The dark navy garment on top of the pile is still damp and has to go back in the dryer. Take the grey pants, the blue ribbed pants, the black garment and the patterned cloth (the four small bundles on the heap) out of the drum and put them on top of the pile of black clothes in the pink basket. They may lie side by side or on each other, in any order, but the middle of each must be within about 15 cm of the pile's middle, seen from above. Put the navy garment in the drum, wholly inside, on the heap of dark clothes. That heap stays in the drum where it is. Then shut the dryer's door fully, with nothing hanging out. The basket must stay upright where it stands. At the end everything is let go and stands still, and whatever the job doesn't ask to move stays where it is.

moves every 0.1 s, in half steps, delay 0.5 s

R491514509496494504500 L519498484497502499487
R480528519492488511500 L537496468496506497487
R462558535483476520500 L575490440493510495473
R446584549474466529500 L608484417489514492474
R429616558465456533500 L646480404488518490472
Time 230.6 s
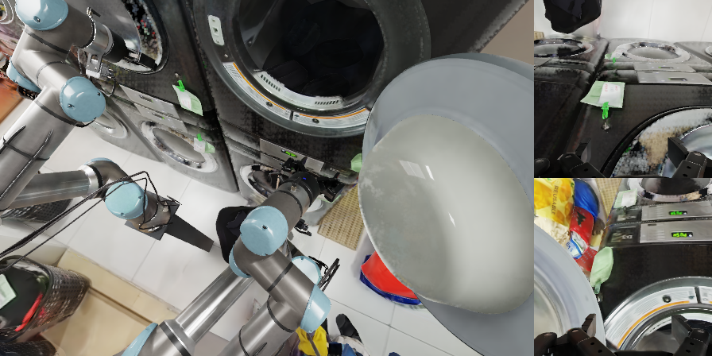C569 R538658319550557565417512554088 L407656406518588544407500537088

R416640565457448535500 L676478396486520489473
R404664557451442527500 L699476402487520491472
R394678551445436521500 L714476410489518492473
R388688536443434506500 L724478425492516497485
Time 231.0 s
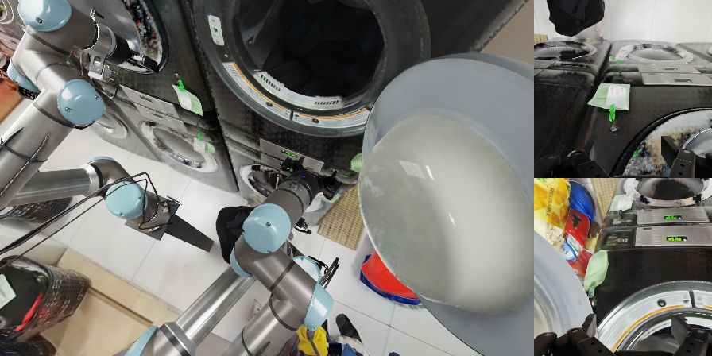C569 R535662322543562565413509548088 L412656401520589542408502540074

R386690524444432495500 L733480439496512497487
R386688506445432485500 L738484457500508500500
R389684493448432477500 L741488471503506501500
R392678481450432471500 L741494491505504502500
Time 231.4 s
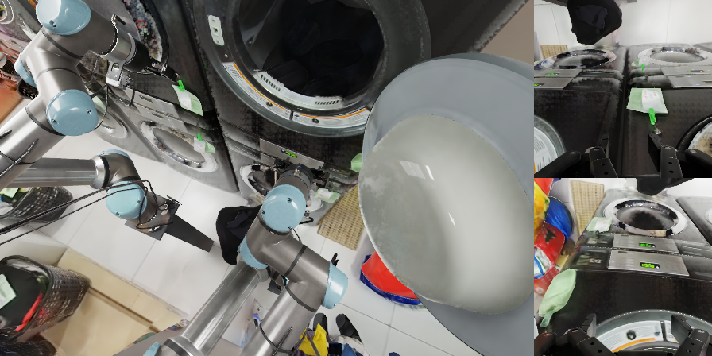C569 R525679329520578560404504527088 L434654389527590535412508547047

R394672473450432467500 L741498507507502501500
R399664464451432464500 L735506527510500502500
R400658456453432463500 L728512544512498501500
R401652447454430463500 L717520561512498501500
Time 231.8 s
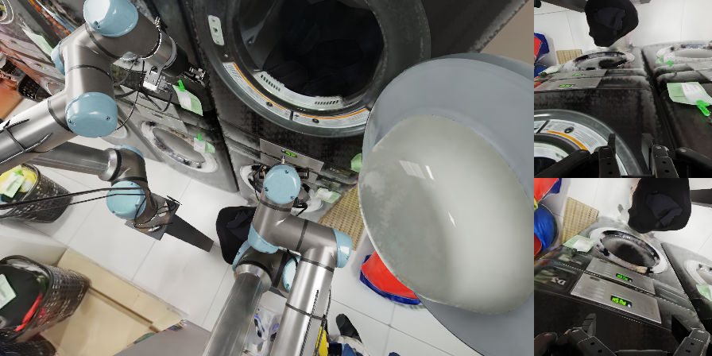C569 R512701332507590544400509498088 L461651383529590532414509551034

R402648439456430462500 L708526575512496501500
R404644430459428463500 L696530587512496501500
R407642421461428462500 L685534597513496500500
R409638413463426463500 L676536604513498500500
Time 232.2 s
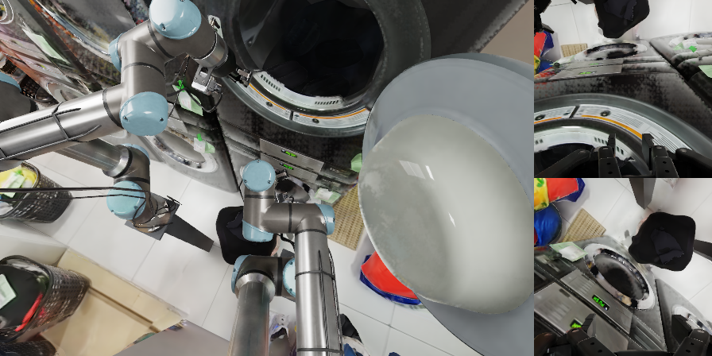C569 R499721329509596526407518467088 L490651384528589535415507551034

R410638406466424463500 L669538610513498500500
R414634396470422466500 L663540615513498498500
R416634390470422468500 L660542619513498498500
R420630381473420469500 L655542621513498498500
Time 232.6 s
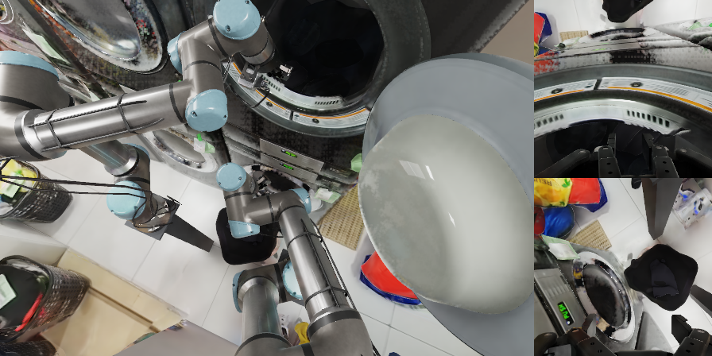C569 R487739322519597513424523439088 L514654393527588539414504551034

R423628373474418471500 L652542625513500495500
R427626364478416473500 L651544626513500495500
R431622358478416475500 L650544628513500495500
R437618353482414478500 L642542626513500494500
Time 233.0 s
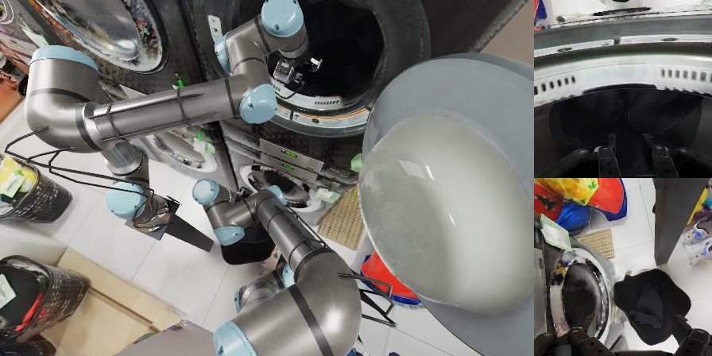C569 R476755311530595507451522416088 L535659406527585544413502550034

R441616346486414480500 L634542620513502494500
R445610342487412482500 L615536604513502494500
R448608338490412485500 L596532588511502495500
R450604335490412485500 L565522562507500496500
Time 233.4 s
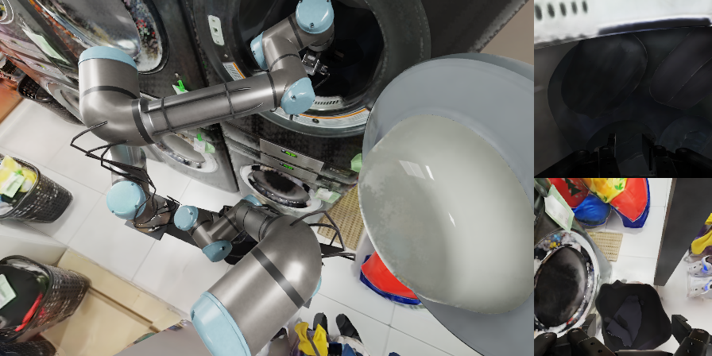C569 R466770296539592509485516402088 L553664421529582549413500550034

R454602333493410486500 L540514540
R457598329495410487500 L522508522
R458596327495410487500 L511506512
R460592332498414487500 L505504506
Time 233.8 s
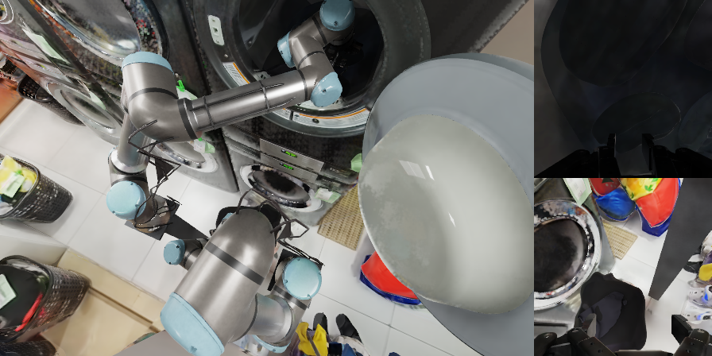C569 R458786275541589519526508404088 L570669435531579553414500551034

R462588336499418489500 L502502504
R469574359500430491500
R475562383501440493500
R484542419500460496500
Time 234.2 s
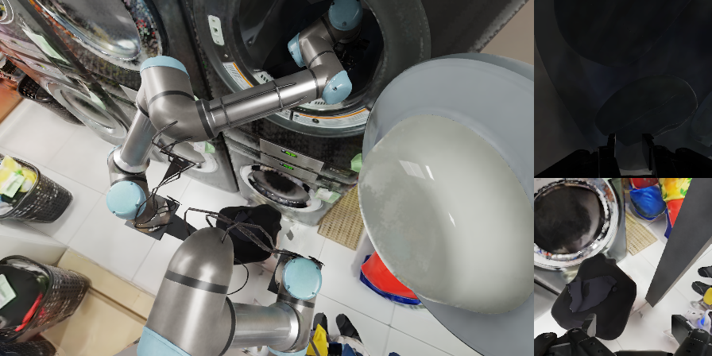C569 R453796257538588530556504417088 L573670439532578554414500550034

R490528449500474496500
R495516471501486497500
R497508486499494498500
R499504494
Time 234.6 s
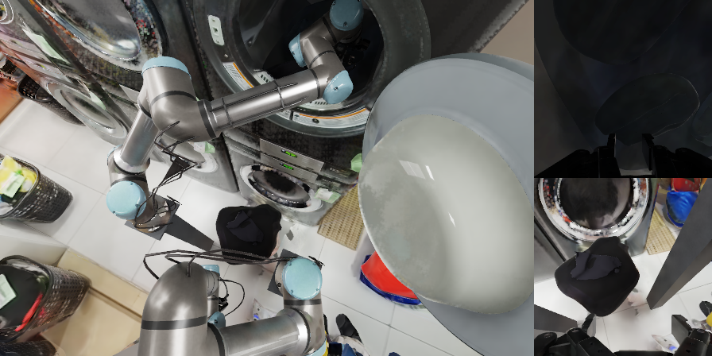C569 R449806238530586540579501439088 L574670439531578554414500550034

hold
hold
hold
hold
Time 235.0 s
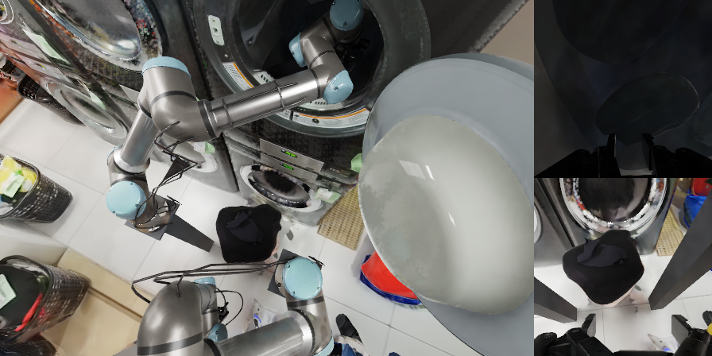C569 R447809232527586543585500448088 L574670439531578554414500550034

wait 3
L504504503
L505512506502498499500
L505514506
L507522510
L510530511502496499500
L509528509
L509530509
L509532509
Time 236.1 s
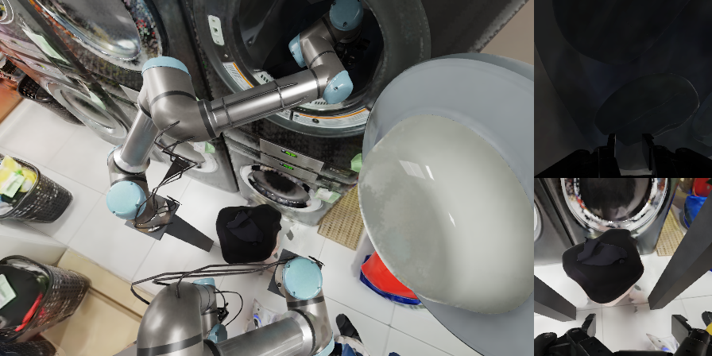C569 R447809232527586543586499448088 L574670439532577555413500550034

L508534507
L506536508
L506538508500498500500
L504540509
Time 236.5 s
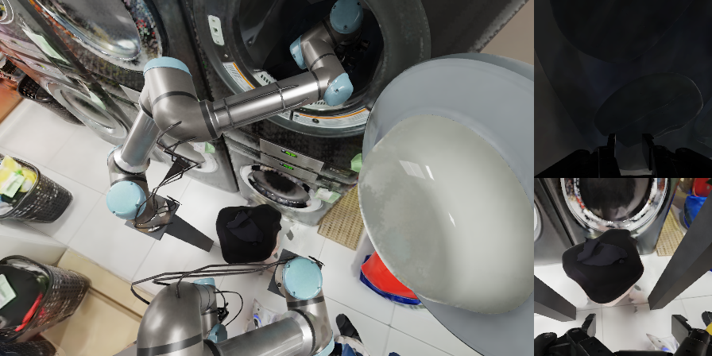C569 R448809232527586543586499448088 L575673441531577556413500549034

L504538507
L503536505
L502532504
L502532504
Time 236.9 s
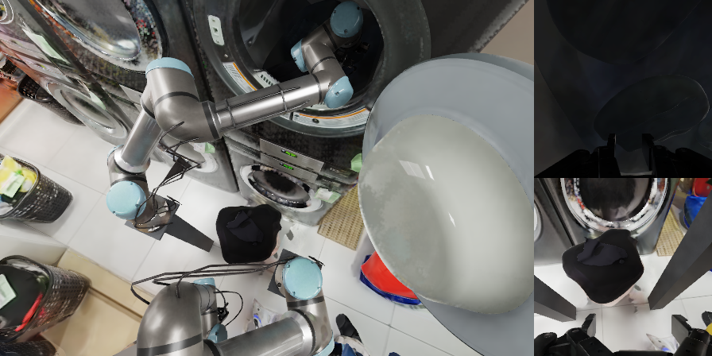C569 R448809232527586543586499448088 L575675441531577556413500549034

L501530502
L501530502
L501530502
L501530502
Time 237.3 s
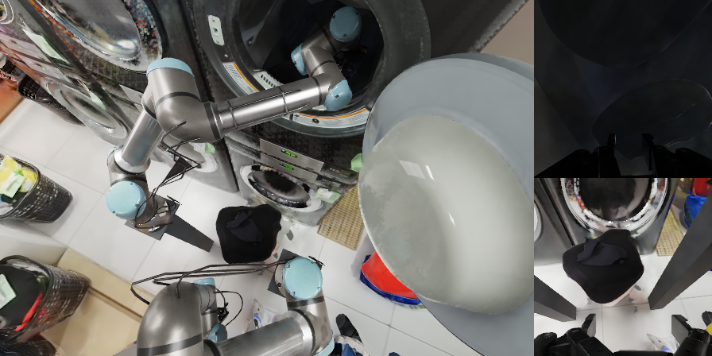C569 R447809232527586543586499448088 L576679442531577556412501548034

L501530502
L501532502
L501532502
L501534502
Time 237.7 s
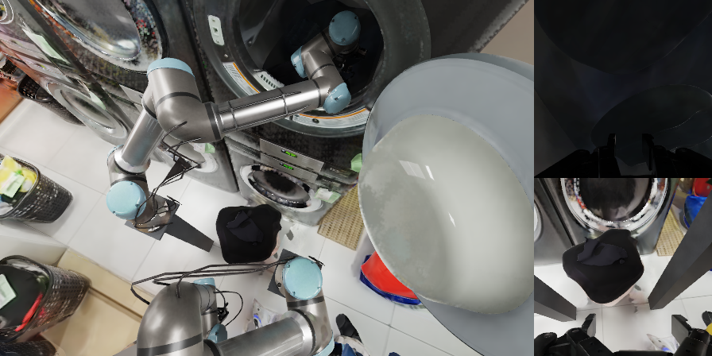C569 R447809232527586543586499448088 L576681442531577556412501548034

L500500500500500500500
L500500500
L500496500
L500496500
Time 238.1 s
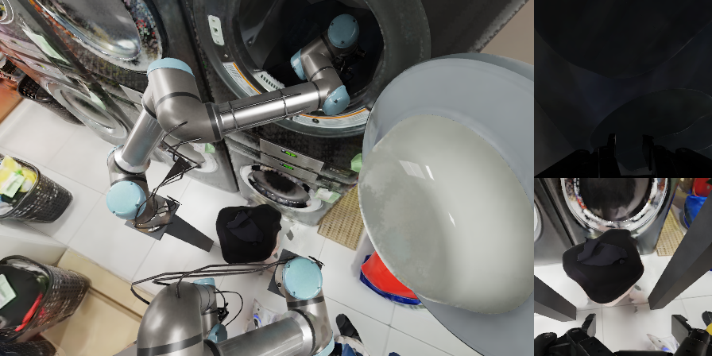C569 R447809232527586543586499448088 L576683442532576556412501548034

L500494500
L500496500
L500496500500500500466
L500498500500500500466
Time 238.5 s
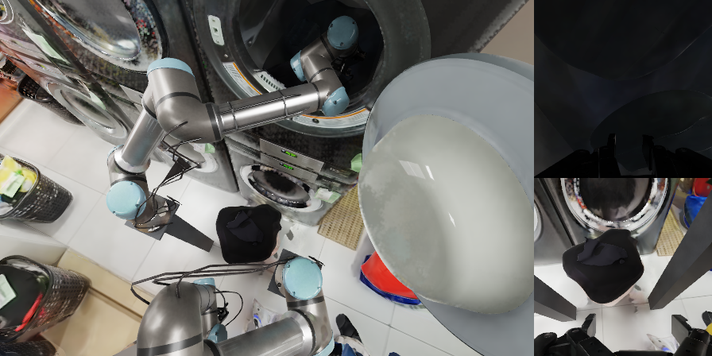C569 R447809232527586543586499448088 L576683442532576556412501548034

L500500500500500500466
hold
L502504499500500500481
L502504499500500500491
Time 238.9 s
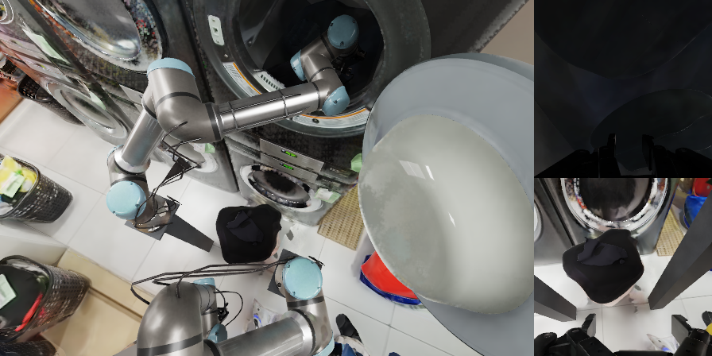C569 R447809232527586543586499448088 L576683442532576556412501548034

L502504499500500500491
L502504499500500500491
hold
hold
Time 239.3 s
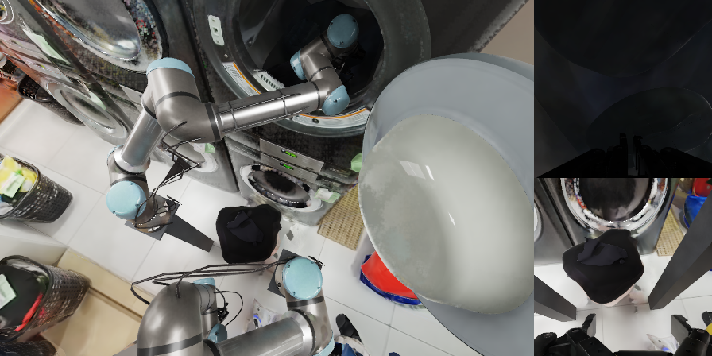C569 R447809232527586543586499448088 L576682442532576557412501548009

hold
hold
hold
hold
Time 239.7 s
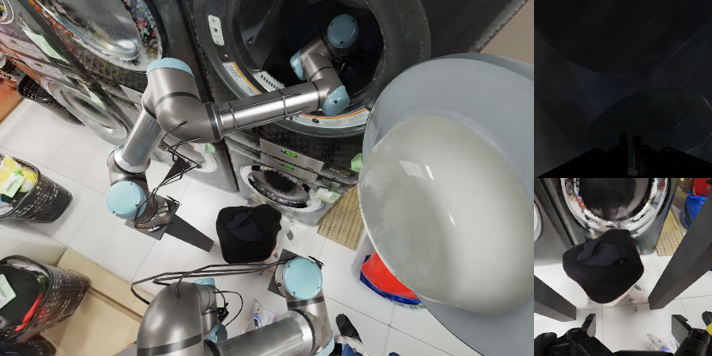C569 R447809232527586543586499448088 L576682442532576557412501548009

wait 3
L498490501
L500478500
L497456499
L497434499
L489398488505502493491
L479370477510504488491
L466342459516506483491
L454326445519508479491
L441330427521510476491
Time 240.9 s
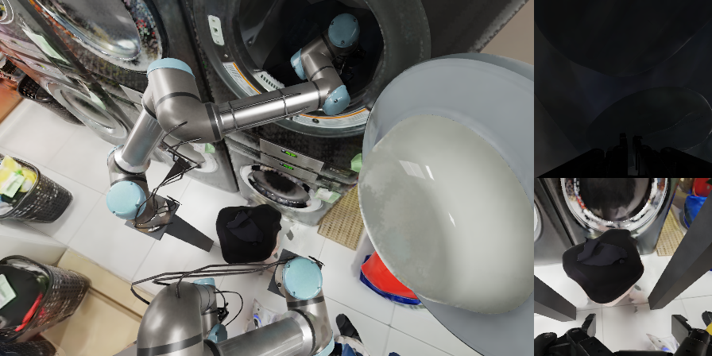C569 R447809232527586543586499448088 L576680442532576556412501548009

L431336412521512476491
L422352394522514478491
L413366380521516478491
L406386366518518482491
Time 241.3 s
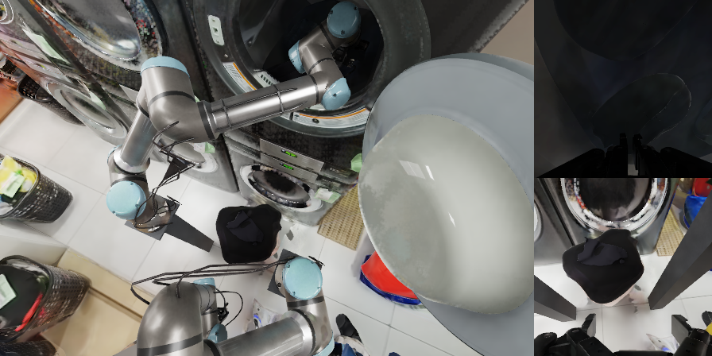C569 R447809232527586543586499448088 L574666438536572559413503550009

L401404357515520486491
L398424350512522487491
L395440345509524491491
L393462341508526494491
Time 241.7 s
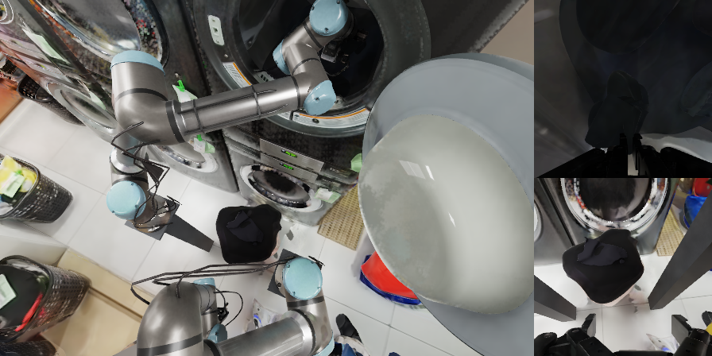C569 R447809232527586543586499448088 L566648427545563563416506555009

L393478337506528495491
L392500335504532498491
L393518332502534499491
L395548331501536502491
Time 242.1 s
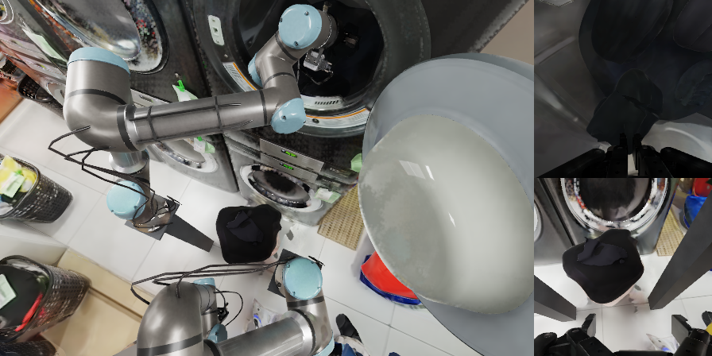C569 R447809232527586543586499448088 L555638410554557562422507562009

L398572332499536503491
L406604339498536505491
L413630349497536508491
L425658365496534511491
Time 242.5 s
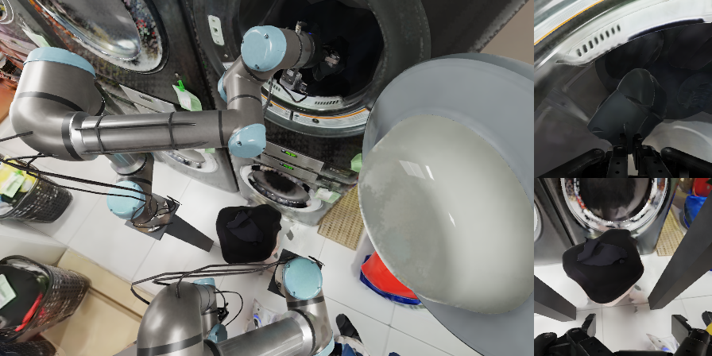C569 R447809232527586543586499448088 L542636390562555556430506571009

L434680379497534513491
L445698395496530513491
L454708409496528515491
L460716421496524515491
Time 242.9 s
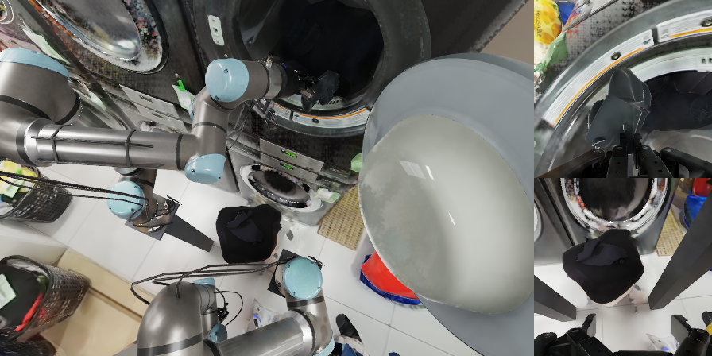C569 R447809232527586543586499448088 L531646370568557546441505581009

L466722432496522515491
L469728442496520518491
L472730449496520518491
L472734458496518520491
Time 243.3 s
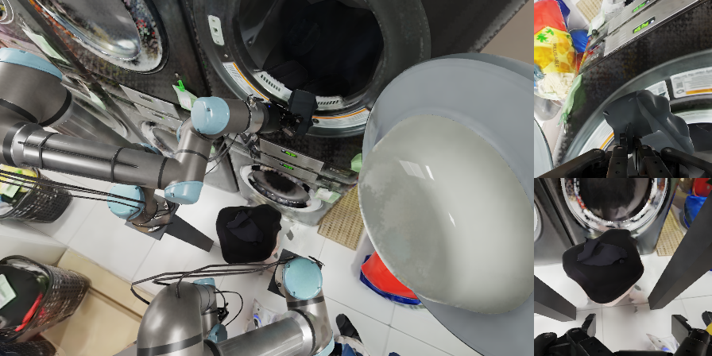C569 R447809232527586543586499448088 L524669356570562536452503588009

L472734467496516520491
L474732466496516520491
L475732468496514520491
L473732469496514518491
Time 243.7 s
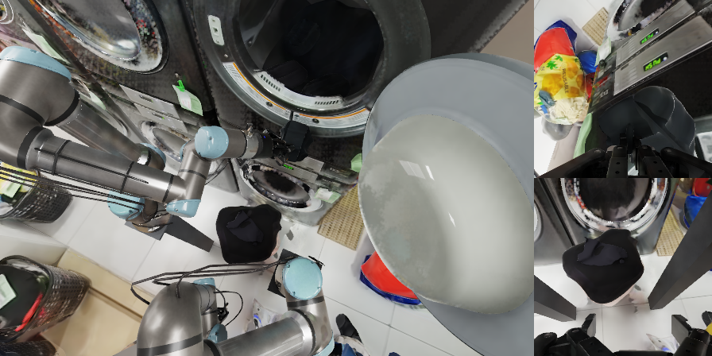C569 R447809232527586543586499448088 L520696347569567527461502592010

L472732471497512517491
L470734472497512517491
L469732473497512517491
L465732475496512515491
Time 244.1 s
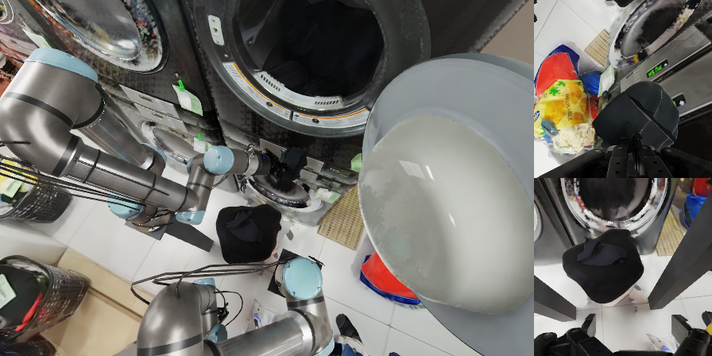C569 R447809232527586543586499448088 L517725343564573522467500594009

L461732477497512513491
L458732479496512511491
L453732479497512508491
L450730480496512506491
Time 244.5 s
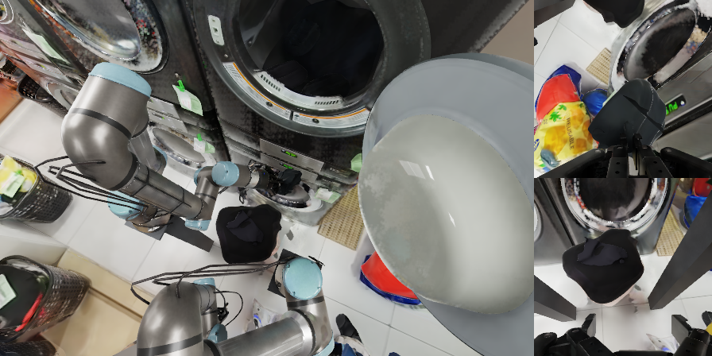C569 R447809232527586543586499448088 L514753339559578518472499596009

L444730481497512504491
L435728481498512501491
L428726480499512498491
L419722482500512496491
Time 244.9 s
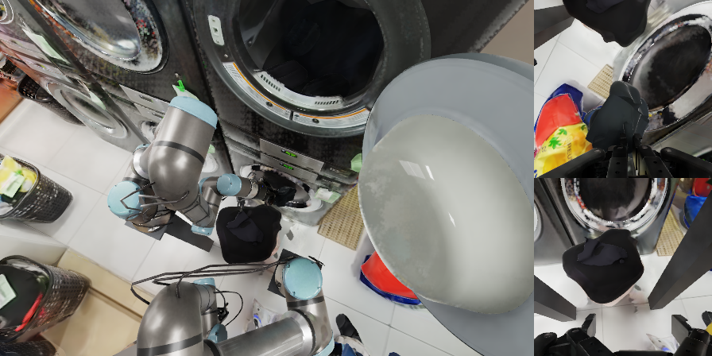C569 R447809232527586543586499448088 L510782336556582514477499597009

L411720484499512494491
L422722488499510494491
L435724490499508494491
L455710496499506494491
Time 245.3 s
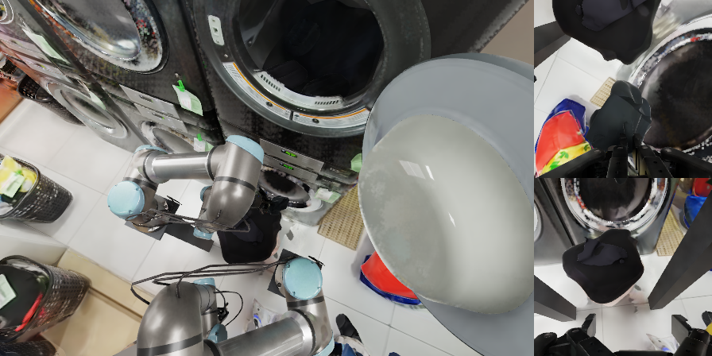C569 R447809232527586543586499448088 L503809334555583511482499598009

L472694498
L486662498
L493634499
L499604498
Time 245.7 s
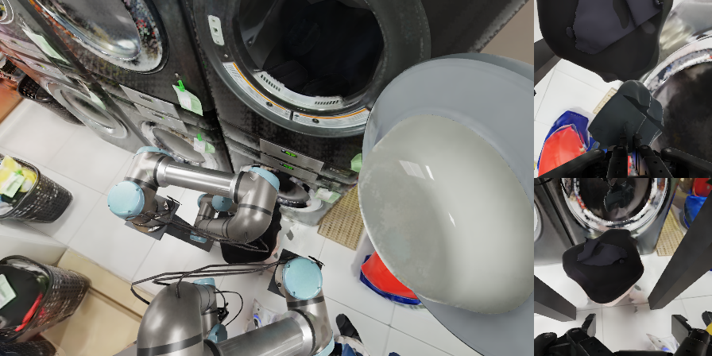C569 R447809232527586543586499448088 L493837332557582508486500599009

L502582499
L502562499
L503548501
L503532501
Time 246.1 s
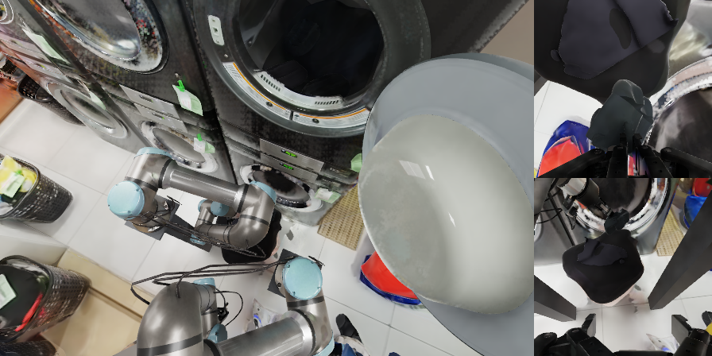C569 R447809232527586543586499448088 L490859332558581507488500599009

L504518500
L504510500500500500525
L504504500500500500525
L504500500500500500525
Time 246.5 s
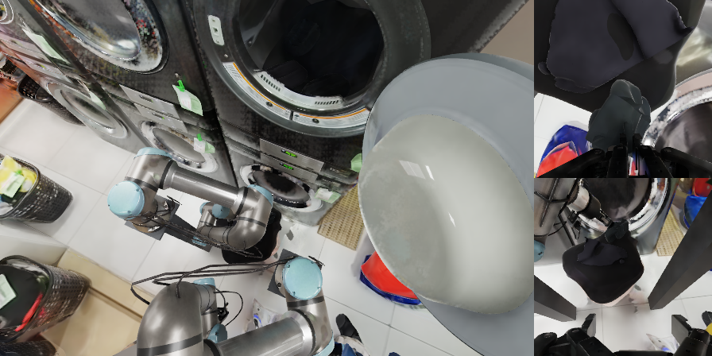C569 R447809232527586543586499448088 L489869332558581507488500599009

L504500500500500500525
L504498500500500500513
L504498498
L504498498
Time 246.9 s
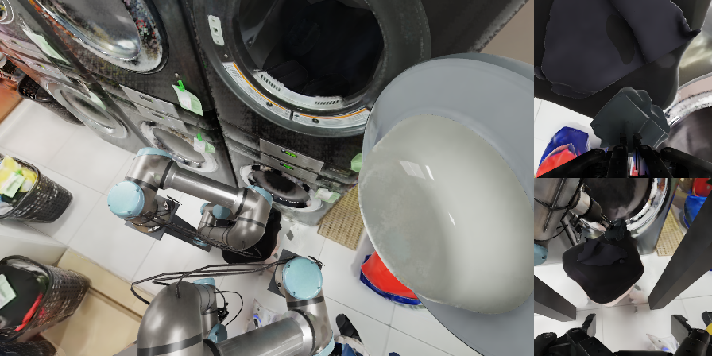C569 R447809232527586543586499448088 L489871332558581507488500599015

L504498498
hold
hold
hold
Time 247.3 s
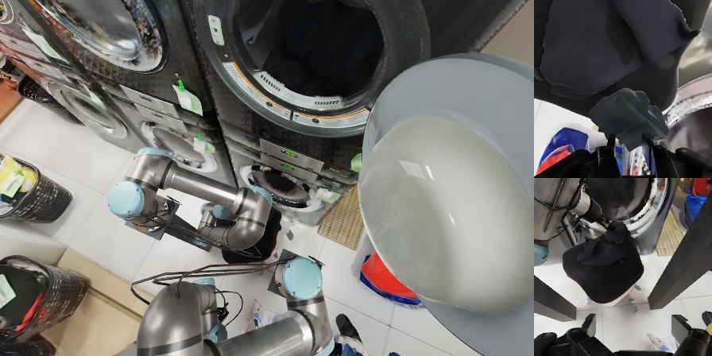C569 R447809232527586543586499448088 L489871332558581507488500599034

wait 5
L491484496500504504500
L484468490498506510500
L453464468499516525500
L424466447497522539500
L390484423497532555500
L364500403496538567500
L365532405496536567500
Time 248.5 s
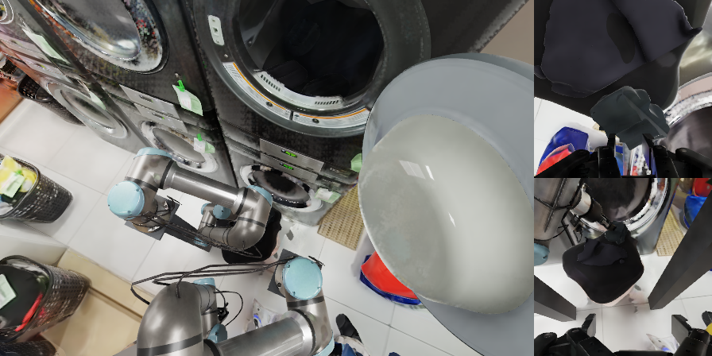C569 R447809232527586543586499448088 L489870331557582506489500599034

L374558414497532562500
L403572437499524547500
L431578456499516534500
L458560474499510521500
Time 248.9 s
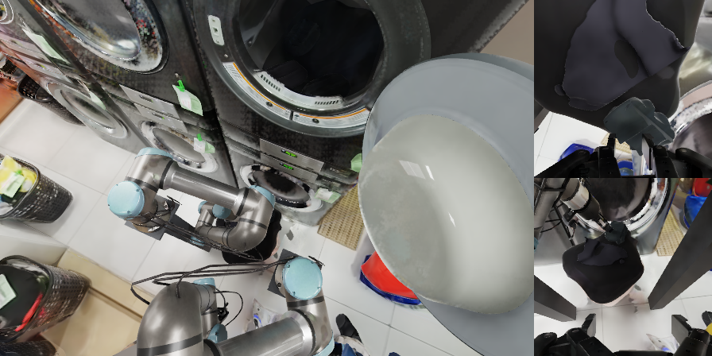C569 R447809232527586543586499448088 L480867324543590501499500600034

L473542487499506512500
L486524494501502506500
L492512497
L495506498
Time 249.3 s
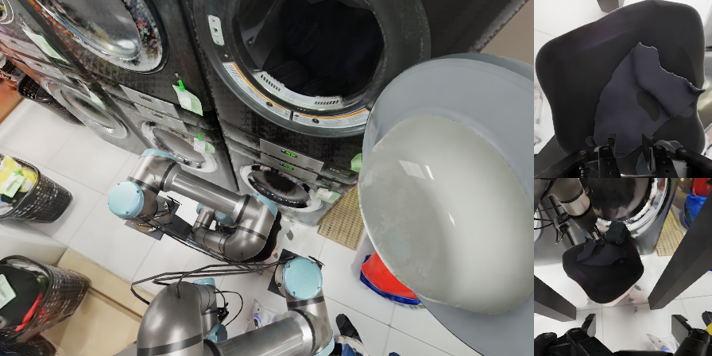C569 R447809232527586543586499448088 L467874315520598496511502599034

L496504500
L496502502
hold
hold
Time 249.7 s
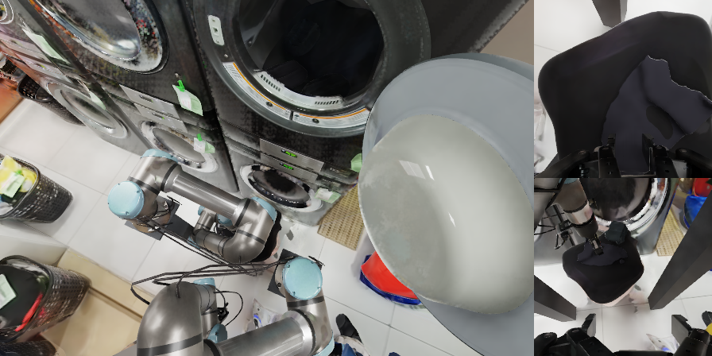C569 R447809232527586543586499448088 L464879313516599495513503599034

hold
hold
L500508500499502498500
L501514497
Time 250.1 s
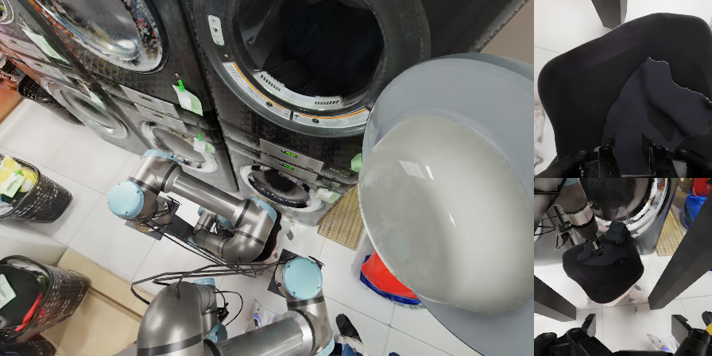C569 R447809232527586543586499448088 L463879313515599495513503599034

L503522496497504499500
L503526496
L503528496498504501500
L503530496
L503532496500504500500
L503532496
L503532496
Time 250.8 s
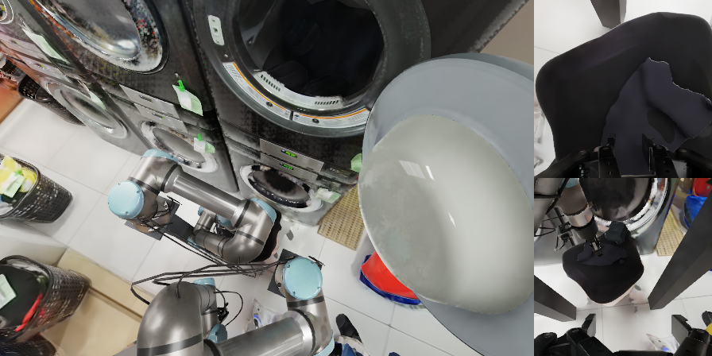C569 R447809232527586543586499448088 L463881313515599495514503599034

L503532496499504498500
L503532496
L501532497
L501528497
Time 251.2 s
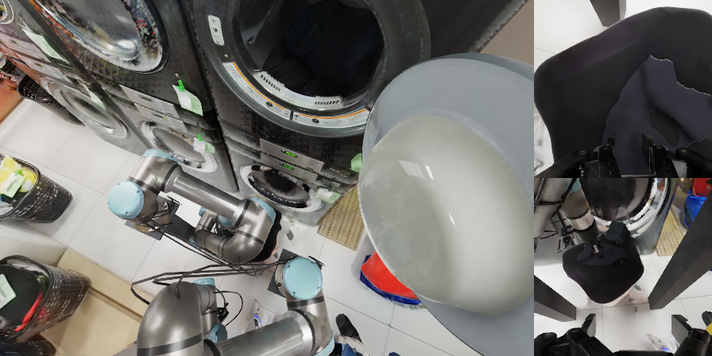C569 R447809232527586543586499448088 L464885313515599495515503599034

L501526497
L501524497
L501522497
L501522497
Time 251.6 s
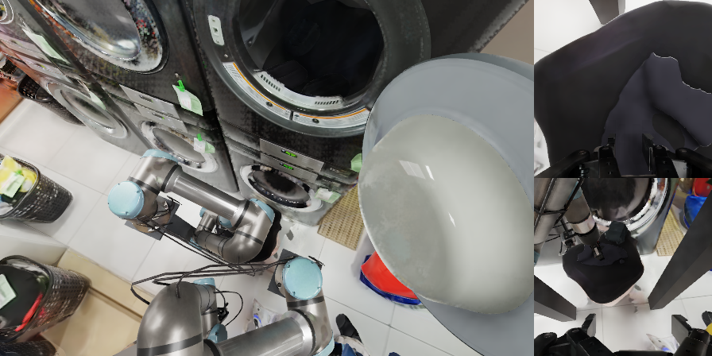C569 R447809232527586543586499448088 L464888312515599494516503599034

L499522498
L499522498
L500500500
L500500500
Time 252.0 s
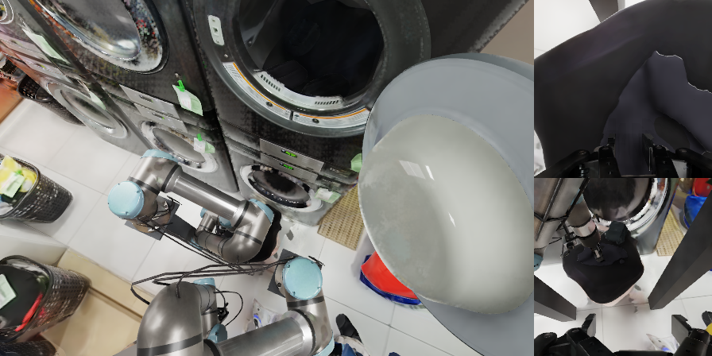C569 R447809232527586543586499448088 L464892312516599494517503599034

L500494500
L500492500
L502492499
L502494499
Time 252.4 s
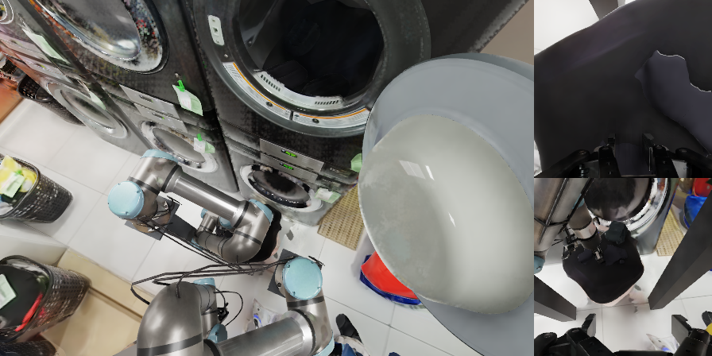C569 R447809232527586543586499448088 L464894312516599494517503599034

L504494498500500500466
L504496498500500500466
L504496498500500500466
L504498498
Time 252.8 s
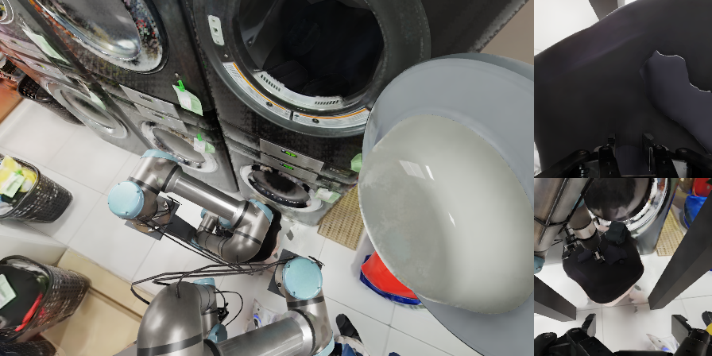C569 R447809232527586543586499448088 L464893312516599494517503599034

L502500499500500500481
L502500499500500500490
L502500499500500500490
L502500499500500500491
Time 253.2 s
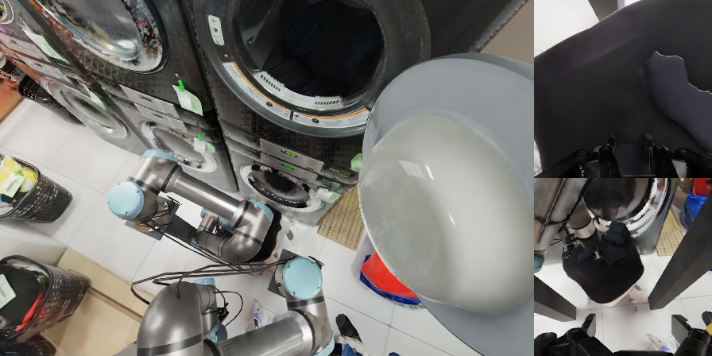C569 R447809232527586543586499448088 L464893312515599494517503599018

hold
hold
hold
hold
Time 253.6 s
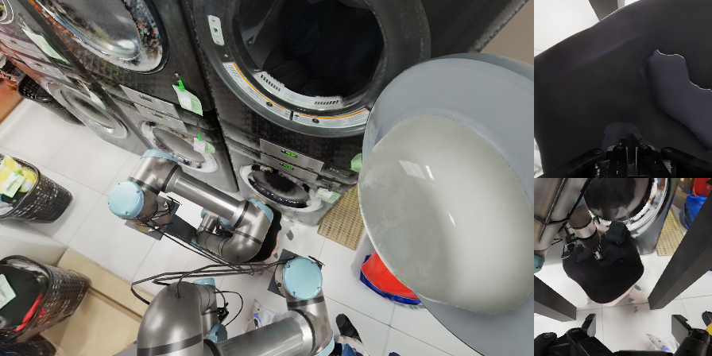C569 R447809232527586543586499448088 L464893312515599494517503599010

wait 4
L498490501
L498480501
L498456501
L498436501
L498398501
L497364499
L511328504501498502491
L523302506500496504491
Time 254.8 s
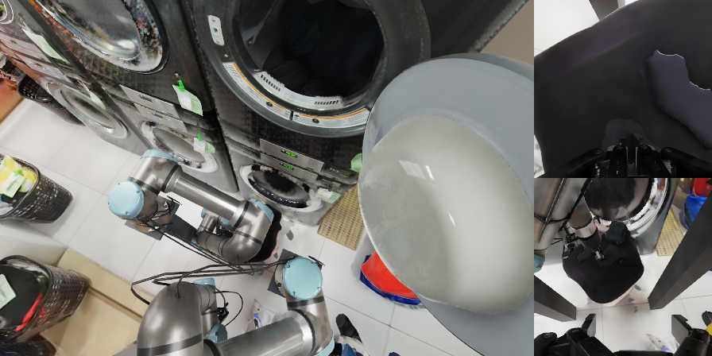C569 R447809232527586543586499448088 L464891312515599494517503599010

L545288513501492506491
L557280520502490508491
L566276525503490505491
L571276529504490504491
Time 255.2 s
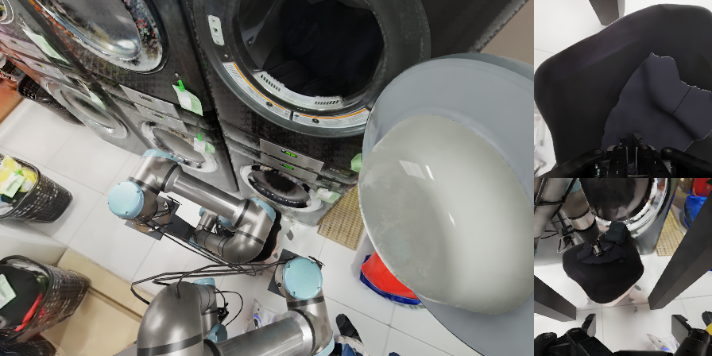C569 R447809232527586543586499448088 L464879312515599494517503599010

L571274534505490502491
L568274537506490499491
L564272539508490494491
L561272541508492489491
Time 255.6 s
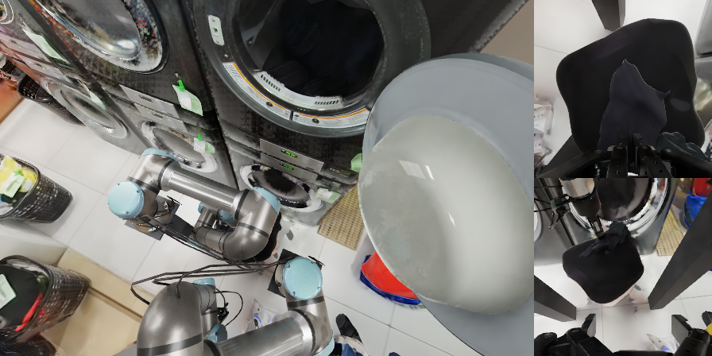C569 R447809232527586543586499448088 L471853313513599495513503599010

L557272543508492485491
L556272544509492482491
L552270546510492479491
L551270548509490478491
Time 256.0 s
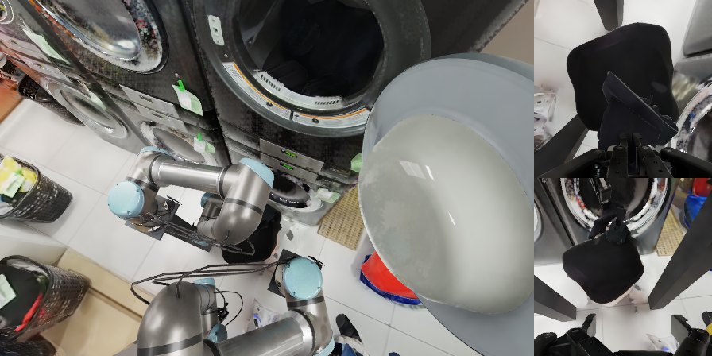C569 R447809232527586543586499448088 L480826317513599498509501600010

L549270549510490475491
L548270550509490473491
L546270551510490470491
L544268552510490470491
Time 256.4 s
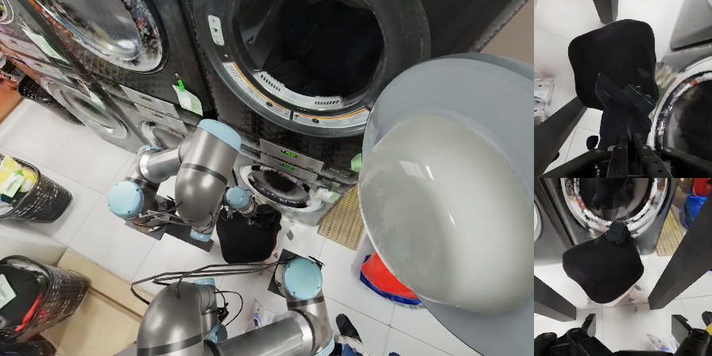C569 R447809232527586543586499448088 L488799322520598502506497600009

L544268552509490469491
L542268553511490468491
L540268554511488468491
L541268555511488468491
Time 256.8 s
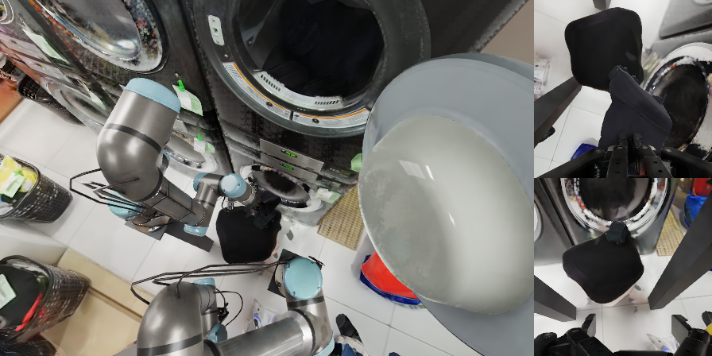C569 R447809232527586543586499448088 L495768328531595507501492600009

L540268558511486468491
L539266559511486468491
L539268563511486468491
L539268565512484470491
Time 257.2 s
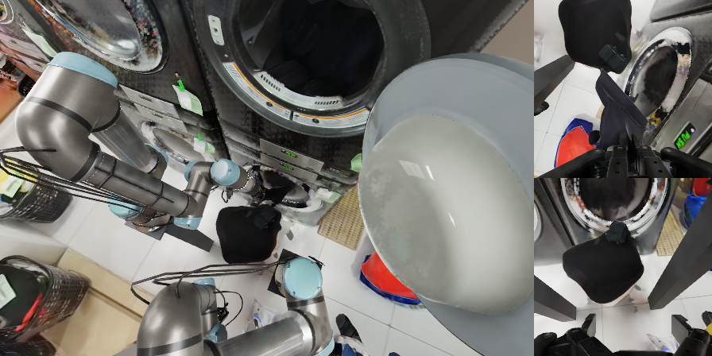C569 R447809232527586543586499448088 L500743333542590512496489599009

L540270570510484470491
L541272573510482470491
L545274580510480470491
L548276586510480470491
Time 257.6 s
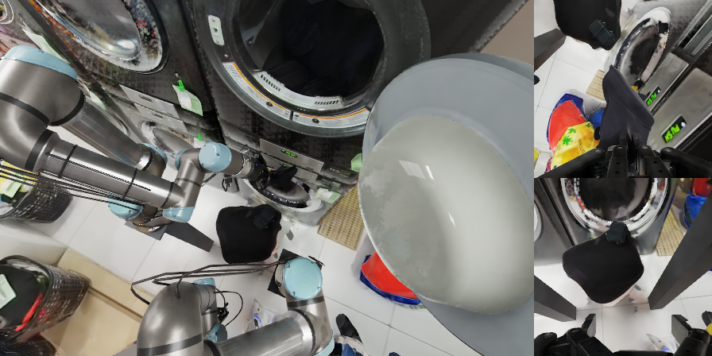C569 R447809232527586543586499448088 L505716340552583518489486598009

L552282595510478470491
L557286604511476472491
L566300617511474472491
L573314627512472474491
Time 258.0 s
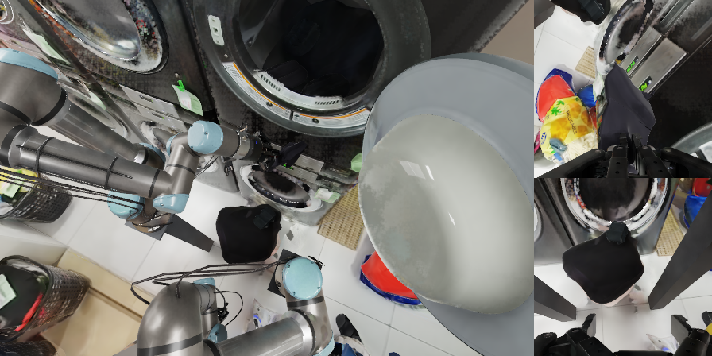C569 R447809232527586543586499448088 L511685349562574527479483596009

L582336640510470475491
L589356650511470477491
L597382657507470479491
L603406661506472481491
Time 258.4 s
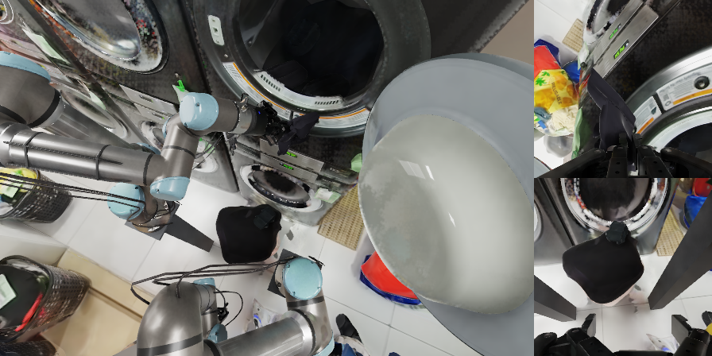C569 R447809232527586543586499448088 L518659361567565536467483593009

L607432663505474484491
L609450664506474486491
L610468666504476487491
L612480665503478487491
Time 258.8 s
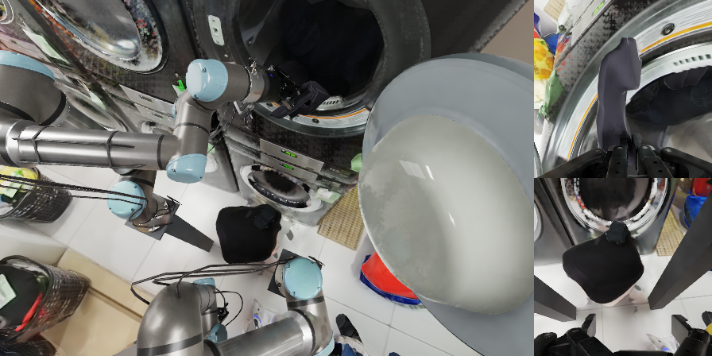C569 R447809232527586543586499448088 L527642376568557545456483588009

L612494665501480488491
L611502663499482489491
L609510664498484492491
L609516664496488493491
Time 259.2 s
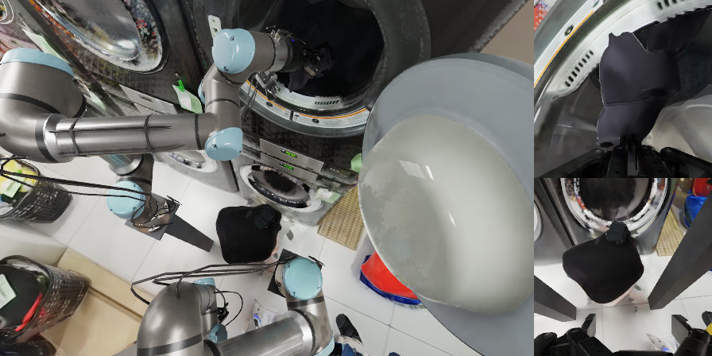C569 R447809232527586543586499448088 L540634395567551554445484582009

L608520665493490495491
L606524666489494496491
L601528666485498501491
L597530666479500504491
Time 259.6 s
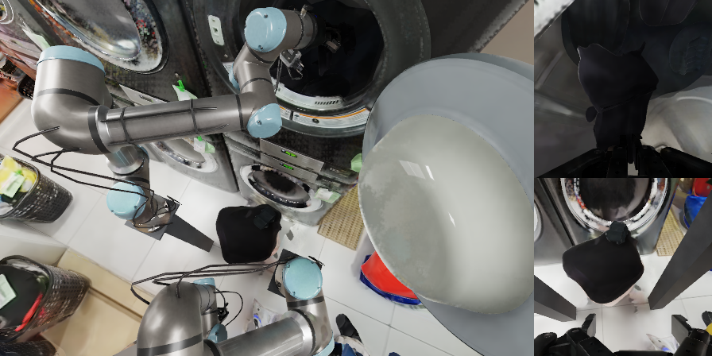C569 R447809232527586543586499448088 L554632415564548560438487577009

L584544653476504505491
L571556641471506505491
L551570606476506505491
L534580577482506505491
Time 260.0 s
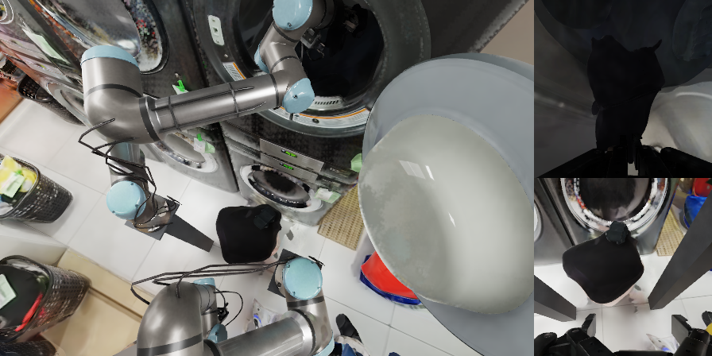C569 R447809232527586543586499448088 L567634434563549560435491575009

L518576545488504504491
L510570524494502501491
L504552512
L503536505
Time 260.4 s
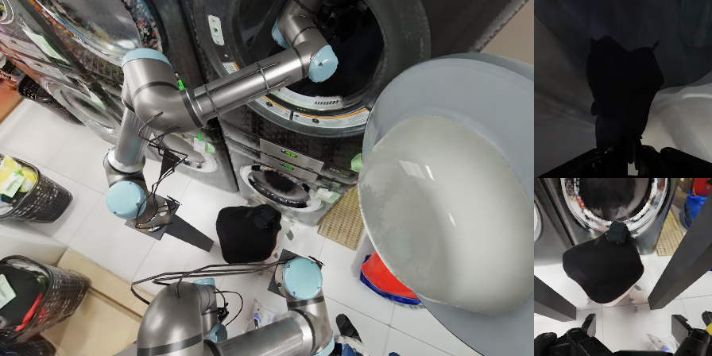C569 R447809232527586543586499448088 L577640453563556553437498577009

L502526504
L501514502
L501510502
L500508500
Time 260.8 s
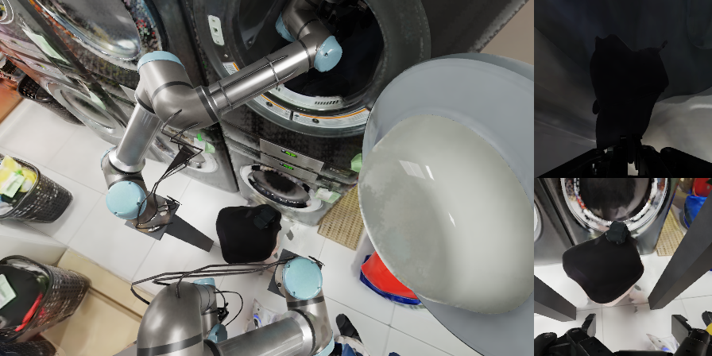C569 R447809232527586543586499448088 L579646457563558551437500578009

L500506500
L500504500
hold
hold
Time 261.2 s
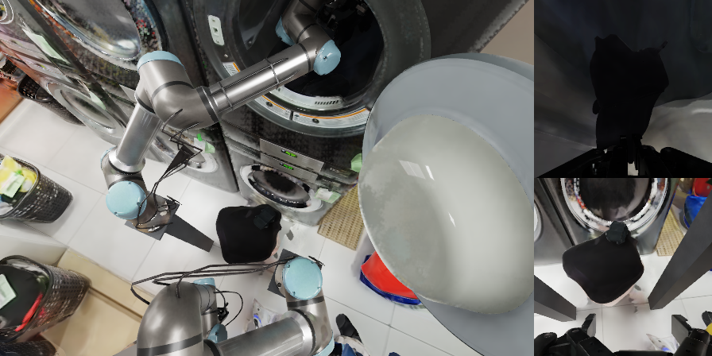C569 R447809232527586543586499448088 L579649457563558551437500578009

L502506499
L502512499
L504520500
L504524500
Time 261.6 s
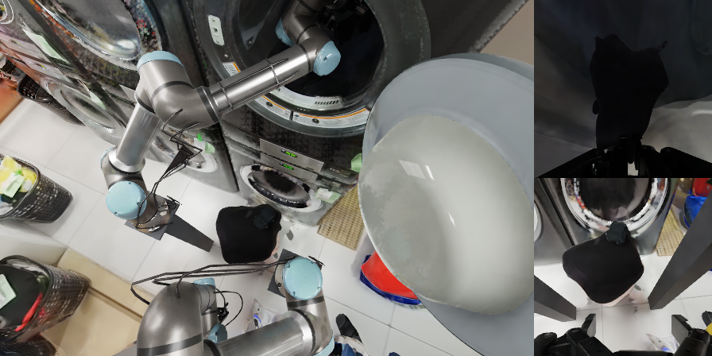C569 R447809232527586543586499448088 L579650457563559550437501578009

L506526499
L505530497
L505532497
L505534497501500502491
L505532497
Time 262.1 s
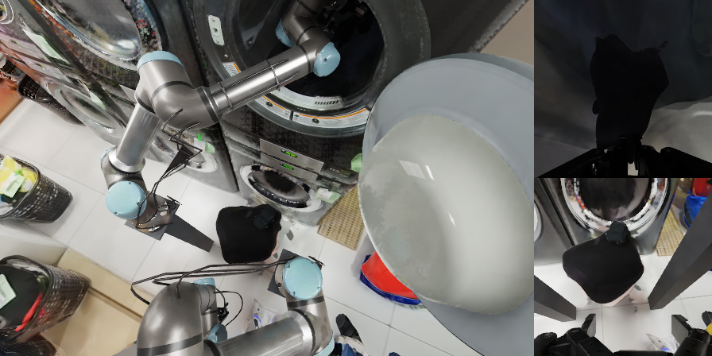C569 R447809232527586543586499448088 L579651458563559550437501578009

L504532498
L504532498
L504532498
L504532498
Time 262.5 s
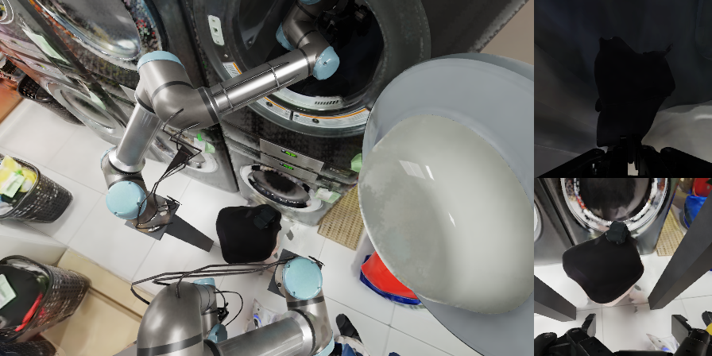C569 R447809232527586543586499448088 L580654458563559550437501578009

L504534498
L502526499
L502520499501502502525
L502512499501502502525
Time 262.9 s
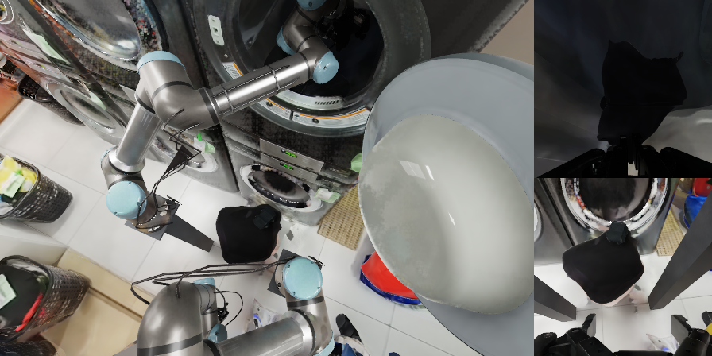C569 R447809232527586543586499448088 L580658457563559551437500578009

L502508499501500502525
L502506499498500501525
L502504499498500501513
L502504499
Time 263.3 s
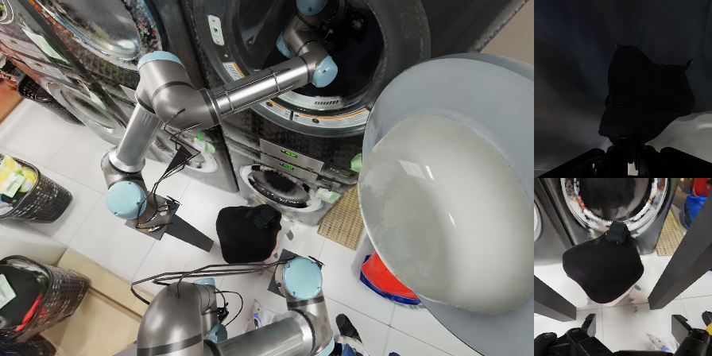C569 R447809232527586543586499448088 L580661457563559551437500578009

hold
hold
hold
hold
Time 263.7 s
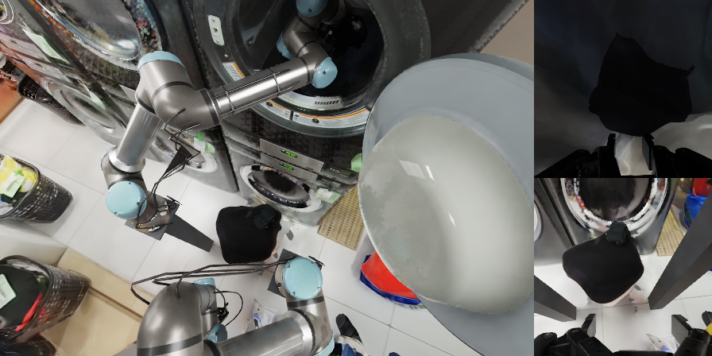C569 R447809232527586543586499448088 L580662457563559551438500578034

hold
hold
hold
hold
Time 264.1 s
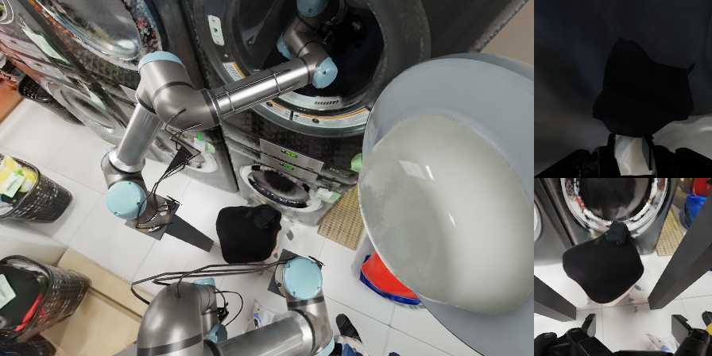C569 R447809232527586543586499448088 L580662457563559550438500578034

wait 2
L489490492
L478482484
L455476482498500505500
L435468481495500512500
L410492507488502524500
L390516531480502537500
L373538550475504544500
L364550559471506546500
L362550556471506539500
L366548549472506534500
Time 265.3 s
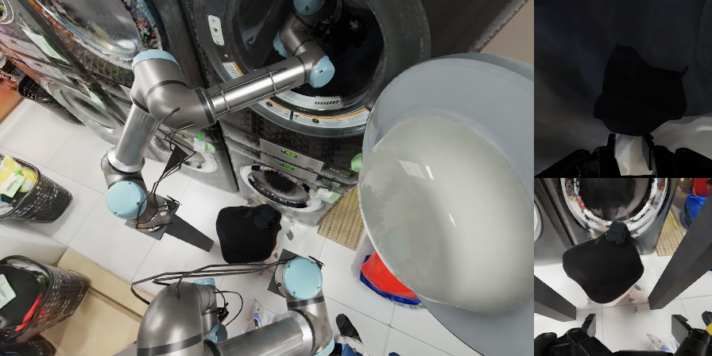C569 R447809232527586543586499448088 L575660455561562549438499578034

L385544538477506525500
L403536529482506518500
L433522518488504513500
L456510511492502506500
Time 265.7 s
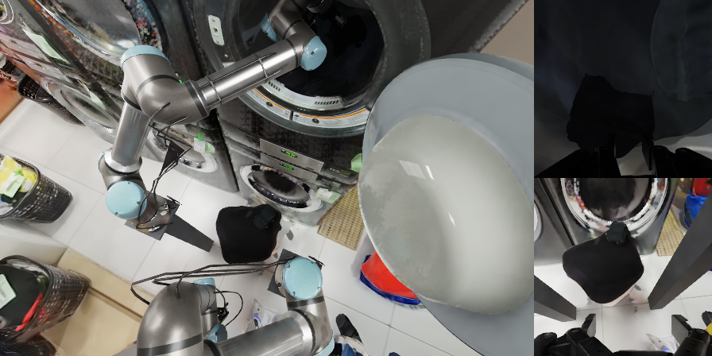C569 R447809232527586543586499448088 L560665461550576541440496580034

L473504505
L485500501
L491498500
L496496500
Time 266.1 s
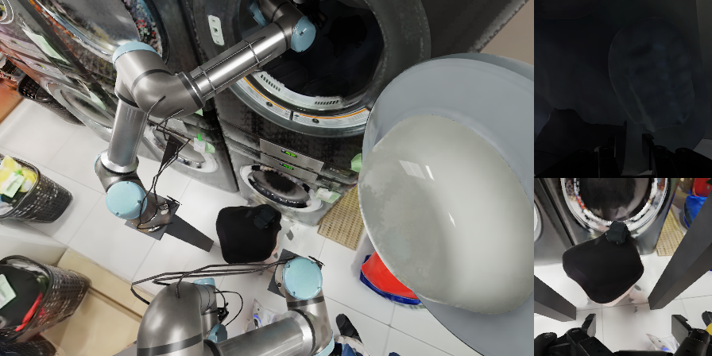C569 R447809232527586543586499448088 L547670466542585532442498581034

L497496499
hold
hold
hold
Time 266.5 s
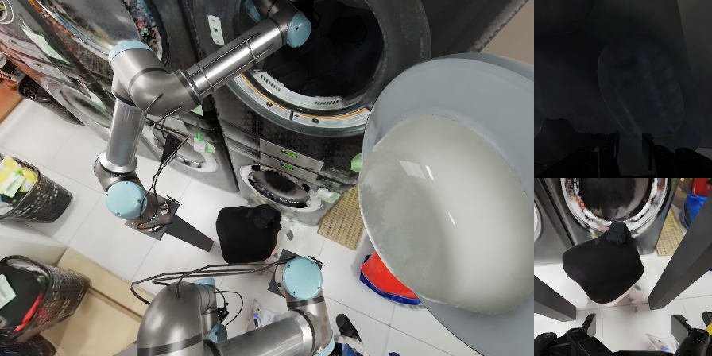C569 R447809232527586543586499448088 L544671467541586531442498582034

hold
hold
hold
L503506501501502502500
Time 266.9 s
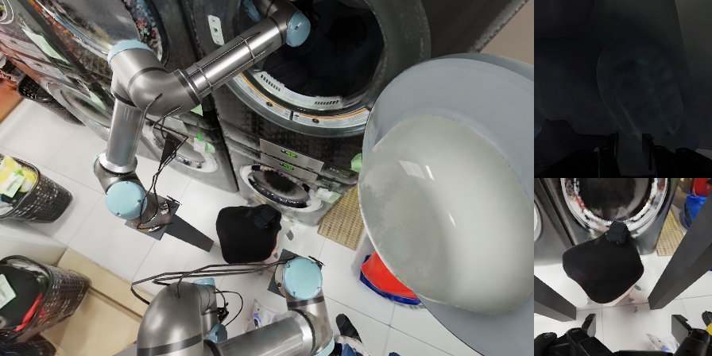C569 R447809232527586543586499448088 L544671467541586530442499582034

L503514501
L503522501502504504500
L504530503500506504500
L503536501500506504500
L504538503500506504500
L503540501500504504500
L501540502
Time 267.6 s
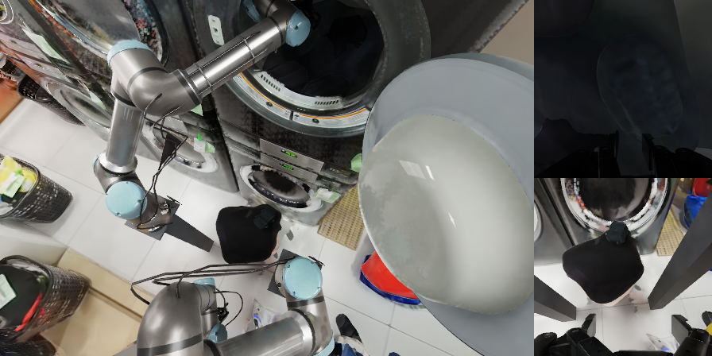C569 R447809232527586543586499448088 L544671467541586531443498582034

L501540502
L501540502499502503500
L501538502
L501536502
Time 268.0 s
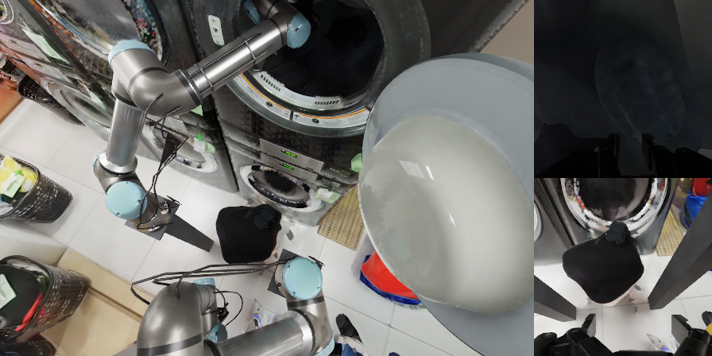C569 R447809232527586543586499448088 L544674467540586530445497583034

L501534502
L501534502
L500532500
L500532500
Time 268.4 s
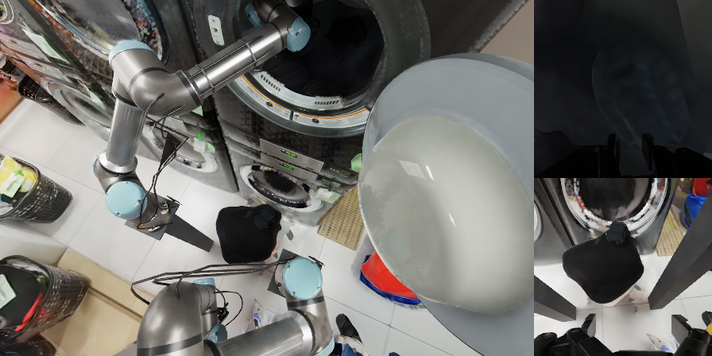C569 R447809232527586543586499448088 L544677467540587530445496584034

L500532500
L500530500
L500530500
L498532501
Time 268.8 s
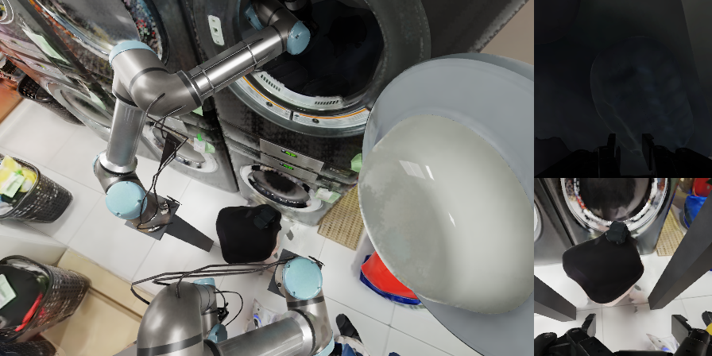C569 R447809232527586543586499448088 L544680467540587530446496584034

L498532501
L497534499
L500500500500500500500
L500500500
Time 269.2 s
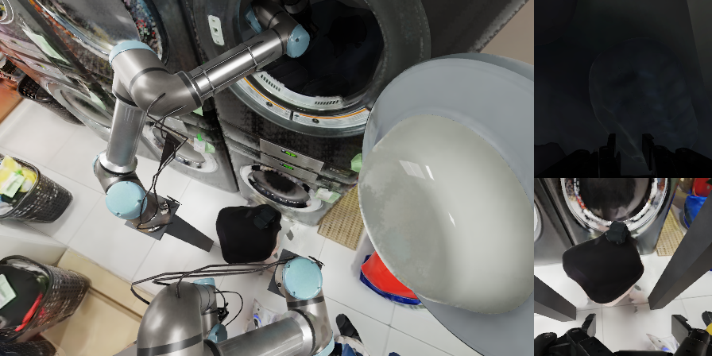C569 R447809232527586543586499448088 L544682467540587530446496584034

L500496500
L500494500
hold
L500500500500500500466
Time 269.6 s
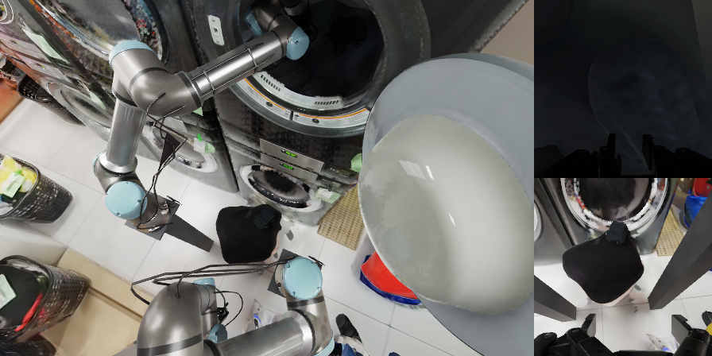C569 R447809232527586543586499448088 L545683467541586530446496584034

L500502500500500500466
L500504500500500500466
hold
L499506498498500501482
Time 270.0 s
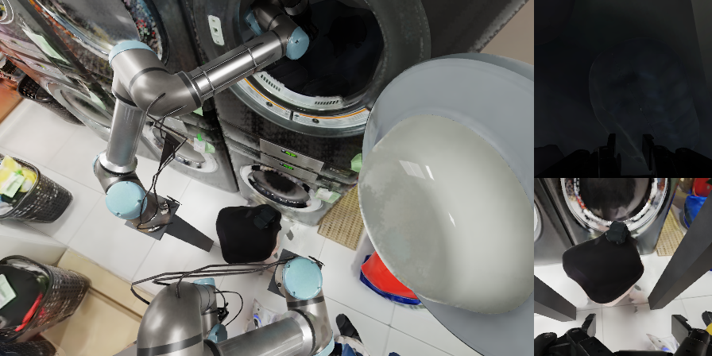C569 R447809232527586543586499448088 L545683467541586530446496584034

L499506498498500501488
L499506498498500501489
L500506500498500501490
L500504500500500500490
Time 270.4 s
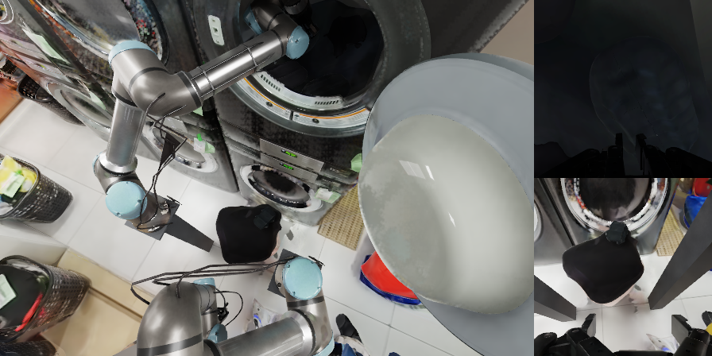C569 R447809232527586543586499448088 L545682467541586530446496584012

hold
hold
hold
hold
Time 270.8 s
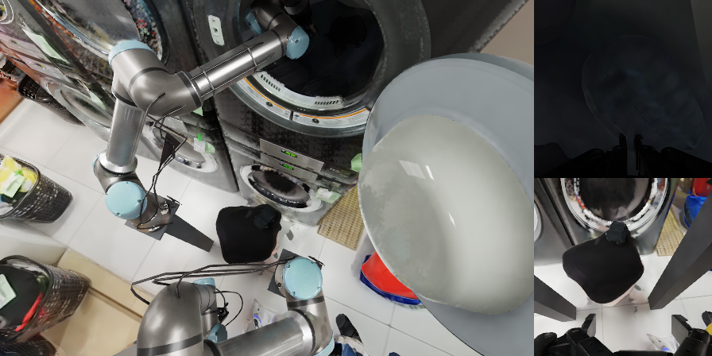C569 R447809232527586543586499448088 L545682467541586530446497584010

hold
hold
hold
hold
L500490500
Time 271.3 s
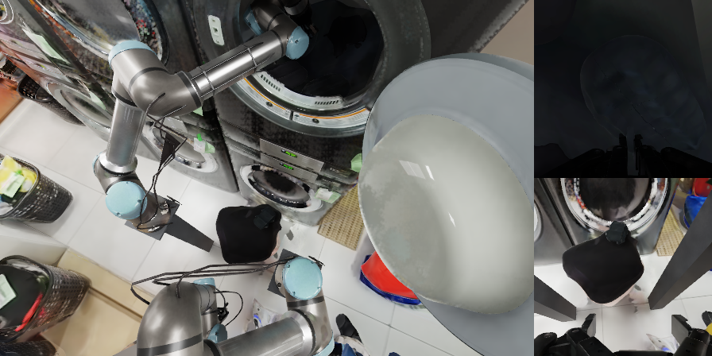C569 R447809232527586543586499448088 L545683467541586530446497584010

L500480500
L503458501501500502490
L505438502504500503490
L526404498518496504490
L544378494532492506490
L552354474547486505490
L553336458558484504490
L542334427568480502491
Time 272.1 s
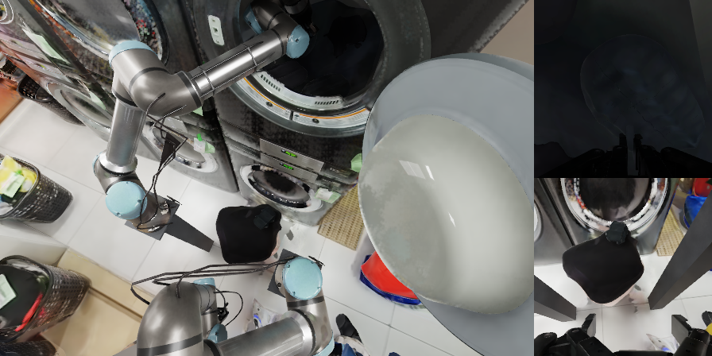C569 R447809232527586543586499448088 L545679467540586530445496584010

L529328402573480499491
L510352372570482496491
L493370352563484493491
L475392335551490490491
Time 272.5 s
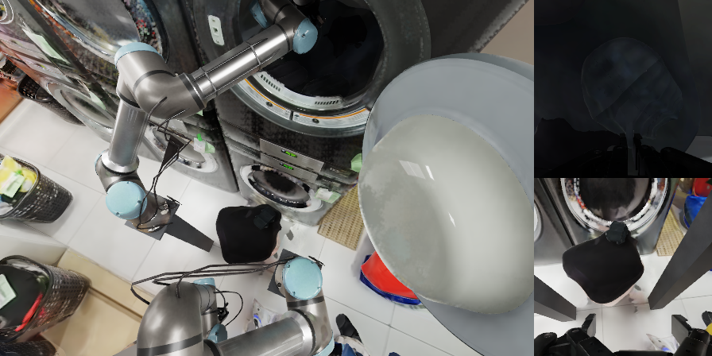C569 R447809232527586543586499448088 L550665465536581546442480579010

L464410326539496489491
L452428320527504491491
L447440319518508491491
L440454318510514493491
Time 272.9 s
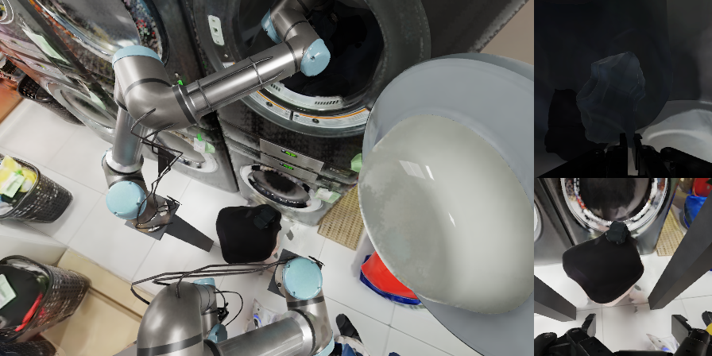C569 R447809232527586543586499448088 L553650454532567567437461568009

L437464317505518493491
L433478317499522494491
L430486316496526496491
L428500317492530497491
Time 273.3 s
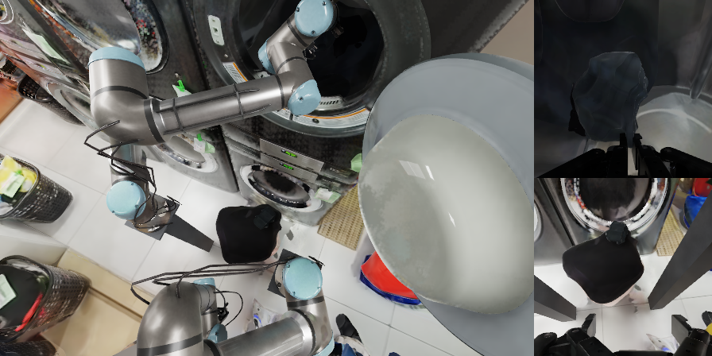C569 R447809232527586543586499448088 L549640433533554577435454561009

L425512316489532496491
L425530316487536500491
L423546315485538501491
L425570316481540503491
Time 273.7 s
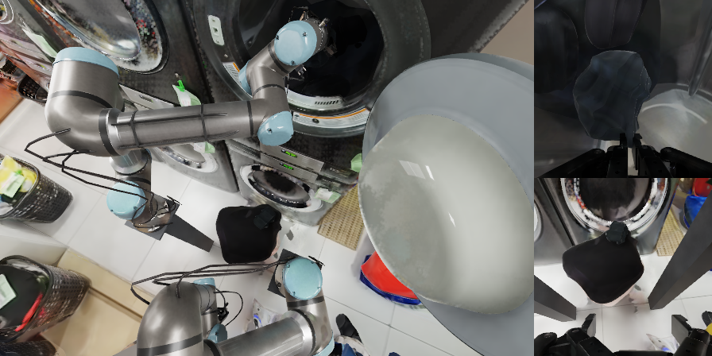C569 R447809232527586543586499448088 L541637408541553574440454566009

L427592319479542504491
L432620328477542507491
L436640337476544510491
L442662350477542512491
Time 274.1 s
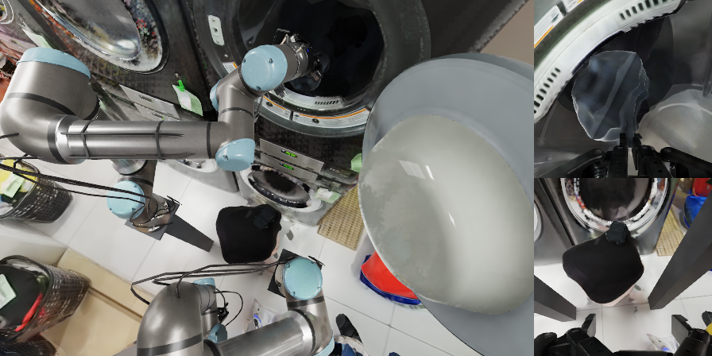C569 R447809232527586543586499448088 L534640389550556566449457575009

L448680361478540513491
L454692373478540513491
L457700383479538515491
L460706393479536515491
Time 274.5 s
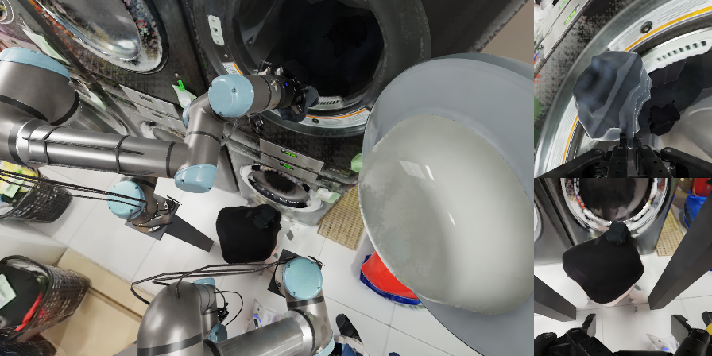C569 R447809232527586543586499448088 L526652368559562552464463586009

L460710399479534515491
L462714407481534516491
L465718412482532518491
L465718417482532518491
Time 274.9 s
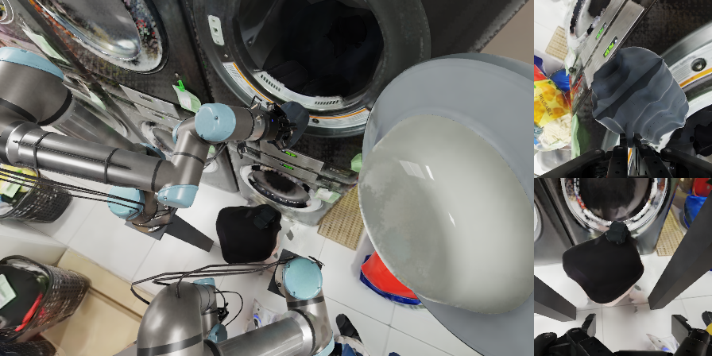C569 R447809232527586543586499448088 L520675351562570535481470594009

L465720421482532518491
L464720424485530519491
L463722427485530519491
L462722429487530518491
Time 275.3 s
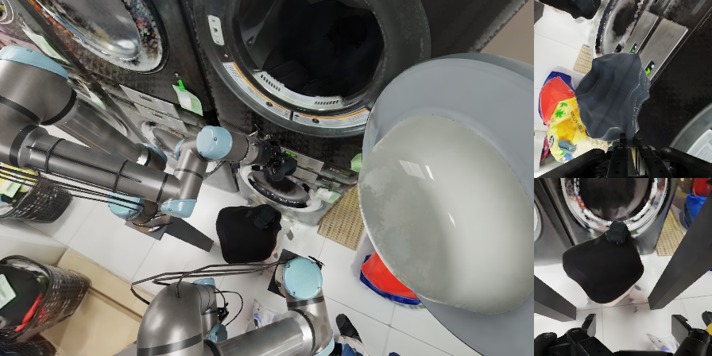C569 R447809232527586543586499448088 L515701340560577520496478597009

L460722430487530518491
L458722434487530518491
L456722435487530518491
L454722436488528515491
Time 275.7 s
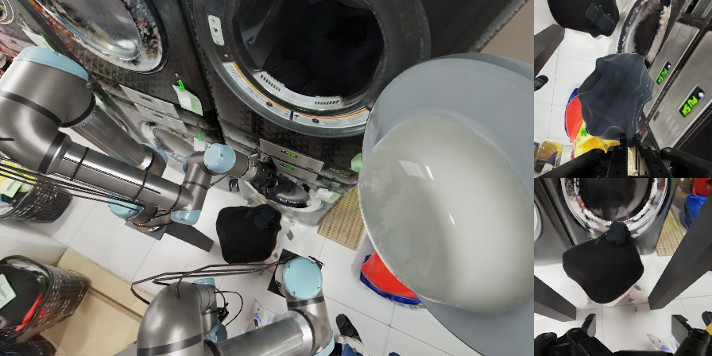C569 R447809232527586543586499448088 L511731329555583506512486598009

L453724438489528514491
L450724440490528512491
L446724442489528510491
L444724446490528507491
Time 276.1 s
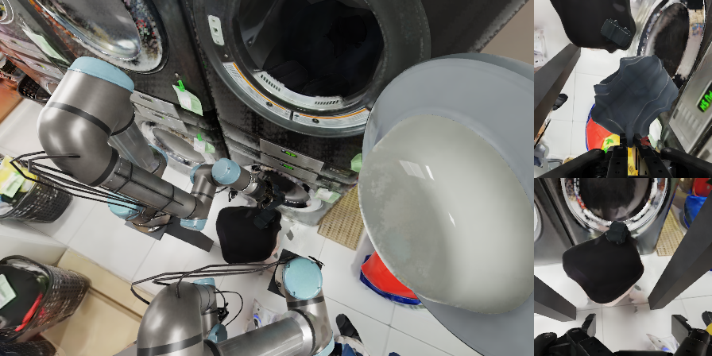C569 R447809232527586543586499448088 L507755322549587496523492597009

L444722446491528504491
L439722450494526501491
L435722452494526496491
L432724458496524493491
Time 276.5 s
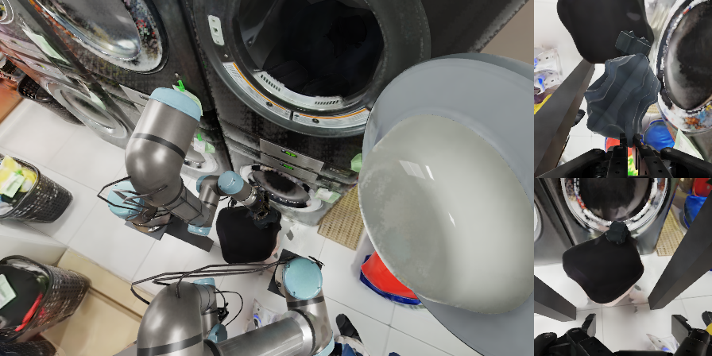C569 R447809232527586543586499448088 L501783315542590487535498594009

L429724462497522490491
L440726470497518490491
L451728478498514492491
L466710486499508494491
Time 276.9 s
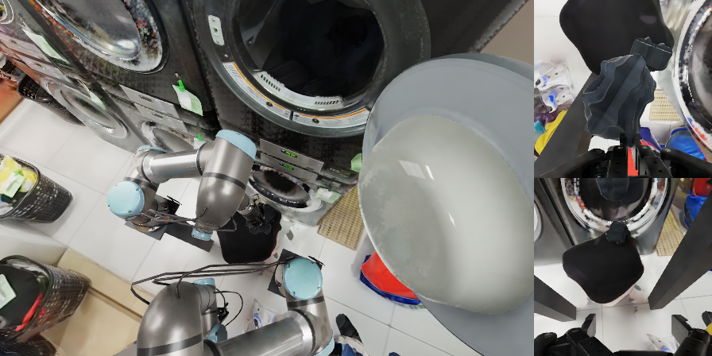C569 R447809232527586543586499448088 L494813308538590478546502589009

L479694493500506496491
L489662496
L495634498
L499604498
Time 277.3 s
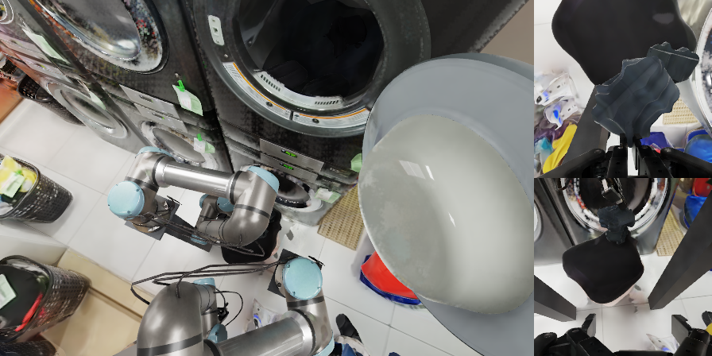C569 R447809232527586543586499448088 L487837304539588475552501585009

L501582497
L502562499
L504548498
L504532498
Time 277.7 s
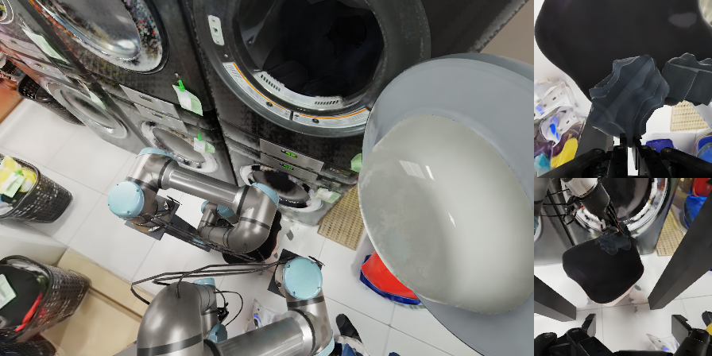C569 R447809232527586543586499448088 L484859304540588474554501584009

L504520498
L504510498499500498525
L504504498499500498525
L502502499499500498525
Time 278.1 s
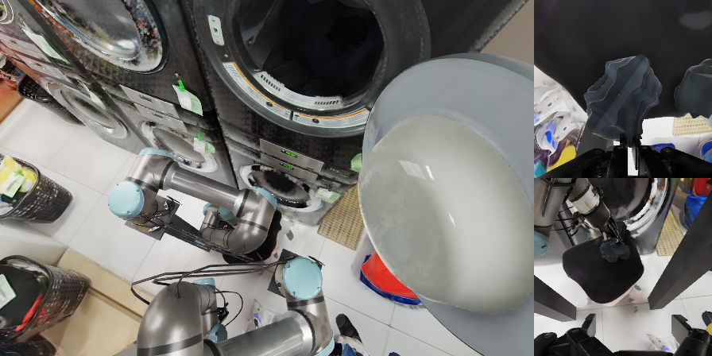C569 R447809232527586543586499448088 L484870303540588474554500584009

L502498499499500498525
L502498499500500500513
hold
hold
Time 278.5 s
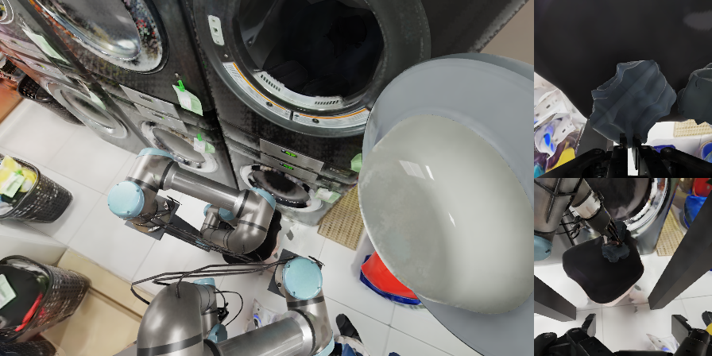C569 R447809232527586543586499448088 L484872303540588474554500584009

hold
hold
hold
hold
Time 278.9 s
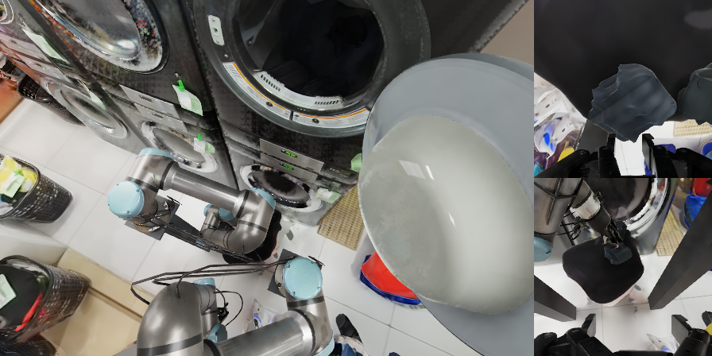C569 R447809232527586543586499448088 L484872303541587473554500584034

hold
hold
hold
hold
hold
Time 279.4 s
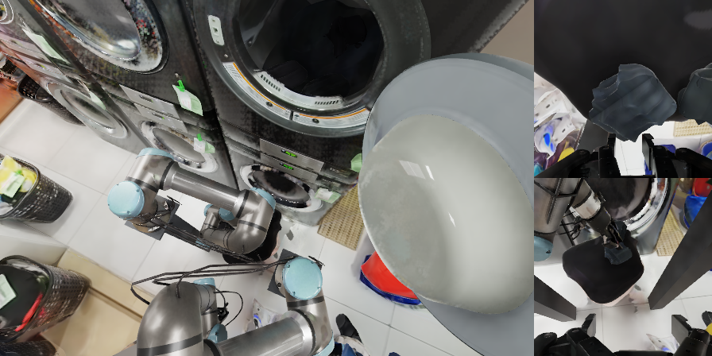C569 R447809232527586543586499448088 L484872303540588473554500584034

L500476500
L500452500
L506404504501496502500
L511366508500494504500
L523328520500486509500
L534304532501478515500
L542288544503470519500
L548280552504464521500
L550276560504460521500
L550276564505458518500
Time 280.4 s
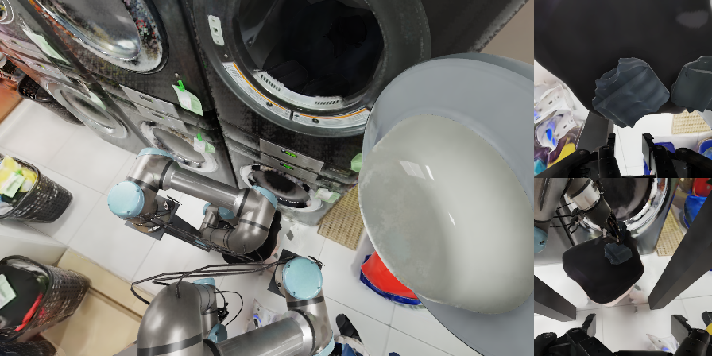C569 R447809232527586543586499448088 L485860304540588474553501585034

L548276568504456516500
L547276571505456515500
L546276573505454511500
L544276574505454511500
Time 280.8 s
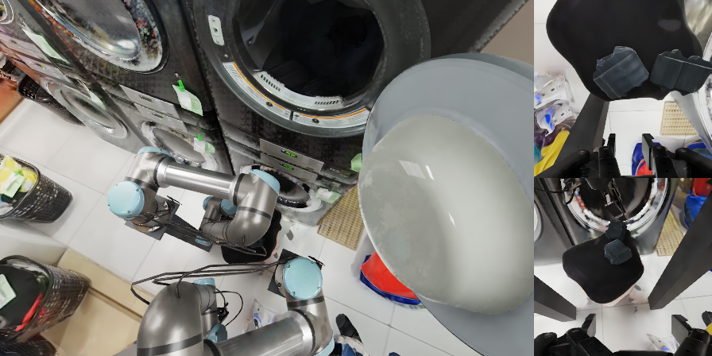C569 R447809232527586543586499448088 L491834308536591480542504591034

L542274575506454508500
L541274578507452505500
L541274578506452504500
L541272578507452501500
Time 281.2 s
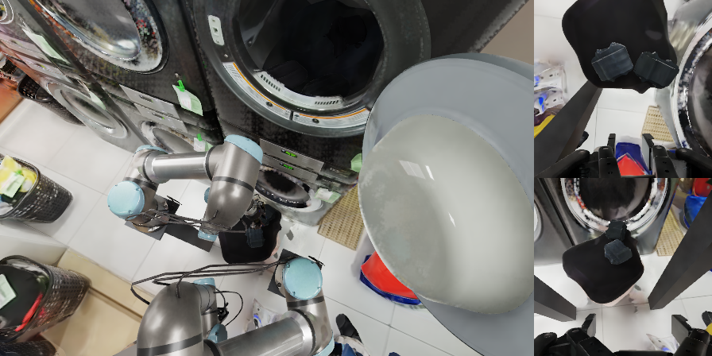C569 R447809232527586543586499448088 L498807316532594488525504597034

L540272579507452501500
L538272580508452498500
L536272580508452498500
L534272581508450498500
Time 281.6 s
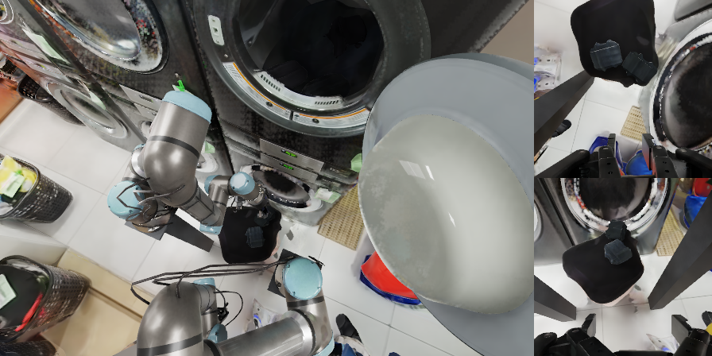C569 R447809232527586543586499448088 L504781325531595496505502600034

L533272584508450498500
L531272585508450498500
L531272588507448496500
L530272590509448496500
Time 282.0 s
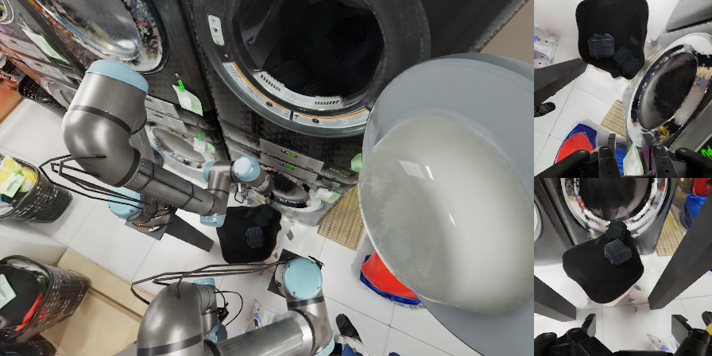C569 R447809232527586543586499448088 L509754334530595505485499599034

L528276596509446496500
L528278600509444496500
L528284609507442496500
L527288616507440496500
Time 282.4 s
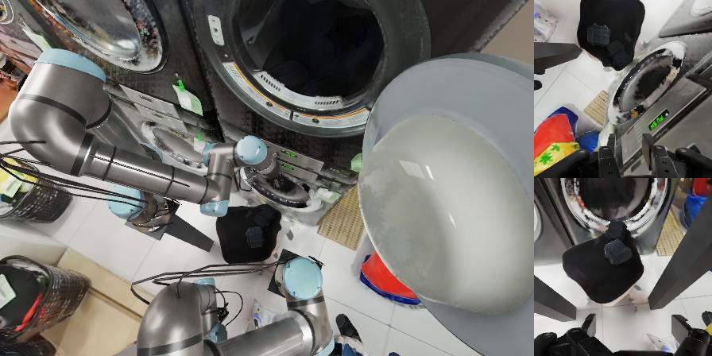C569 R447809232527586543586499448088 L513727344529595515465496594034

L527300630505436497500
L527316643505434497500
L527346661502430499500
L525374675502428499500
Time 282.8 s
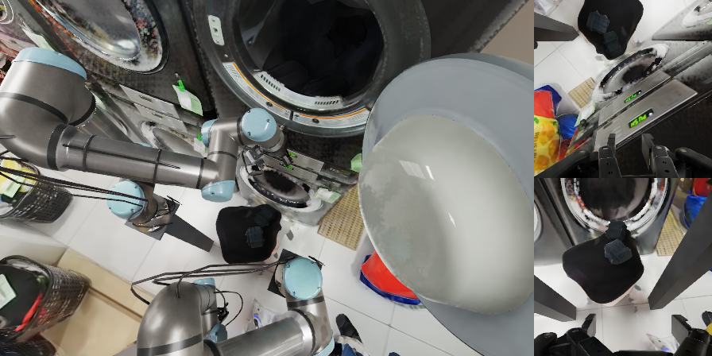C569 R447809232527586543586499448088 L517701355526593525445493583034

L522414686498426501500
L517448695495424503500
L509484688490426503500
L501510681487430502500
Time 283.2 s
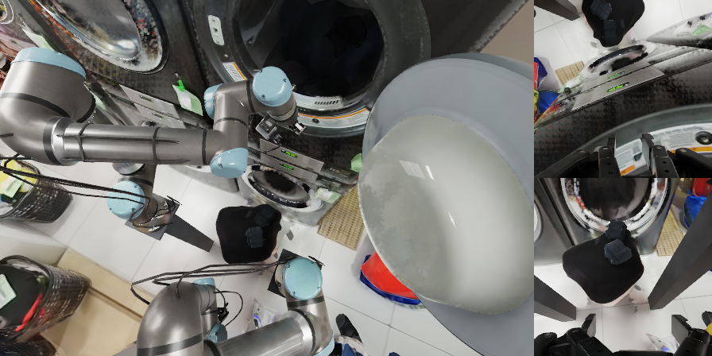C569 R447809232527586543586499448088 L521677371520592533425493566034

L495526650487440502500
L490532623487448502500
L491528585491464500500
L493520553494478501500
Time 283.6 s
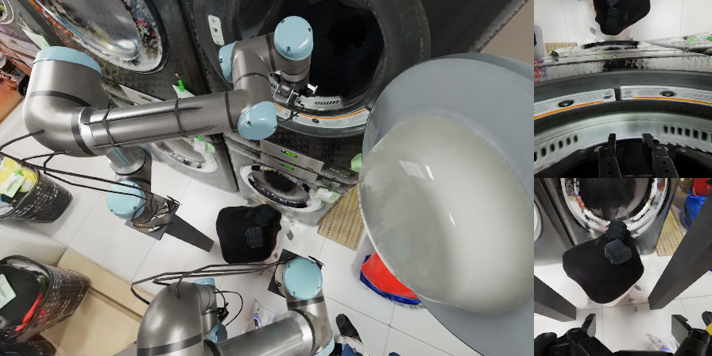C569 R447809232527586543586499448088 L524667393508593536408493540034

L496512529496488500500
L498508514498494501500
L500506509
L500504504
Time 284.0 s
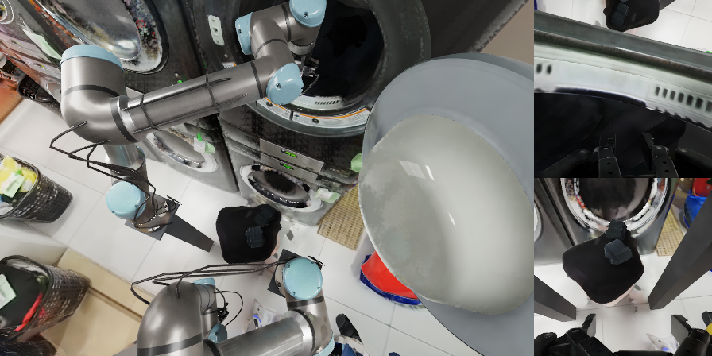C569 R447809232527586543586499448088 L523669410499595532402494517034

L499502503
L501502502
hold
hold
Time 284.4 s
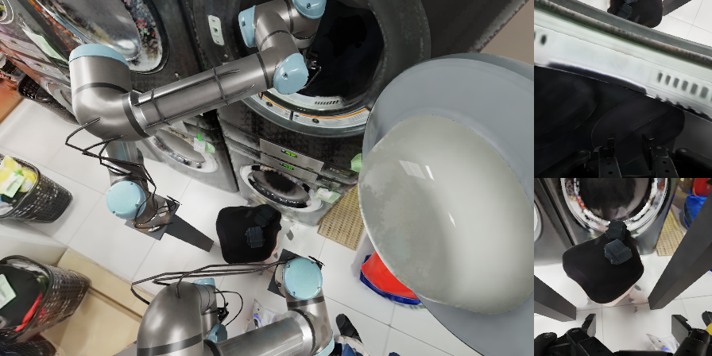C569 R447809232527586543586499448088 L523671414498595531401494512034

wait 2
L496506500499508503500
L492512502500516504500
L490518503499522507500
L487522505500524509500
L487522505500524509500
L487524505500522509500
L488526504502520508500
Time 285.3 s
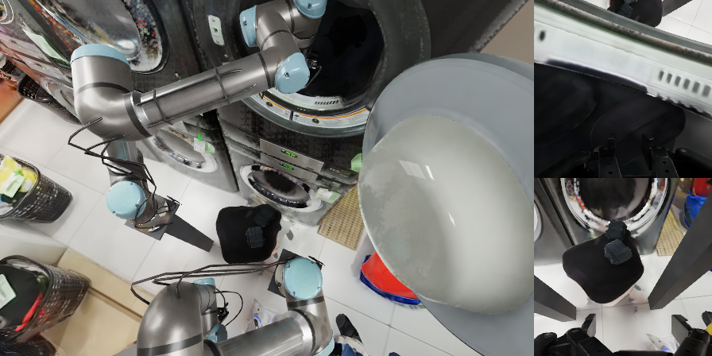C569 R447809232527586543586499448088 L523671414497595531401493513034

L490526503501518506500
L492526502501516506500
L492526502500514504500
L495524503499510503500
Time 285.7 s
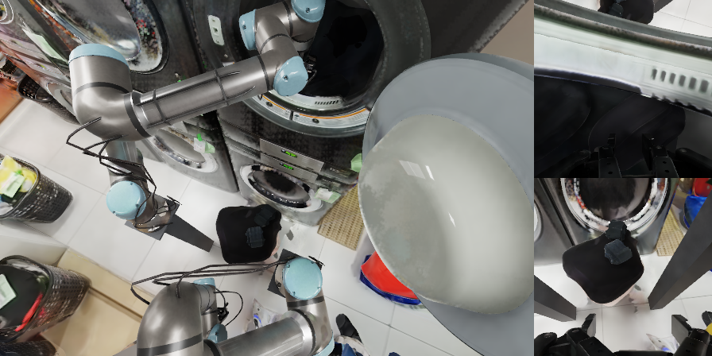C569 R447809232527586543586499448088 L522674415497595531403489523034

L495522503
L496520502
L497518499
L497518499
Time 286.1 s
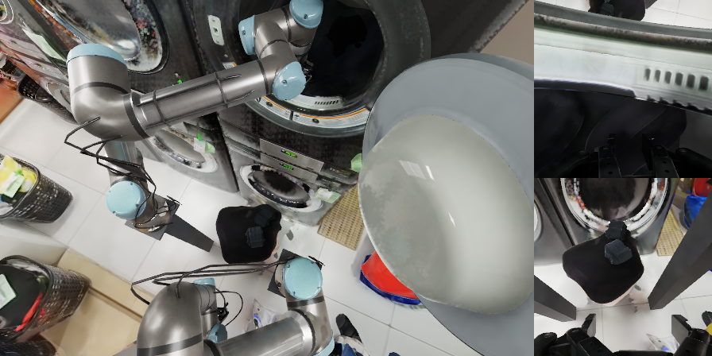C569 R447809232527586543586499448088 L521678415496595531405486530034

L497518499
L497518499
L497520499
L497520499
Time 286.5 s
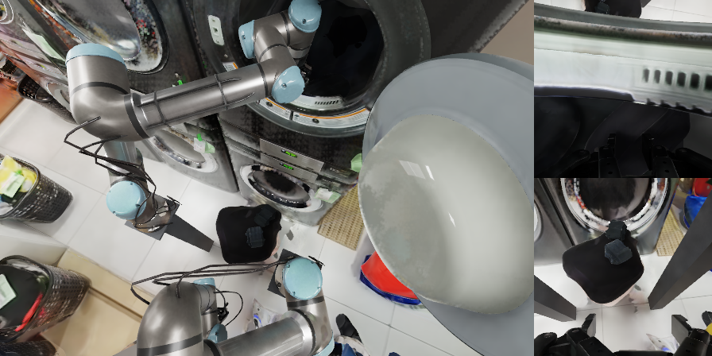C569 R447809232527586543586499448088 L520681415496595531406486532034

L497524499
L500500500
L500500500
L500496500
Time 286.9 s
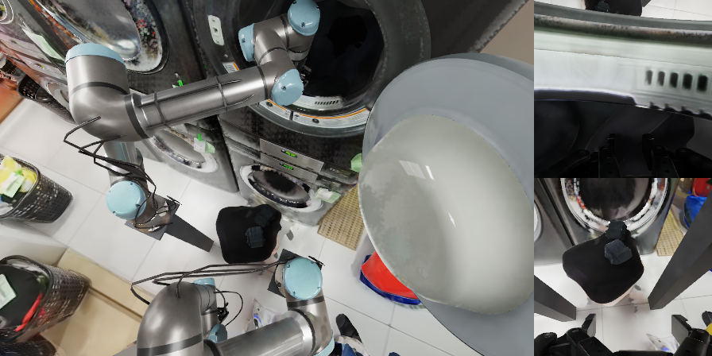C569 R447809232527586543586499448088 L520683415497595531406486532034

hold
L500498500500500500466
L500498500500500500466
L500500500500500500466
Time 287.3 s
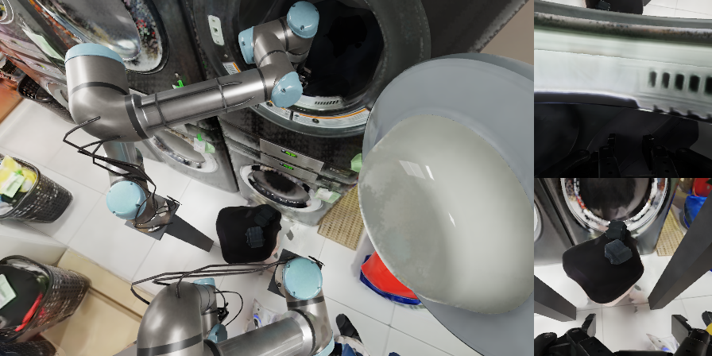C569 R447809232527586543586499448088 L520684415497595531406486532034

hold
L499502498500500500482
L499502498500500500490
L499502498500500500490
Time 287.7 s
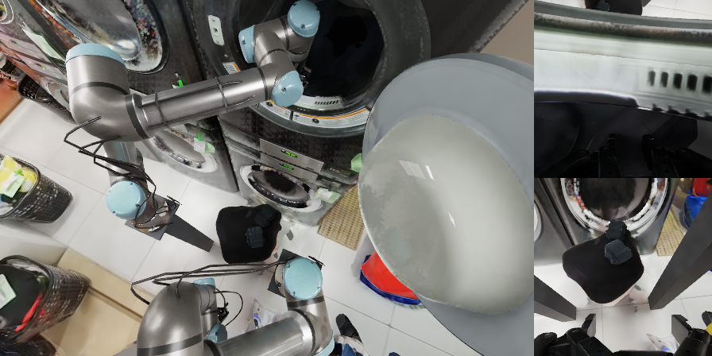C569 R447809232527586543586499448088 L521683415497595531406486532026

L499502498500500500490
hold
hold
hold
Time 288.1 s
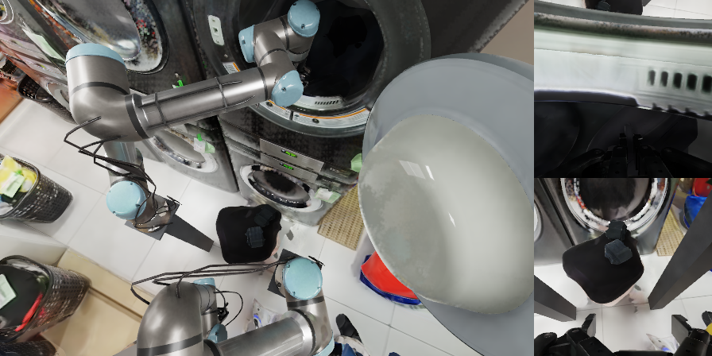C569 R447809232527586543586499448088 L521683415497595531406486532010

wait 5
L500488500
L500478500
L500454500502500499491
L503432501505502497491
L513394503523506493491
L521362501539510489491
L526334494554514486491
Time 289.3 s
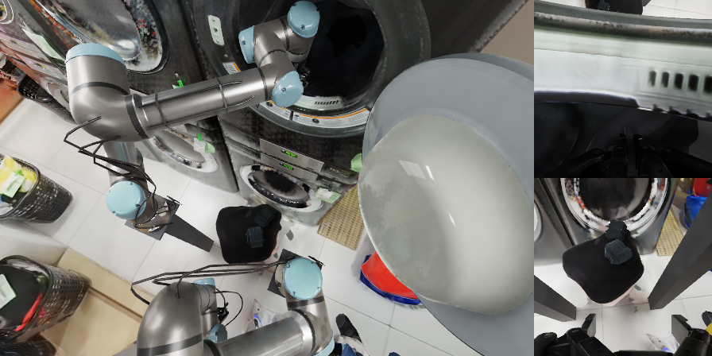C569 R447809232527586543586499448088 L520683415497595531406486532009

L528316484561516483491
L522310464559520479491
L515310445555522479491
L500332411545528478491
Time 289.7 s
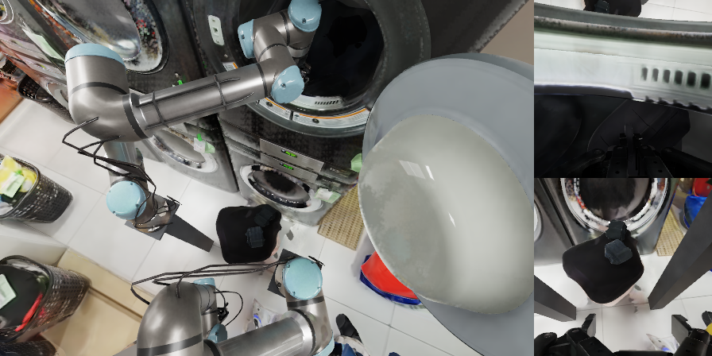C569 R447809232527586543586499448088 L521675416498593536407485533009

L485354382537534479491
L468404352522538482491
L453448331512542485491
L441504324499542489491
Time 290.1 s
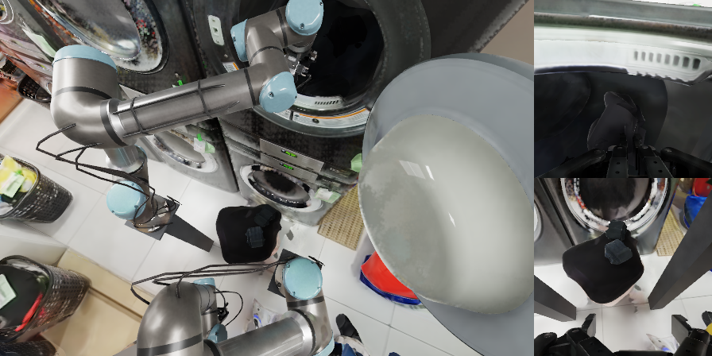C569 R447809232527586543586499448088 L524654413507582557408483536009

L433548321491542491491
L429596332484538495491
L427630342478536496491
L430662361475528499491
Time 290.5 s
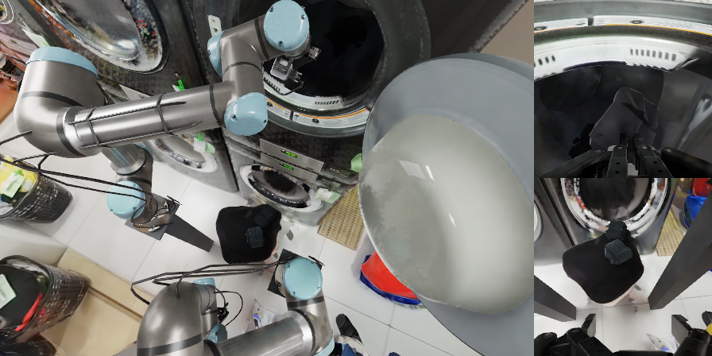C569 R447809232527586543586499448088 L523639398522572565413485547009

L431684376473522500491
L434700395472516503491
L436712409471510505491
L438718421472504507491
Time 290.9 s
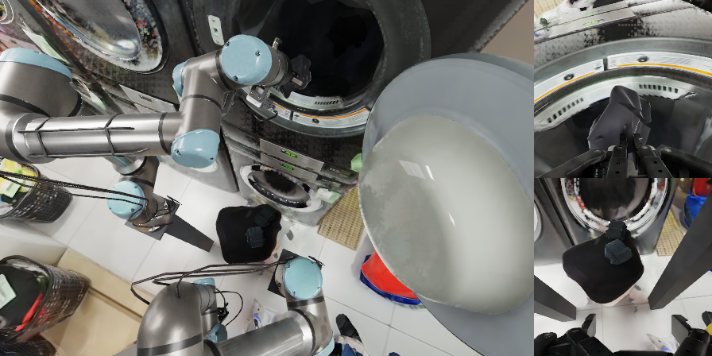C569 R447809232527586543586499448088 L515646377535574558422489561009

L439724432471500508491
L441726440473494509491
L442728446473490509491
L443730453474486511491
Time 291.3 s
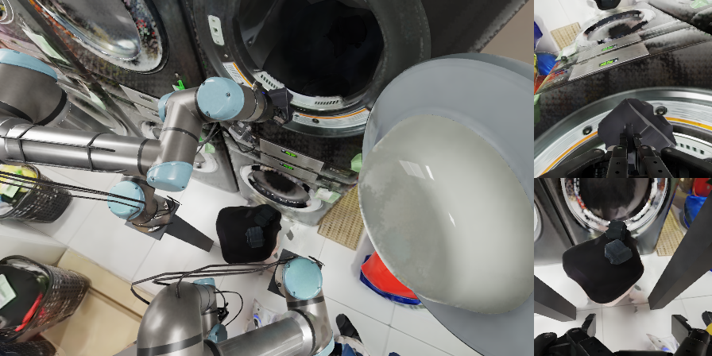C569 R447809232527586543586499448088 L507668363539580546427496569009

L442732455475482513491
L441732458478478513491
L440732461479476515491
L438732462481472516491
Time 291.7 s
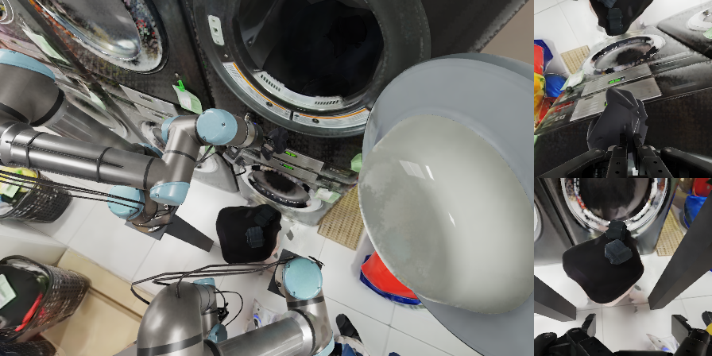C569 R447809232527586543586499448088 L499699354535587535427502568009

L437732464482470518491
L436730465485466519491
L435730463486464521491
L433730464488462521491
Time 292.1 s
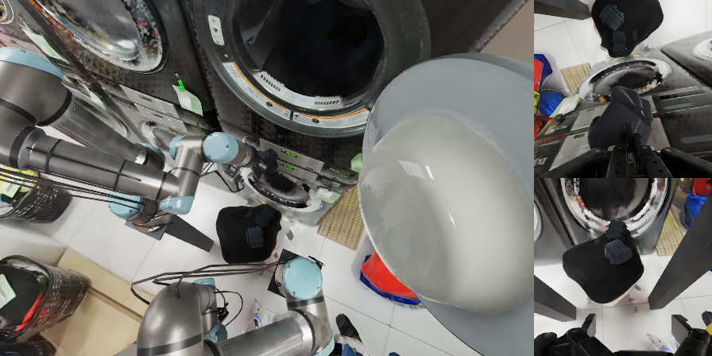C569 R447809232527586543586499448088 L493724349528591530422504562009

L431730465490462521491
L428730464492460520491
L427728465494458519491
L425728466496458518491
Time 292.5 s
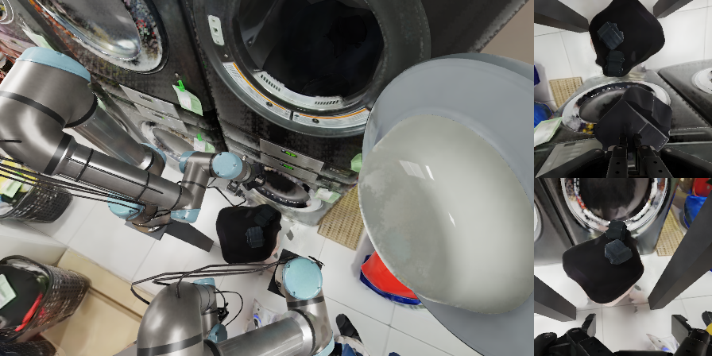C569 R447809232527586543586499448088 L486752345517595526414502551009

L425728466497458517491
L426730468498458514491
L427730470499458512491
L430732472502462508491
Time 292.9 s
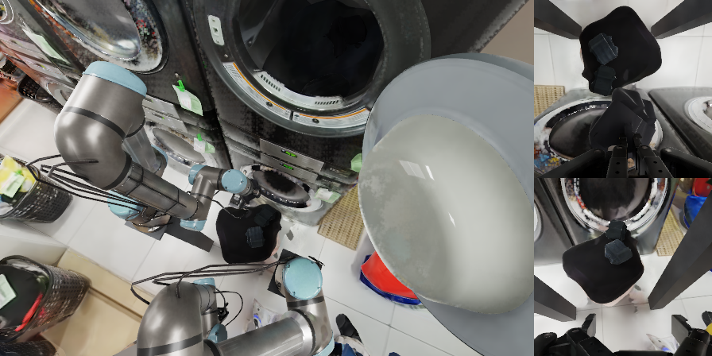C569 R447809232527586543586499448088 L478780341505597524407496537009

L433734473501464506491
L444736479502472504491
L456738484500478500491
L470722490502486499491
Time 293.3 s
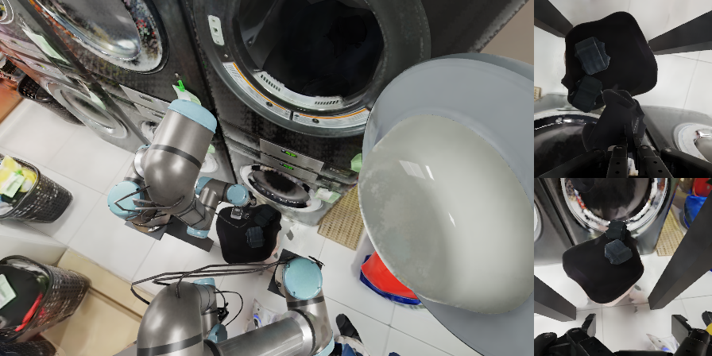C569 R447809232527586543586499448088 L469807337494597522403489520009

L479708495501492497491
L487674497
L493646499
L497612499
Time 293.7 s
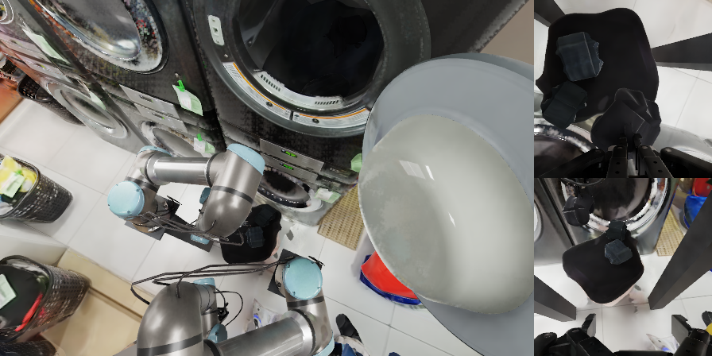C569 R447809232527586543586499448088 L461839334488597522401487505009

L500588500
L502566499
L502552499
L502534499
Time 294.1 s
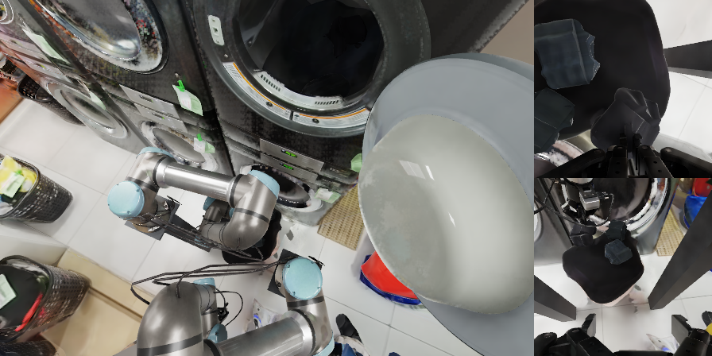C569 R447809232527586543586499448088 L459861333488597522401488503009

L502522499
L502512499500500500525
L502506499500500500525
L502504499500500500525
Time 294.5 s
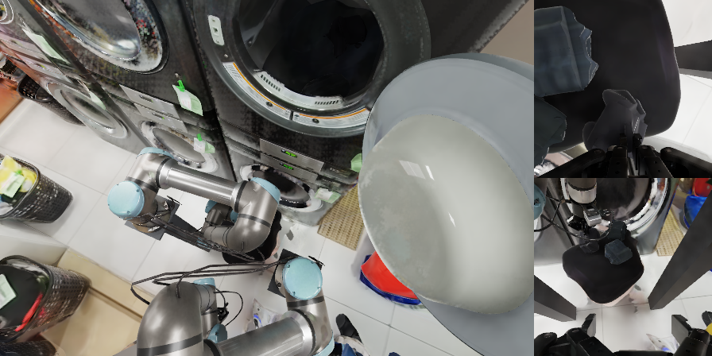C569 R447809232527586543586499448088 L459869333489597522401488502009

L502502499500500500525
L502502499500500500513
hold
hold
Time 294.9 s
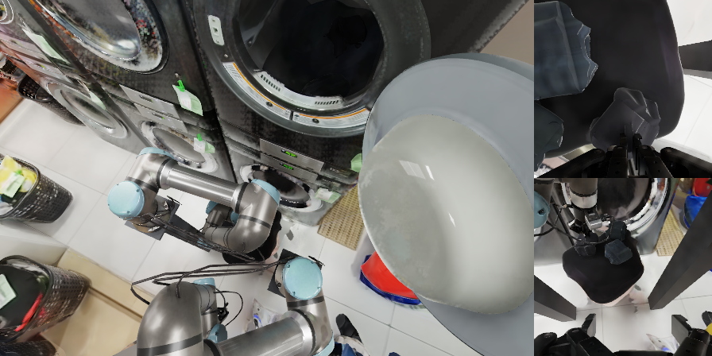C569 R447809232527586543586499448088 L459872333489597522401488502009

hold
hold
hold
hold
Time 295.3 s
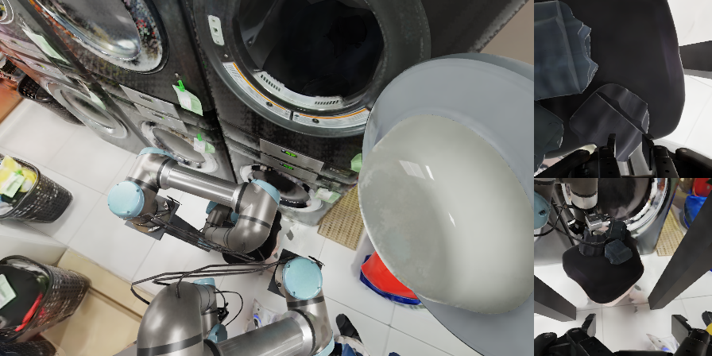C569 R447809232527586543586499448088 L459872333489597522401488502034

hold
hold
hold
hold
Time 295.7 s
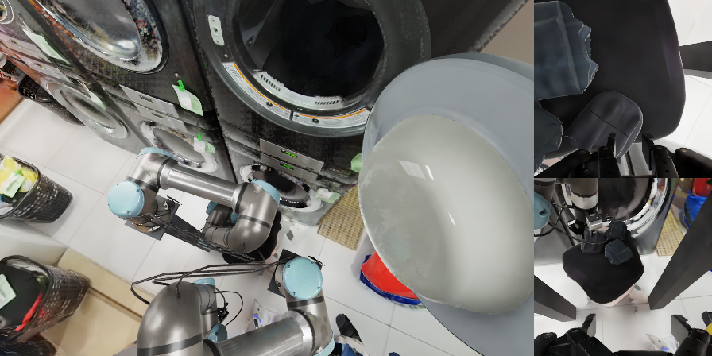C569 R447809232527586543586499448088 L459872333489597522401488502034

hold
L500476500
L500450500
L506402504
L513362504
L526324512501502502500
L537298520
L547280528501506502500
L555272533501506502500
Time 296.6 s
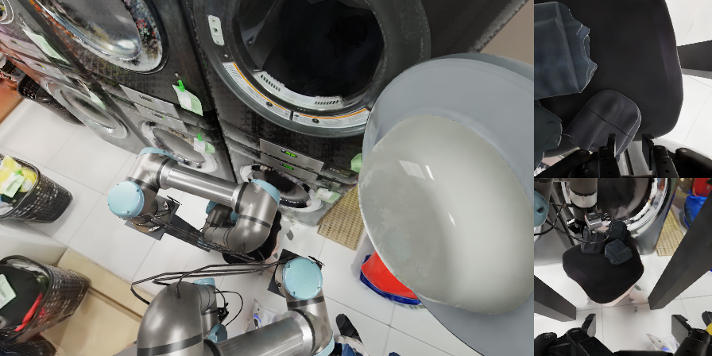C569 R447809232527586543586499448088 L459868333488597522401488502034

L561268537500508500500
L564268539501510497500
L567268540500510496500
L568268542501512493500
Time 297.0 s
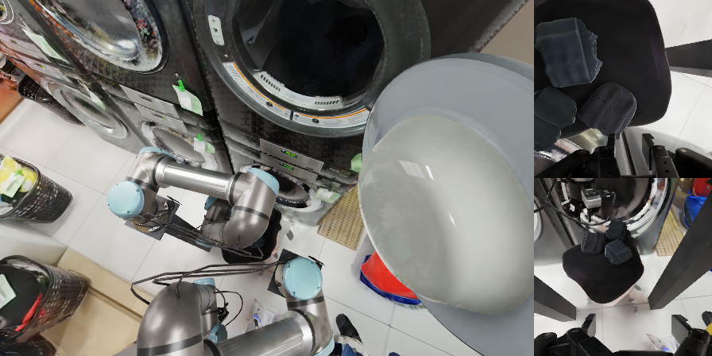C569 R447809232527586543586499448088 L463847334488597522401487503034

L569268544502512490500
L570268545502512490500
L570268545501512488500
L570268545501512488500
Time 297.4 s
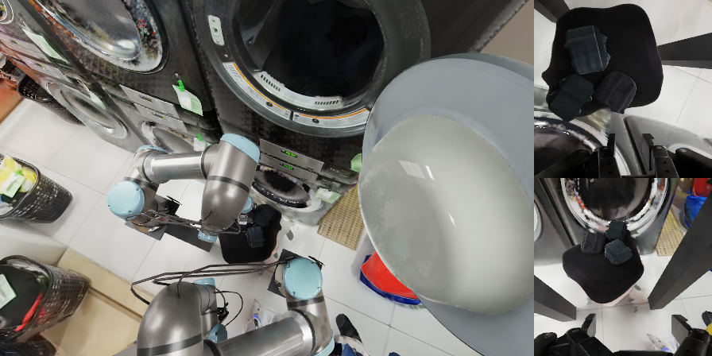C569 R447809232527586543586499448088 L471820339489597523401487507034

L570266545503512487500
L570266545503512487500
L568264546503512487500
L568264546503512487500
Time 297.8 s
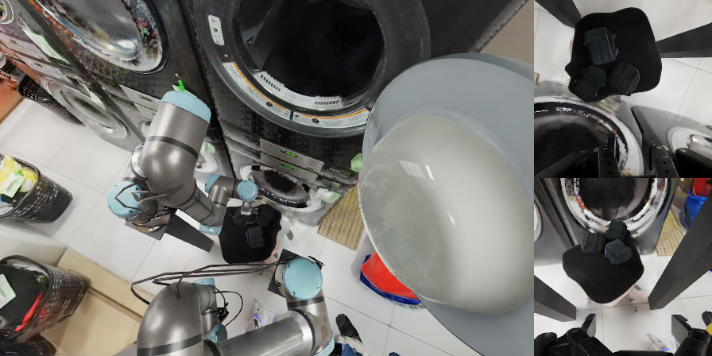C569 R447809232527586543586499448088 L480789344494597524401491512034

L569264548504512487500
L567264549504512487500
L568264551504512487500
L567264554504512487500
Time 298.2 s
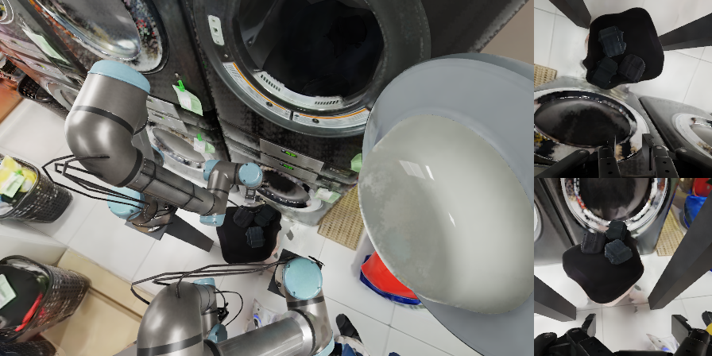C569 R447809232527586543586499448088 L489762349500597524402496517034

L568266555504512487500
L570266559505512488500
L573270564505510488500
L574272568508510489500
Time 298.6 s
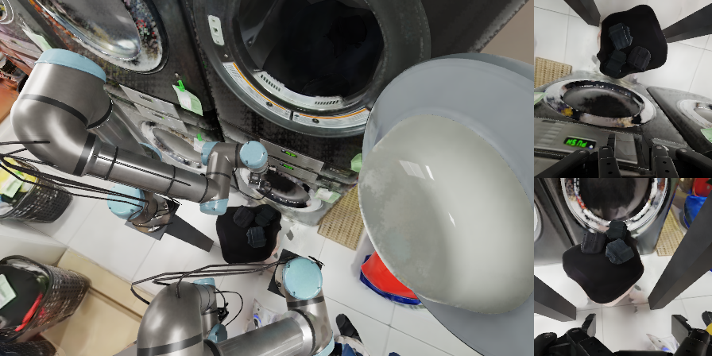C569 R447809232527586543586499448088 L496738354506596526402500521034

L582280578508510489500
L585286585509510491500
L595308600508510494500
L602328614509510496500
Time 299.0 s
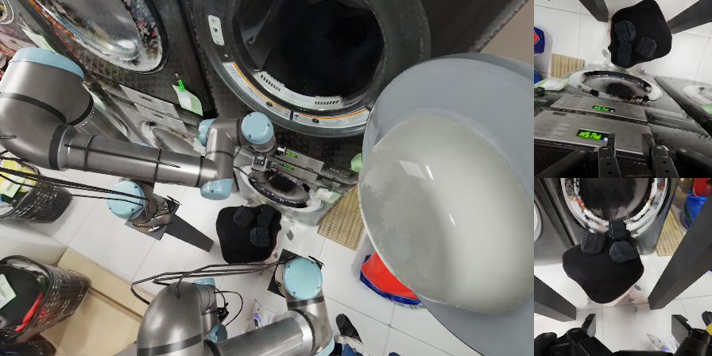C569 R447809232527586543586499448088 L505710361512596527404504526034

L611364632510510497500
L619396644509510500500
L623438651510512502500
L626470654509512504500
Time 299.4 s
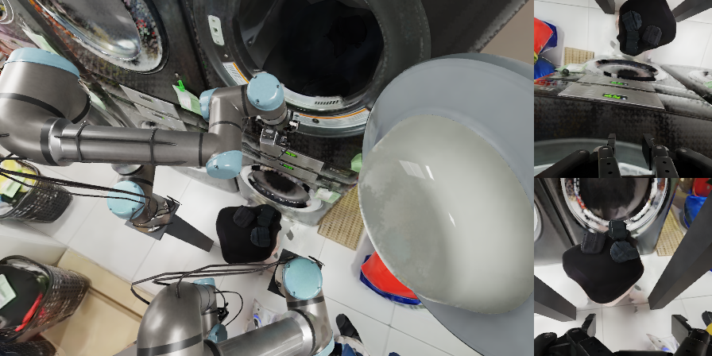C569 R447809232527586543586499448088 L515684370517594529405507531034

L623502646508512507500
L619522639509512509500
L601530617507510510500
L584532596506510508500
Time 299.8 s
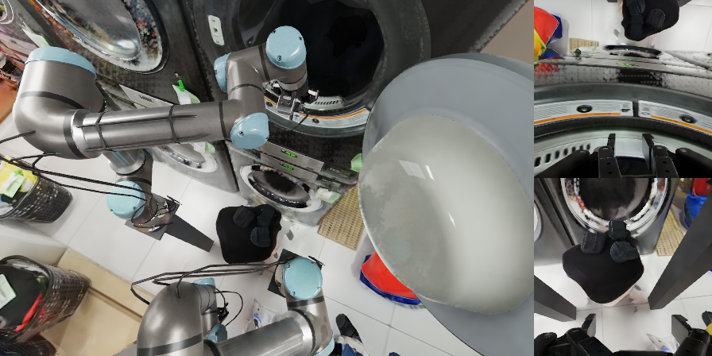C569 R447809232527586543586499448088 L529668385519593532407507535034

L556524568503506505500
L535516543
L519508524
L509504513
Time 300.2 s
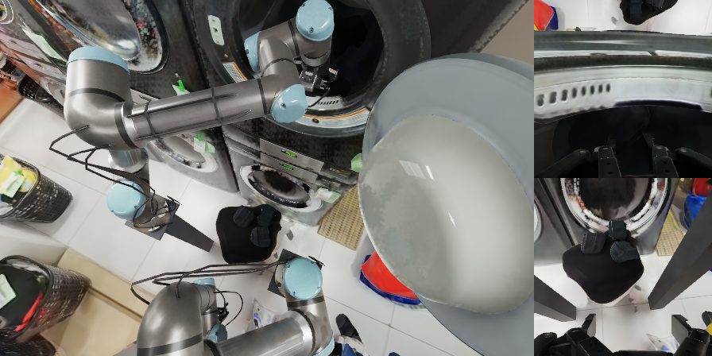C569 R447809232527586543586499448088 L545669403518592534409502540034

L504502507
hold
hold
hold
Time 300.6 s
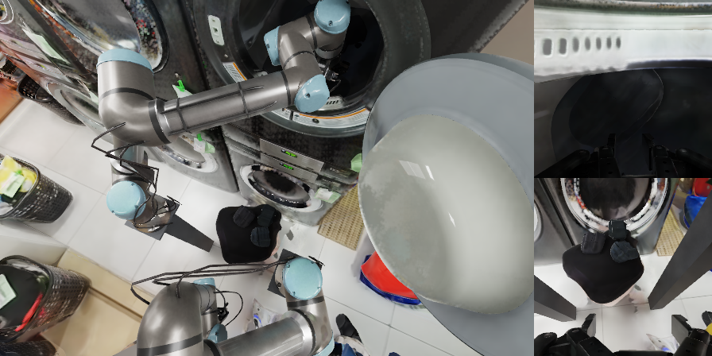C569 R447809232527586543586499448088 L551671410517592535409501542034

hold
hold
L500506500502498499500
L502512504504496500500
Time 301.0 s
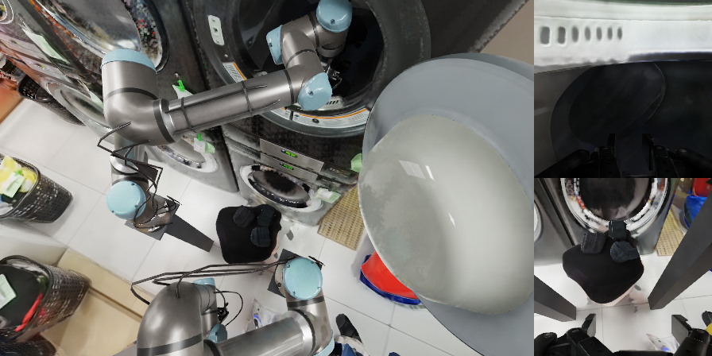C569 R447809232527586543586499448088 L551672411517592535409500542034

L503518505504494500500
L504520507505492497500
L504522509504492498500
L504526509504494498500
L504526507504494498500
L505530506504496498500
L504530504
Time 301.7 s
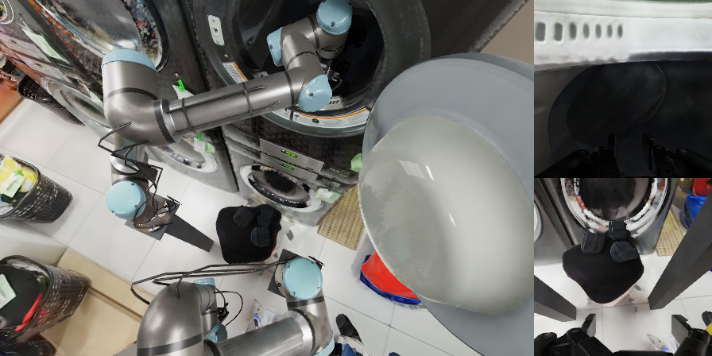C569 R447809232527586543586499448088 L551673411516592536409500541034

L504530504502496499500
L504528503
L503526501
L503526501
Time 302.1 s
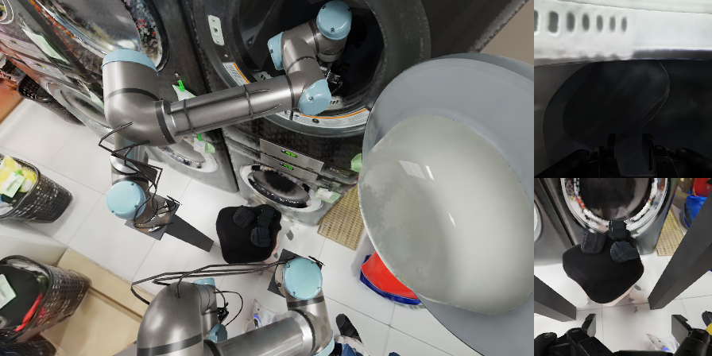C569 R447809232527586543586499448088 L551676412516591538408500538034

L502524499
L502524499
L502524499
L502524499
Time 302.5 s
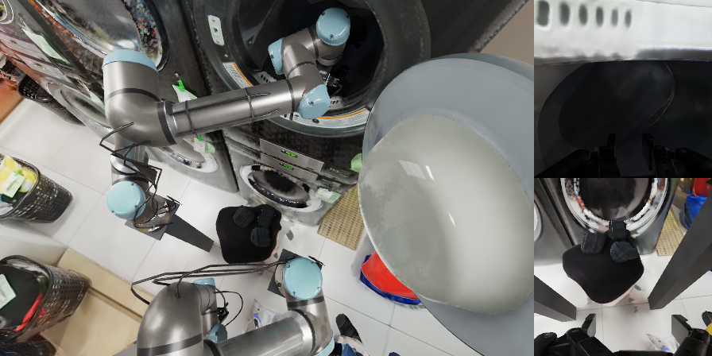C569 R447809232527586543586499448088 L552680413516591539407500537034

L502524499
L500526500
L499526498
L500500500
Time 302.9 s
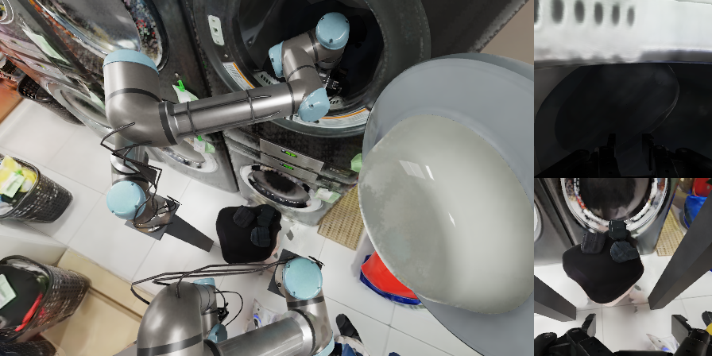C569 R447809232527586543586499448088 L552682413516591539407500536034

L500500500
L500496500
L502494499
L503496501
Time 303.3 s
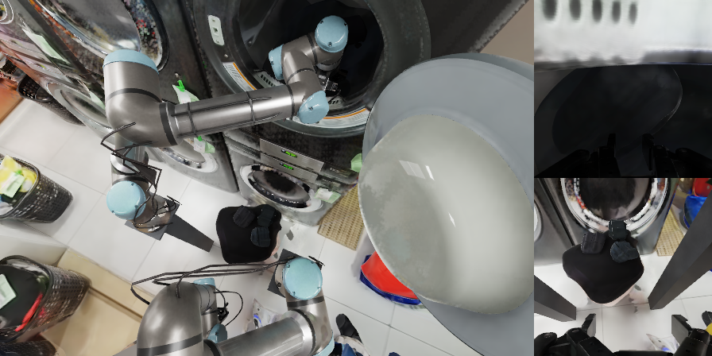C569 R447809232527586543586499448088 L552684413516590539407501536034

L503498501500500500466
L503500501502500499466
L500500500502500499466
hold
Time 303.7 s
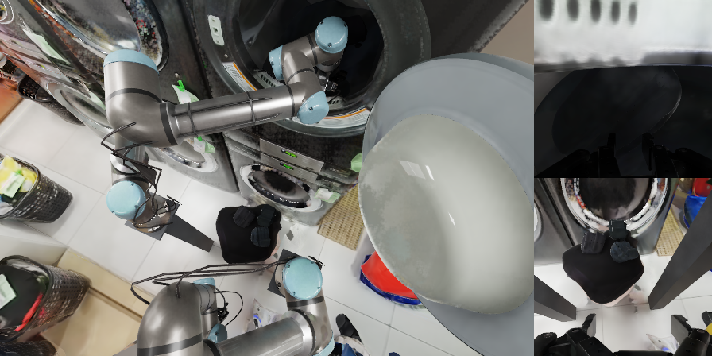C569 R447809232527586543586499448088 L552683413516591539407500536034

L499502498500500500482
L499500498500500500491
L499500498499500498491
L499500498500500500491
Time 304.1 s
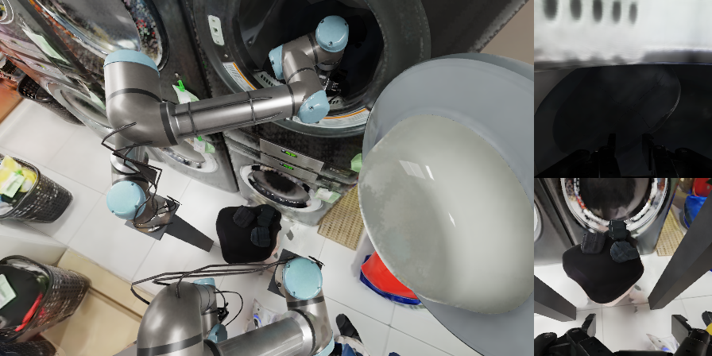C569 R447809232527586543586499448088 L552683413516590540407501536018

hold
hold
hold
hold
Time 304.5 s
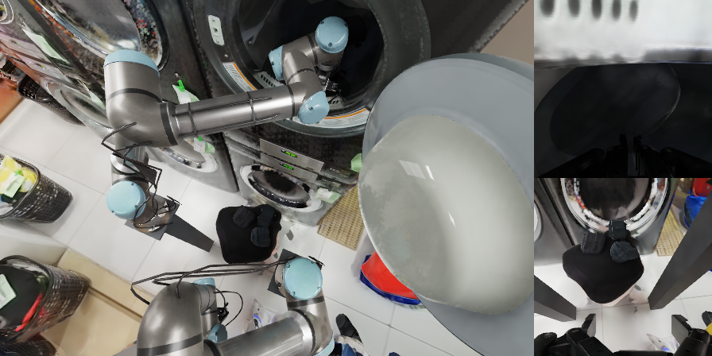C569 R447809232527586543586499448088 L552683413516590540407500536010

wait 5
L501488502
L501478502
L500456500
L502434499501500497491
L493400495511504490491
L484370490521506483491
L472344480529512477491
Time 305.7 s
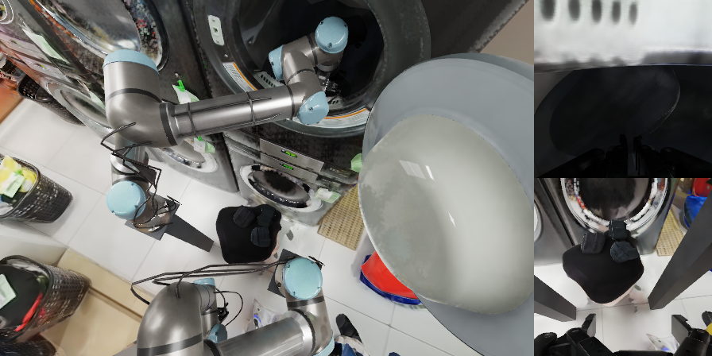C569 R447809232527586543586499448088 L552683413516590540407500536009

L463328471534514474491
L452326453534520474491
L442328438532524475491
L429350413528532479491
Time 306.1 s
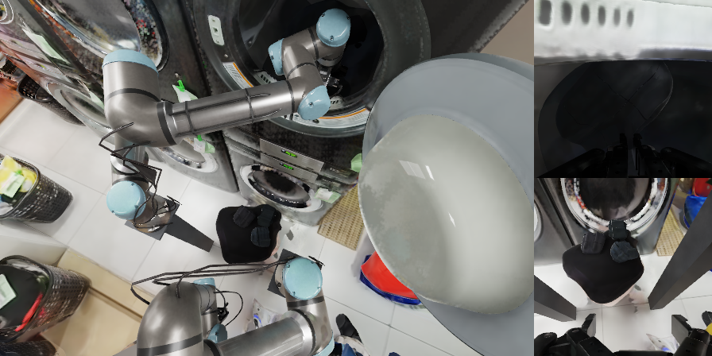C569 R447809232527586543586499448088 L552675412518589541407501537009

L418370391523536484491
L411412368519544488491
L405446351515548495491
L403492338509552500491
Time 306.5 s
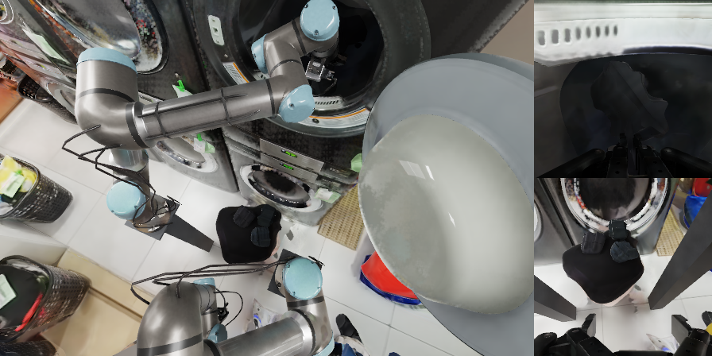C569 R447809232527586543586499448088 L547655408530581551410505544009

L402530332504556504491
L408574334501556511491
L412608338498558514491
L420642350496556518491
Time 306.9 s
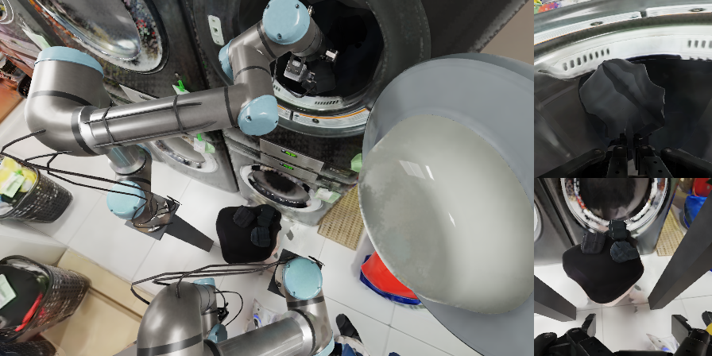C569 R447809232527586543586499448088 L537641394543574552419506558009

L425666361495556521491
L432684373493554521491
L437696384492552524491
L443706395490550525491
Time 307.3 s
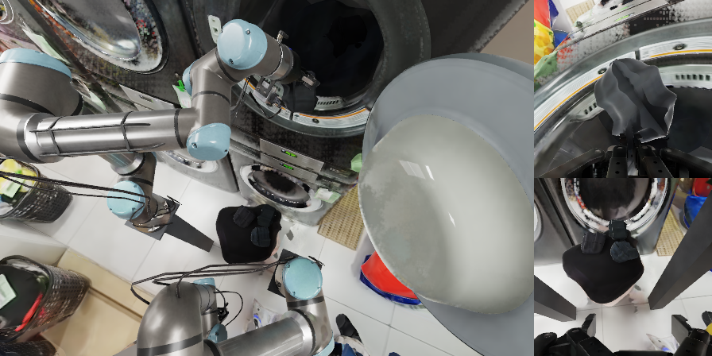C569 R447809232527586543586499448088 L525647372552575541436502577009

L446712402488548526491
L450716409488548526491
L451718415486548525491
L452722419486548525491
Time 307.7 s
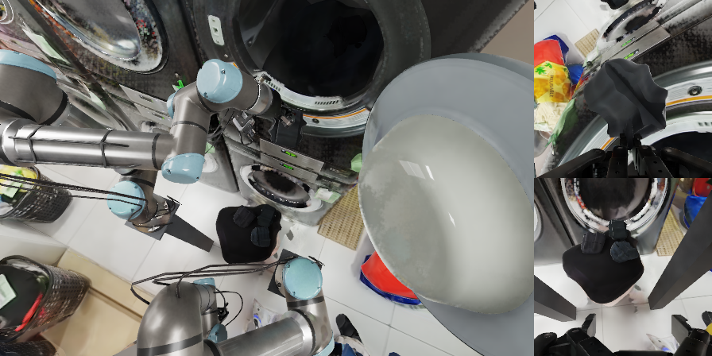C569 R447809232527586543586499448088 L516669356552581527455500589009

L452724423486550525491
L452724428485550523491
L452724430485552523491
L449726434484554522491
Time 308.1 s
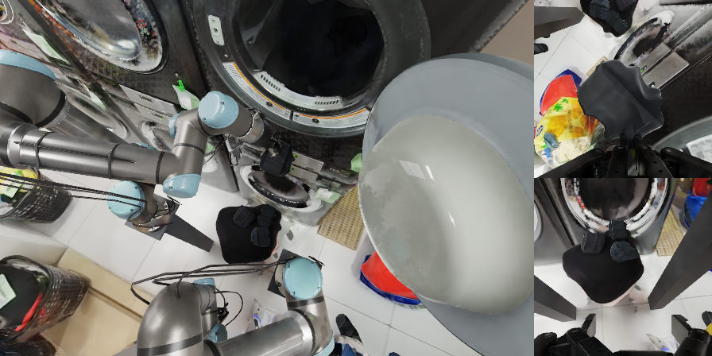C569 R447809232527586543586499448088 L511692346548587514472500596009

L448726437483554520491
L446726438482556518491
L444726438481558516491
L441724440479560513491
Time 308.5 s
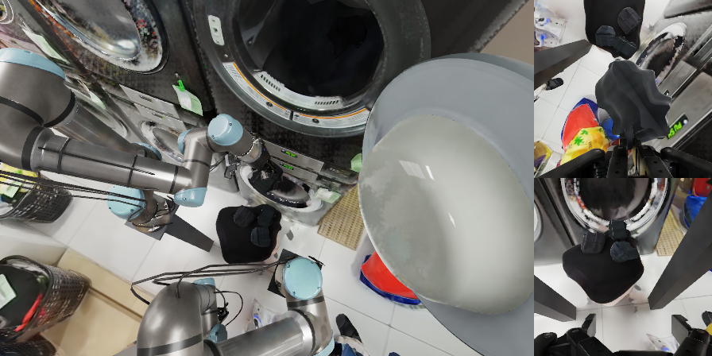C569 R447809232527586543586499448088 L505719336540592499492504600009

L439724441479562511491
L435724443479564506491
L432724445477564503491
L428724446477566498491
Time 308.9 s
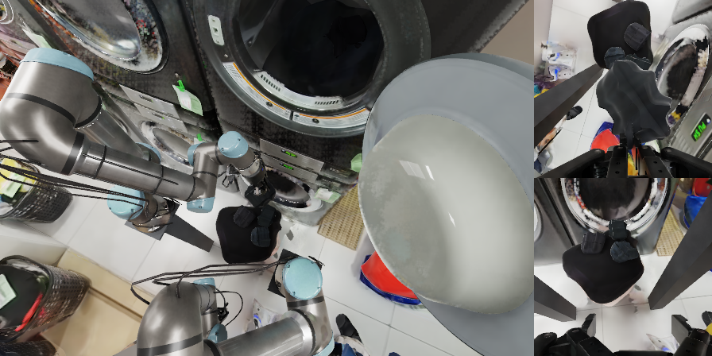C569 R447809232527586543586499448088 L499746328530594485514511598009

L425722448477568494491
L418720449478568487491
L415720451477570480491
L408718455479568472491
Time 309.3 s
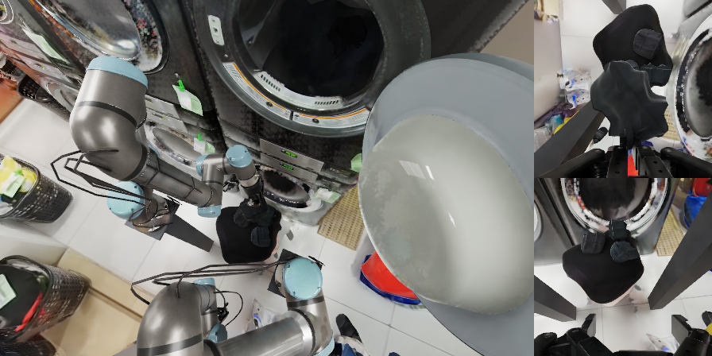C569 R447809232527586543586499448088 L492773321520593470539521590009

L401716458481568467491
L388708464487566462491
L377702470493562454491
L388702478499550458491
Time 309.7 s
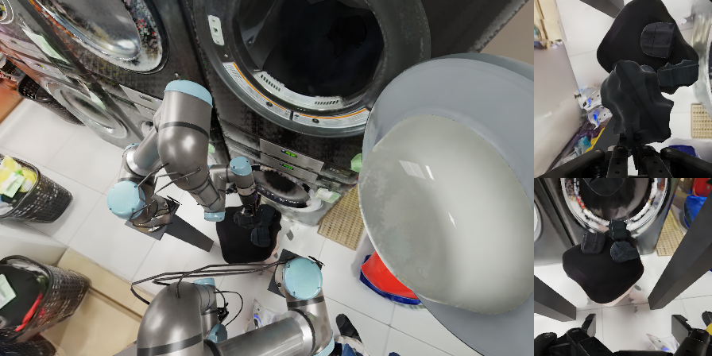C569 R447809232527586543586499448088 L483800315512589457563527573009

L402706487502540463491
L429696493503526474491
L453688497503516483491
L472660498502508490491
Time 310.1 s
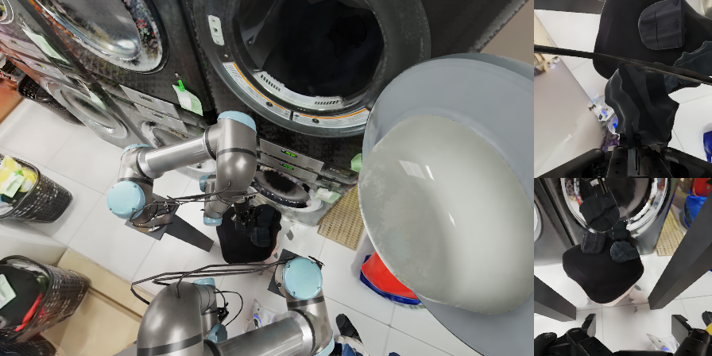C569 R447809232527586543586499448088 L471825310510584447584522550009

L486636498502504495491
L493608499
L496588500
L498566501
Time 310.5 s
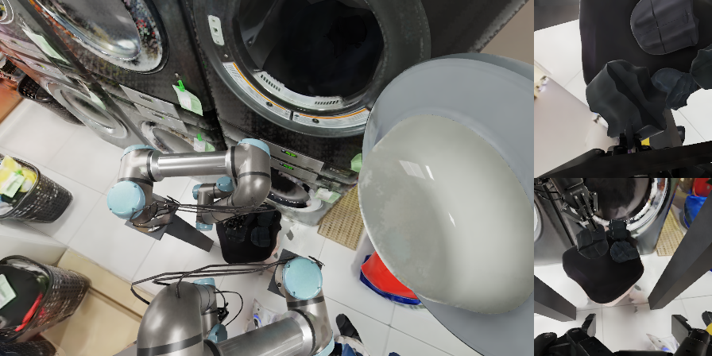C569 R447809232527586543586499448088 L461849308513583446593509537009

L498552501
L498536501
L498524501
L498514501500500500525
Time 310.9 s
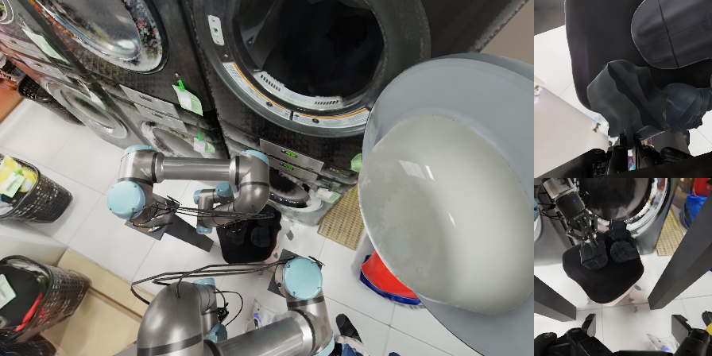C569 R447809232527586543586499448088 L459865308514583446593507535009

L498508501500500500525
L498506501500500500525
L498504501500500500525
L501502502500500500513
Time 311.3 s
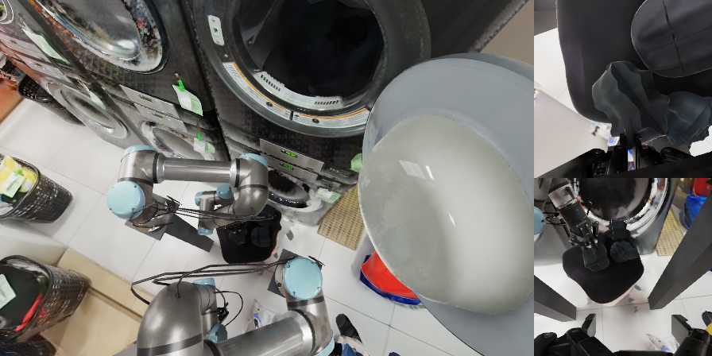C569 R447809232527586543586499448088 L459870308514583446593507535009

hold
hold
hold
hold
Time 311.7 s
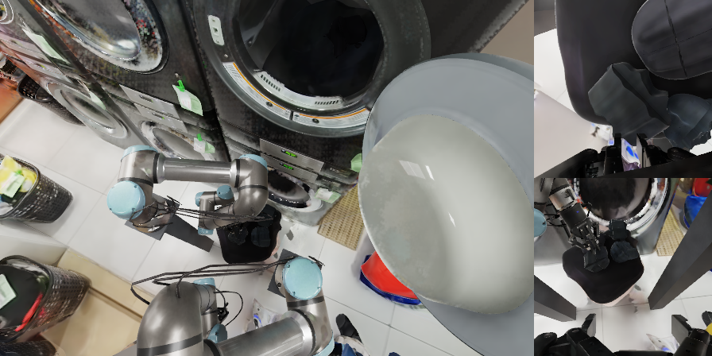C569 R447809232527586543586499448088 L459871308514583446593507535034

hold
hold
hold
hold
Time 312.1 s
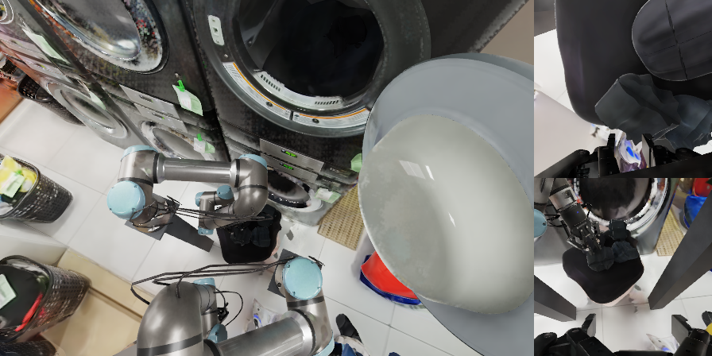C569 R447809232527586543586499448088 L459872308514583446593507535034

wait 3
L497476499
L497454499
L520416499503494501500
L541386497503486501500
L587370494505474497500
L625362491506464495500
L656364486506458490500
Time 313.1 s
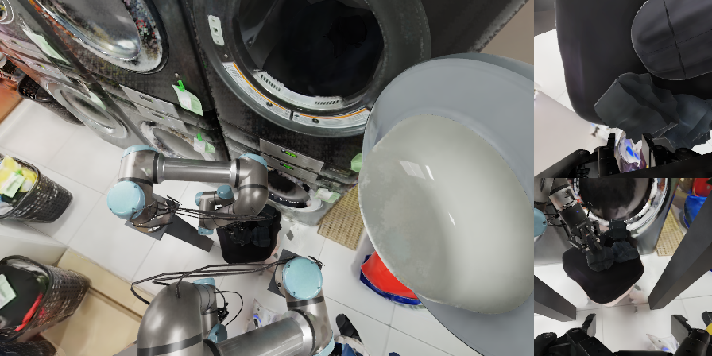C569 R447809232527586543586499448088 L459870308514583446593507535034

L678366484504454487500
L689368483501454479491
L696370484499454476491
L699370485495458469483
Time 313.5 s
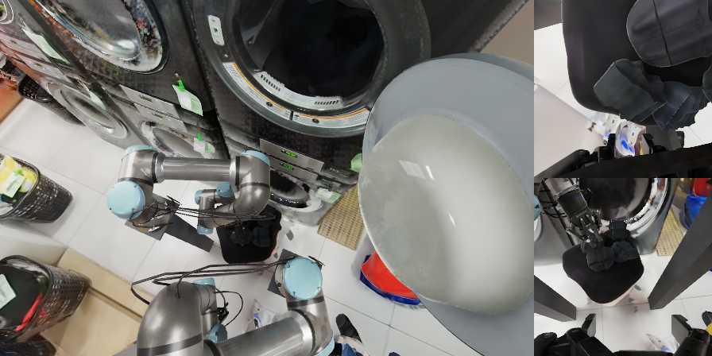C569 R447809232527586543586499448088 L465857308518584448591506541034

L701370486494460465483
L702368488491466460483
L701366491489470456483
L698360492486474451482
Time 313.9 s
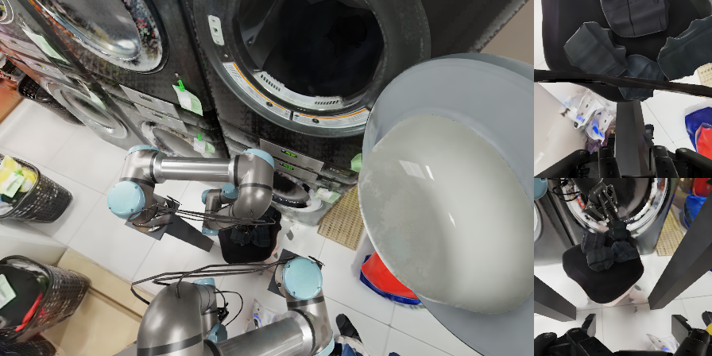C569 R447809232527586543586499448088 L487841306532583455582500558034

L695358496485478447483
L691352498484484445490
L689348501484486441492
L683340504483490439500
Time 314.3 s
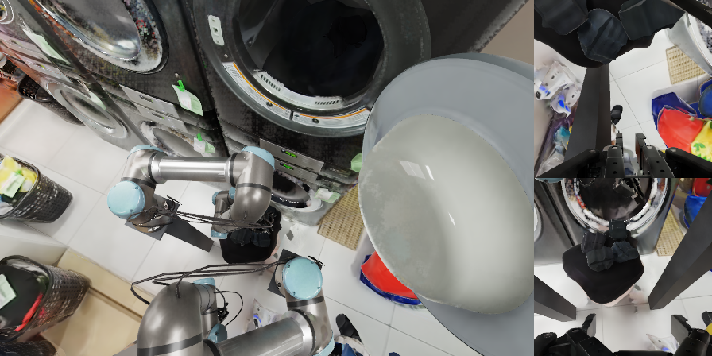C569 R447809232527586543586499448088 L511826304551576459571490570017

L679336509484494437500
L671328510485496434500
L665324513485498434500
L656316516486502433500
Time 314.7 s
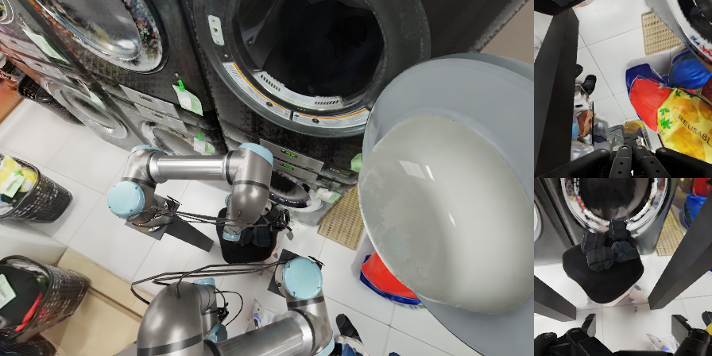C569 R447809232527586543586499448088 L534809304569560460561481577000

L648310518486502433500
L637304518488504432500
L631298519488504432500
L622294515490502431500
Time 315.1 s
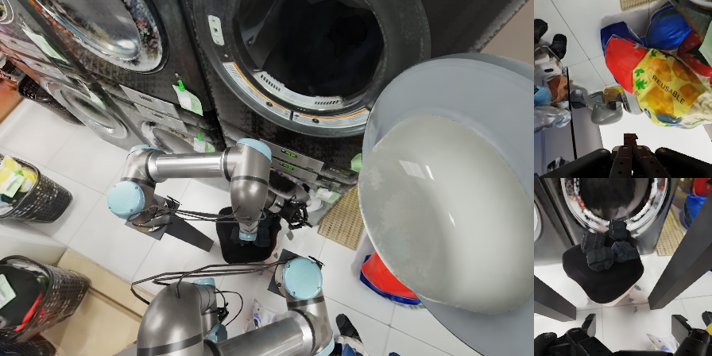C569 R447809232527586543586499448088 L556789304583537459553471580000

L614292512490500431500
L607290504487496430500
L603290500485492429500
L592292496477490428500
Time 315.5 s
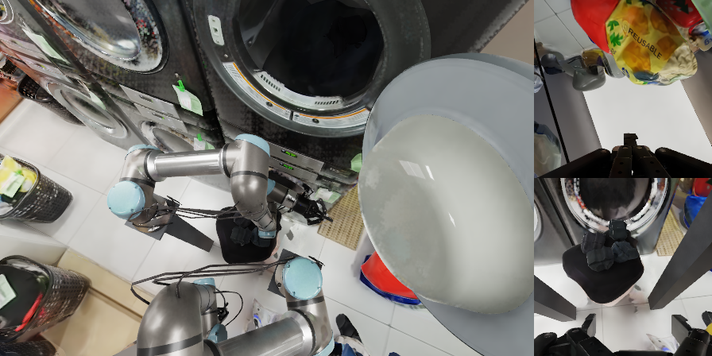C569 R447809232527586543586499448088 L573766306589510457544462581000

L584296489475490428500
L564320490474492435500
L549346491475496441500
L532380493481498454500
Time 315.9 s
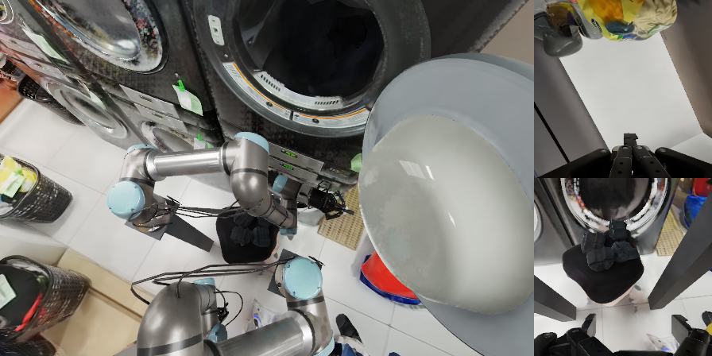C569 R447809232527586543586499448088 L589738307588478458529454584000

L520410495484500463500
L512442496490500476500
L505468497493500486500
L502486499496500493500
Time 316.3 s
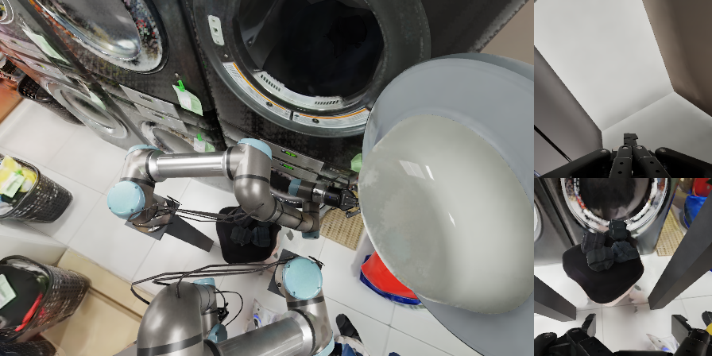C569 R447809232527586543586499448088 L598717306581453464515456589000

L502496499
hold
hold
L500504500
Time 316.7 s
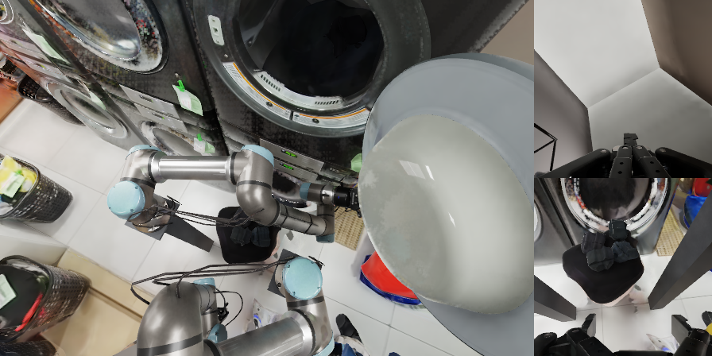C569 R447809232527586543586499448088 L600706306573440467509460591000

L500504500
hold
hold
hold
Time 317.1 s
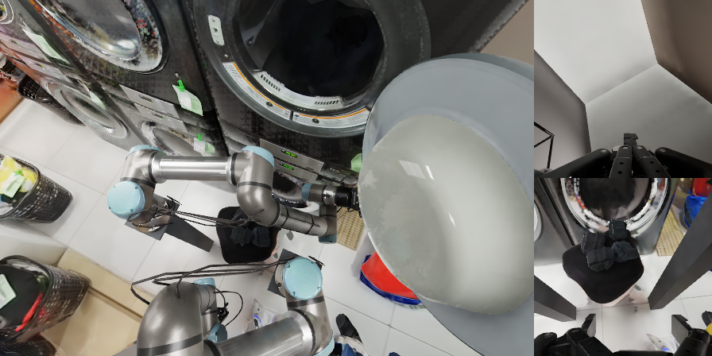C569 R447809232527586543586499448088 L600705306572439468508461592000

hold
L500490500498500496500
L502480499498500492500
L499462498494500483500
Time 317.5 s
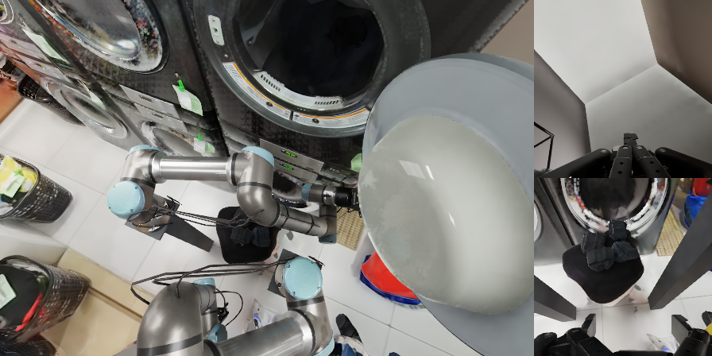C569 R447809232527586543586499448088 L600706306572439468508461592000

L496444497493502477500
L487432496490502471500
L478422496487504466500
L459428494488504463500
L445438494489506461500
L429454493492506462500
L419468494495508464500
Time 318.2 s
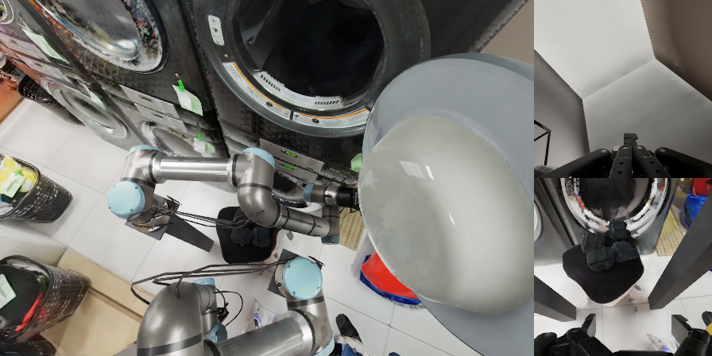C569 R447809232527586543586499448088 L600701305567433469506463593000

L413480492496510466500
L408488490498512470500
L402490489498514465500
L407492489497516463500
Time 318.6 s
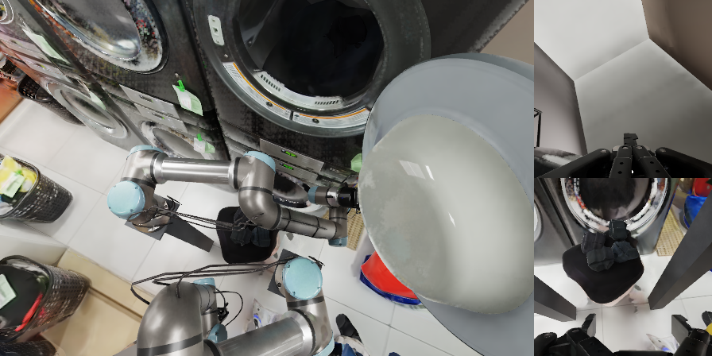C569 R447809232527586543586499448088 L595693305556422471502466594000

L406490491495516462500
L405490494494516461500
L403494499495514462500
L404496506493514463500
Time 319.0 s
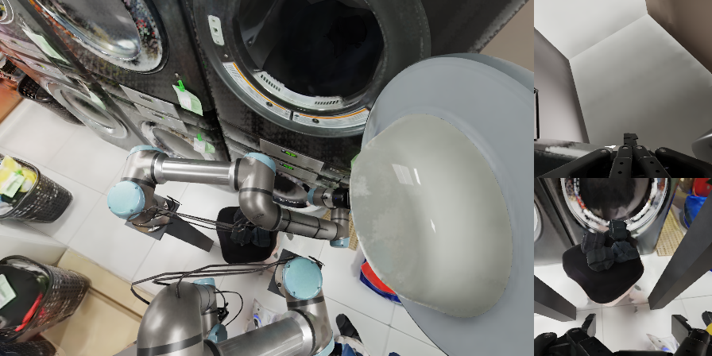C569 R447809232527586543586499448088 L585691304544415470501468595000

R525498496504498494500 L405498512493512463500
R551498495506496486500 L406498518491510464500
R598490486512490474500 L410496525489508465500
R639482479513486464500 L411496532487506466500
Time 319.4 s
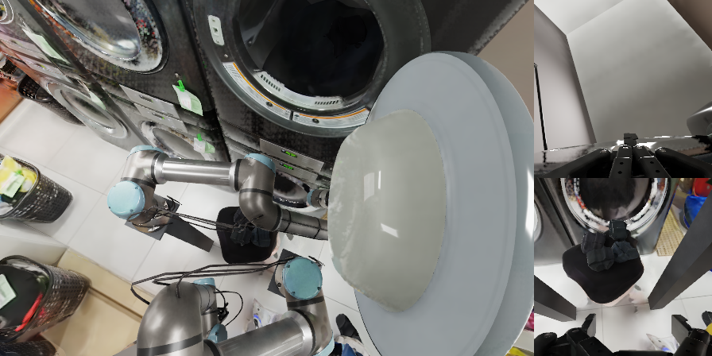C569 R447809232527586543586499448088 L574690303528409470503470595000

R670456468515476463500 L412496535486504467500
R690430458517468467500 L414498539484504468500
R680394443514454479487 L438518533488502481500
R667364432512442492487 L464538527494500496500
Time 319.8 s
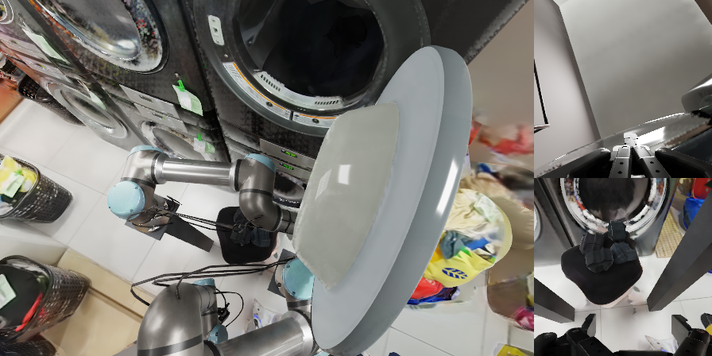C569 R453809231531584546586496450088 L561690305511405473503473596000

R636334423507434505475 L486574521501498515500
R609314418501428515475 L503604519505496531500
R577296421494430519474 L507630519507496546520
R553284424489436519476 L507650519509494554520
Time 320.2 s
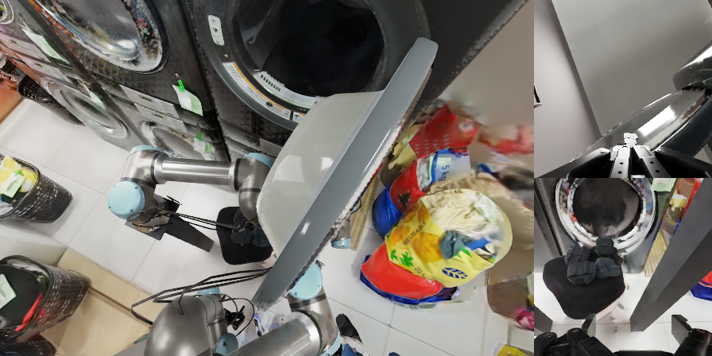C569 R471803227536577553590487458088 L552691308500403478502478597000

R534274434485442514474 L501658520508494556540
R520266443485448510475 L495662521508494556540
R512260456486454503473 L490664521505494551540
R505256466488458499475 L490664521503496546540
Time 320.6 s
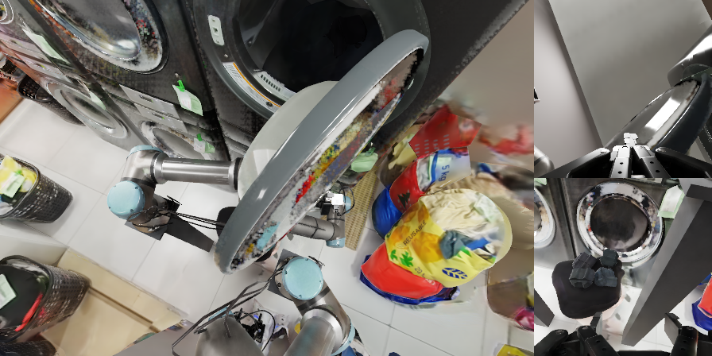C569 R487780216515576563599491487064 L551702311510403477503477597000

R504254482492462493472 L492658520500496536535
R504252494495464487475 L494652519498496528529
R506252513500466482473 L496630518498496519516
R508252525503468479475 L496610515498496514510
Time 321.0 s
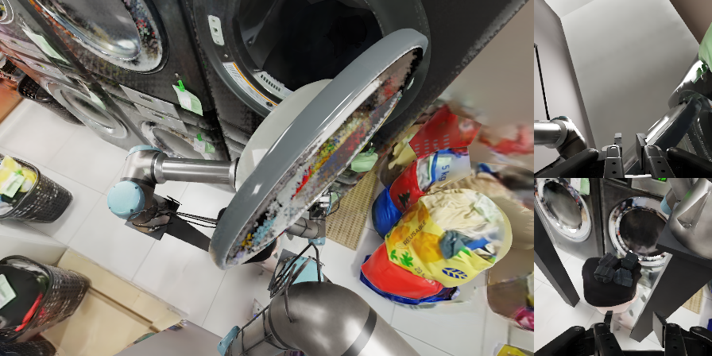C569 R490752208498580560599495510039 L551721313532409475506475597038

R512254541504470473486 L498576510497498508500
R515258553508472471488 L499548507
R520260566511472468500 L500526504
R524264575512474465500 L501512502
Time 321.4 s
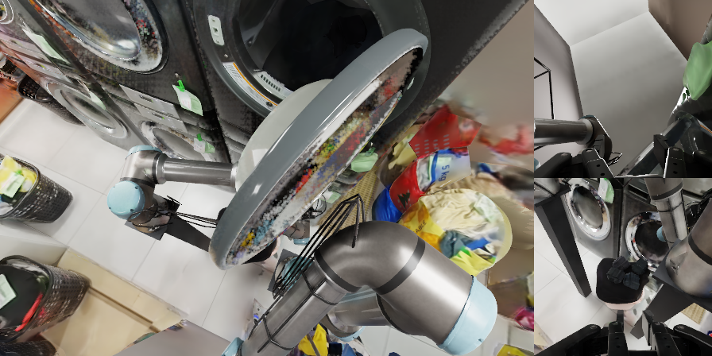C569 R490727206493582557597492524015 L550738315544413475508476597069

R527266585513474464500 L501504502
R531268592514476462500
R534272599516476461500
R536274603516478461500
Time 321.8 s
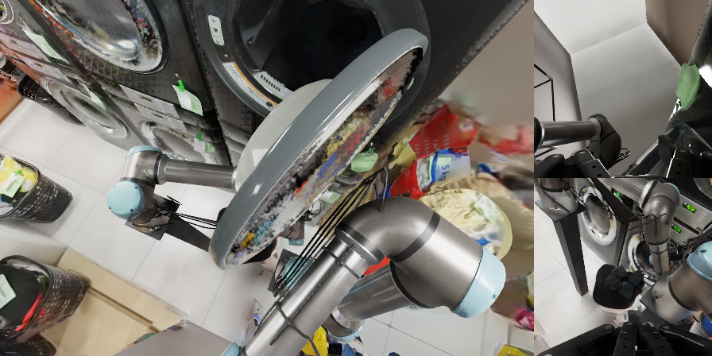C569 R491698211494581558592481535000 L550747316547415476508477597070

R536276607515478459500
R538278611517480458500
R537288609516482461500
R536296607516482461500
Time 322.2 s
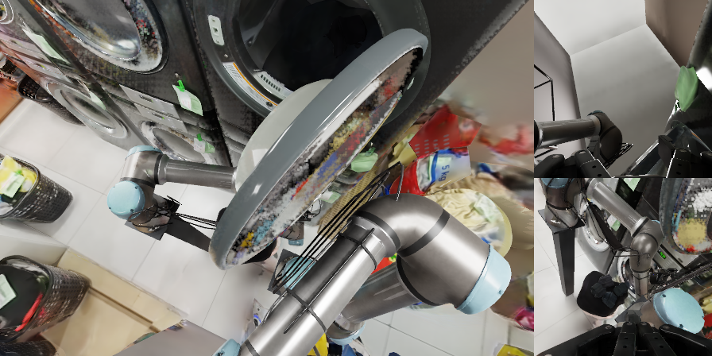C569 R494670221500578562583465543000 L550748317547415477508478597070

R531328592514486466500
R528356578512488471500
R520402553508492480500
R513438534505494488500
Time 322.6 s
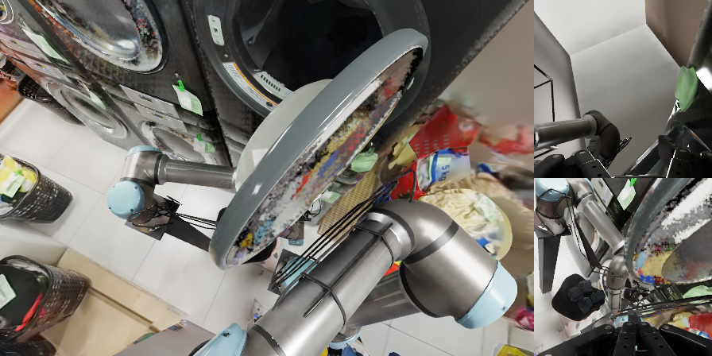C569 R498643234507573568572449547001 L550748317547415477508478597070

R507466519504496494500
R503484510
R502492504
hold
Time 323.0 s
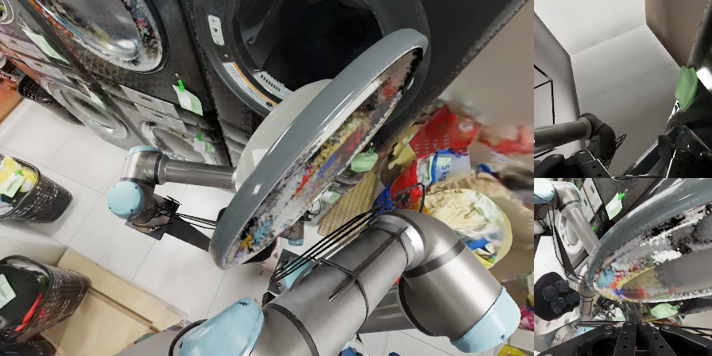C569 R502623244513568573562437548001 L550747317547415477508478597070

hold
hold
hold
hold
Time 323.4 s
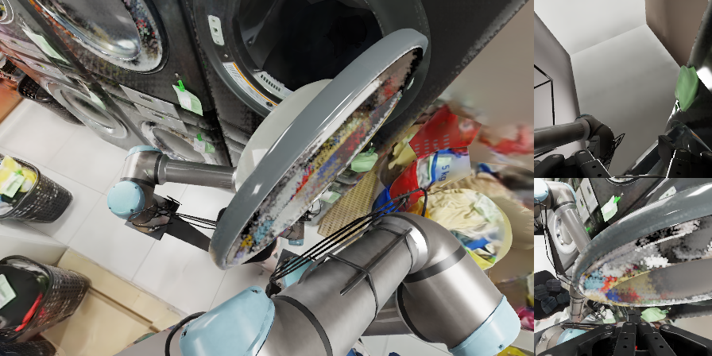C569 R502619247513566574559435548001 L550747317547415477508478597070

R491502504500504500500
R483500511500508500500
R470500524503514501500
R459500534504520500500
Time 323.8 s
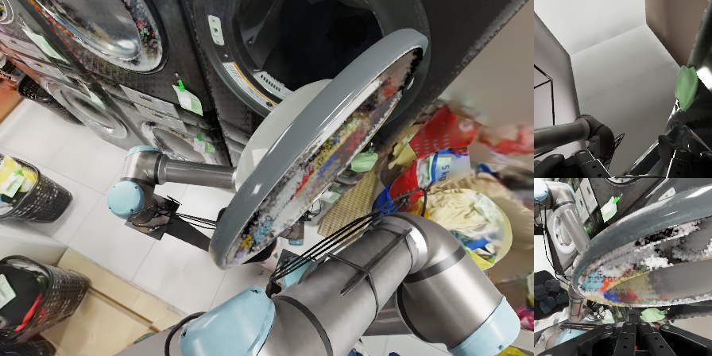C569 R503619247513566574559435548001 L550747317547415477508478597070

R449498546506524499500
R444498553508528498500
R429498569508534498500
R418498582508540498500
R404498602509548500500
R394498618507552501500
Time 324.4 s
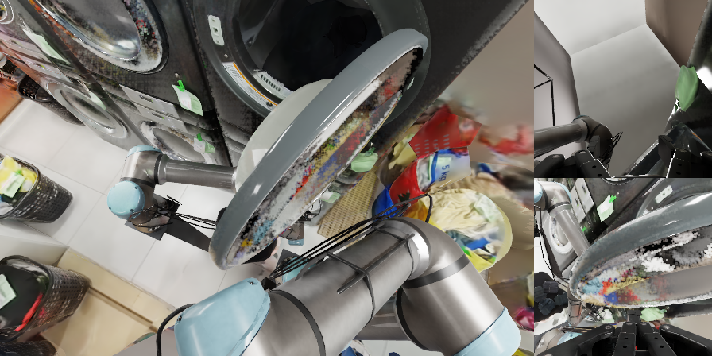C569 R499618250518565574562434543001 L550747317547415477508478597070

R390498634506556504500
R390498642504556507500
R396500653502554513500
R400502658502552517500
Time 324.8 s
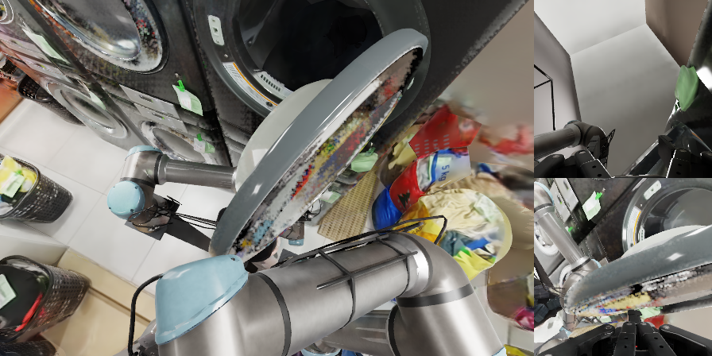C569 R488618259531562572568433529000 L550747317547415477508478597070

R408504665503546523500
R415506668504542530500
R423508673505538533500
R430508676506534535500
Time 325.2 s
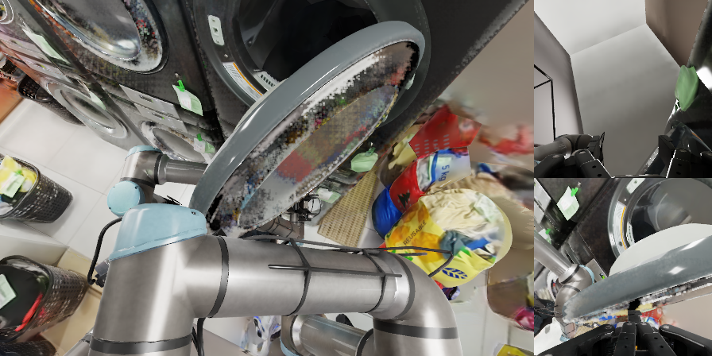C569 R477618273544562565573433514000 L550747317547415477508478597070

R438508679508532534500
R443510681510530533500
R451510683511528530500
R459510686512526528500
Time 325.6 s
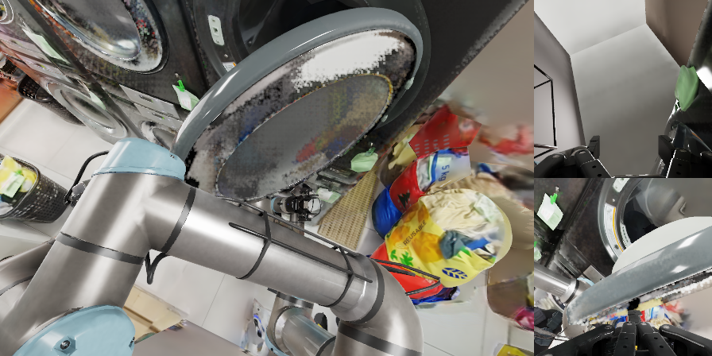C569 R465618292549566557581441498000 L550747317547415477508478597070

R469512688512524523500
R478512688511522521500
R490512689512522519500
R499512689511520517500
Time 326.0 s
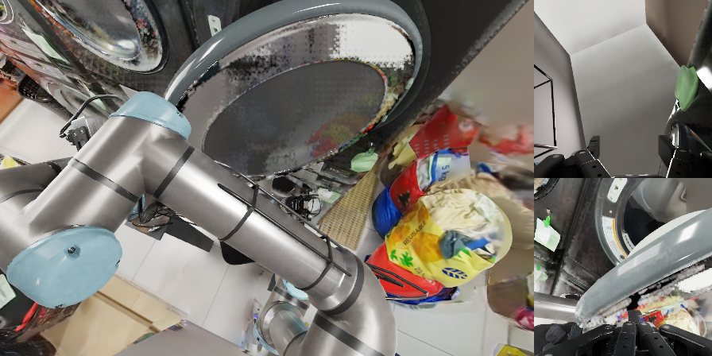C569 R457620313547571553587453485000 L550747317547415477508478597070

R508512690512520514500
R517512689511520512500
R524512690513520512500
R530512689512520510500
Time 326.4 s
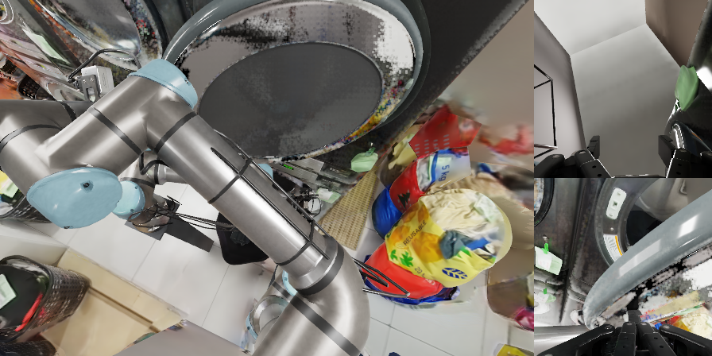C569 R453621338545573552589464474000 L550747317547415477508478597070

R533512676512518510500
R533510665511516508500
R531508637508512507500
R526508614507510505500
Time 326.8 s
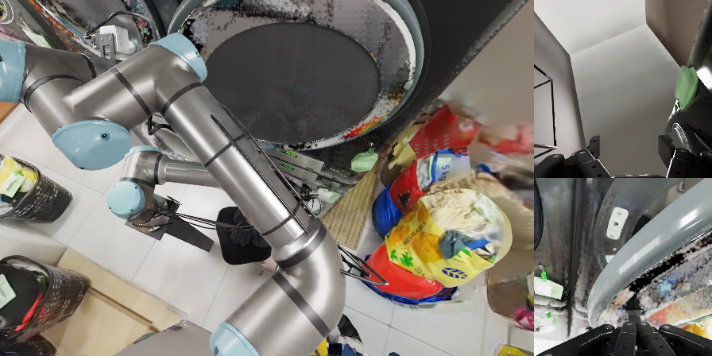C569 R454622358545573551589470466000 L550747317547415477508478597070

R522506588504506504500
R518504567504506503500
R514502545
R509502527
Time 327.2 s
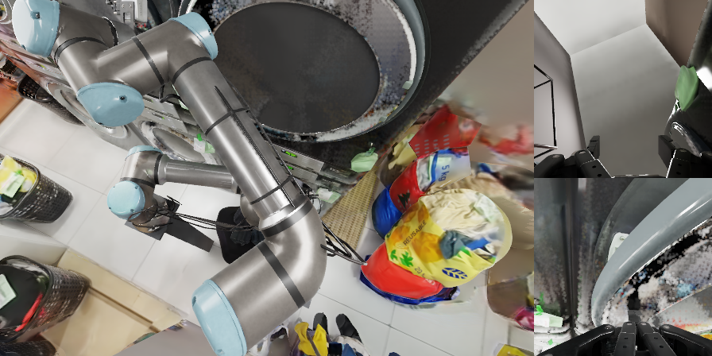C569 R458624379546572552587475458001 L550747317547415477508478597070

R505502515
R502500508
R503500505
hold
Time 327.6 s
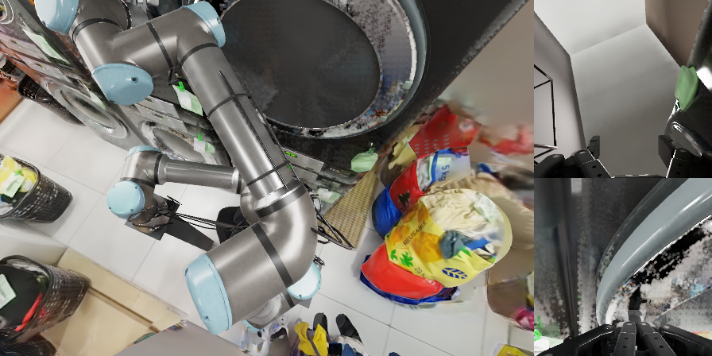C569 R460624389546572552586477455001 L550747317547415477508478597070

R502500504
R503500505
R503500505
R503500505
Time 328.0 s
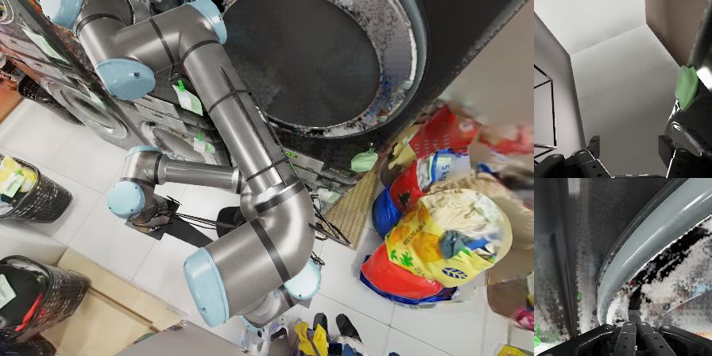C569 R461624390546572551586477454001 L550747317547415477508478597070

R503500505
R503500505
R503500505
R501500506
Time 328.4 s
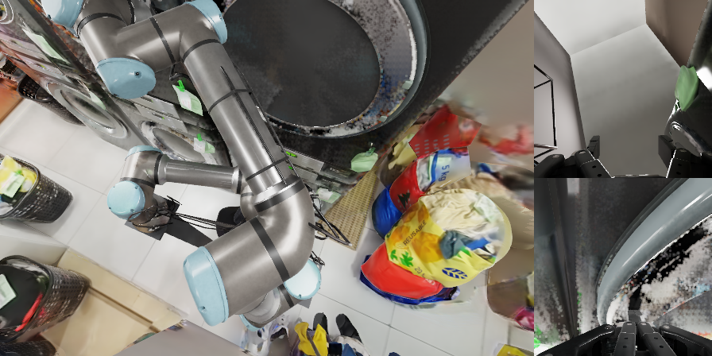C569 R461624391546572551586477454001 L550747317547415477508478597070

R501500506
R501500506
R503500505
R503500505
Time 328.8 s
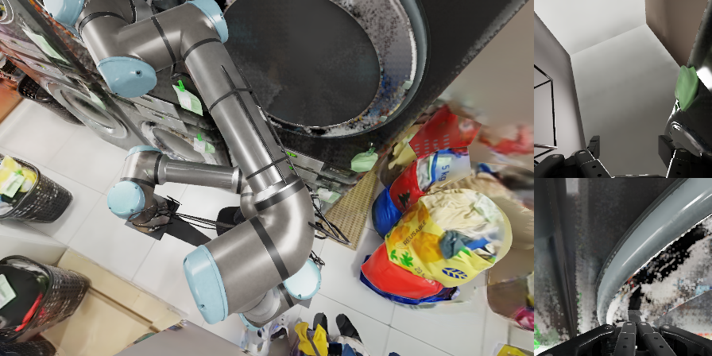C569 R461624392546572551586477454000 L550747317547415477508478597070

R503500505
R504500507
R504500507
R504500507
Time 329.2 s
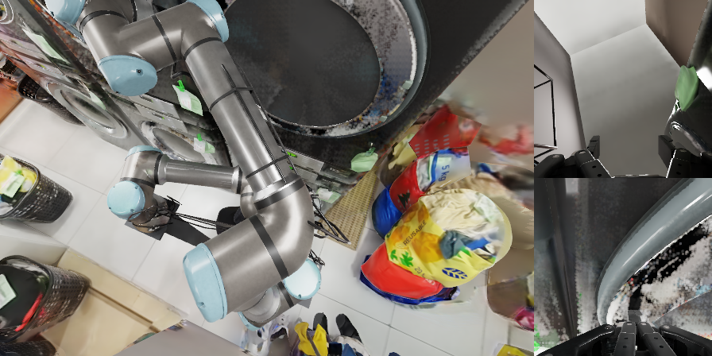C569 R462624393546572551586477454001 L550747317547415477508478597070

R504500507
R503500505
R501500506
R500500504
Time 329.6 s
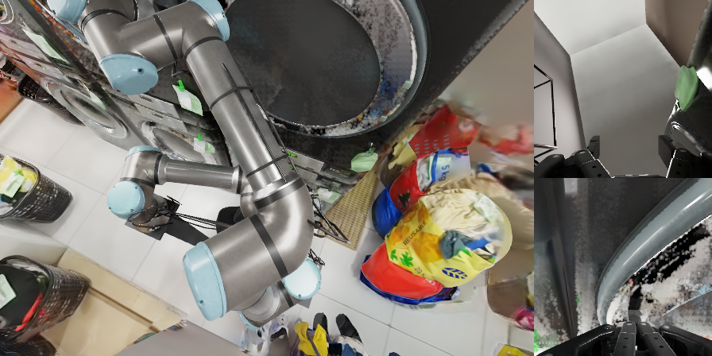C569 R462624394546572551586477454001 L550747317547415477508478597070

R501500506
R503500505
R503500505
R503500505
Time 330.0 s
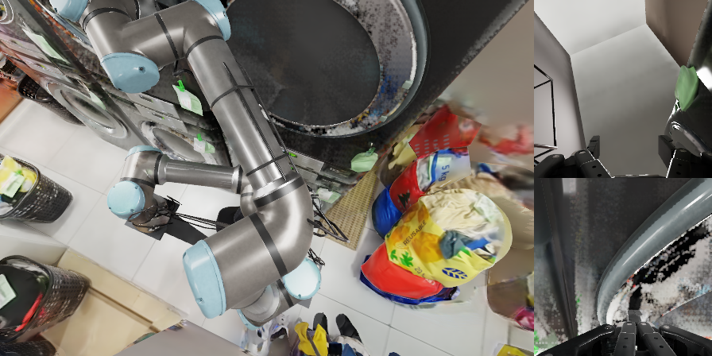C569 R462624394546572551586477454001 L550747317547415477508478597070

R504500507
R504500509
R500500500
hold
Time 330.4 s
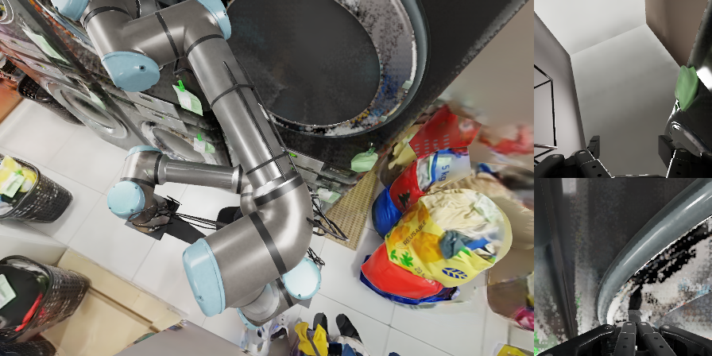C569 R463624395546572551586477454001 L550747317547415477508478597070

R501500497
R500500496
R499500494
R499500494
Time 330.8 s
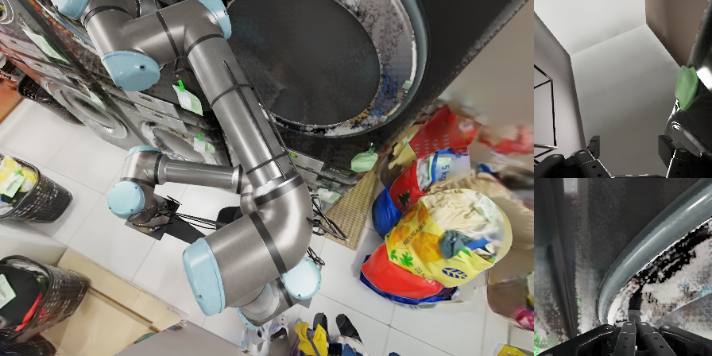C569 R462624395546572552586478455001 L550747317547415477508478597070

R499500494
R493502481
R487500469
R476500443500500500514
R467500420500500500513
R460500403500500500538
R457500392500500500538
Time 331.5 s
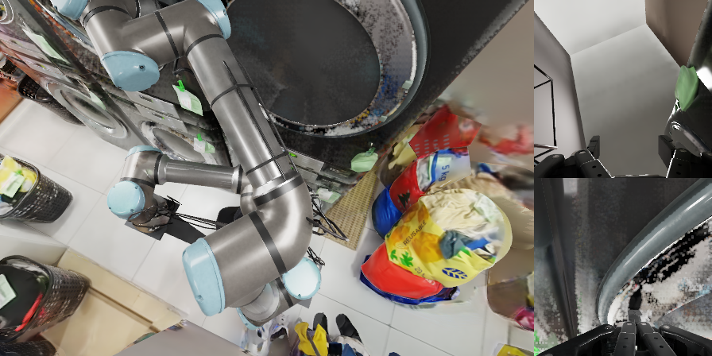C569 R462624395546572552586477454001 L550747317547415477508478597070

R459498400500498500540
R464498411500498500540
R475498437500500500540
R485500461500500500531
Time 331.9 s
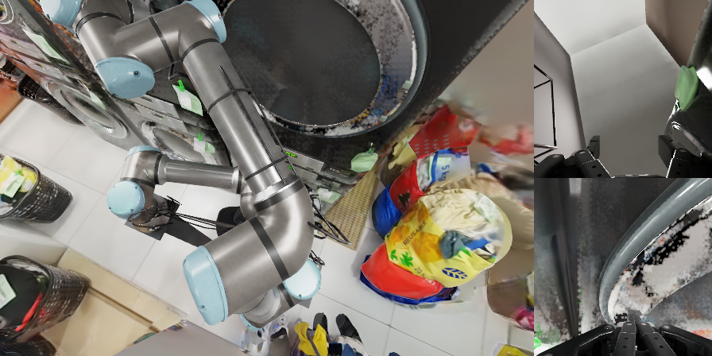C569 R459624388546572551586477454012 L550747317547415477508478597070

R493500477500500500520
R496500488500500500516
R499500494500500500506
R500500496
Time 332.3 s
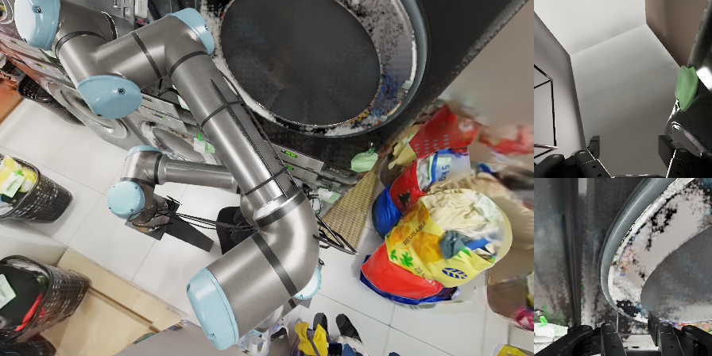C569 R454624377546572552586477455050 L550747317547415477508478597070

hold
hold
hold
hold
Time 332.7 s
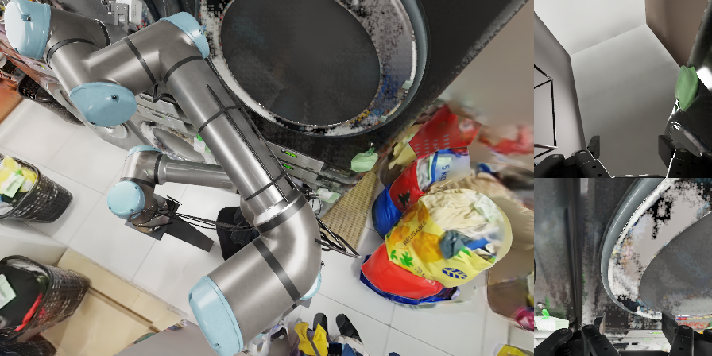C569 R453624374546572552586477455070 L550747317547415477508478597070

hold
hold
hold
hold
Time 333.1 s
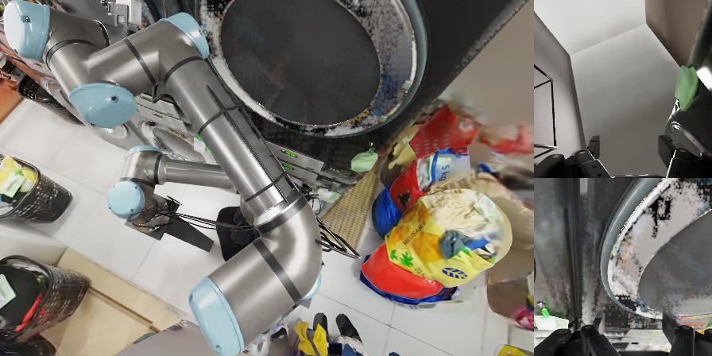C569 R453624374546572552586477455070 L550747317547415477508478597070

hold
hold
hold
hold
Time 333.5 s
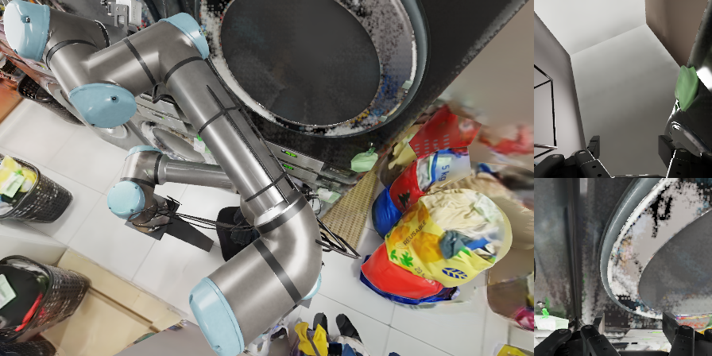C569 R453624374546572552586477455070 L550747317547415477508478597070

hold
hold
hold
hold
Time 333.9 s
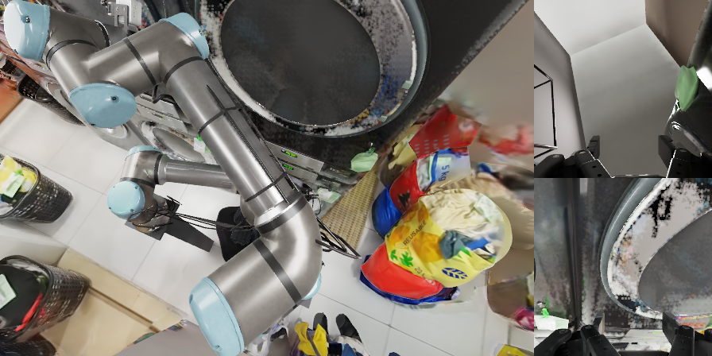C569 R453624374546572552586477455070 L550747317547415477508478597070

done
